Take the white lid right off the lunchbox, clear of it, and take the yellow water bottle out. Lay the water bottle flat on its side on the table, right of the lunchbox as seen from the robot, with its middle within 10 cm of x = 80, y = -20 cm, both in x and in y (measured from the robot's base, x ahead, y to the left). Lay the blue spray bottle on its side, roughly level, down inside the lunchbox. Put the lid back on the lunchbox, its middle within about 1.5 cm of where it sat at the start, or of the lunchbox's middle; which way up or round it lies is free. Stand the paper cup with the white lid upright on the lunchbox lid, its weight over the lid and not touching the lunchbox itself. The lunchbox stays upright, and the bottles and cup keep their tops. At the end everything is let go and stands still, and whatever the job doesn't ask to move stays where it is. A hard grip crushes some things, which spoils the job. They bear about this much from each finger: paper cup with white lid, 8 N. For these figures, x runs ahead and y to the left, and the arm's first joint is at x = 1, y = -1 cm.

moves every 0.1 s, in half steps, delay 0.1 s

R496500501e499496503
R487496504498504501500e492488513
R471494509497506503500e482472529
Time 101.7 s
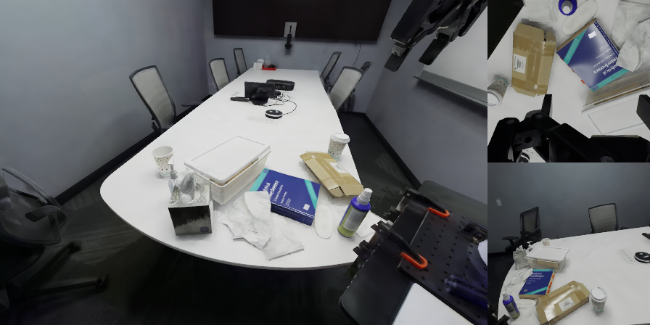C536 R575516346499597526408509461087e665443249

R449488517494512506500e470454550
R424486526492516509500e453436576
R400486534489522510500e436420602
R382492544484526509500e417410628
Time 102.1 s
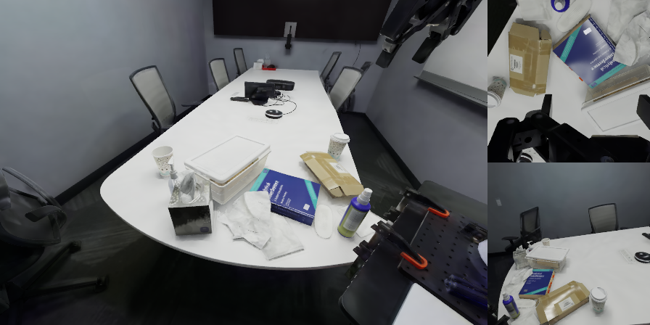C536 R568514348497597524406505468087e661438254

R367502556480530509500e399408648
R354516568480534509500e379414667
R343534580479538507500e362428679
R335554589479542507500e346446688
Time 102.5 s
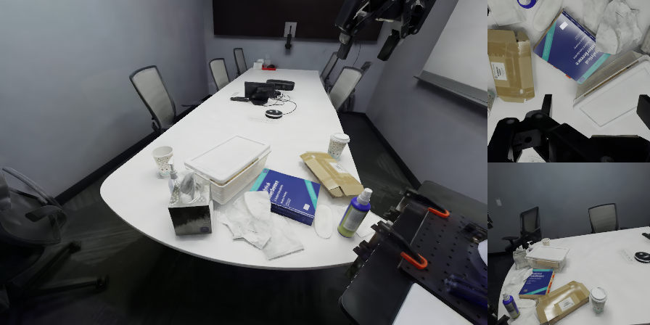C536 R551515354494598517402496483087e648428271

R330576592478546505500e335468692
R329598595480548502500e326492690
R333618596481550500500e320518684
R339638594483552499500e319544674
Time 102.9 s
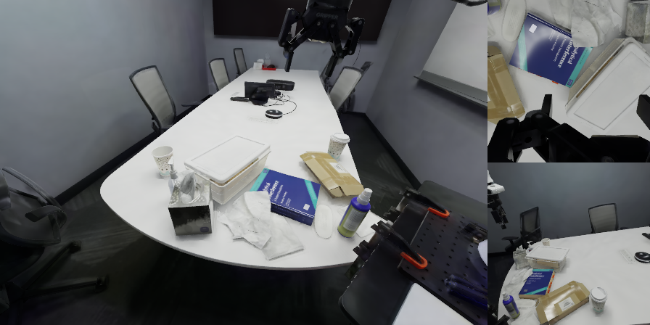C536 R529527365493599508400493507087e628425295

R347654591487552498500e322568658
R359666585491550497500e330588643
R373672576492548494500e341602627
R387674568494546496500e354612608
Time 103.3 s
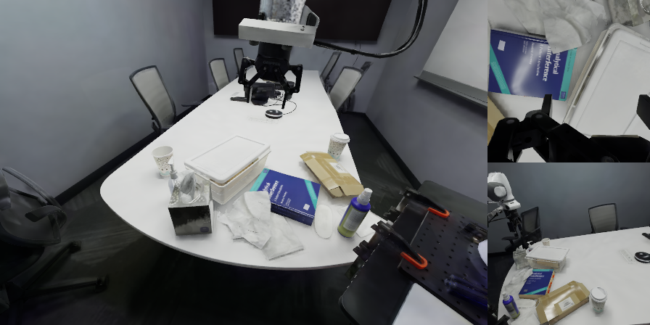C536 R511551375496600501405495532087e605433315

R401668559496542495500e369616590
R418658552500538494500e387616572
R432642545503534495500e405608556
R443618539503528495500e421596540
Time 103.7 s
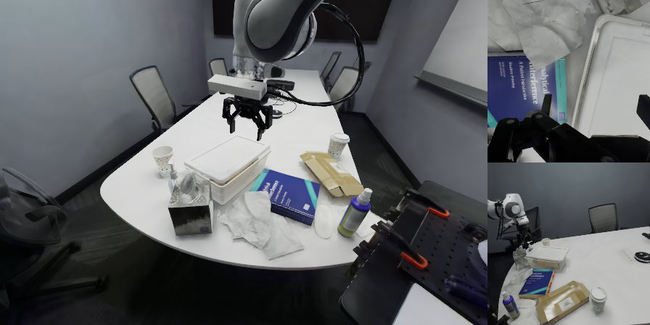C536 R501576380499600498414500550087e589447328

R455590531503522497500e440578528
R465556528506516498500e459554515
R474526523506510500500e475532508
R481506521506506500500
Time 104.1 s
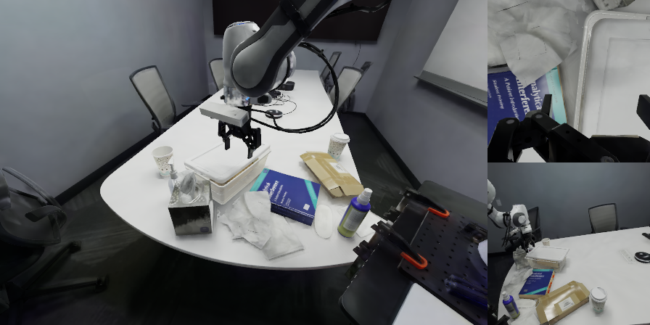C536 R497589381500600497418502558087e582457332

R487494519506504500500
R488492516506502500500
R492494515
R494496513
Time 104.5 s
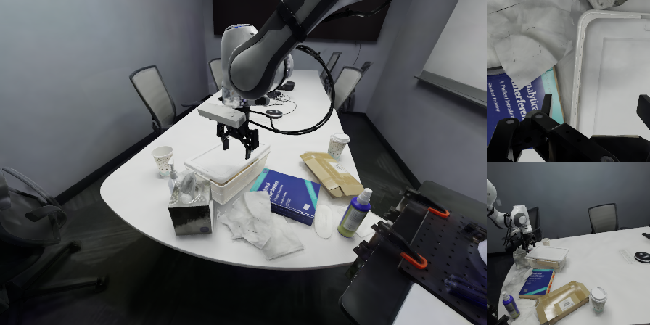C536 R496589382500600498419501558087e581458332

R495498510
R496500506
R497502503
hold
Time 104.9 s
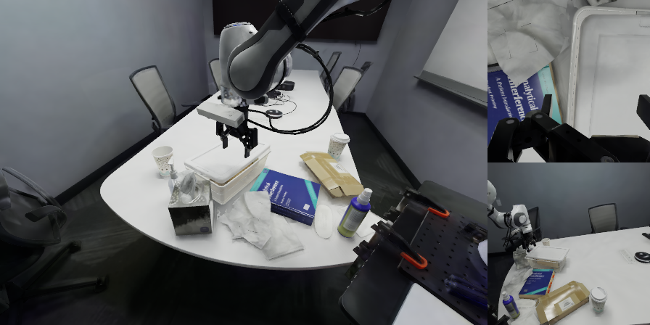C536 R495588384500600500419500559087e580458332

hold
hold
hold
hold
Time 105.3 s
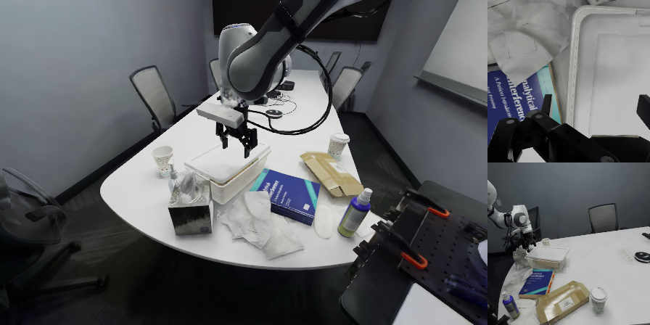C536 R495589384500600500419500559087e580458332

hold
R500508500500500500460
R499516498500500500460
R499538498500500500463
R497552497500500500473
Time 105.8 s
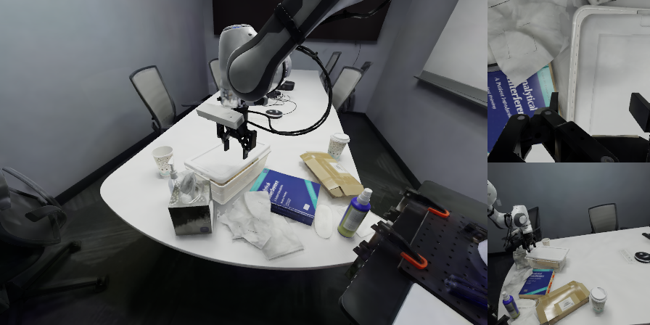C536 R495590384500600500419500559066e580459332

R497548499500500500482
R496548499500500500491
R494540502
R494534502
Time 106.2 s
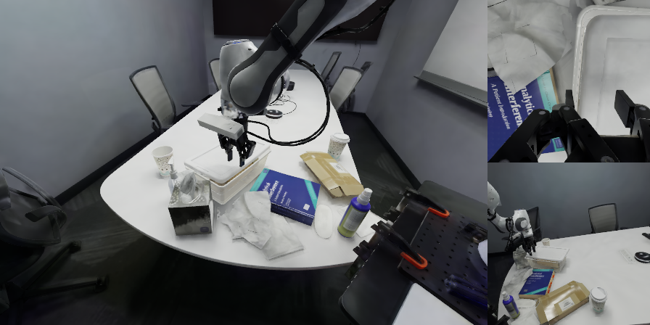C536 R495598383501600500419501559048e578463334

R494528502
R494524502
R494520502
R496518501
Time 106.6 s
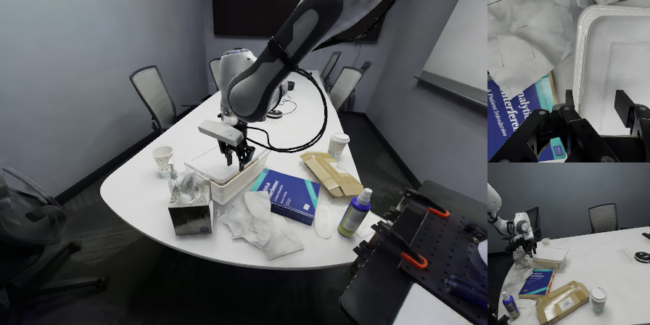C536 R495602383501600499419501559048e576466334

R496516501
R499516503
R499514503
R499510503
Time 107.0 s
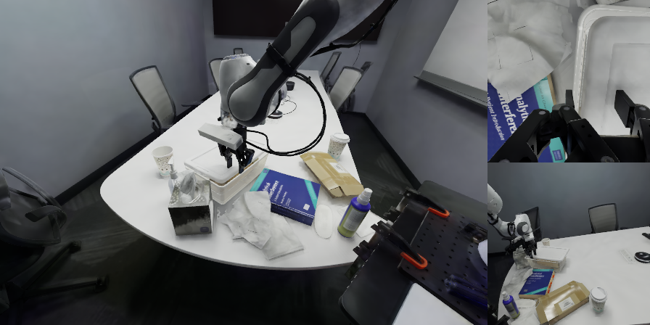C536 R495604383501600500419501559048e576467335

R496506501
hold
hold
R498500501500502500460
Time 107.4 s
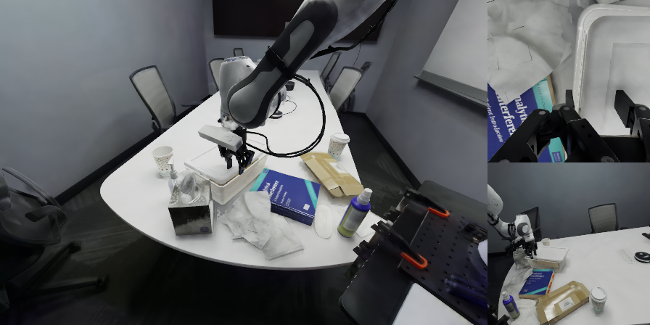C536 R495605383501600500419501559048e575468335

R500500500500502500460
R500500500500500500460
R500500500500500500464
R502502499500500500473
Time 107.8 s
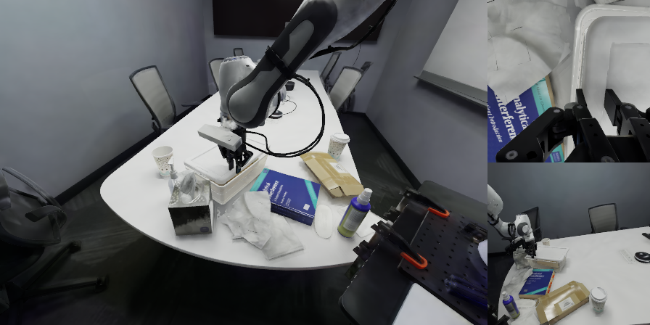C536 R494605383500600500419500559025e575468335

R502502499500500500474
R502502499500500500475
R502502499500500500475
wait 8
R505476503
R509452508
R536426533500504500490
R560402554500506500490
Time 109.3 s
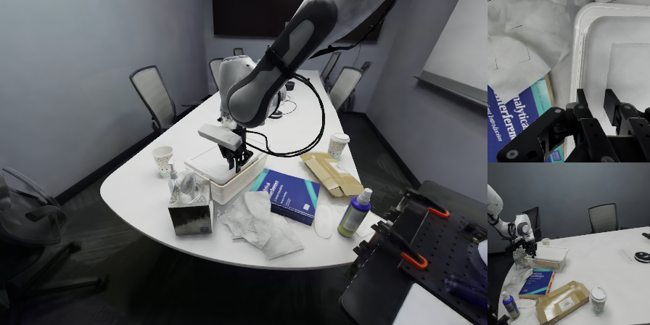C536 R495603385500600501420500559025e576466335

R577402563497508499490
R587410562496506499490
R585426550494504500490
R581448543494504500490
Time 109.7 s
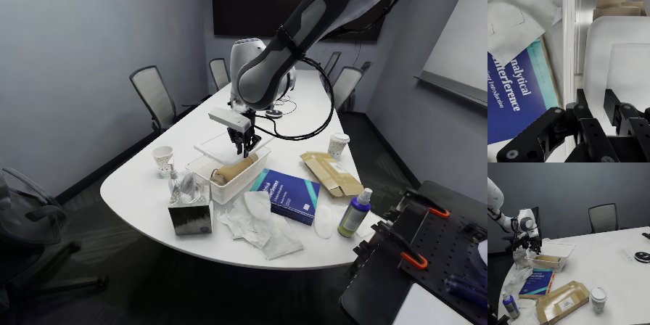C536 R504594398500600503423498564025e582462337

R578466540491506499490
R576476541491506499490
R573482544492508501490
R572484548492508501490
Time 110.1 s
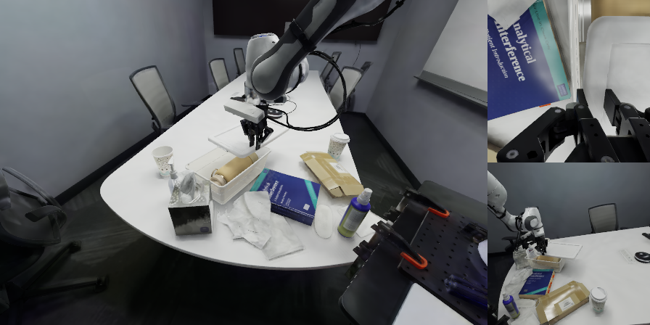C536 R515593407501600503426499568025e586459340

R571484551492508502490
R548482531492504502490
R546486531493504504490
R547490535493506504490
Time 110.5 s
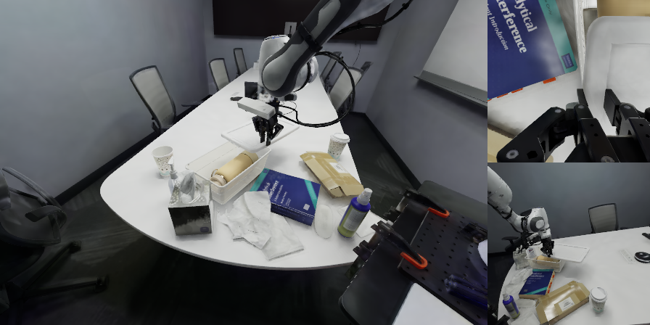C536 R525594416502600503430499571025e590460343

R555494545493506504490
R543494535495504504490
R543496541495504504490
R543496547495506504490
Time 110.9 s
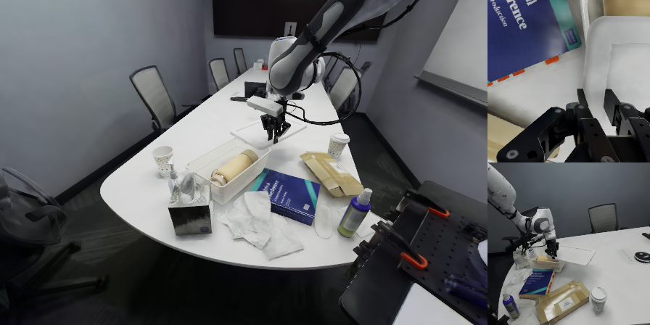C536 R534595422503600502433500575025e592460346

R546498557496508506490
R530496547496504506490
R534496552496504506490
R535498556496506506490
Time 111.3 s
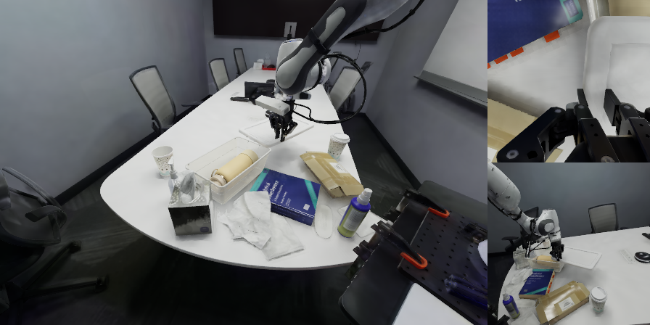C536 R542596429503600502437500578025e595462349

R544500564494508506490
R530496549494504506490
R534502552494504506490
R536504554493504504490
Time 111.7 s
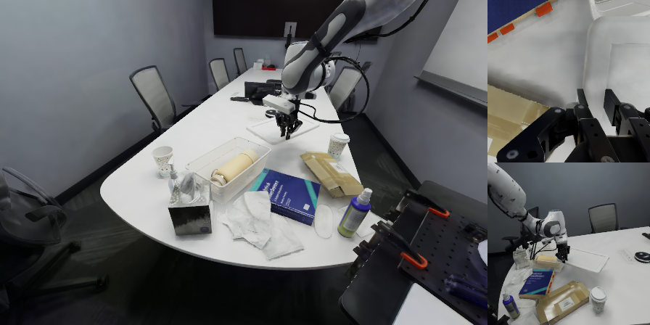C536 R549598438502600503441499580025e597464353

R542508558493506504490
R547516562493506504490
R551524566494506506490
R548526564494504506490
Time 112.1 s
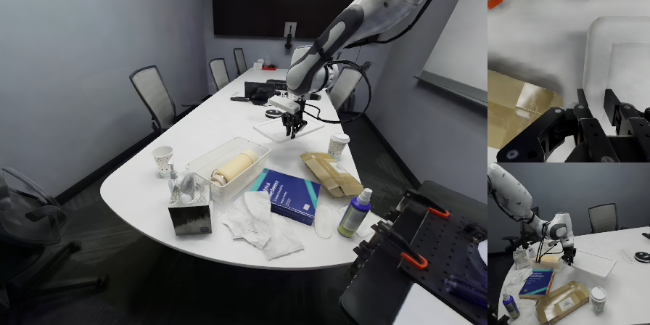C536 R558601446503600503444499583025e600469357

R546534563494504506490
R543538562494504506490
R540542561494504506490
R538546559494502506490
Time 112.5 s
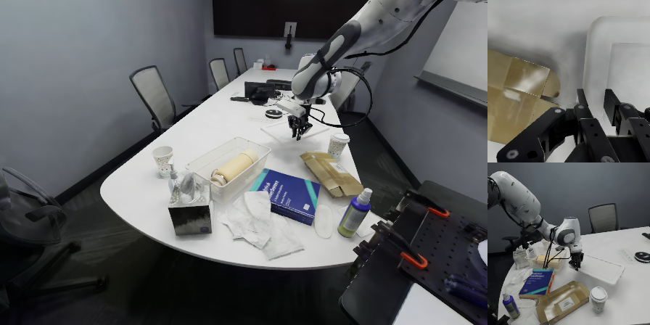C536 R568608454503600502448499585025e603477362

R538550559494502506490
R539552561494502506490
R522534548494500506490
R522534548496500506490
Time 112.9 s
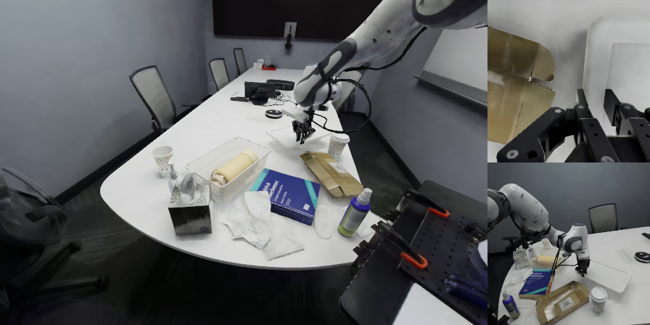C536 R575618461503600502450500586025e605486366

R522534548496500508490
R524534549496500508490
R519524540494500508490
R515524535494500508490
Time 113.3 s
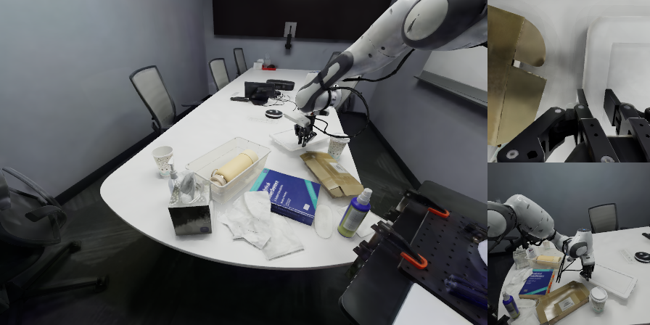C536 R580624466503600502450500587025e607495368

R508522531494500508490
R502520527496500508490
R499512521496500508490
R495510516496498508490
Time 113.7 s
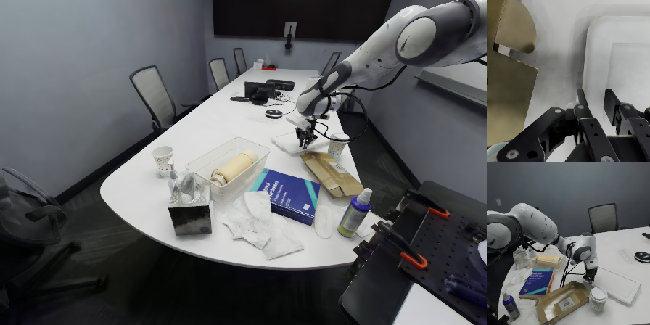C536 R582629469503600502451500587025e609502369

R495506512494498508490
R495504512494498508490
R495504510494500508490
R495498510494500508490
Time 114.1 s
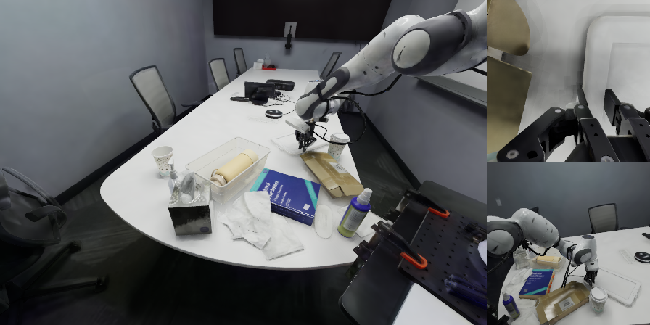C536 R582632470503600502451500587025e609506369

R496500508494500508490
R497504505494498506490
R499504503494498506490
R499502503494498506490
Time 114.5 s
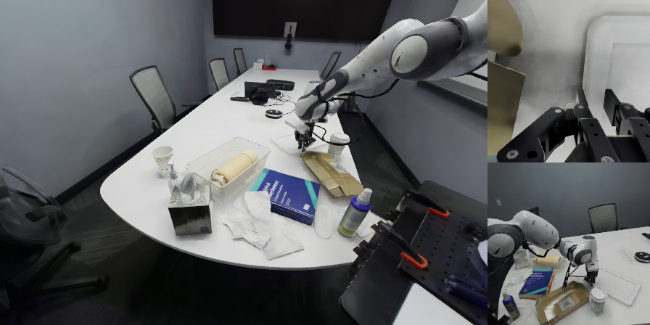C536 R582633471503600502451499587025e609508369

R500500500494498506490
R499500498494498506490
R499500498494498506490
R499500498494498506490
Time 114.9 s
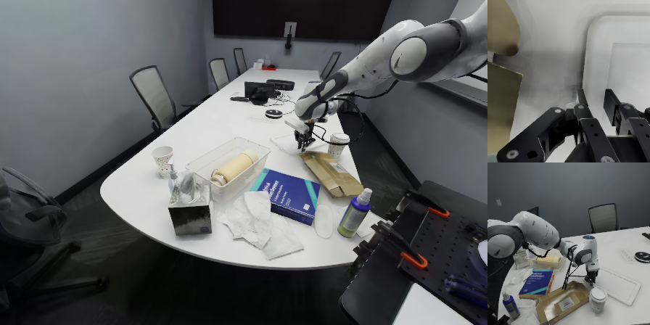C536 R582633471503600502451499587025e609509369

R499500498494500506490
R499502498496500506490
R499502496
R499502496
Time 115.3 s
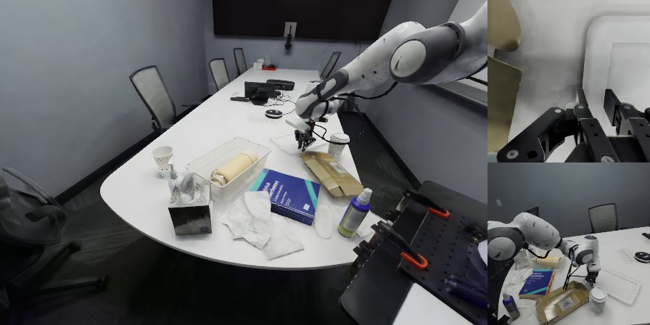C536 R582633471501600500451500587025e610510370

R499500496
R499500496
R499500496
R499500496
R499500496500500500522
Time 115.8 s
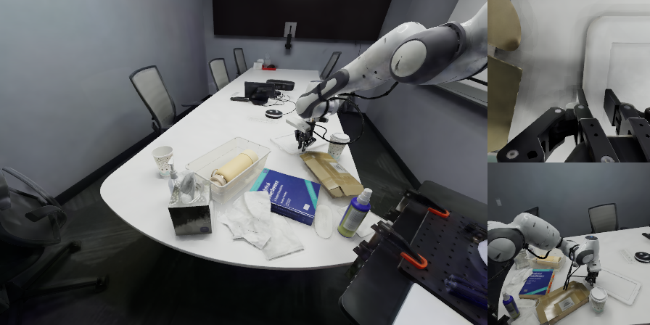C536 R582633471500600500451500587025e610510370

R499500496500500500522
R499500496500500500522
R499500498500500500514
R500498500500500500506
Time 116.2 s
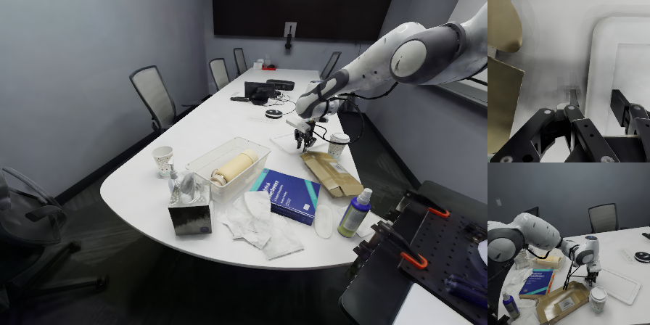C536 R582634471500600499451501587047e610510370

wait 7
R501476502
R501456502
R481426487500498500540
R461400471500494500540
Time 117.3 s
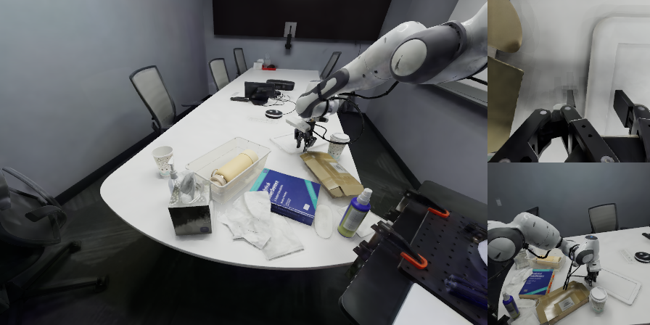C536 R581631471500600500451500587049e610507369

R434388446499490498537
R415384426499486496528
R407388412501484496520
R409394405501484496511
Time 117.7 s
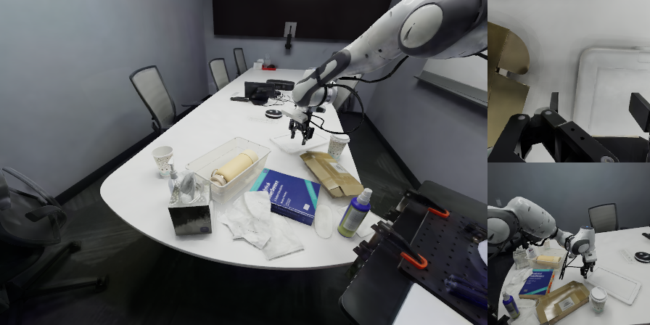C536 R568617465498600499445500583083e606493367

R415398406500486494500
R423398409502488493500
R432412419502490493500
R443426428504492492500
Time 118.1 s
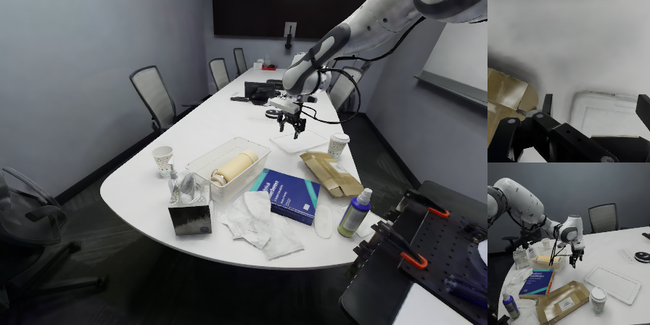C536 R552603453498600498437500578086e600479361

R452442436504492492500
R453458439504494492500
R447468441504494492500
R447474446504494492500
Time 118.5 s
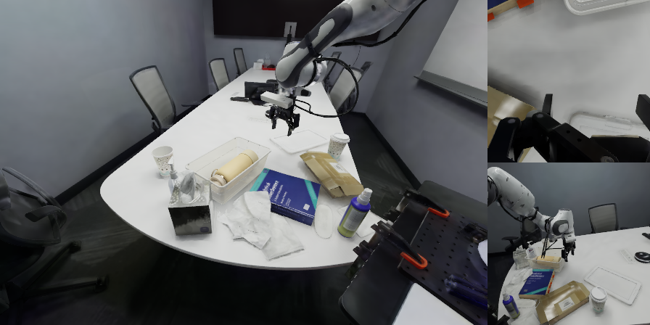C536 R542597443498600497433501574086e596472356

R442484445504494492500
R440492446504496494500
R439498448504496494500
R440506450506496494500
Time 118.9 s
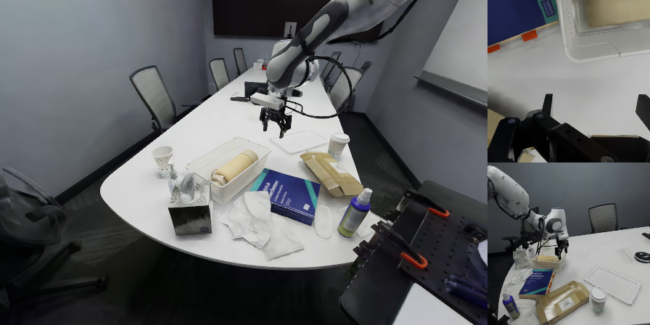C536 R531597434499600496430502571086e592471353

R437510453506496494500
R433516454506496494500
R451514472507498496500
R450518474507498496500
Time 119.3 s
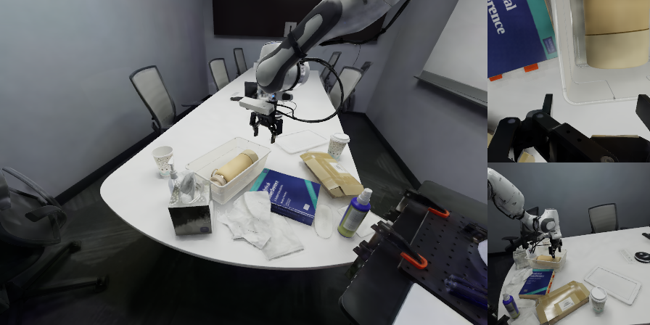C536 R521599424500600495427503568086e588471350

R445522478507496496500
R433524473510496497500
R443520485510498497500
R436522485510498497500
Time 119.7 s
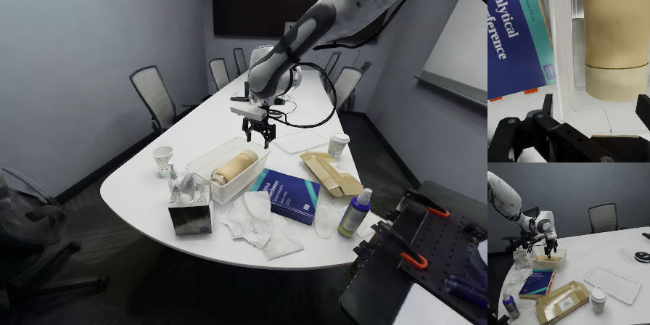C536 R514602417501600494424504565086e584473348

R431524482510498497500
R424526478510496497500
R439522488510498497500
R442520489508498498500
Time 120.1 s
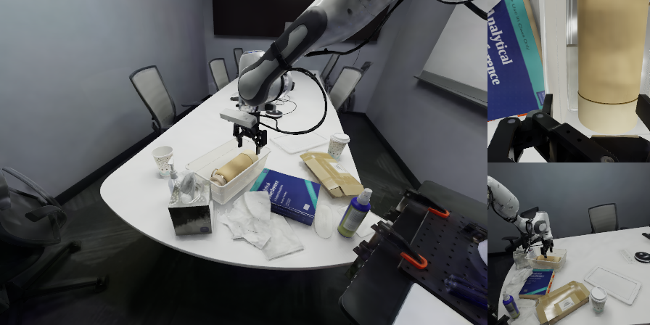C536 R505605411501600495422504562086e580476346

R448518494508500498500
R450516495508500498500
R455514496508500498500
R460512498507500496500
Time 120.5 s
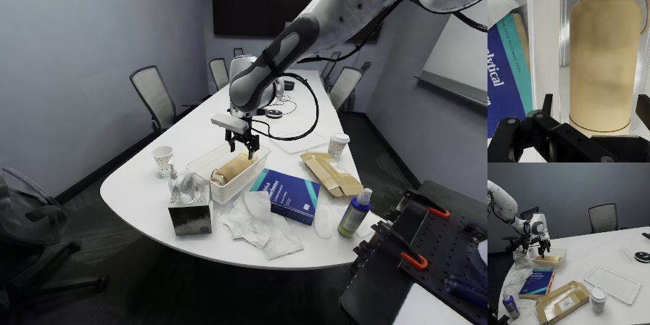C536 R498607406500600495421503561086e577479345

R465510503507500496500
R472508505507502496500
R475508508507502496500
R479506507507502496500
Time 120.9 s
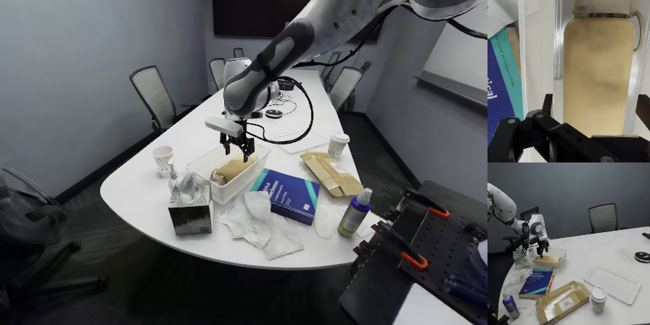C536 R494608404500600495420503559086e575482344

R479506507507502496500
R478504505506502494500
R482504508506502494500
R487502511506504494500
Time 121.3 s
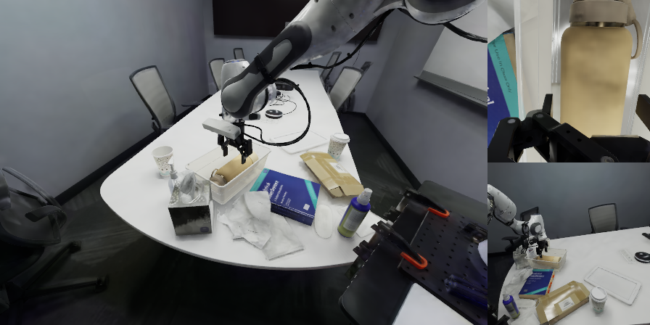C536 R492609403500600495419503559086e575483343

R490502514507504496500
R492500515507504496500
R495500516507504496500
R495500516507504496500
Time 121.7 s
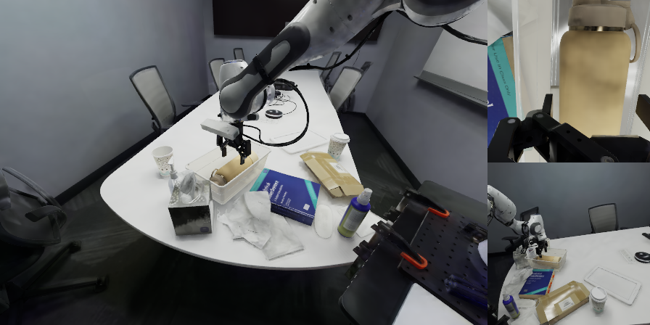C536 R492609403501600496419503559086e574484343

R495500512505504496500
R496502508
R497502505
hold
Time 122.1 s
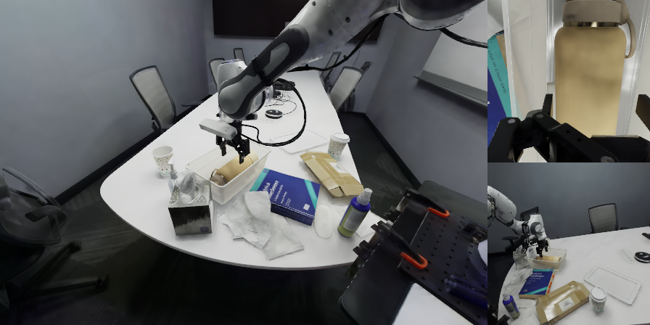C536 R491609404502600498420503560086e574485343

hold
hold
hold
hold
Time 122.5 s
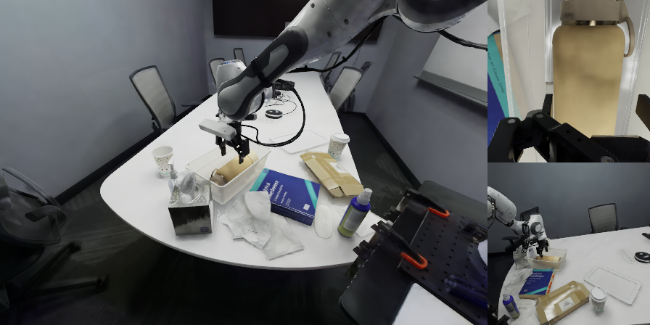C536 R491610405502600498420503560086e573486343

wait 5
R503502503
R507508508501498502500
R512518517
R517526526503496503500
R515534527502494506500
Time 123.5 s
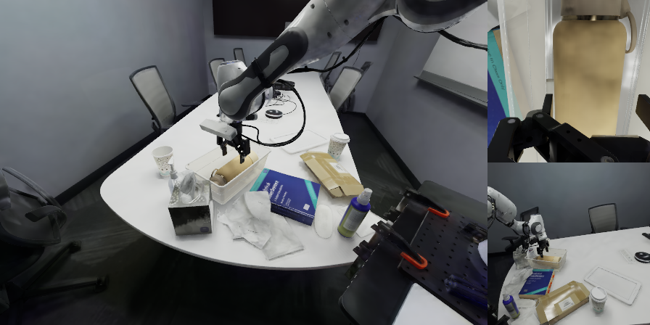C536 R493611406503600499421503561086e574486344

R509538529502494508500
R503540522502494508500
R497540518502496506500
R492538513502496506500
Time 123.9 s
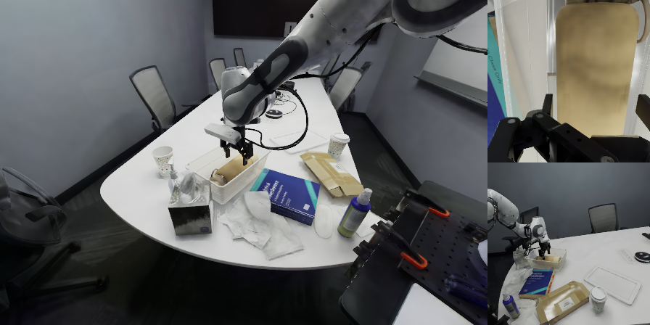C536 R495615408503600499420503560086e574489345

R489536512502494506500
R489528512502494508500
R489526512502496508500
R489524512502496508500
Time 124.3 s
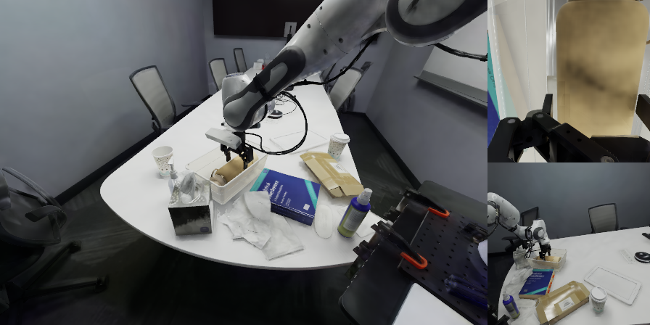C536 R495619408503600499420503560086e573492345

R489524512502496506500
R491520511502496506500
R493524511502496506500
R494528508499496504500
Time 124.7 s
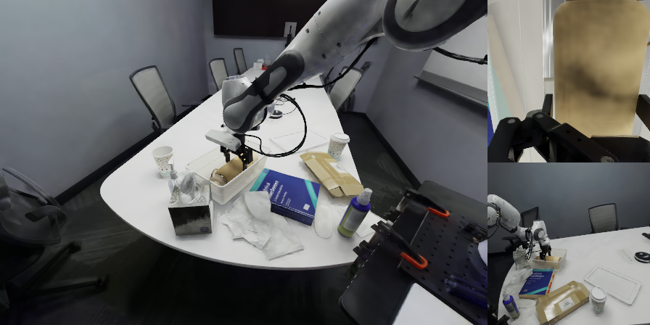C536 R495621409502600500420502560086e573493345

R494526508499496504500
R496524508499496504500
R497520505
R499518504
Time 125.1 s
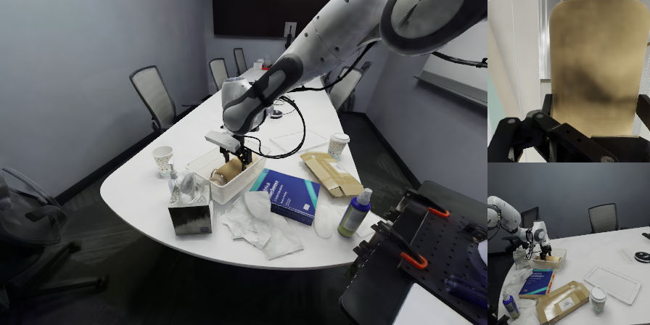C536 R494622409502600500420501560086e573495345

R501516504
R501516504
R501514502
R501512502
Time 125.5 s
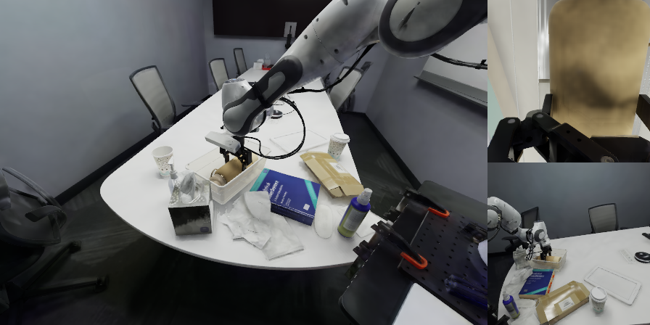C536 R494623410502600500419501559086e573496345

R501510502
R501510502
R501510502
R501510502
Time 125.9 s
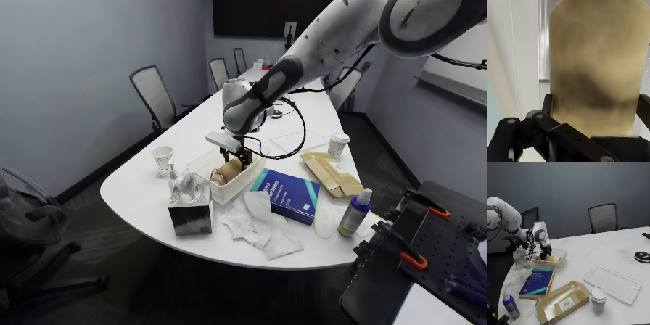C536 R494623410501600499419501559087e573496346

R501510502
R501510502
R501510502
R501510502
R501510502
R501510502501498502460
R501510502501498502460
R501510502501498502460
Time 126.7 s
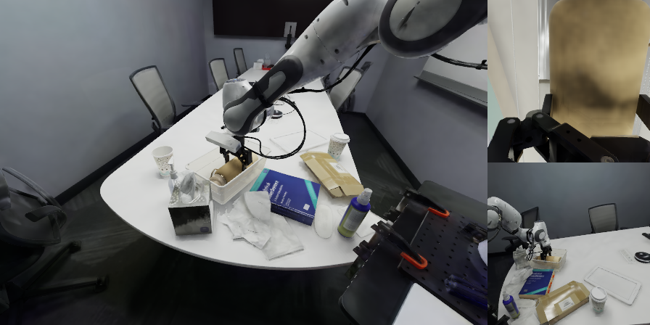C536 R494623410501600499419501559086e573496346

R501510502
R501510502
R501510502
R501510502
R501510502
R501510502
R501510502
R501510502
R501510502
R501510502
R501510502
R501510502
R501510502
R501510502
R501510502
R501510502
R501510502
R501510502
R501510502
R501502502
R499496503
R497474503
R495454504
R493420504
R490388503
R486354502501502502490
R489332497
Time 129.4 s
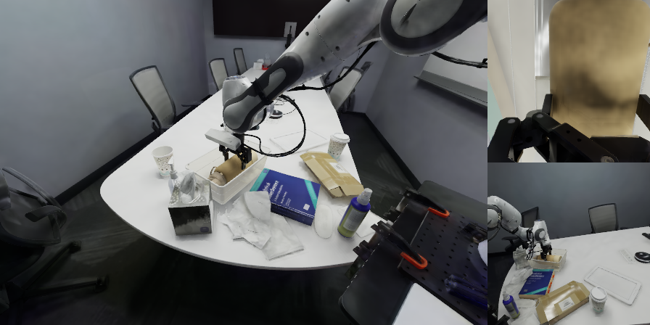C536 R492617412500600501419499559086e574493346

R499360490
R509362489497500497490
R518364492497498497490
R542364512497484497490
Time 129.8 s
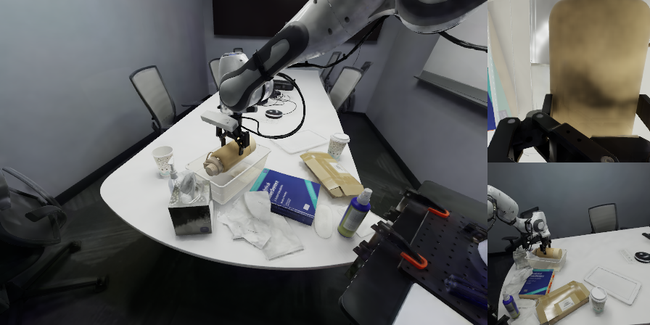C536 R490602413500600501419499558086e576484345

R565362534497470499490
R582382547497462499490
R591406553497458499490
R574430535497464499490
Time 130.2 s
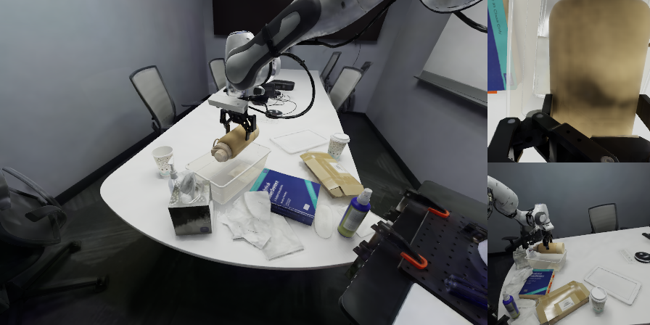C536 R499590422499600501410499544086e581477347

R567452531497462499490
R562462530499458498490
R546464519499464498490
R549464528499462498490
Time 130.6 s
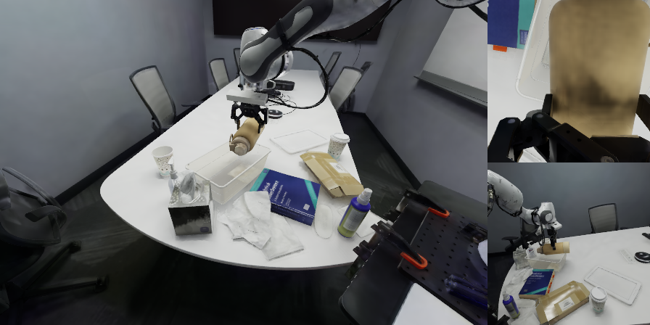C536 R509590430500600500403500526086e586475351

R552464538500458500490
R541464531500466500490
R548468539500464500490
R552472544500460500490
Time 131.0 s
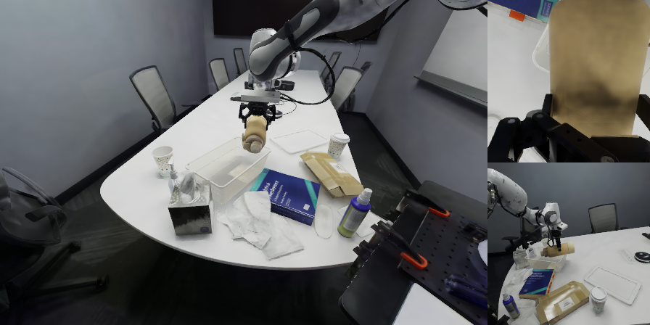C536 R517590436500600500400500508086e591476355

R539472536500466500490
R541474543500464500490
R544474553502460499490
R531470545502466499490
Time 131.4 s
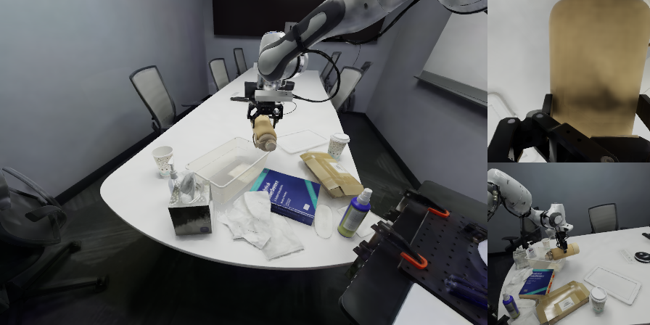C536 R525592442500600499401500488086e595477358

R536472552502464499490
R540472559500460500490
R530470547500466500490
R535476556501464502490
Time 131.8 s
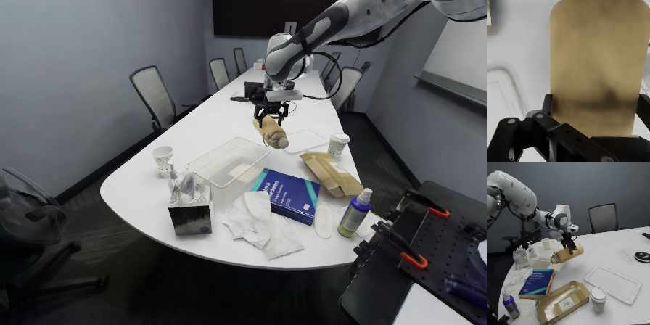C536 R533593449501600499405500470086e598480361

R538484559501462502490
R524482547503470501490
R516504543503478501490
R507524535502484499490
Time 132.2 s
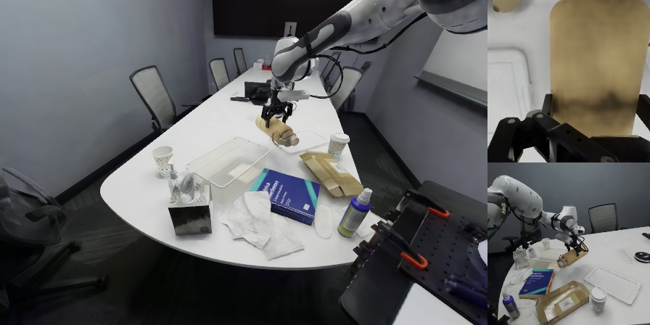C536 R540596456500600499410500456086e601485364

R499530530502486499490
R494544527502492499490
R494550527
R492534526
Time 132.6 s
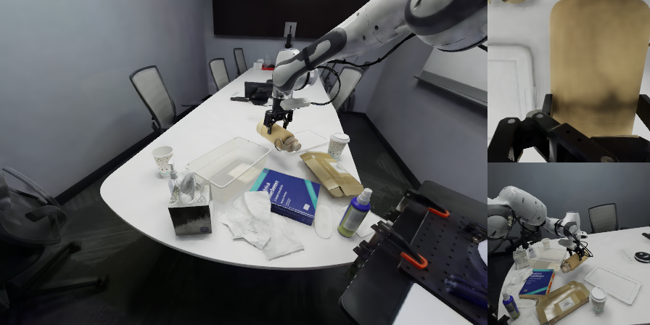C536 R543607458501600498413500451086e601494366

R490522522
R488510521
R487502517507498502490
R486500515507498502490
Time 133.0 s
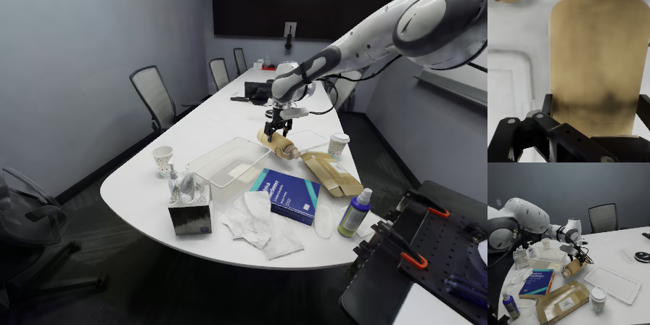C536 R544616458501600497413499451086e601501366

R487500511507498502490
R489498510507498502490
R490490514507498502490
R492486513506500500490
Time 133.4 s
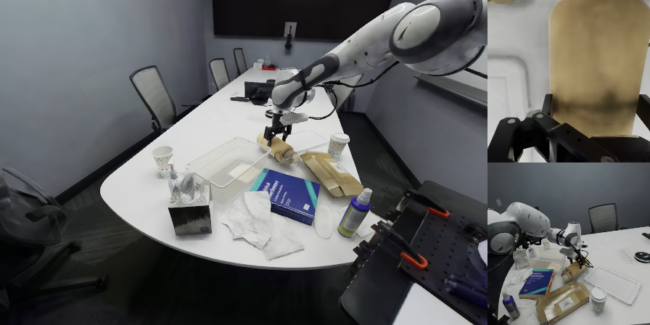C536 R544622456500600497413499451086e601504366

R492482513506500500490
R492480515506500500490
R492482515506500500490
R492488513506500500490
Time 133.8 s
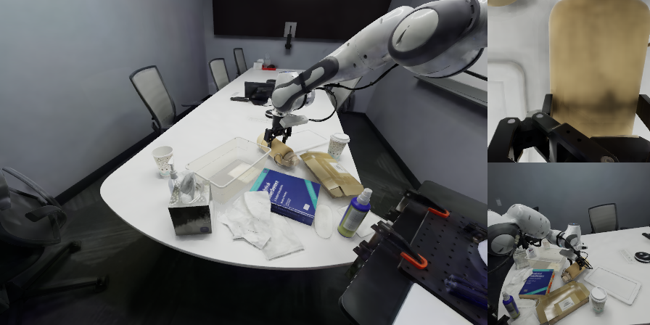C536 R544623456500600497413499451086e601505366

R494492513506500500490
R494492513506500500490
R492492513506500500490
R492492513506500500490
R494492513506500500490
R494492513506500500490
R492492513506500500490
R494492513506500500490
R494492513506500500490
R494492513506500500490
R494492513506500500490
R494492513506500500490
R494492513506500500490
R494492513506500500490
R494492513506500500490
R494492513506500500514
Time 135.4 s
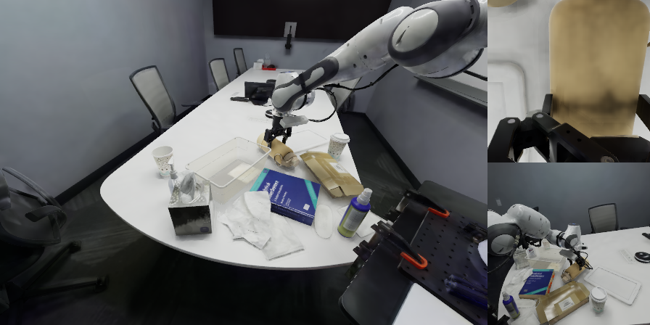C536 R544623456500600497413499451086e601505366

R494492513506500500500
R494492513506500500500
R493492511506500500500
R495492504
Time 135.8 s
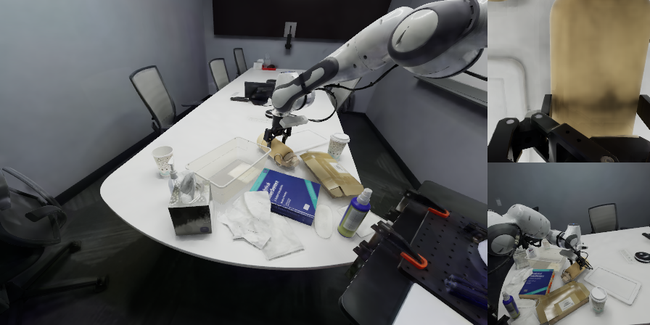C536 R543623457499600499413499451088e601505366

R498494501
R499494496
R499494496
R499494496
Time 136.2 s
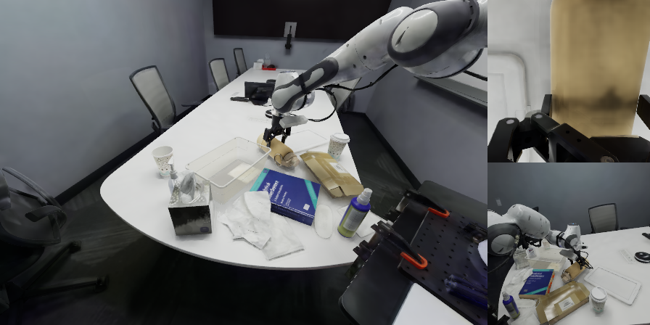C536 R543623458500600500413500450088e601505366

R501494497
R502478499
R504464499
R507432489
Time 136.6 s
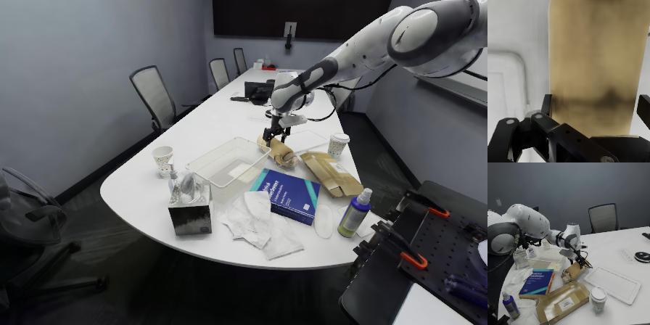C536 R542621458500600501413500451088e600503366

R514406477493502498500
R530394442484504495500
R548390409472508492500
R563394377463510491500
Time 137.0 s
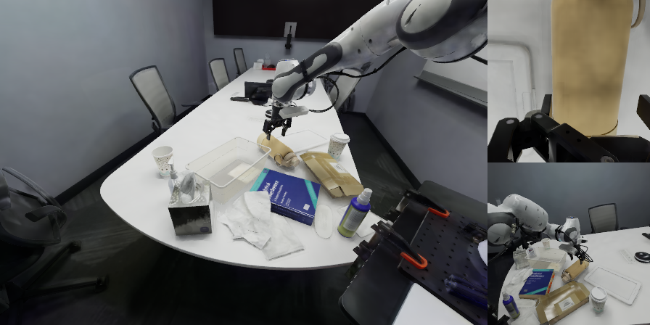C536 R544608457502600499412502452088e602493366

R567398356458512493500
R550428381468508498500
R543444385468508500500
R539456387468508498500
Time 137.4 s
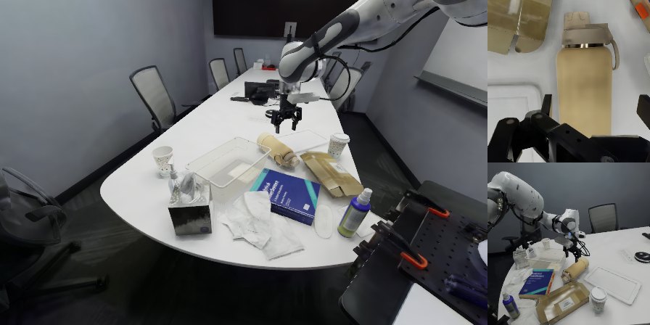C536 R552596444507599486410500457088e606478364

R535460386466510498500
R535464386466510498500
R537466385463512497500
R533472393466512498500
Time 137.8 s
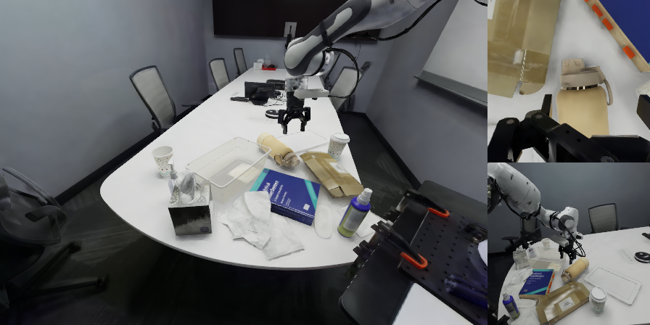C536 R559593431510595471408498461088e609471362

R533482393464512499500
R532490389461512498500
R528496397462512500500
R526500397461514498500
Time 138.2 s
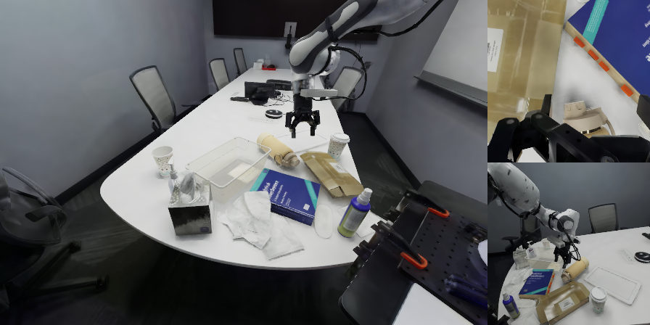C536 R565593419512589456406497467088e611469361

R525504395460514498500
R523504402462514500500
R521508403460514500500
R521512401460516500500
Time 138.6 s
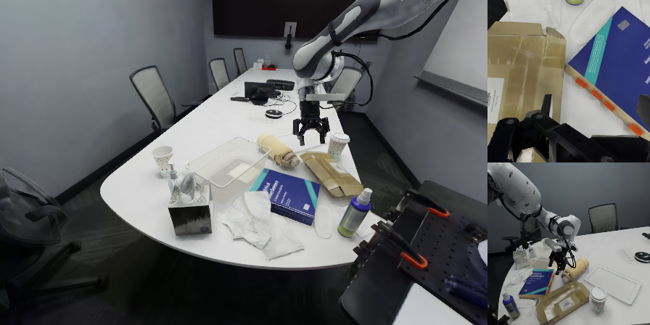C536 R572594406513580442404497474088e613469362

R518514406462516500500
R518514406460516500500
R519514403460516498500
R517512410462516500500
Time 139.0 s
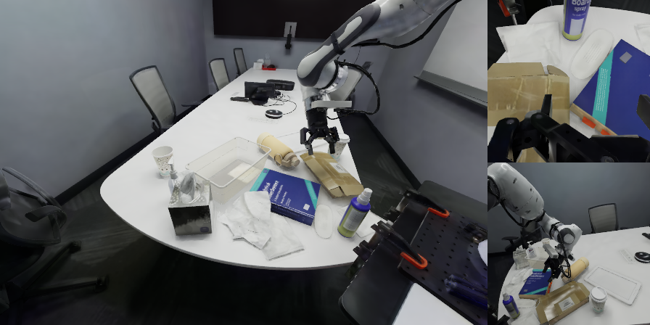C536 R578597393512569428402497481088e616471364

R517512410462516500500
R519510408460516498500
R516508413462516500500
R512508420465516501500
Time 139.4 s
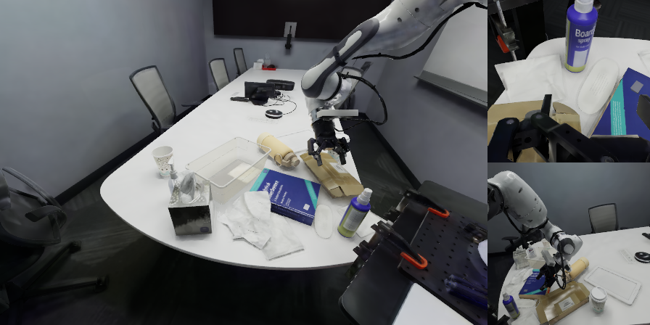C536 R584600381511555417401500487088e618475366

R507504430469516502500
R502500441472514503500
R497496451476512504500
R491494459478510503500
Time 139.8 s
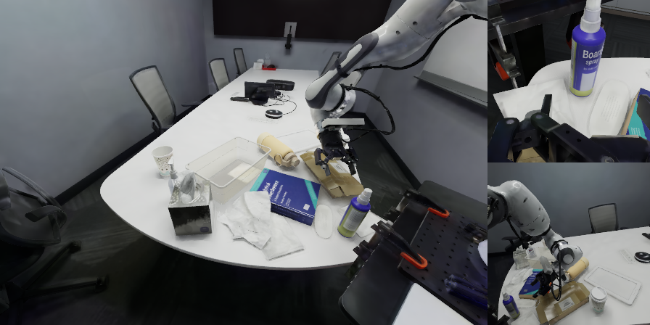C536 R588603373508545411400501491088e620479368

R489492466482510504500
R486492471483510506500
R487492473485510505500
R487492473485510505500
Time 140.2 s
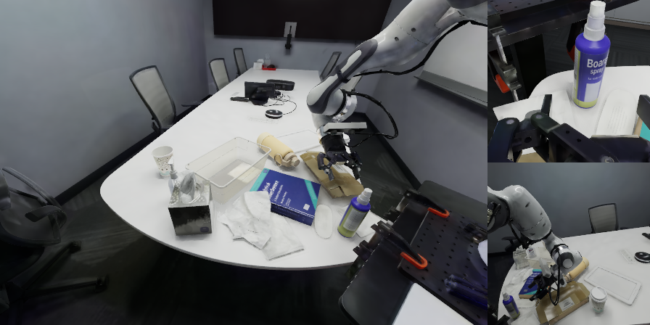C536 R590604369508540409400503493088e620480368

R487492473485510507500
R484490476485510507500
R481488481488508508500
R481488487490508507500
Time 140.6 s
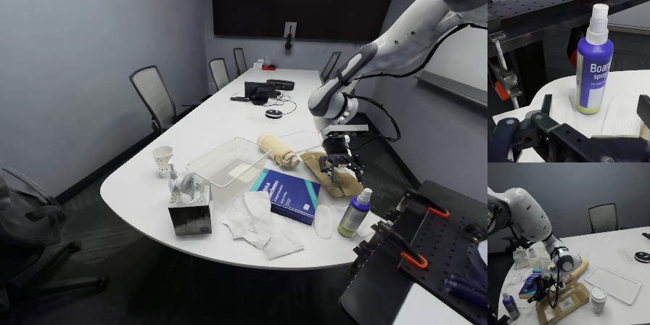C536 R591604367507537407400504494088e621481369

R480486490492506507500
R478486490492506507500
R478486490492506509500
R481490493494506508500
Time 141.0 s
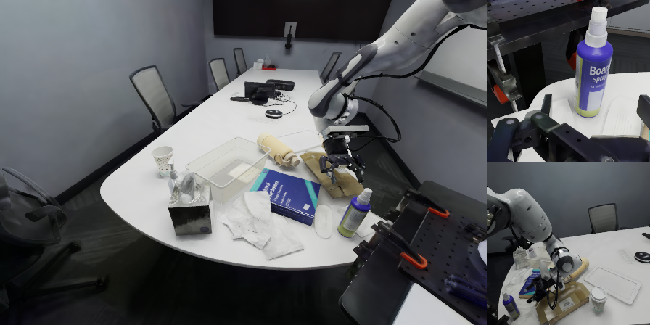C536 R590603366505536407400503496088e621482369

R486494496496504506500
R493498498497502505500
hold
hold
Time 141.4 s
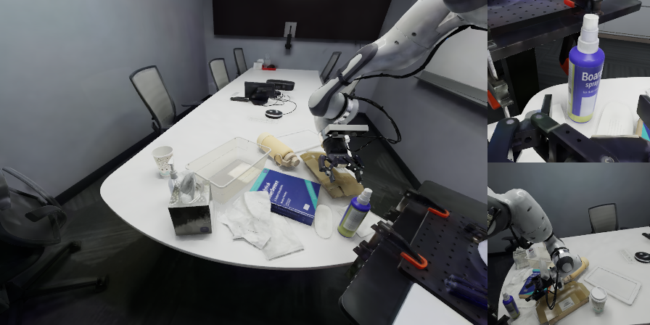C536 R588602365502534406400501498088e622482369

hold
hold
hold
hold
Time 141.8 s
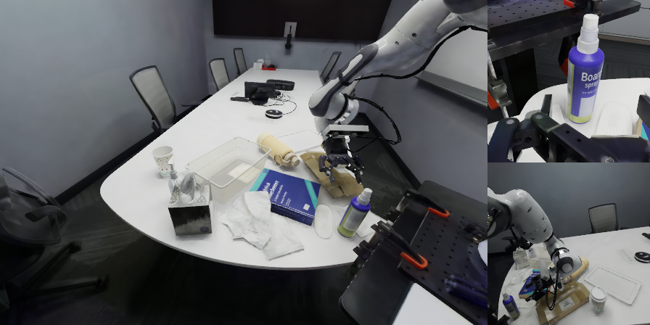C536 R588602365502534406400500498088e622482369

R499508490
R501514477
R501528449
R499540427
R500536435
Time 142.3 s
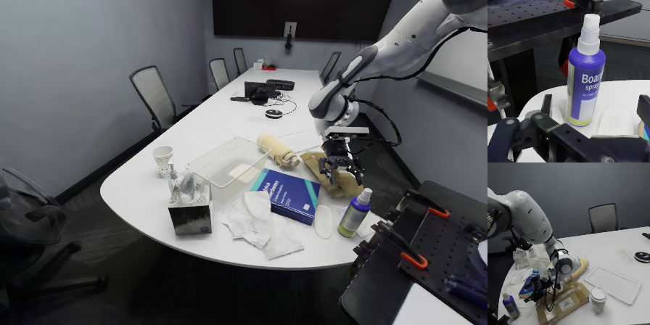C536 R588605361502533406400500497088e622483369

R502536434
R501532439
R502530442
R500522456
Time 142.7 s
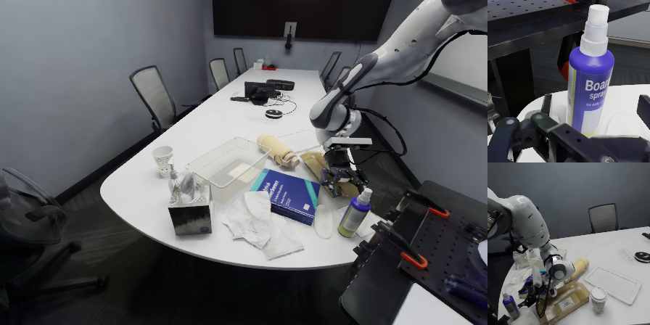C536 R588610352502532405400500498088e622483369

R502520461
R502518466
R502516468
R502516468
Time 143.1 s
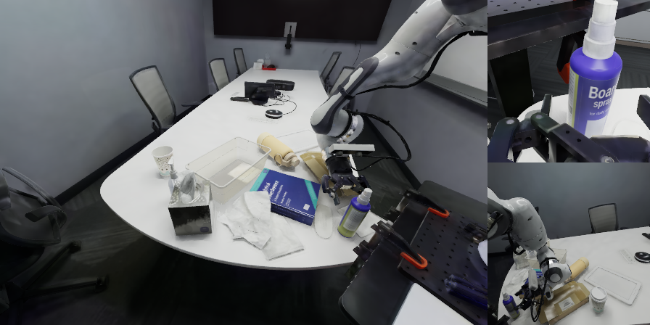C536 R588612347502532405400500498088e622483369

R502514472
R502512474
R500512475
R500512475
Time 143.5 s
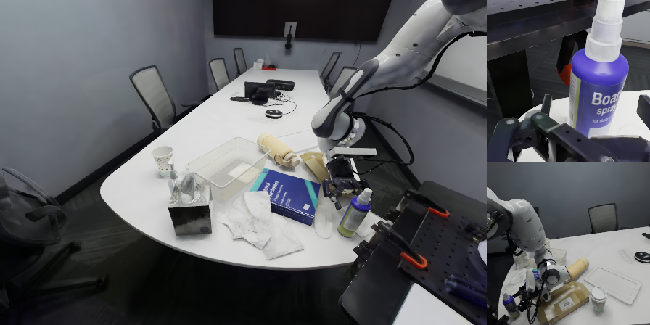C536 R588613344502532405400500498088e622483369

R501510479
R501508485
R503506491
R502506493
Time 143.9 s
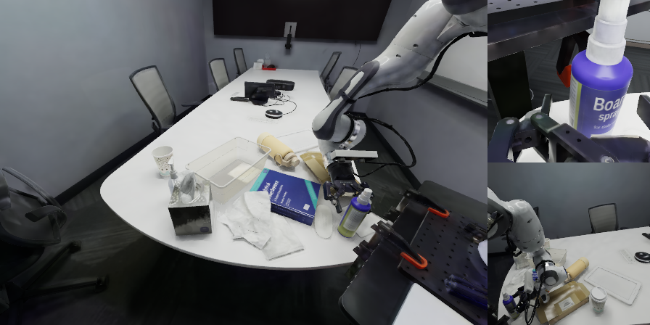C536 R588614342502532405400500498088e622483369

R502506493
R502504493506498498460
R502502493504498499460
R503498497504498499460
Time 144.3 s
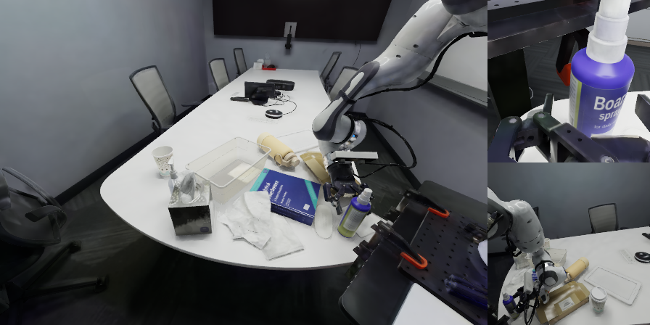C536 R588615342502533406400500498075e622483369

R504496499502498499460
R505494503502500499460
R505496503502500499460
R505496503500500500460
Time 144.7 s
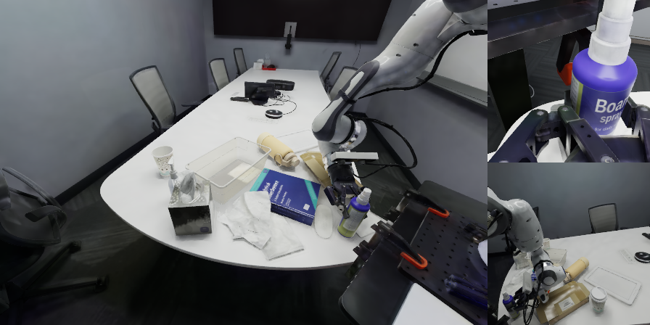C536 R588615341502534406400500497050e621482369

R503496501500500500460
R500496500500500500460
hold
hold
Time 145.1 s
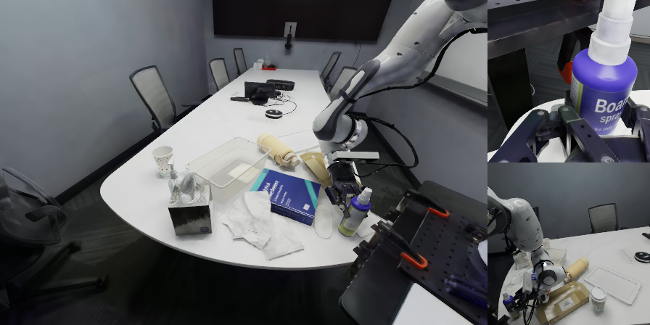C536 R588614342503535406400500497049e621480368

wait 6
R500480500
R500462500
R491432505506502498490
R483410512511504496490
R466404524524508490490
R454408534537514484490
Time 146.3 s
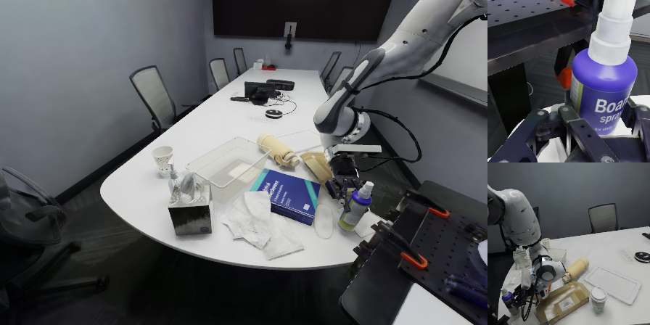C536 R585606344501539408400500499049e621471364

R446418541546516481490
R445424539550518480490
R445428539552518479490
R447430538552518479490
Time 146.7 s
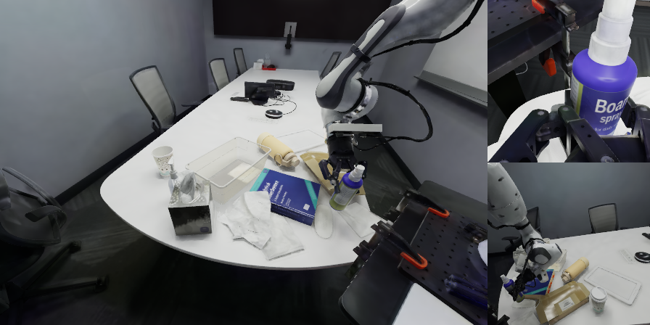C536 R576595351497559419401506508049e619454354

R446434541550520480490
R443436544550520480490
R436448550548520480490
R432458556546520481490
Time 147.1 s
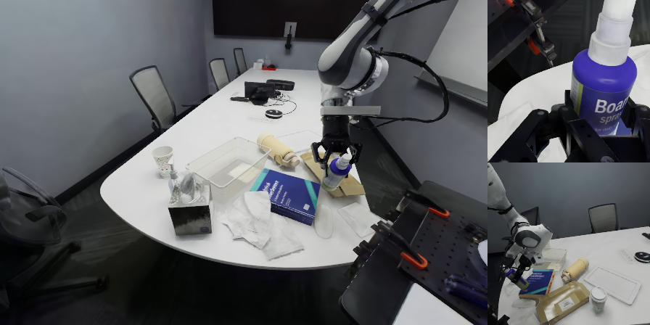C536 R567586357497578437402512519049e617442341

R445472545536516486490
R442486548532514488490
R440496555531514486490
R443502558531512486490
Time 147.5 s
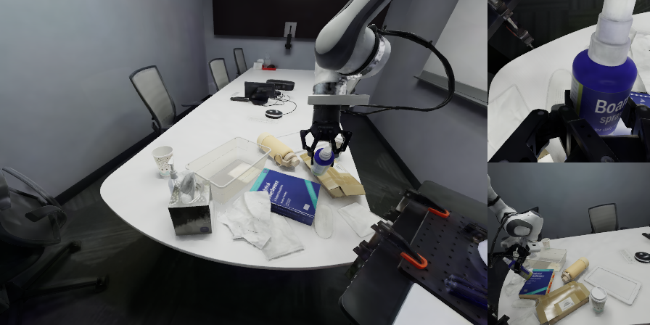C536 R557582363497587452405512528049e614437333

R433506566529512486490
R425508574529512486490
R419512581531512486490
R435516567522508491490
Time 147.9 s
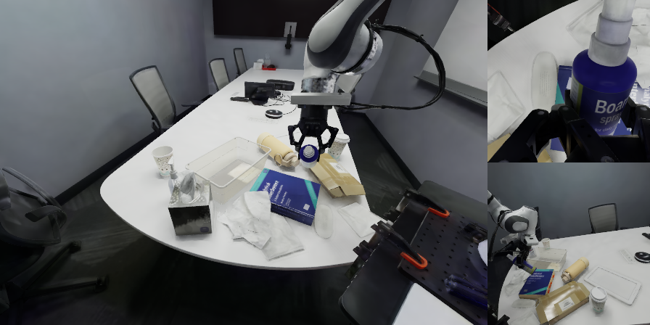C536 R548581369500594465407513535049e611437332

R432524568522508491490
R429530573522510491490
R419532583526512490490
R430530571520510491490
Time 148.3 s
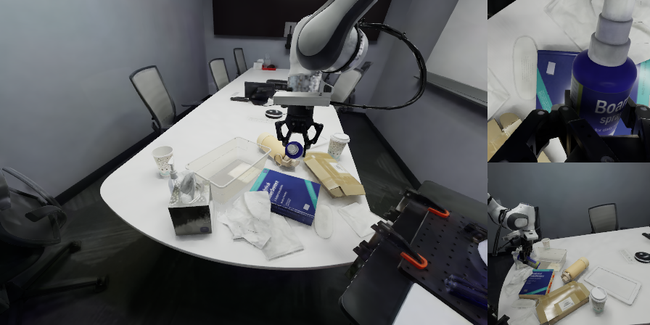C536 R540582376502597476409512540049e606440332

R424530571522510491490
R421530576524510490490
R414532584528512489490
R427530572522510491490
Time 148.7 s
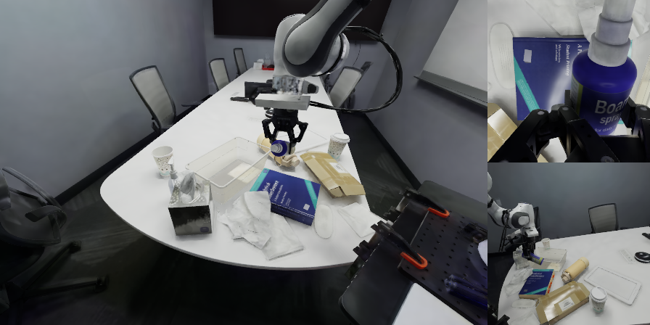C536 R531583383505599486411511545049e600444334

R423532573524510490490
R422534578526510490490
R414534586530510488490
R429532573524508490490
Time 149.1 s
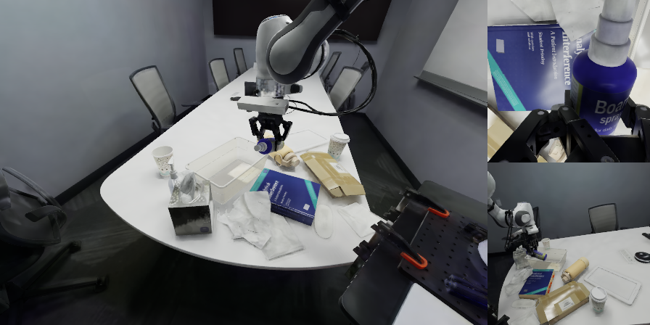C536 R521584390508600497413509549049e593449334

R427534574524510490490
R426534576525510488490
R420534585529512486490
R435532571524510488490
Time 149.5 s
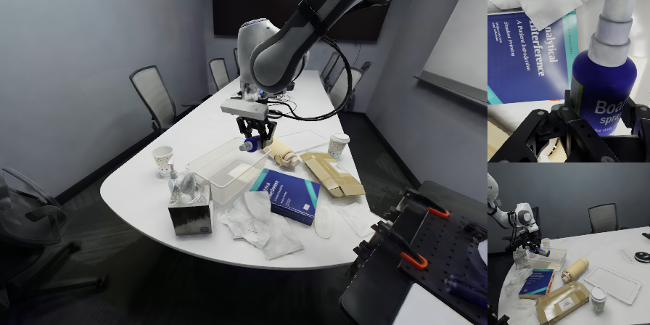C536 R511586397511599508416505553049e585455334

R433540572524510488490
R432548576525510486490
R435550578527510485490
R435570573525510488490
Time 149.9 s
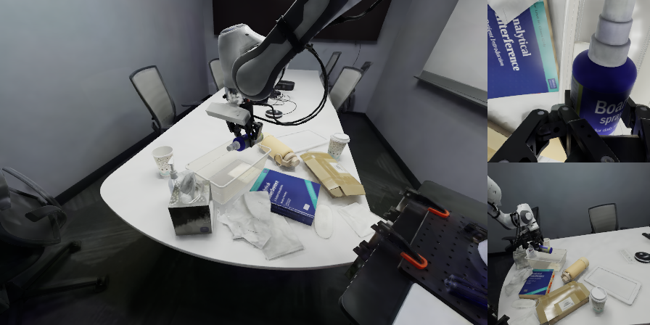C536 R502589403515598516418503557049e577464334

R440588568524510488490
R454586561520508489490
R468598552516506491490
R481606546515504493490
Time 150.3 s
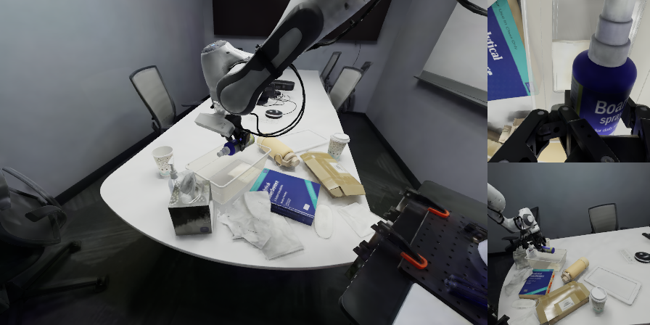C536 R495598408518596522420501559049e571477335

R488612540513504494490
R490616535511502494490
R490616533510502497490
R489608531510502497490
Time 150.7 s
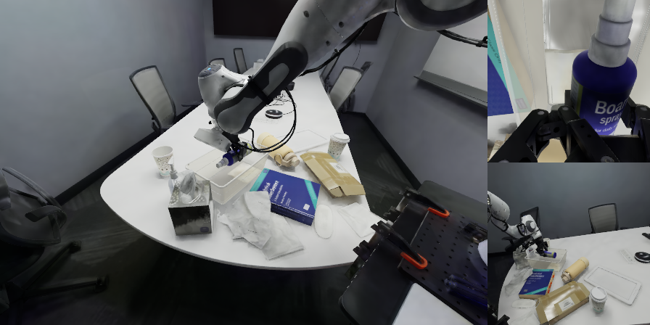C536 R494612409520595523420502560049e567488336

R491584530510502499490
R491572530510500499490
R492564528510500499490
R494558527508500499490
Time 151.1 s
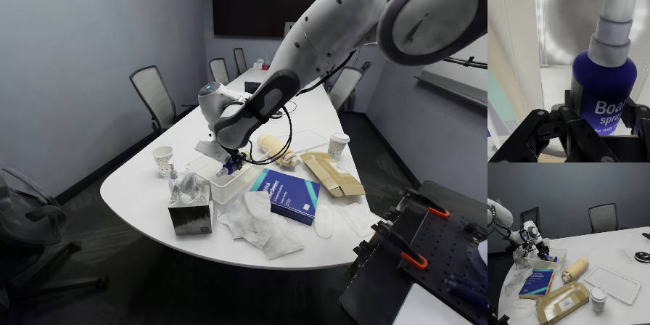C536 R494621410521595524420502560049e566498337

R495556525508502499490
R497552524508502499490
R499550523508502499490
R501548523508502499490
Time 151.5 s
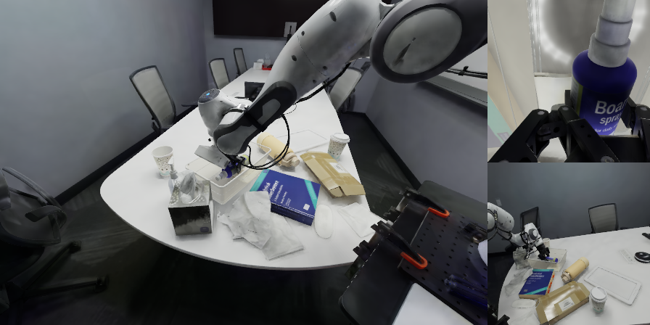C536 R493625410520595524420502560049e566502337

R502540520508502499490
R502540520506502500490
R502540520506502500490
R502538520506502500490
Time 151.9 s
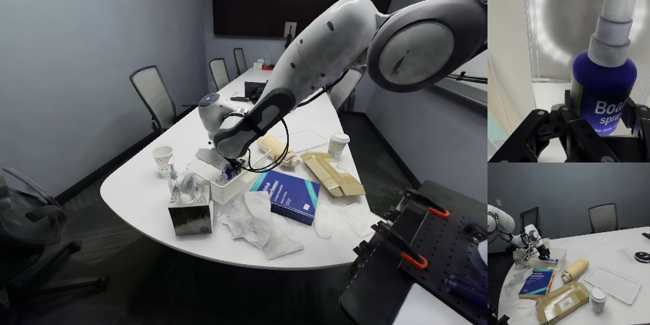C536 R493627410520595525420502560049e566505337

R504534520506502498490
R504532520506502498490
R506528519506502498490
R506526519506502498490
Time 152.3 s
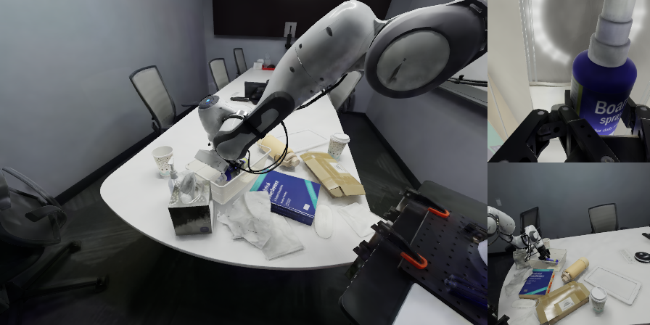C536 R492629410520595525420501560049e566507337

R508524518506502498490
R507522517
R502514514
R497502511
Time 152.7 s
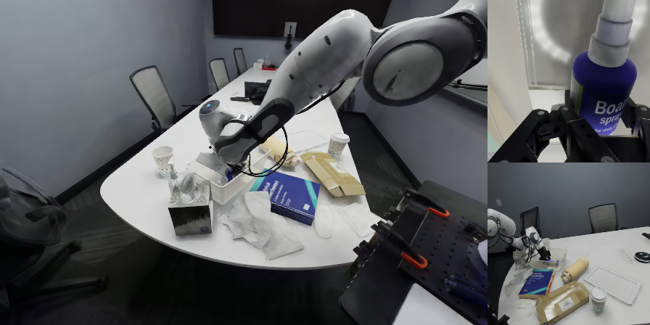C536 R494632412521594527420501560049e566510337

R496494508
R499496503
hold
R501498496
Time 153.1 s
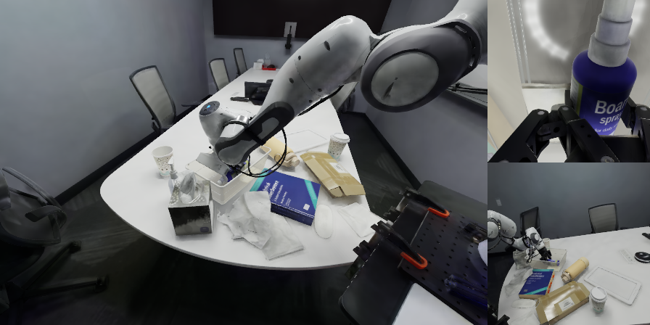C536 R493632413521594528421500561049e566512337

R501498496
R501498496
R501498496
R501498496
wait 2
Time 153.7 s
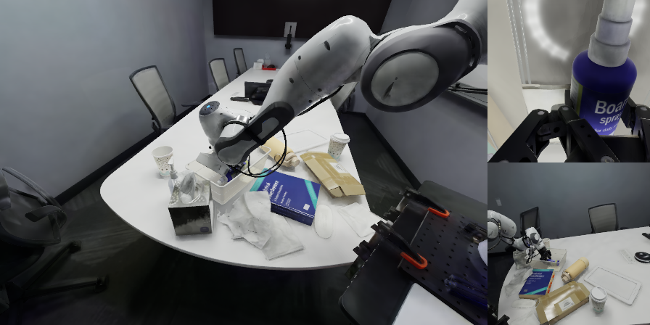C536 R493632413521594527421500561049e566512337

hold
hold
R502496499500500500521
R502496499500500500521
R502496499500500500521
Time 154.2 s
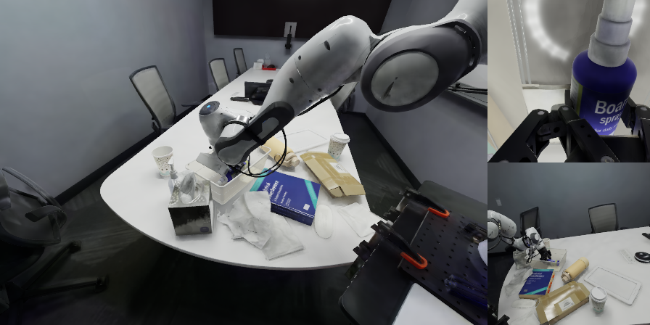C536 R493632413521594527421500561055e566512337

R501498497500500500515
R505502496497500499506
R506506494
R504508494
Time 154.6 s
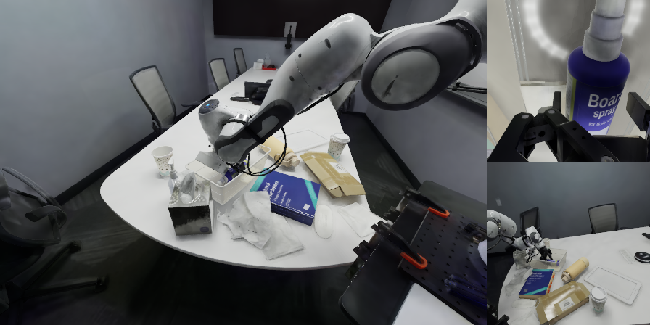C536 R493631413521594528421500561070e566511337

R503506495
R501504497
hold
hold
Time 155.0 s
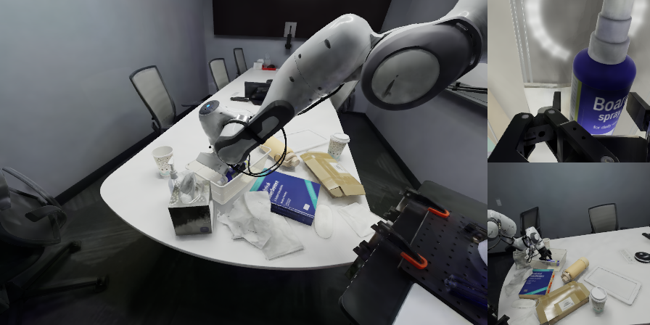C536 R493632413521594527421501561070e566510337

hold
R494484496
R491466490
R497432490499502503478
R506402492499504503478
R532382509495508504481
R557372521494512506490
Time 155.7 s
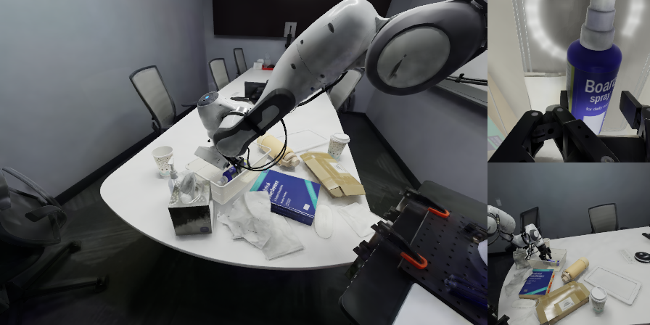C536 R492621413520594527421500562049e567501338

R580378533490514509500
R594386537487516513500
R593414535487514513500
R588436533487512513500
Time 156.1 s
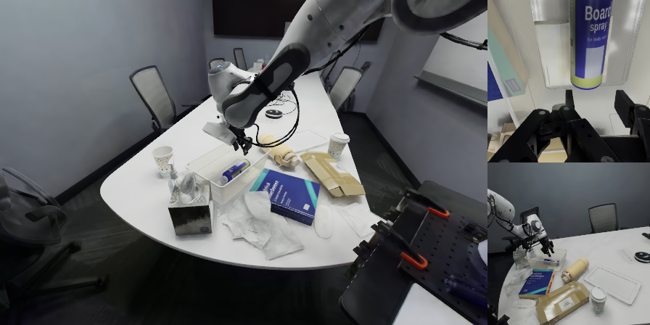C536 R504604422520596522427499568048e572484341

R571458524489510512500
R565478525492510513500
R565488532492510513500
R564494536494508513500
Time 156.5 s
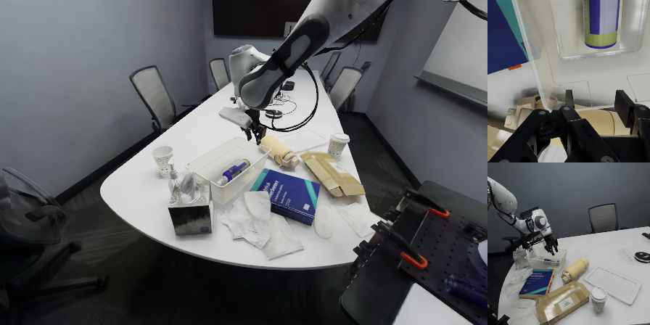C536 R516598427518597516431500572048e580475345

R567500544494508513500
R568504548494508513500
R569508551494510514500
R546506538495508512500
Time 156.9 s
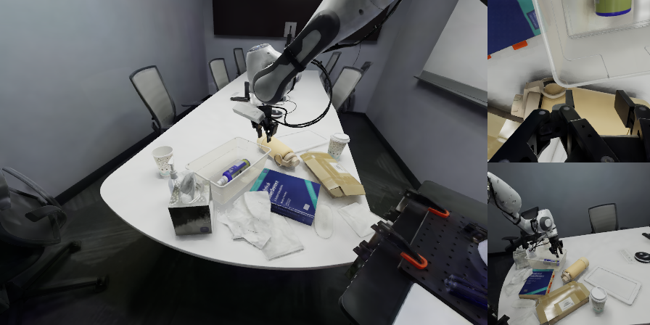C536 R528599434515598512434501576048e585473349

R546506538495508512500
R546506540495508512500
R555508547496508514500
R543506541497506511500
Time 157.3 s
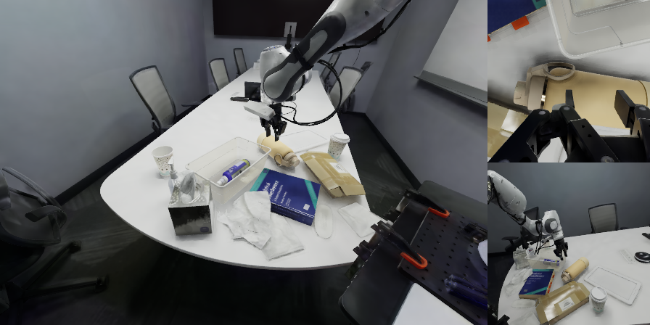C536 R537600439513599509438501578048e590473353

R548508545497506511500
R551508547497508511500
R558512555498508513500
R542510545499506511500
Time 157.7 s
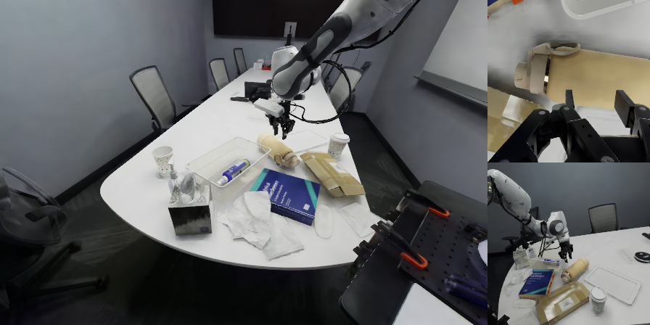C536 R546601445510599506441501581048e595473356

R545514549499508511500
R546516552497508511500
R553520561498510513500
R538518553499508511500
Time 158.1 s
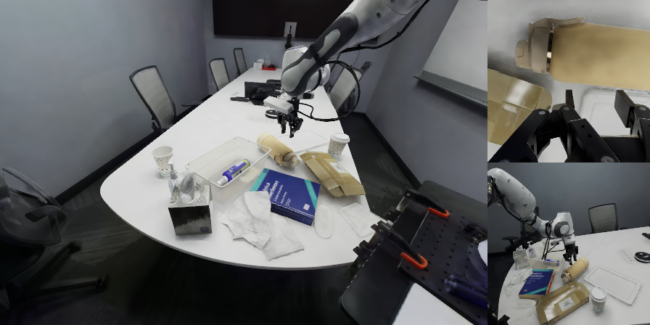C536 R556601450508600503444502583048e600473359

R542522560499508511500
R544524566497508511500
R552526571497508511500
R560538575497508509500
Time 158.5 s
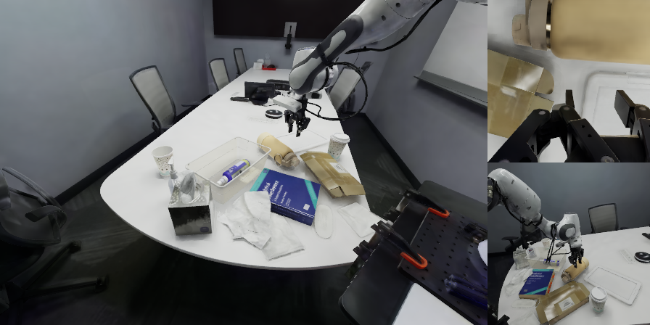C536 R565602456505600502447501585048e605476362

R562550575497508509500
R556556568497506509500
R543562562498504507500
R530562553500504506500
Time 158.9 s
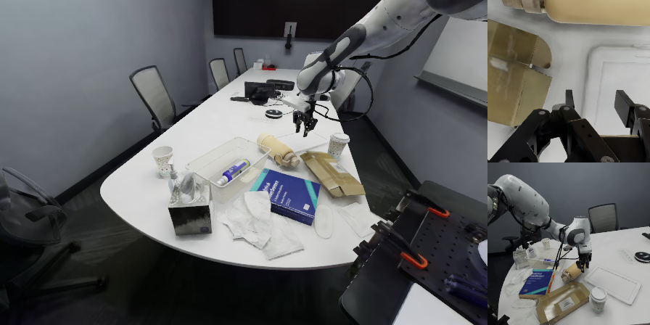C536 R576608463502600499450502587048e610482366

R517558547
R511550541
R508542537
R507536534
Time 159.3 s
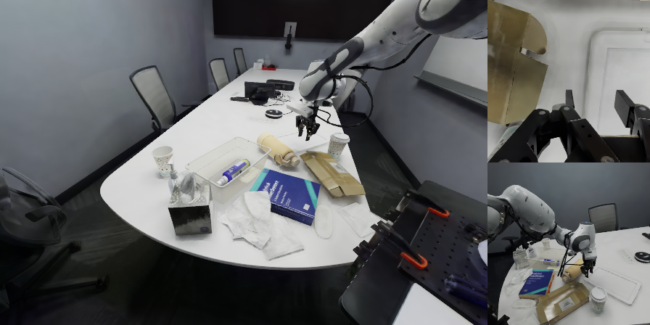C536 R580614467502600499451501587048e612489369

R506530532
R505528530
R505526528
R505526528
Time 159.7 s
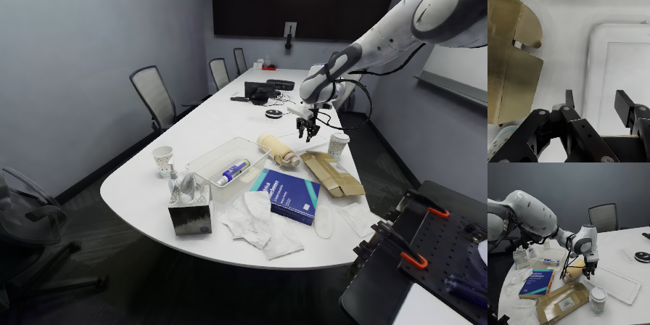C536 R581617469501600500451501587048e612492370

R504526526
R503522522
R500518521
R497514518
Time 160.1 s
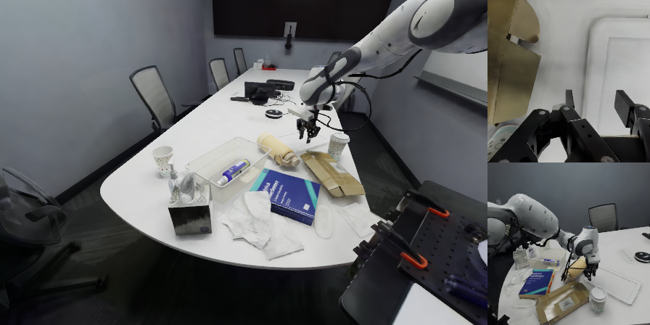C536 R583619470501600500451501587048e613495370

R495512518
R495510516
R497510516
R497510518
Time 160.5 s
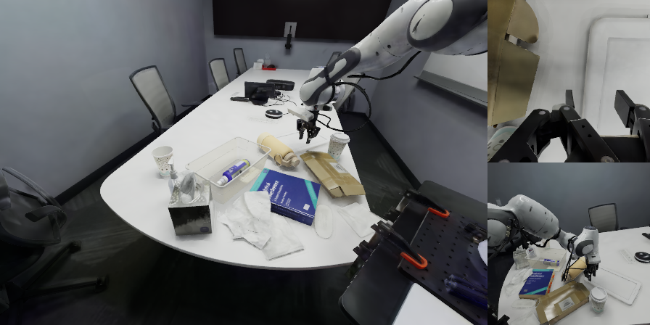C536 R582620470501600499451501587048e613496370

R499504517
R500500513
R501496508
R501496504
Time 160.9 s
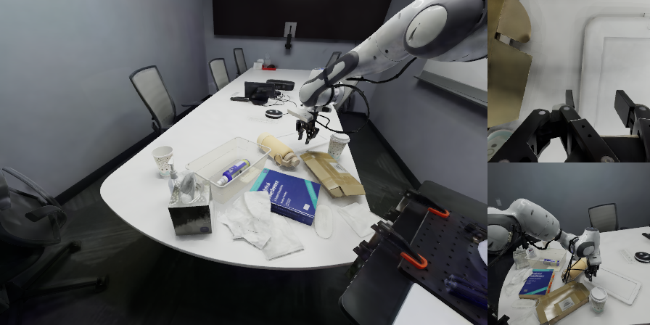C536 R582621472499600500451500587048e613499370

R502496499
R502498499
R503498497
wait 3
R499498496
R499498496
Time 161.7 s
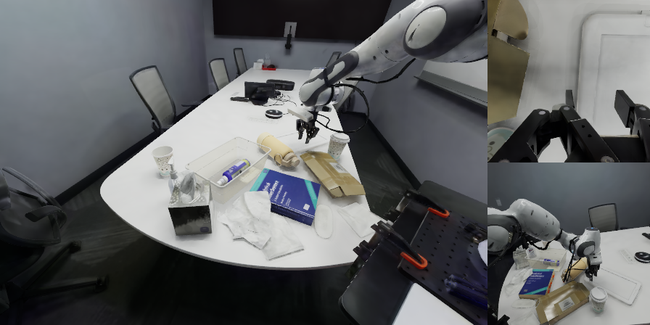C536 R582620472500600500451500587048e613499370

R499498496
R499498496
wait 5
R501510497
R499522498
R498538501
R496548506
R494554508
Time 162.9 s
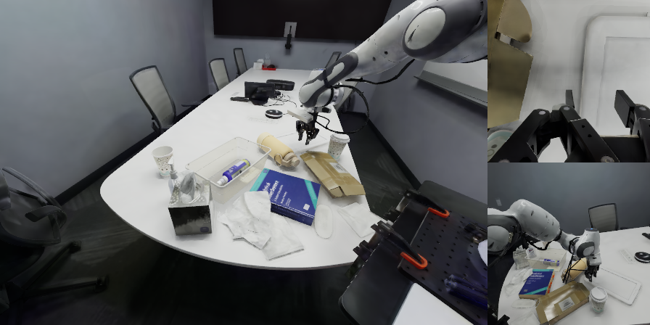C536 R582623470500600499451501587048e613500370

R492550515
R492544520
R493538523
R493534523
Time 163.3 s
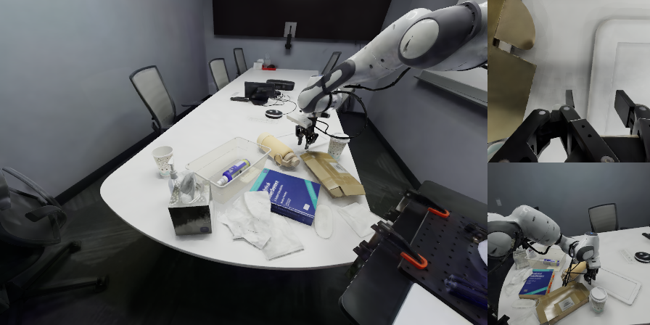C536 R582628469500600498451502587048e612504370

R493532523
R494528521
R493526519
R495526518
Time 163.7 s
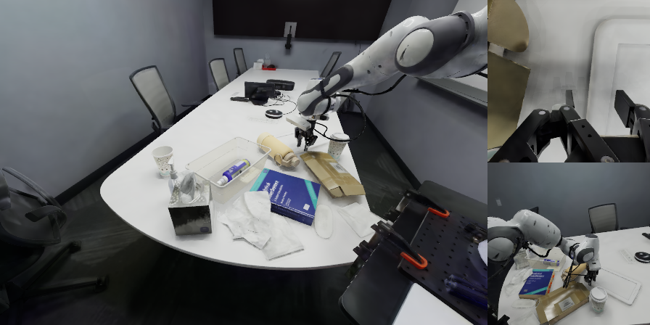C536 R582631470500600498451502587048e612508370

R495522518
R497518516
R497514516
R496512514
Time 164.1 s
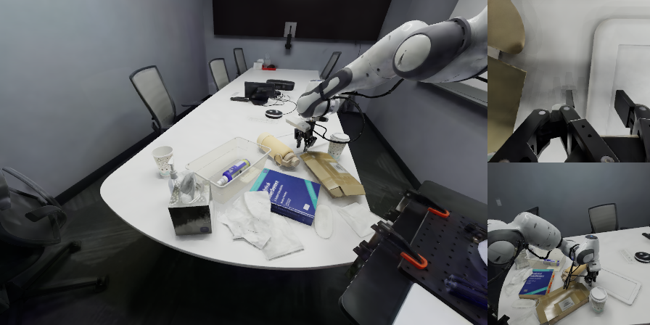C536 R582633470500600499451501587048e612510370

R496510514502502499460
R496510514502502499460
R497508516503502501460
R497504516504502501464
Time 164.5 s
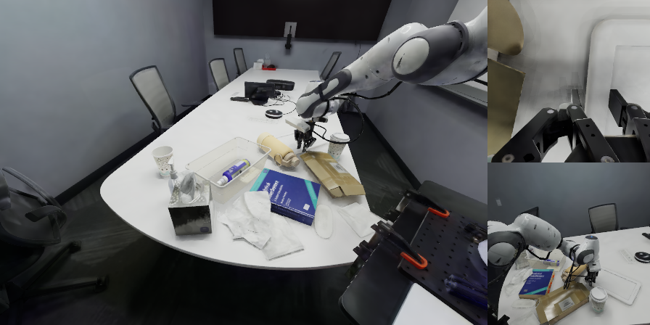C536 R581633471500600499451501587027e612512370

R501506508502502499473
R502506506502502499474
R501506504502502499475
R501506504502502499475
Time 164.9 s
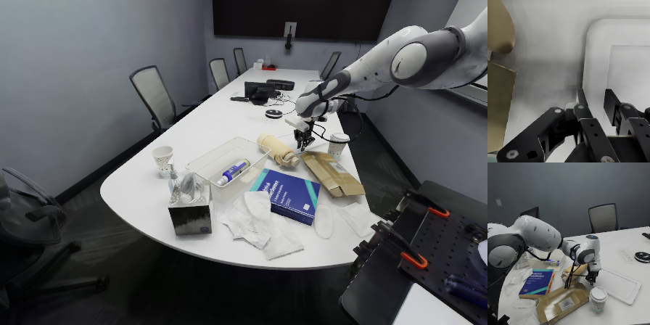C536 R581633472500600499451501587025e612513370

R503506501
R503506501
R502506499
R502506499
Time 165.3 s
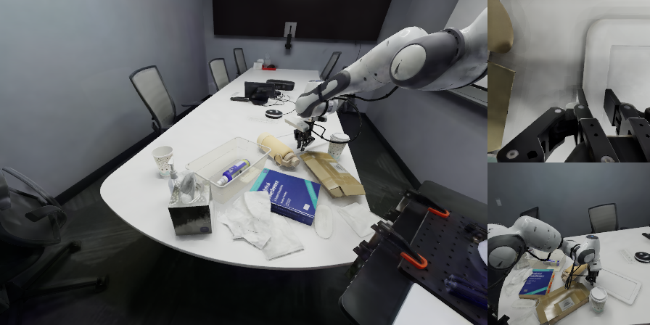C536 R581633472500600499451501587025e612512370

R502506499
R502506499
R502506499
R502506499
R502506499
R502506499
R502506499
R502506499
R502506499
R502506499
R502506499
R502506499
R502506499
R502492499
R502480499
R502444499
R502408499
R499372496
R497342490
R483336468500498500490
R473340442
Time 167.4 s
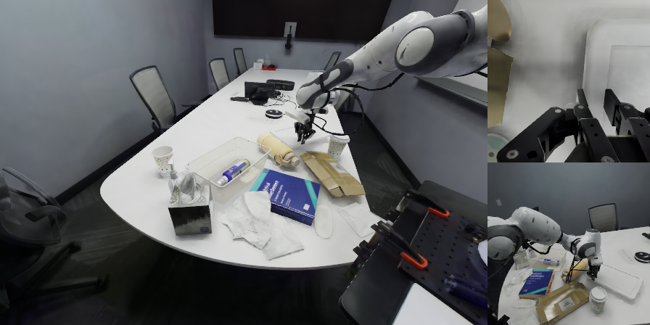C536 R580619476500600502451498587025e611502370

R452354410496494499490
R462392414496494499490
R451398400496492499490
R451414400498492501490
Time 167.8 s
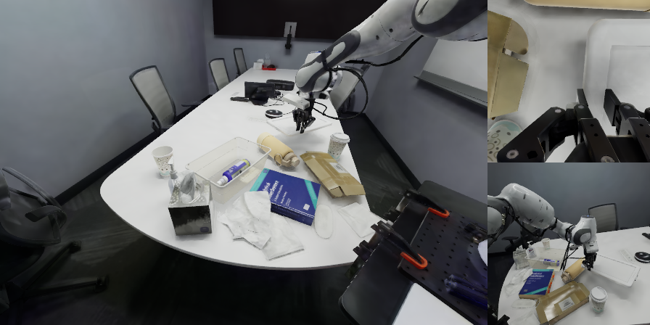C536 R572604469500600500448500586025e609486367

R449418399500492500490
R445420400500492500490
R464432419500494500490
R462440420502492499490
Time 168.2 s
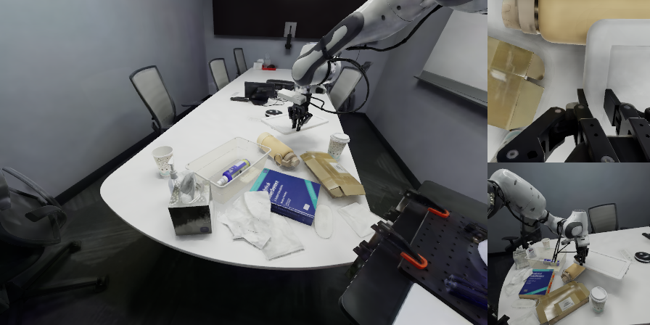C536 R563597459500600498445501584025e606476363

R459448419503492501490
R450450411504490501490
R463456426504492501490
R460458422504490499490
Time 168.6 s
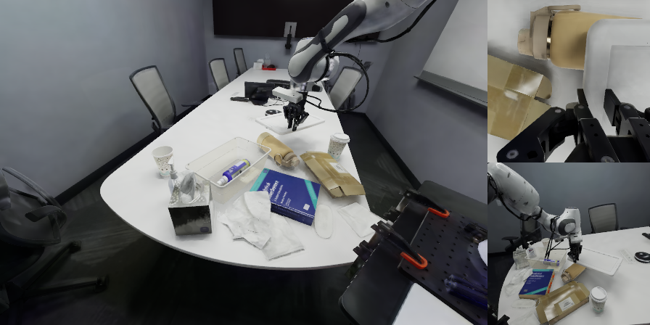C536 R556594450500600498443501582025e604470359

R457462419504490499490
R449466413504488499490
R460468427506490498490
R458468423506488498490
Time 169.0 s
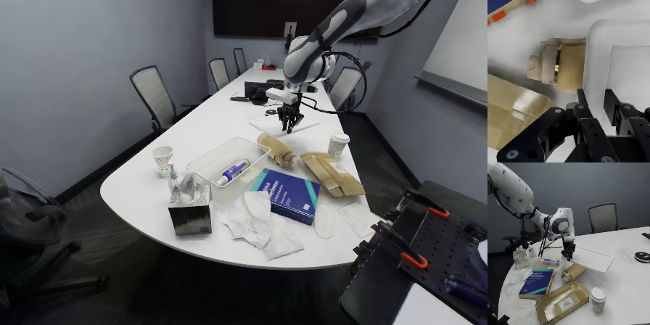C536 R548594442500600497440502580025e601467356

R456468422506488498490
R449468413506488500490
R462468426506490500490
R459468425506488500490
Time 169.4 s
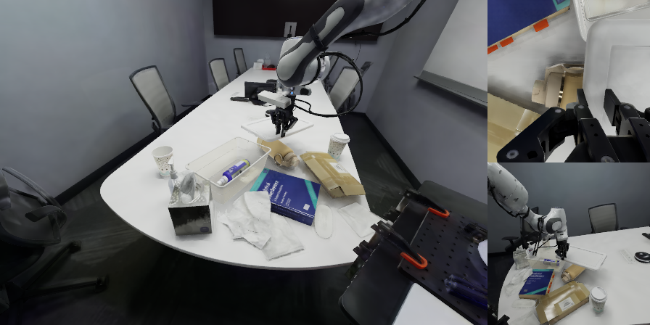C536 R539595433500600497437502577025e598465353

R458468421506488498490
R450468415506488498490
R460468429506490500490
R457468426506488500490
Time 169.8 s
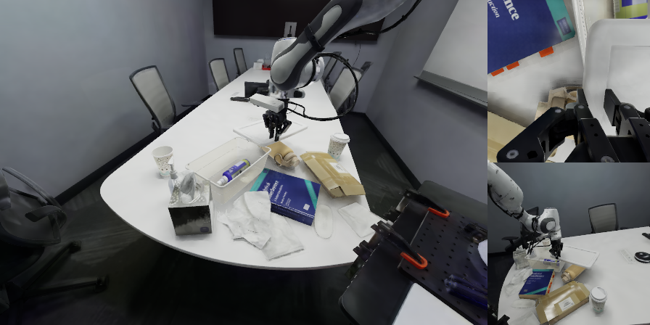C536 R531595424500600497434502575025e595463350

R457468424506488500490
R452468417506486500490
R463468430506488500490
R460468427506488500490
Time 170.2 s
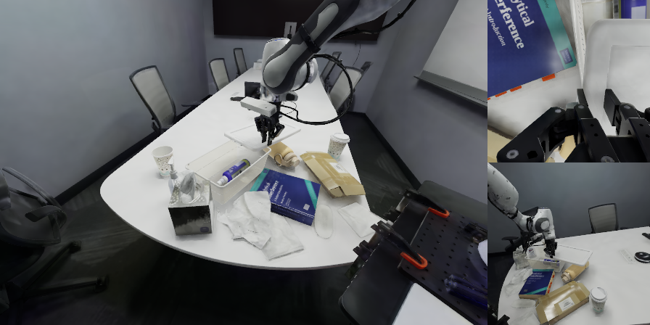C536 R523596416500600497431502572025e591463347

R457468426506488500490
R450470417506488500490
R463470430504490501490
R460470427505488503490
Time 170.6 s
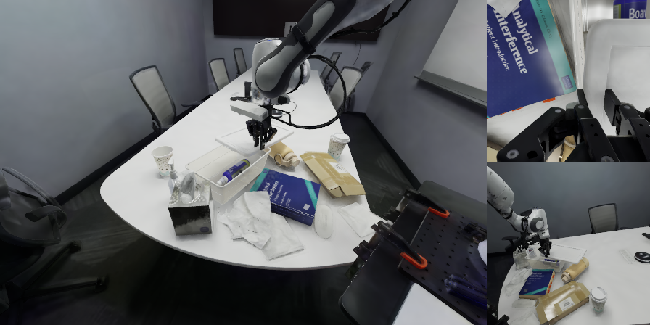C536 R515596407501600497428502569025e588463344

R458470427507488502490
R451472421507486502490
R461472433506488500490
R456474430506488500490
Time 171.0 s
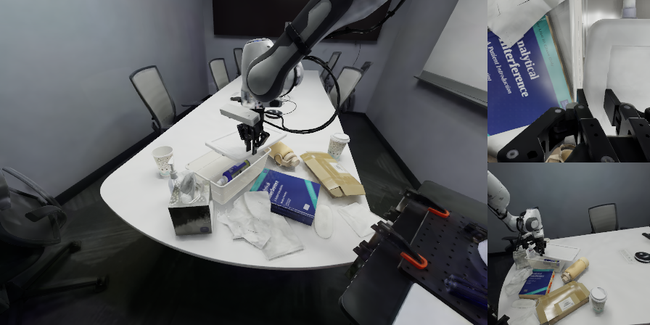C536 R507596398501600497425502566025e585462341

R454476429504488501490
R448478424504486501490
R460478439504488501490
R461488445504490501490
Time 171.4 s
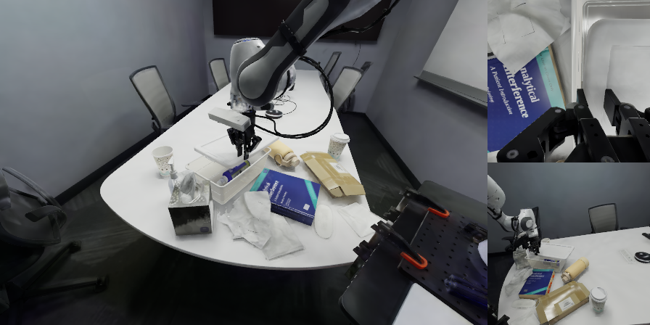C536 R499596389500600498422502563025e582463338

R466494452504490501490
R471496463504492501490
R479504475506494500490
R485510486507494502490
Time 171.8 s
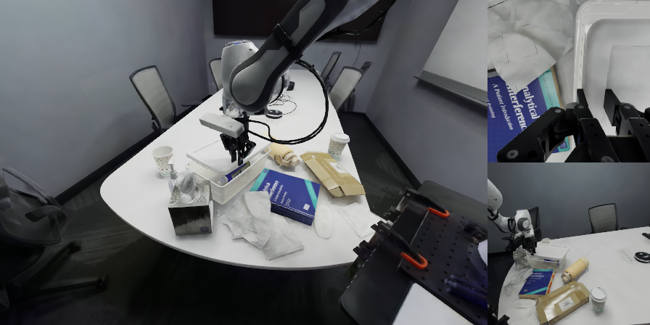C536 R496598383501600497421503561025e579464336

R489506493507494502490
R492506496505496503490
R493504498505496503490
R491500499506496504490
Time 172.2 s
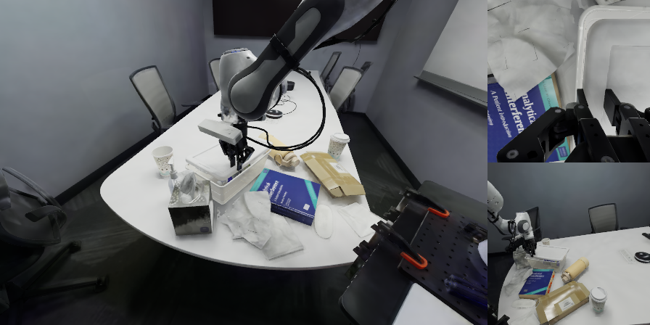C536 R496602382502600497421503561025e578466337

R491500499508496504490
R491494499508496504490
R493494498507496502490
R492496496505496503490
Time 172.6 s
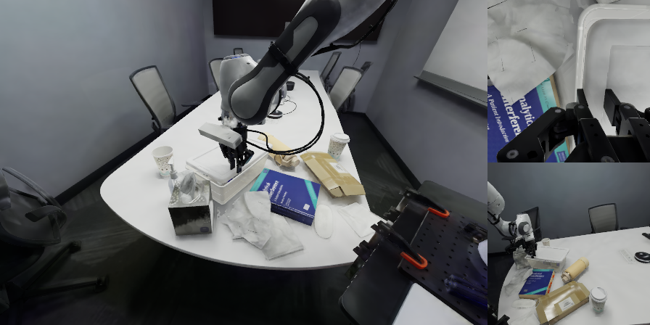C536 R495604383501600497421502561025e577468337

R494498496505494503490
R494496496505494503490
R496496493505494503490
R496496493505494503490
R496496493505494503490
R496496493505494503490
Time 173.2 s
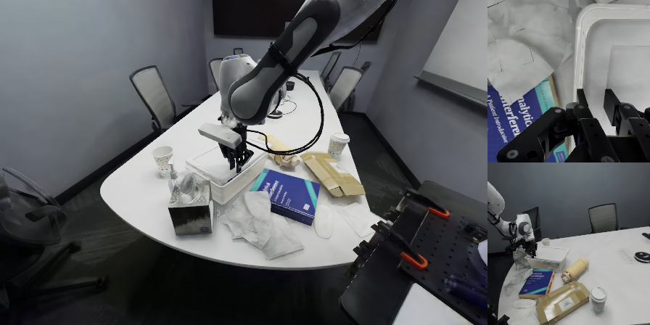C536 R495604383501600498421502561024e577468337

R498496492
R499494490
R501492489
R503492489
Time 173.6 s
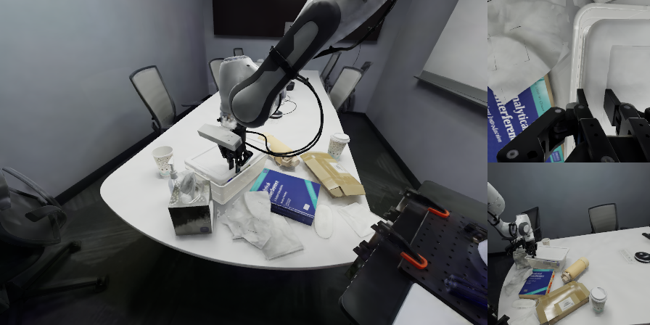C536 R494605383500600500419500559024e577468337

R504492492
R506492494
R506492494
R505492496
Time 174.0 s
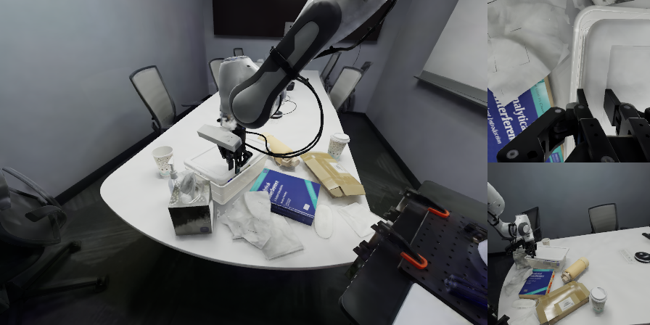C536 R494605383500600500419500559024e577468337

R504492499
R503492501
R501492504
R500494506
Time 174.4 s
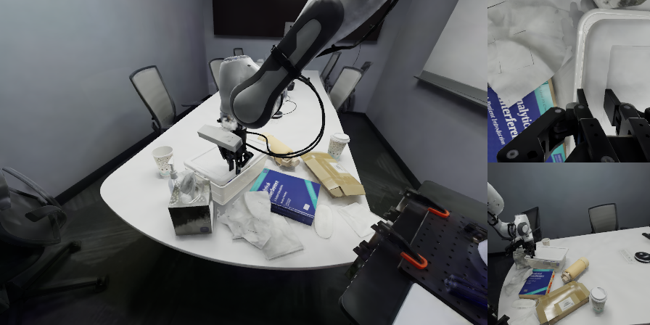C536 R494604381500600500419500559024e577467337

R500496506
R502500506
R501502504
R501502502
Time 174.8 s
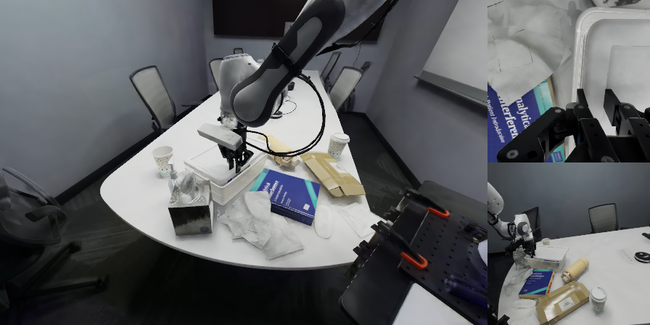C536 R494603382500600500419500559025e578467337

hold
hold
hold
R500502500499500498522
R500502500499500498522
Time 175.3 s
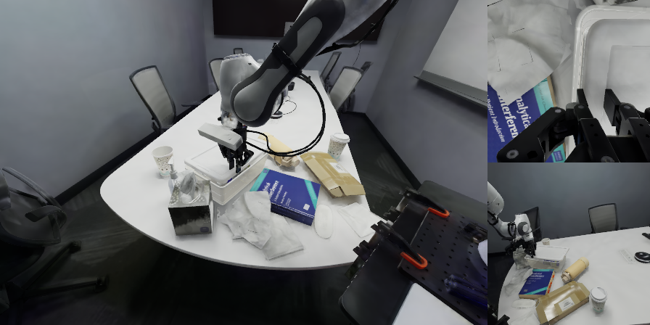C536 R495603382500600500419500559025e578467337

R500502500499500498522
R500502500499500498515
R500502500499500498506
hold
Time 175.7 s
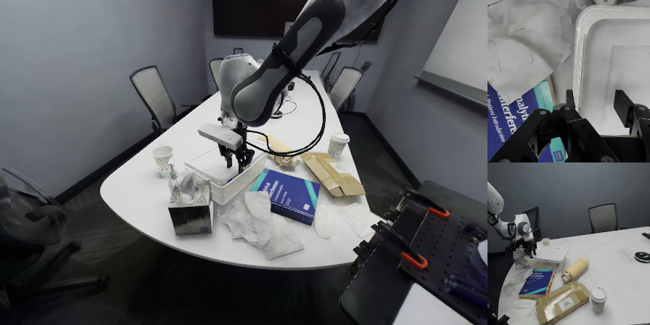C536 R495604382500600500419500559046e578467337

hold
hold
R496500501
R496502501
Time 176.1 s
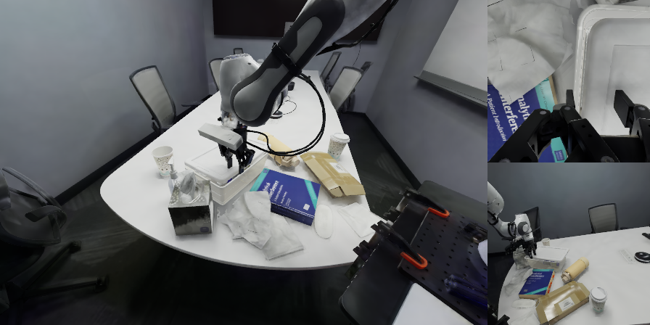C536 R495603382501600500419501559046e578467337

R496502499
R497502499
R503476503501502502540
R510450505499504504540
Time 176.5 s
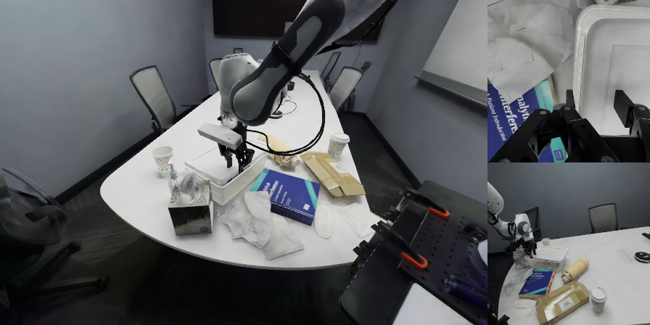C536 R495603382501600500419501559049e578466337

R545426523496512514538
R583406536490518522529
R620396546488522529521
R639394548488522533512
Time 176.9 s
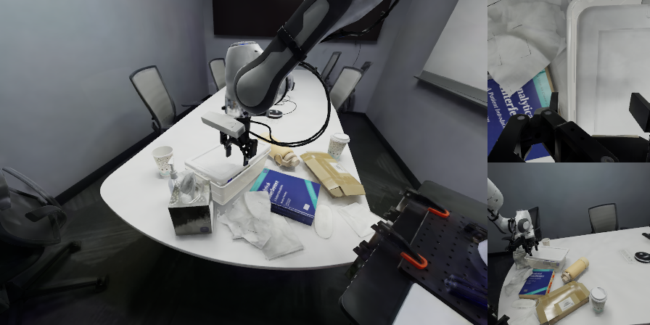C536 R499594388493600497425497566084e585460338

R611420525492514526500
R609422518493514525500
R605422512492516528500
R614416520491520532500
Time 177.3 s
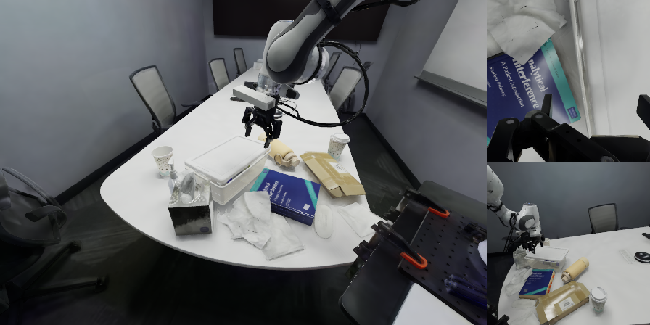C536 R514582396479597492433492574087e601449341

R631412536494522533500
R632426537497520528500
R624444534498518526500
R609462524499516521500
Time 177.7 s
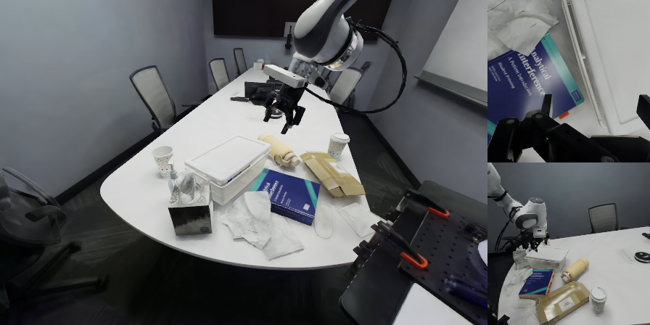C536 R531571404462592489445487582087e615442340

R600480518498516520500
R598492519498516520500
R599500521497514518500
R602508524497514518500
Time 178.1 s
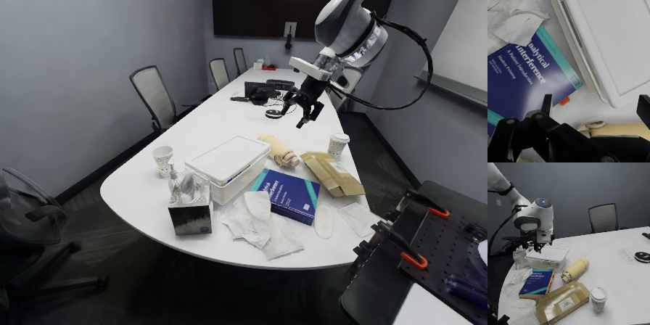C536 R543569409451587490454484587087e625439339

R602516524495514518500
R600520524495514518500
R574520516496510514500
R571524517496510514500
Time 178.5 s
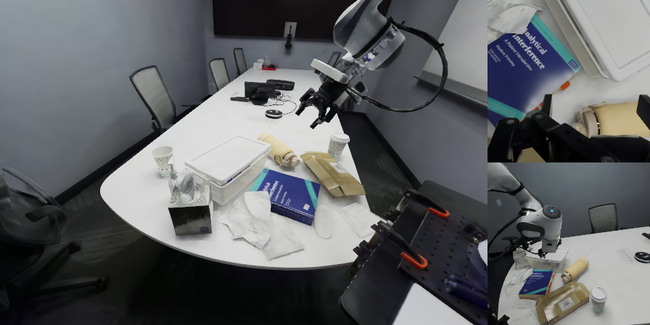C536 R558571414443582492463483591087e632439341

R571526519497512516500
R578528525495514518500
R566524521497510516500
R569526526497512518500
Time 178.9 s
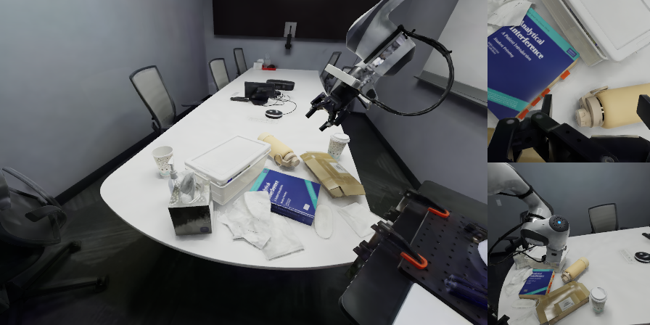C536 R568574417437577493470484594087e638442343

R571526532495512518500
R579528538496514520500
R567524533497512516500
R572526534497514518500
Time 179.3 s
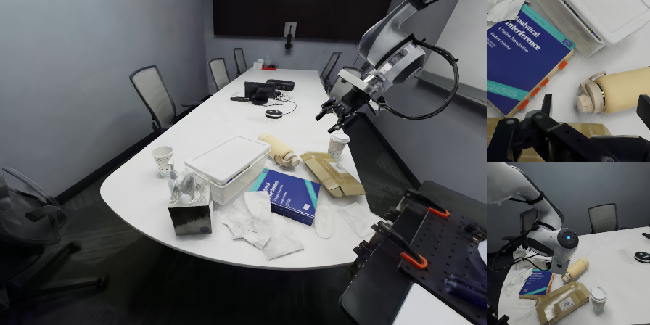C536 R578578421430572495477485596087e645445346

R572528536495514518500
R581530537496516520500
R567526533497512518500
R570528534497512518500
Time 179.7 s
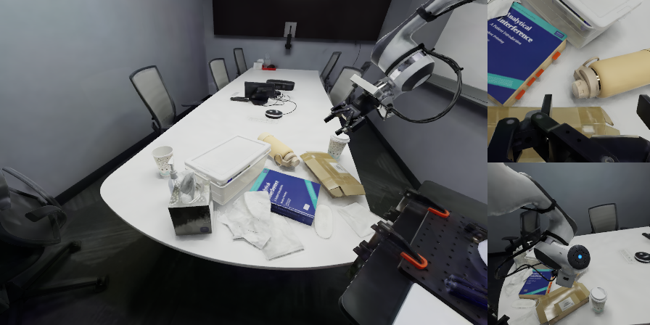C536 R588581425424566497485486598087e652450349

R572528536497514518500
R580530539496516520500
R567526533497514516500
R572528534497514518500
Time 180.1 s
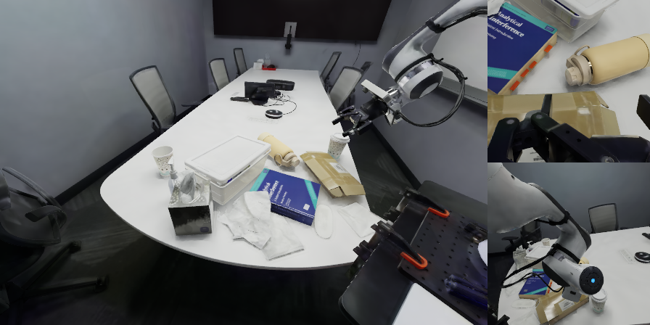C536 R598584429419559501492489599087e659455351

R574530535497514518500
R582532539496516520500
R567528533497514516500
R572530534497514518500
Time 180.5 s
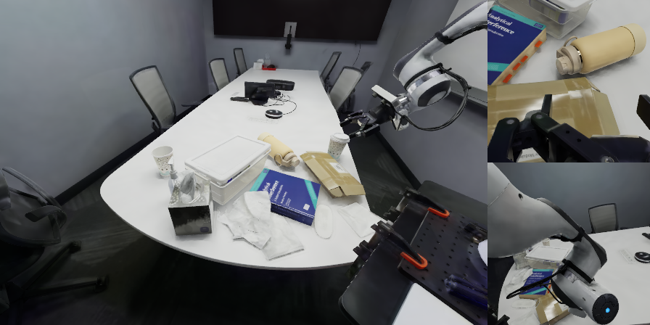C536 R609587434415553505500491600087e665462353

R574530535495514518500
R582532539496516520500
R569528532497514516500
R572532534495514516500
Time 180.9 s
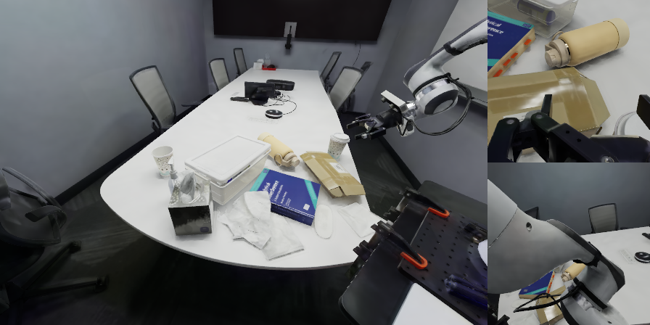C536 R619591438411545509507493600087e671469355

R575536537493514517500
R581540543491516518500
R565534534492512513500
R562546535493510511500
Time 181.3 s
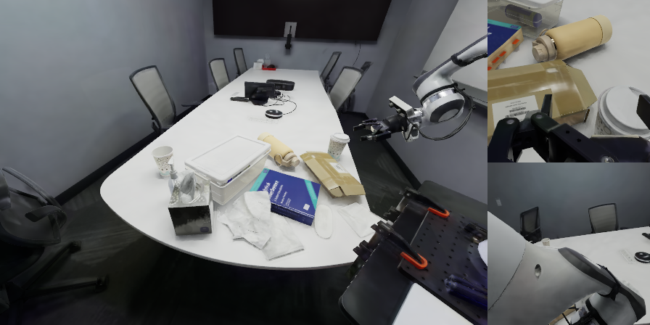C536 R629594443409538514514496599087e676478356

R560556537494508508500
R562566543494508508500
R558574542494504506500
R550576538495502504500
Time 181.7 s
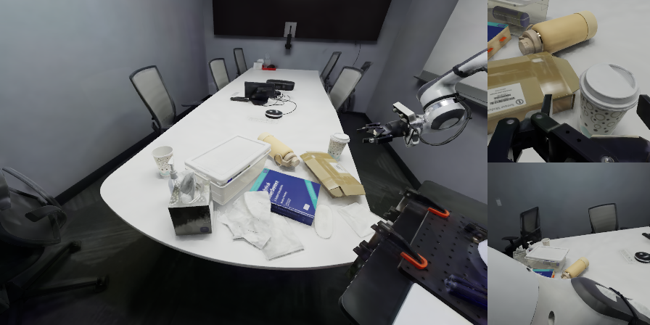C536 R636601449408534517518498598087e679489357

R542572533
R533564529
R527554525
R523544520495500497500
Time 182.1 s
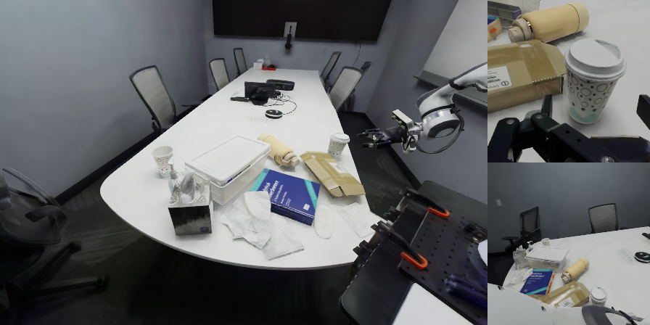C536 R640608453407532518519498598087e680500359

R522538516494498496500
R520534510494498496500
R520532508494498496500
R520532508494500496500
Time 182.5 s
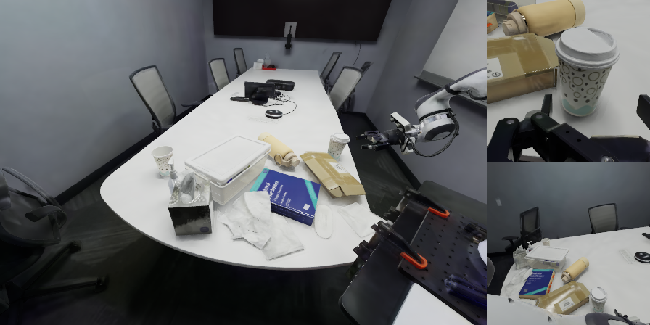C536 R642611456407532518519499598087e679506360

R519532507496500495500
R518530503496498495500
R515524500494498496500
R514520498494498496500
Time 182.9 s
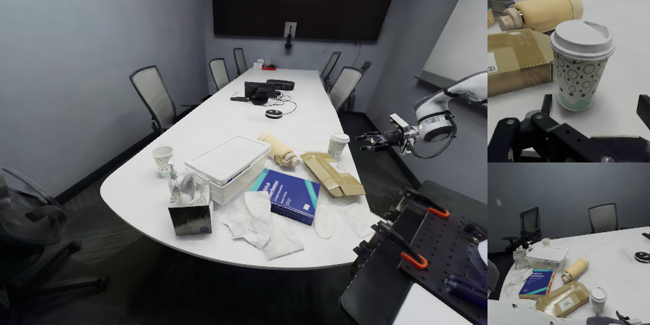C536 R643613457407532518519498598087e679509360

R512518498494498496500
R511516496494500496500
R511516496494500496500
R509512495
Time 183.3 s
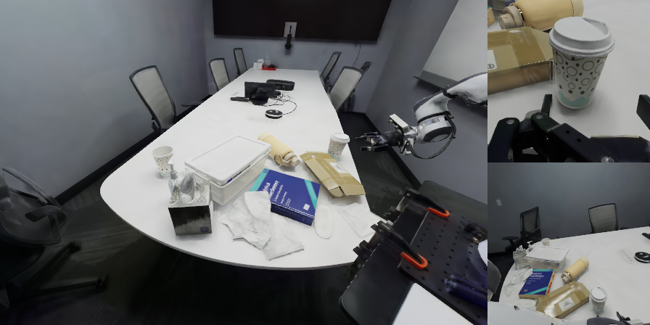C536 R643614457407533517518499598087e678511360

R508508498
R504504499
hold
hold
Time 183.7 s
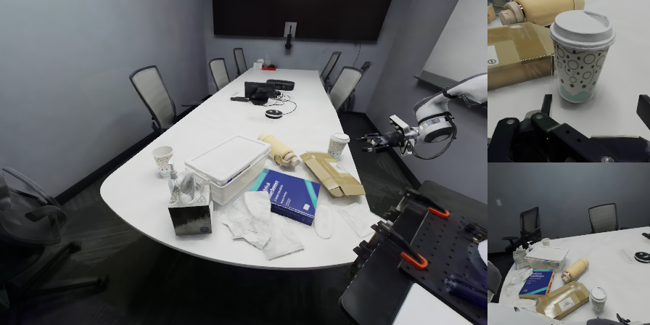C536 R644615456408534517518501598087e678511360

hold
R492504501
R483506499
R466512498
R453516496
R444518497
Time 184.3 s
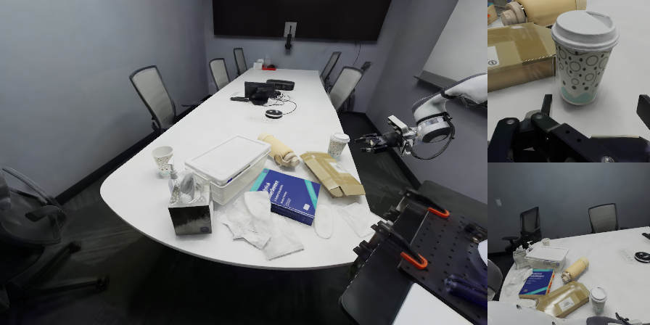C536 R641617456407534516517501599087e677512361

R441516498
R442508504
R448500508504504501500
R451494512505506503500
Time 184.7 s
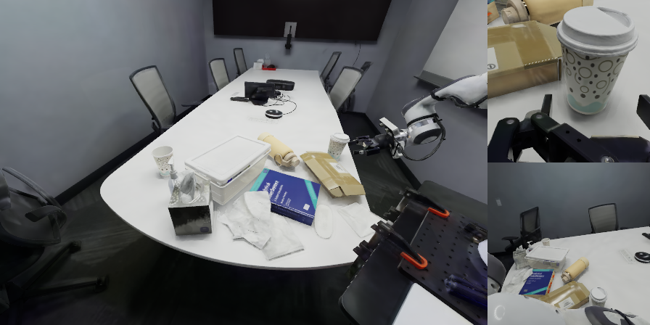C536 R633620456408535514516502599087e674512362

R454492513505506503500
R456492512505506503500
R458492512505506503500
R465492509505506503500
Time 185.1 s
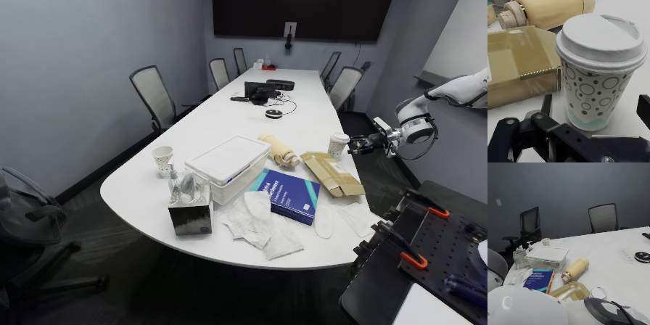C536 R627620457407535514515502599087e672512363

R470494510504506501500
R475494508504506501500
R475492508504506501500
R475492508505508503500
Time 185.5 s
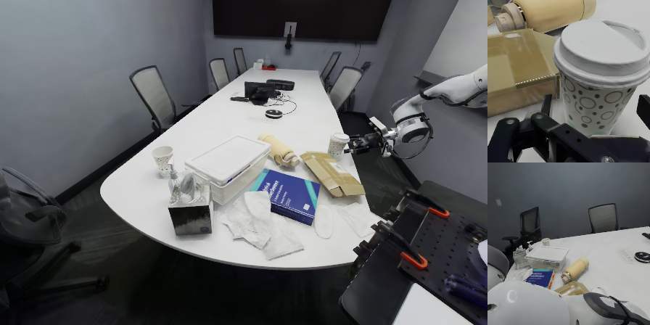C536 R623620458407535513515502599087e671512364

R481492506505508503500
R480492504505506503500
R482492504504506501500
R485492505504506501500
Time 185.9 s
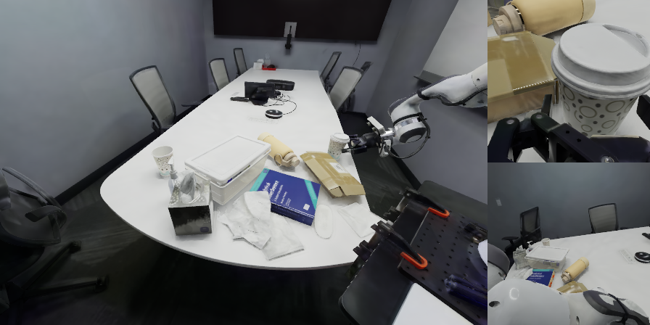C536 R621620459407535514516502599087e670512365

R487492504504506501500
R490492503504506501500
R492490502505506503500
R494490502505506503500
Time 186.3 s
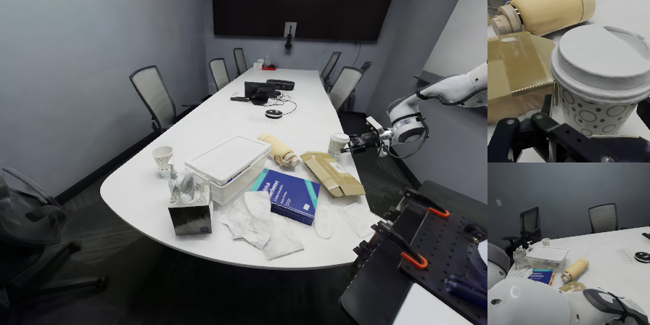C536 R620620459408535515516502599087e670511365

R495490497
R496490495
R501490496
R503490497
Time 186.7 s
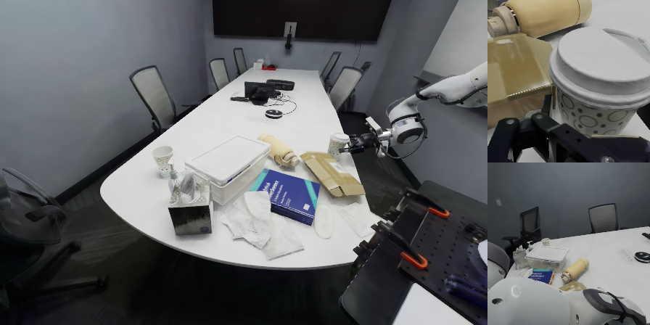C536 R619620459408534517518500598087e670511365

R505494496
R502498499
R500500500
hold
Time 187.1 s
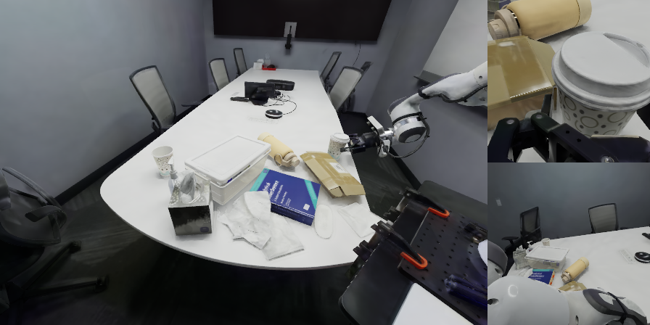C536 R620618459408534517518500598087e671509364

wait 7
R501504502500500500494
R501504502500500500494
hold
hold
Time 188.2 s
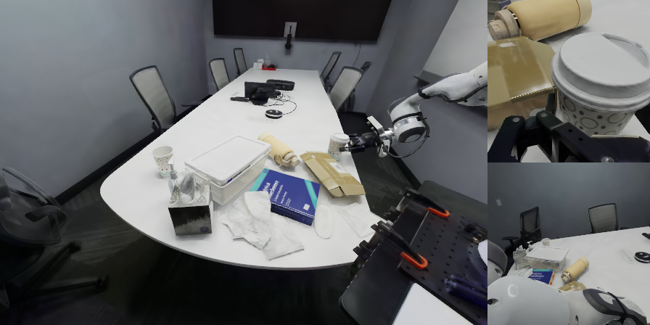C536 R620618459407534517518500598081e671509364

hold
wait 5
R499498503
R498494501
R498484501
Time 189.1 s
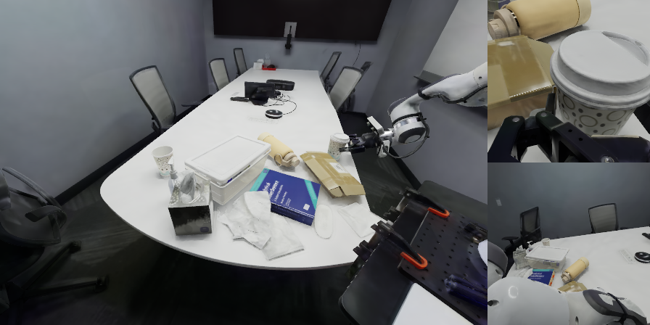C536 R620619459408534518519500598081e671509364

R498474501
R497454499
R499436498
R498420494
R498412488
R498422482
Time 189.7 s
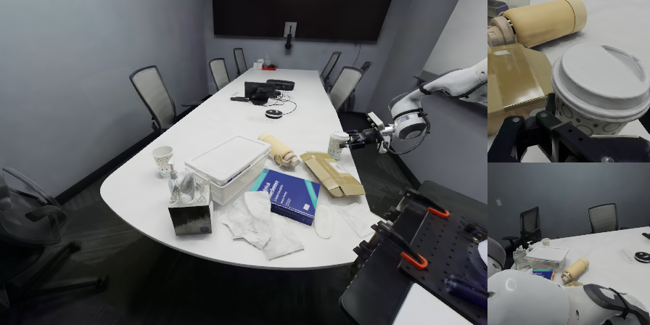C536 R619612462408534518518497598081e671505364

R501436477494500500500
R502456474492500501500
R500470475492502501500
R500480475494502502500
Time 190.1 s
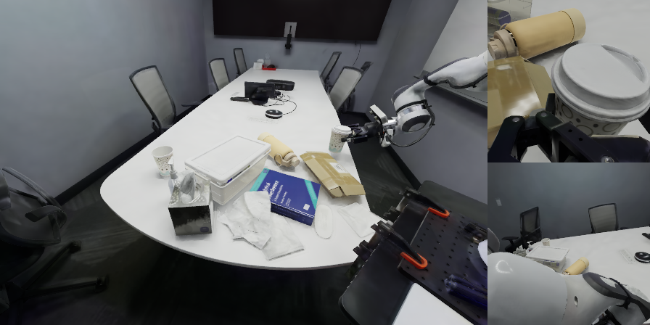C536 R619606462408534517517497598081e671500364

R499482477494502502500
R500482481
R501482483
R501482485
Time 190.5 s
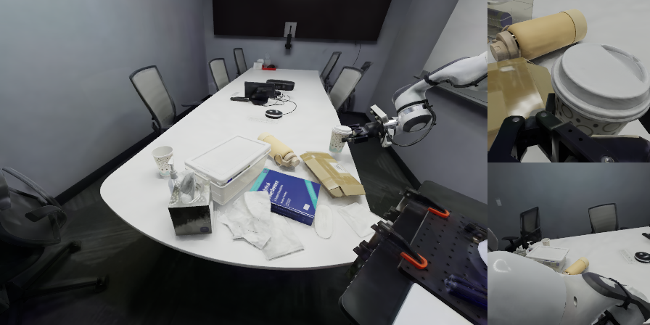C536 R620605461408534517518498598081e672498364

R497488484
R494496487
R493502492
R495504497
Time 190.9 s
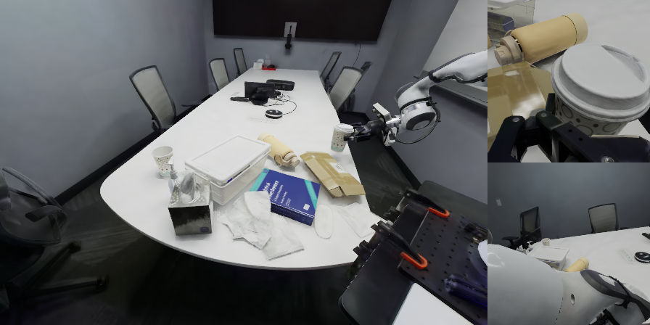C536 R620603459408534517518500598081e673496363

R498504501
R501502504
R502502506
R502502506
R502502506
R502502506
R502502506
R502502506
R501502504
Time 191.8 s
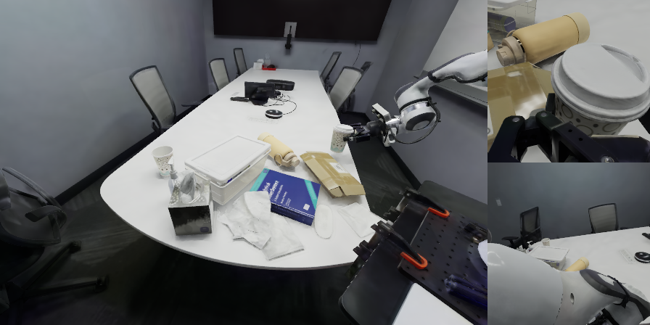C536 R619603459408534517518500598081e673495363

R501502504
R499504503
R498504501
R498504501
R498504501
hold
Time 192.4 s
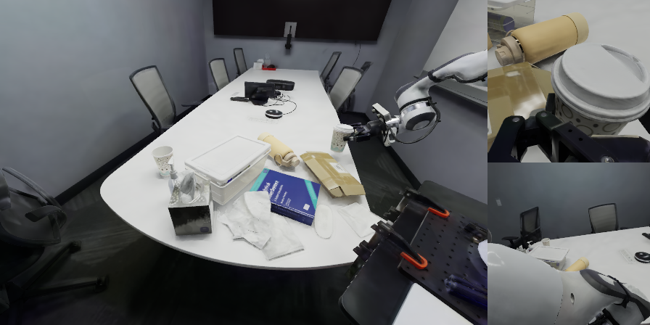C536 R620603459408534517518500598081e673495363

hold
hold
hold
hold
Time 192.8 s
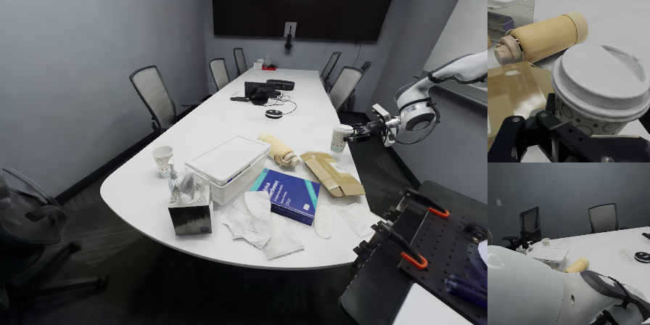C536 R619604459408534517518500598081e673496363

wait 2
R490492495
R483488493
R459470484500496500500
R439454473
R412434461499494498500
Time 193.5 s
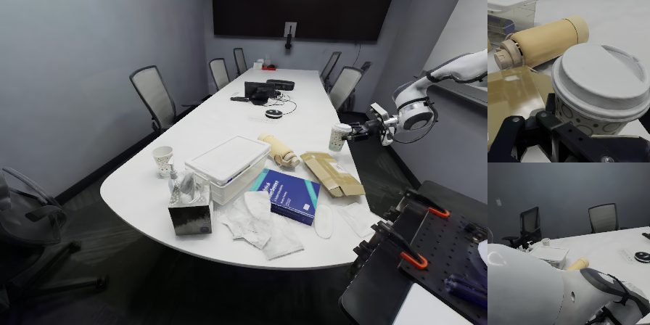C536 R615601460407532516517500598081e672494363

R398420451498494494500
R391412441499492492500
R389410435499492490500
R391412430500492487500
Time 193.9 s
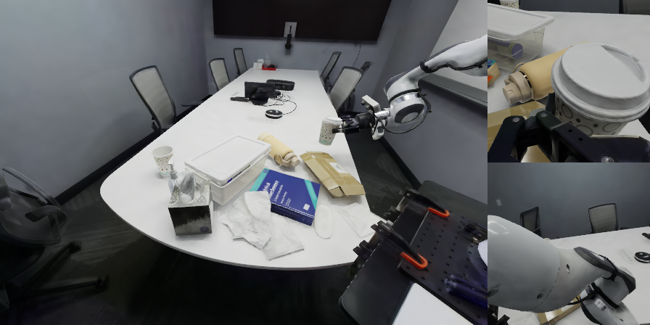C536 R597589457405529513514501599081e668485363

R395414427500494487500
R408428429500494487500
R419444431501494489500
R431456436501496489500
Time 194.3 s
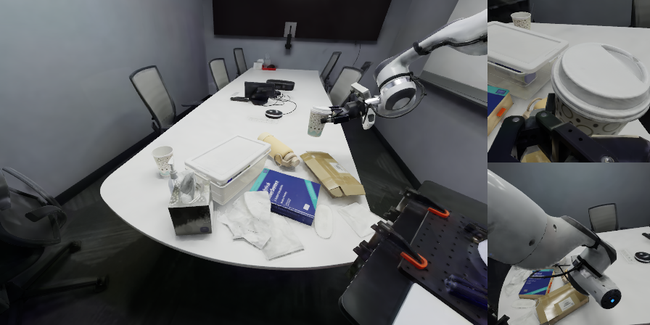C536 R580577451405530509510501599081e663474362

R435468441501496489500
R431476442501496491500
R430482445503496491500
R426490446503496491500
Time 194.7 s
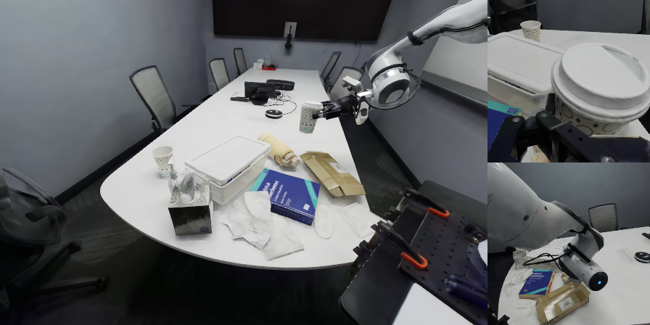C536 R567572445405530507508502600081e658469361

R424496447503494491500
R425500449505494490500
R423504449505494490500
R423506451505494490500
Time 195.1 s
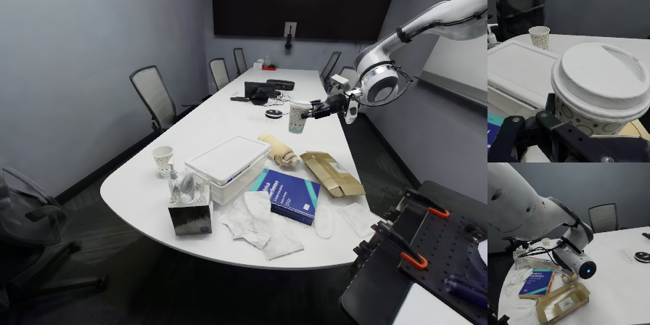C536 R554571440405531504505503600081e653468362

R421508452506494492500
R448508462506496492500
R449512464506496492500
R444514463506498494500
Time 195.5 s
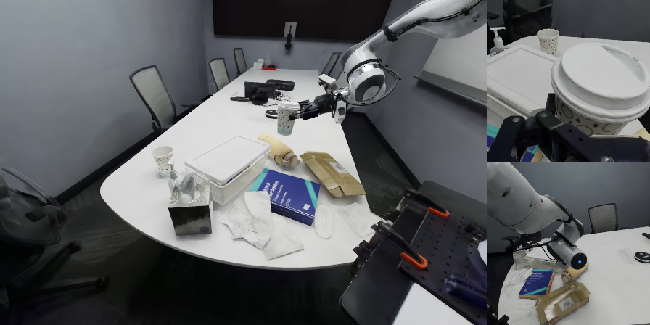C536 R542571435405532501502503600081e648467363

R431514461504496494500
R447514467504498494500
R441516466504496494500
R436514470507496496500
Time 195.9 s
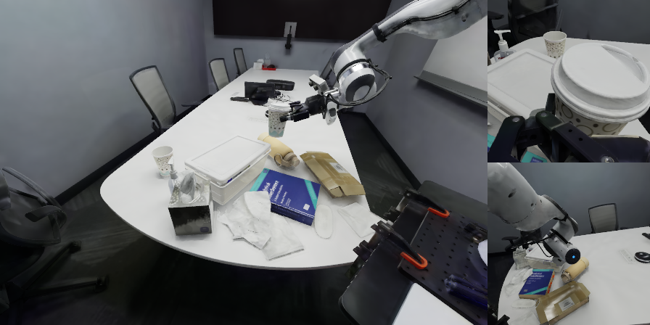C536 R531571431405533499500503600081e643468364

R425514469507496496500
R443514480507498496500
R439514480505498496500
R435514481506498498500
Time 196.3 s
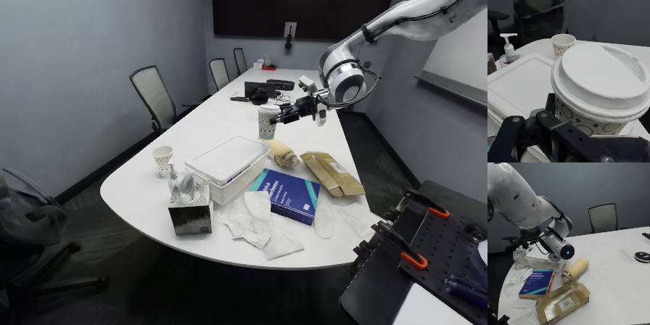C536 R521572426406533496497503600081e639470365

R424514478506498498500
R443514485508498498500
R438516482507498496500
R433514482507498496500
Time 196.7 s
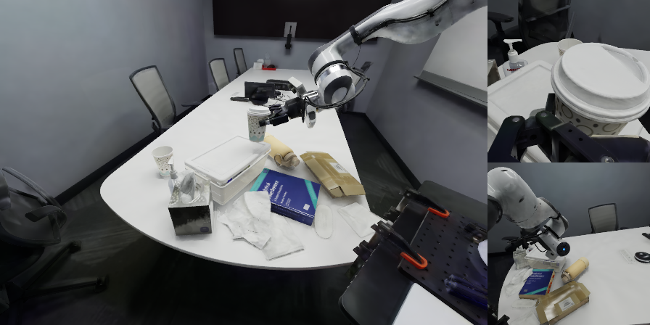C536 R510573422406533494495503600081e633473367

R422514479507498496500
R441512485508498498500
R438516484506498498500
R441518487506498498500
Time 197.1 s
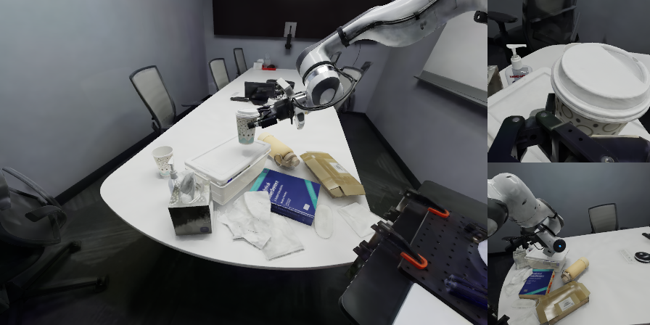C536 R500574418406533492493502600081e627476368

R449520491506500498500
R461528496505500496500
R475534500505500496500
R489538504505502496500
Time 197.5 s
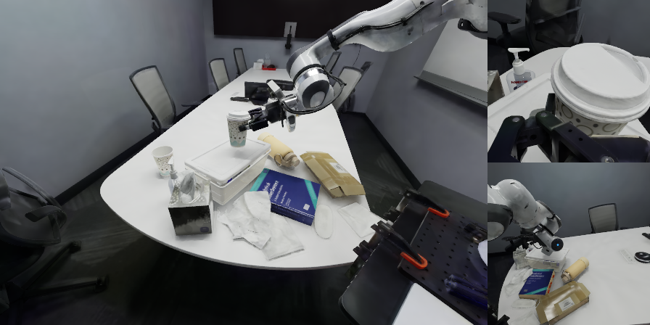C536 R493576416406533491492503600081e623479368

R498542507505502496500
R504536507507500496500
R504534505507500496500
R503530503507500496500
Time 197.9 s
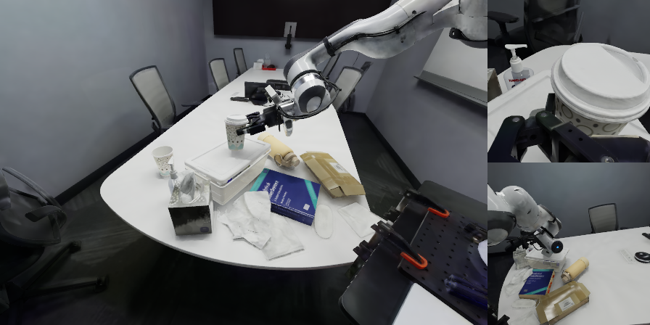C536 R492580417406532492493504600081e622483369

R503530501509498495500
R503528501509498495500
R503528501509498495500
R503528501509498495500
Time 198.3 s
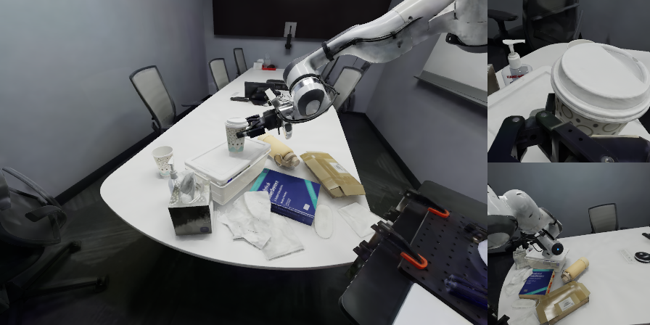C536 R492583417406532492493504600081e622485370

R504522501507498496500
R504518501507498496500
R504514501507498496500
R504510501509498495500
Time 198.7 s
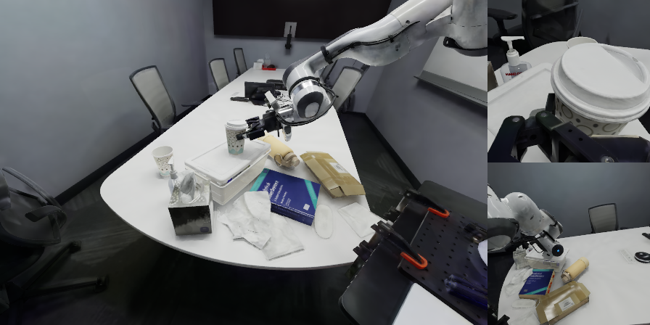C536 R492585417406532492493504600081e621486370

R504510499509498495500
R504510499509498495500
R504508499507498496500
R504506499
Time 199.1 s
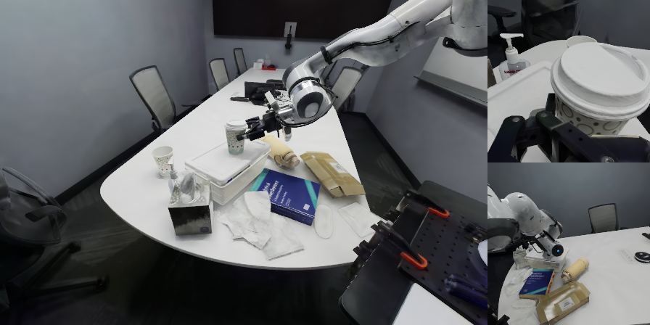C536 R492585417406533493493501600081e621486370

R502504499
hold
hold
hold
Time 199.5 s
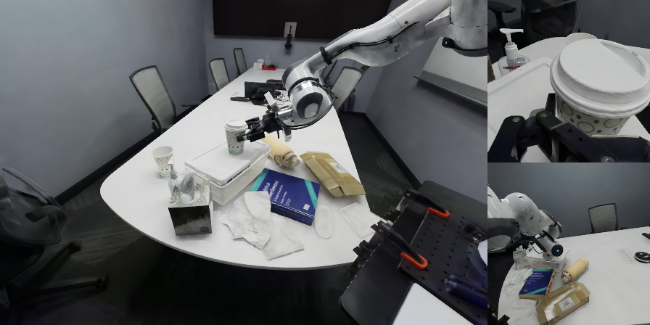C536 R492586417406534493492500600081e621486370

hold
R502498499500500500506
R502498499500500500506
hold
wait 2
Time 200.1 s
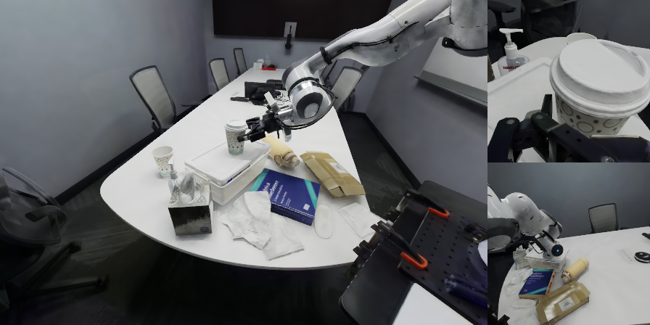C536 R492586417406534493492500600087e621486370

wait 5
R508498499
R516498499
R535498499
R552496500
R570494496
R578490496
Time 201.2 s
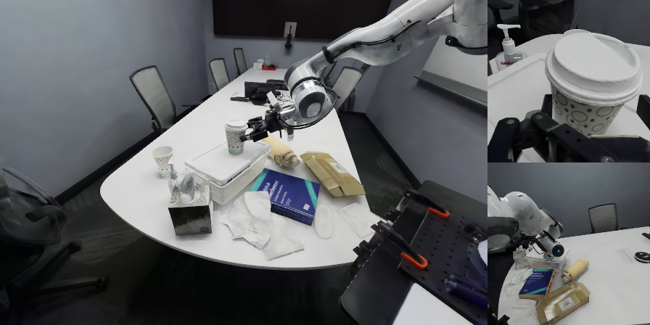C536 R497587419407536494494499600087e624485370

R585472491
R584460488497494503500
R563460482497494503500
R565444481497494503500
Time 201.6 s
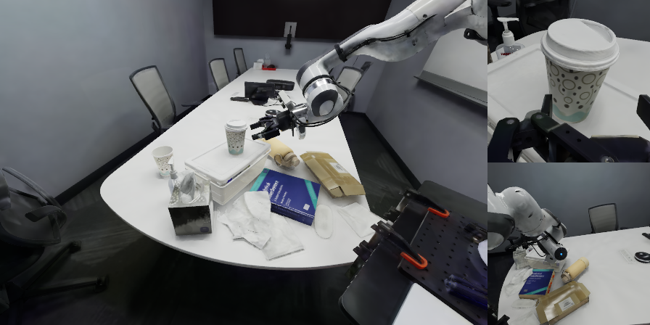C536 R509584422407535496495499600087e631480369

R569430478497494503500
R562432478497494503500
R556438478494494502500
R536456474494494502500
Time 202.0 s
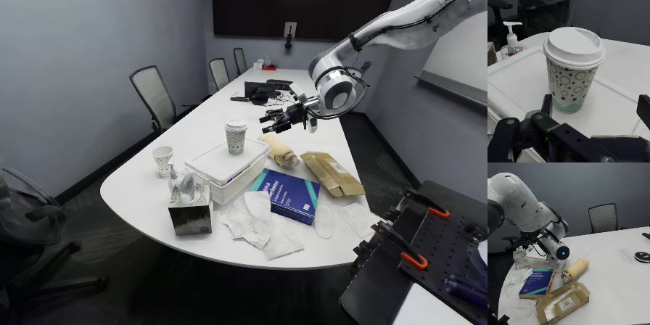C536 R518577422407535496494497600087e636473367

R516472472492494502500
R503482472492496502500
R498488475493496504500
R498488480493496504500
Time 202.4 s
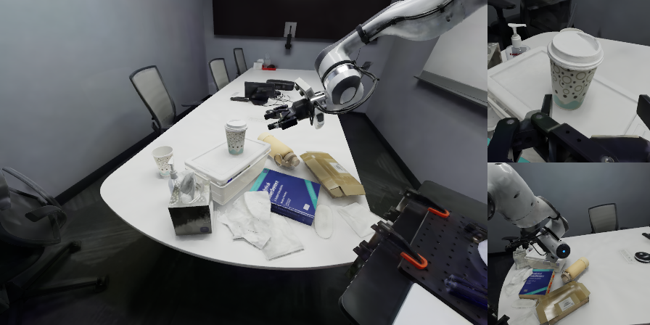C536 R520575421407536495494498600087e637469365

R497488484495496504500
R498488488495498504500
R500490494
R503492495
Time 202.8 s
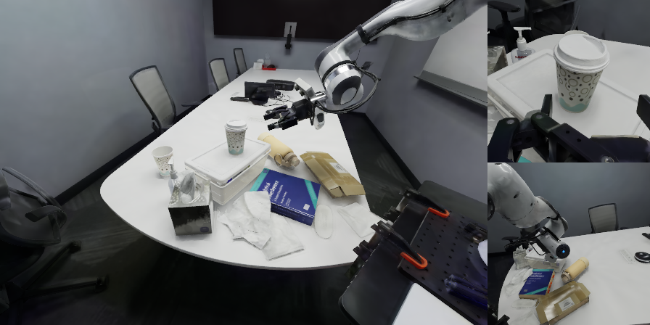C536 R519574419407535493493500600087e638468365

R502496499
hold
hold
hold
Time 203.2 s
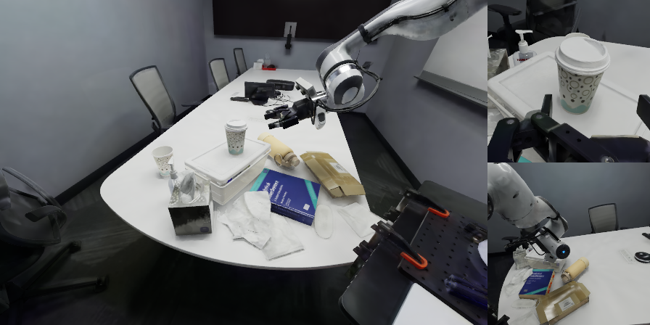C536 R520573419406534493492501600087e639468365

hold
hold
hold
hold
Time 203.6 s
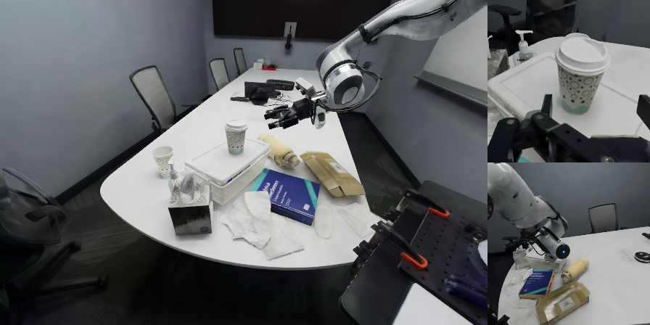C536 R520573419406534493492501600087e639468365

hold
hold
hold
hold
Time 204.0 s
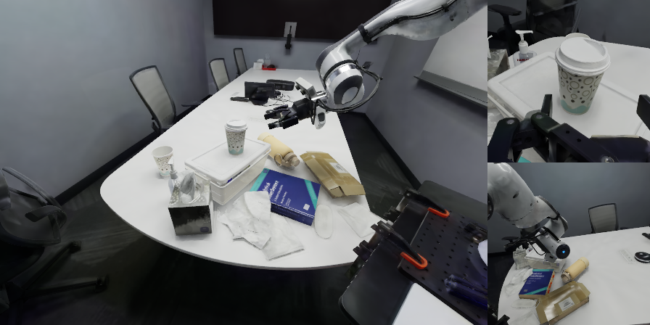C536 R520573419406534493492501600087e639468365

hold
hold
hold
hold
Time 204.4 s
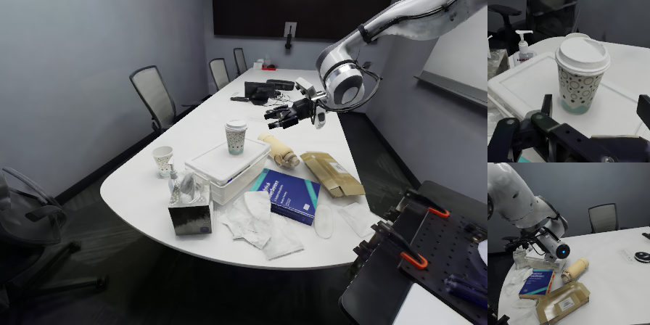C536 R520573419406534493492501600087e639468365

done
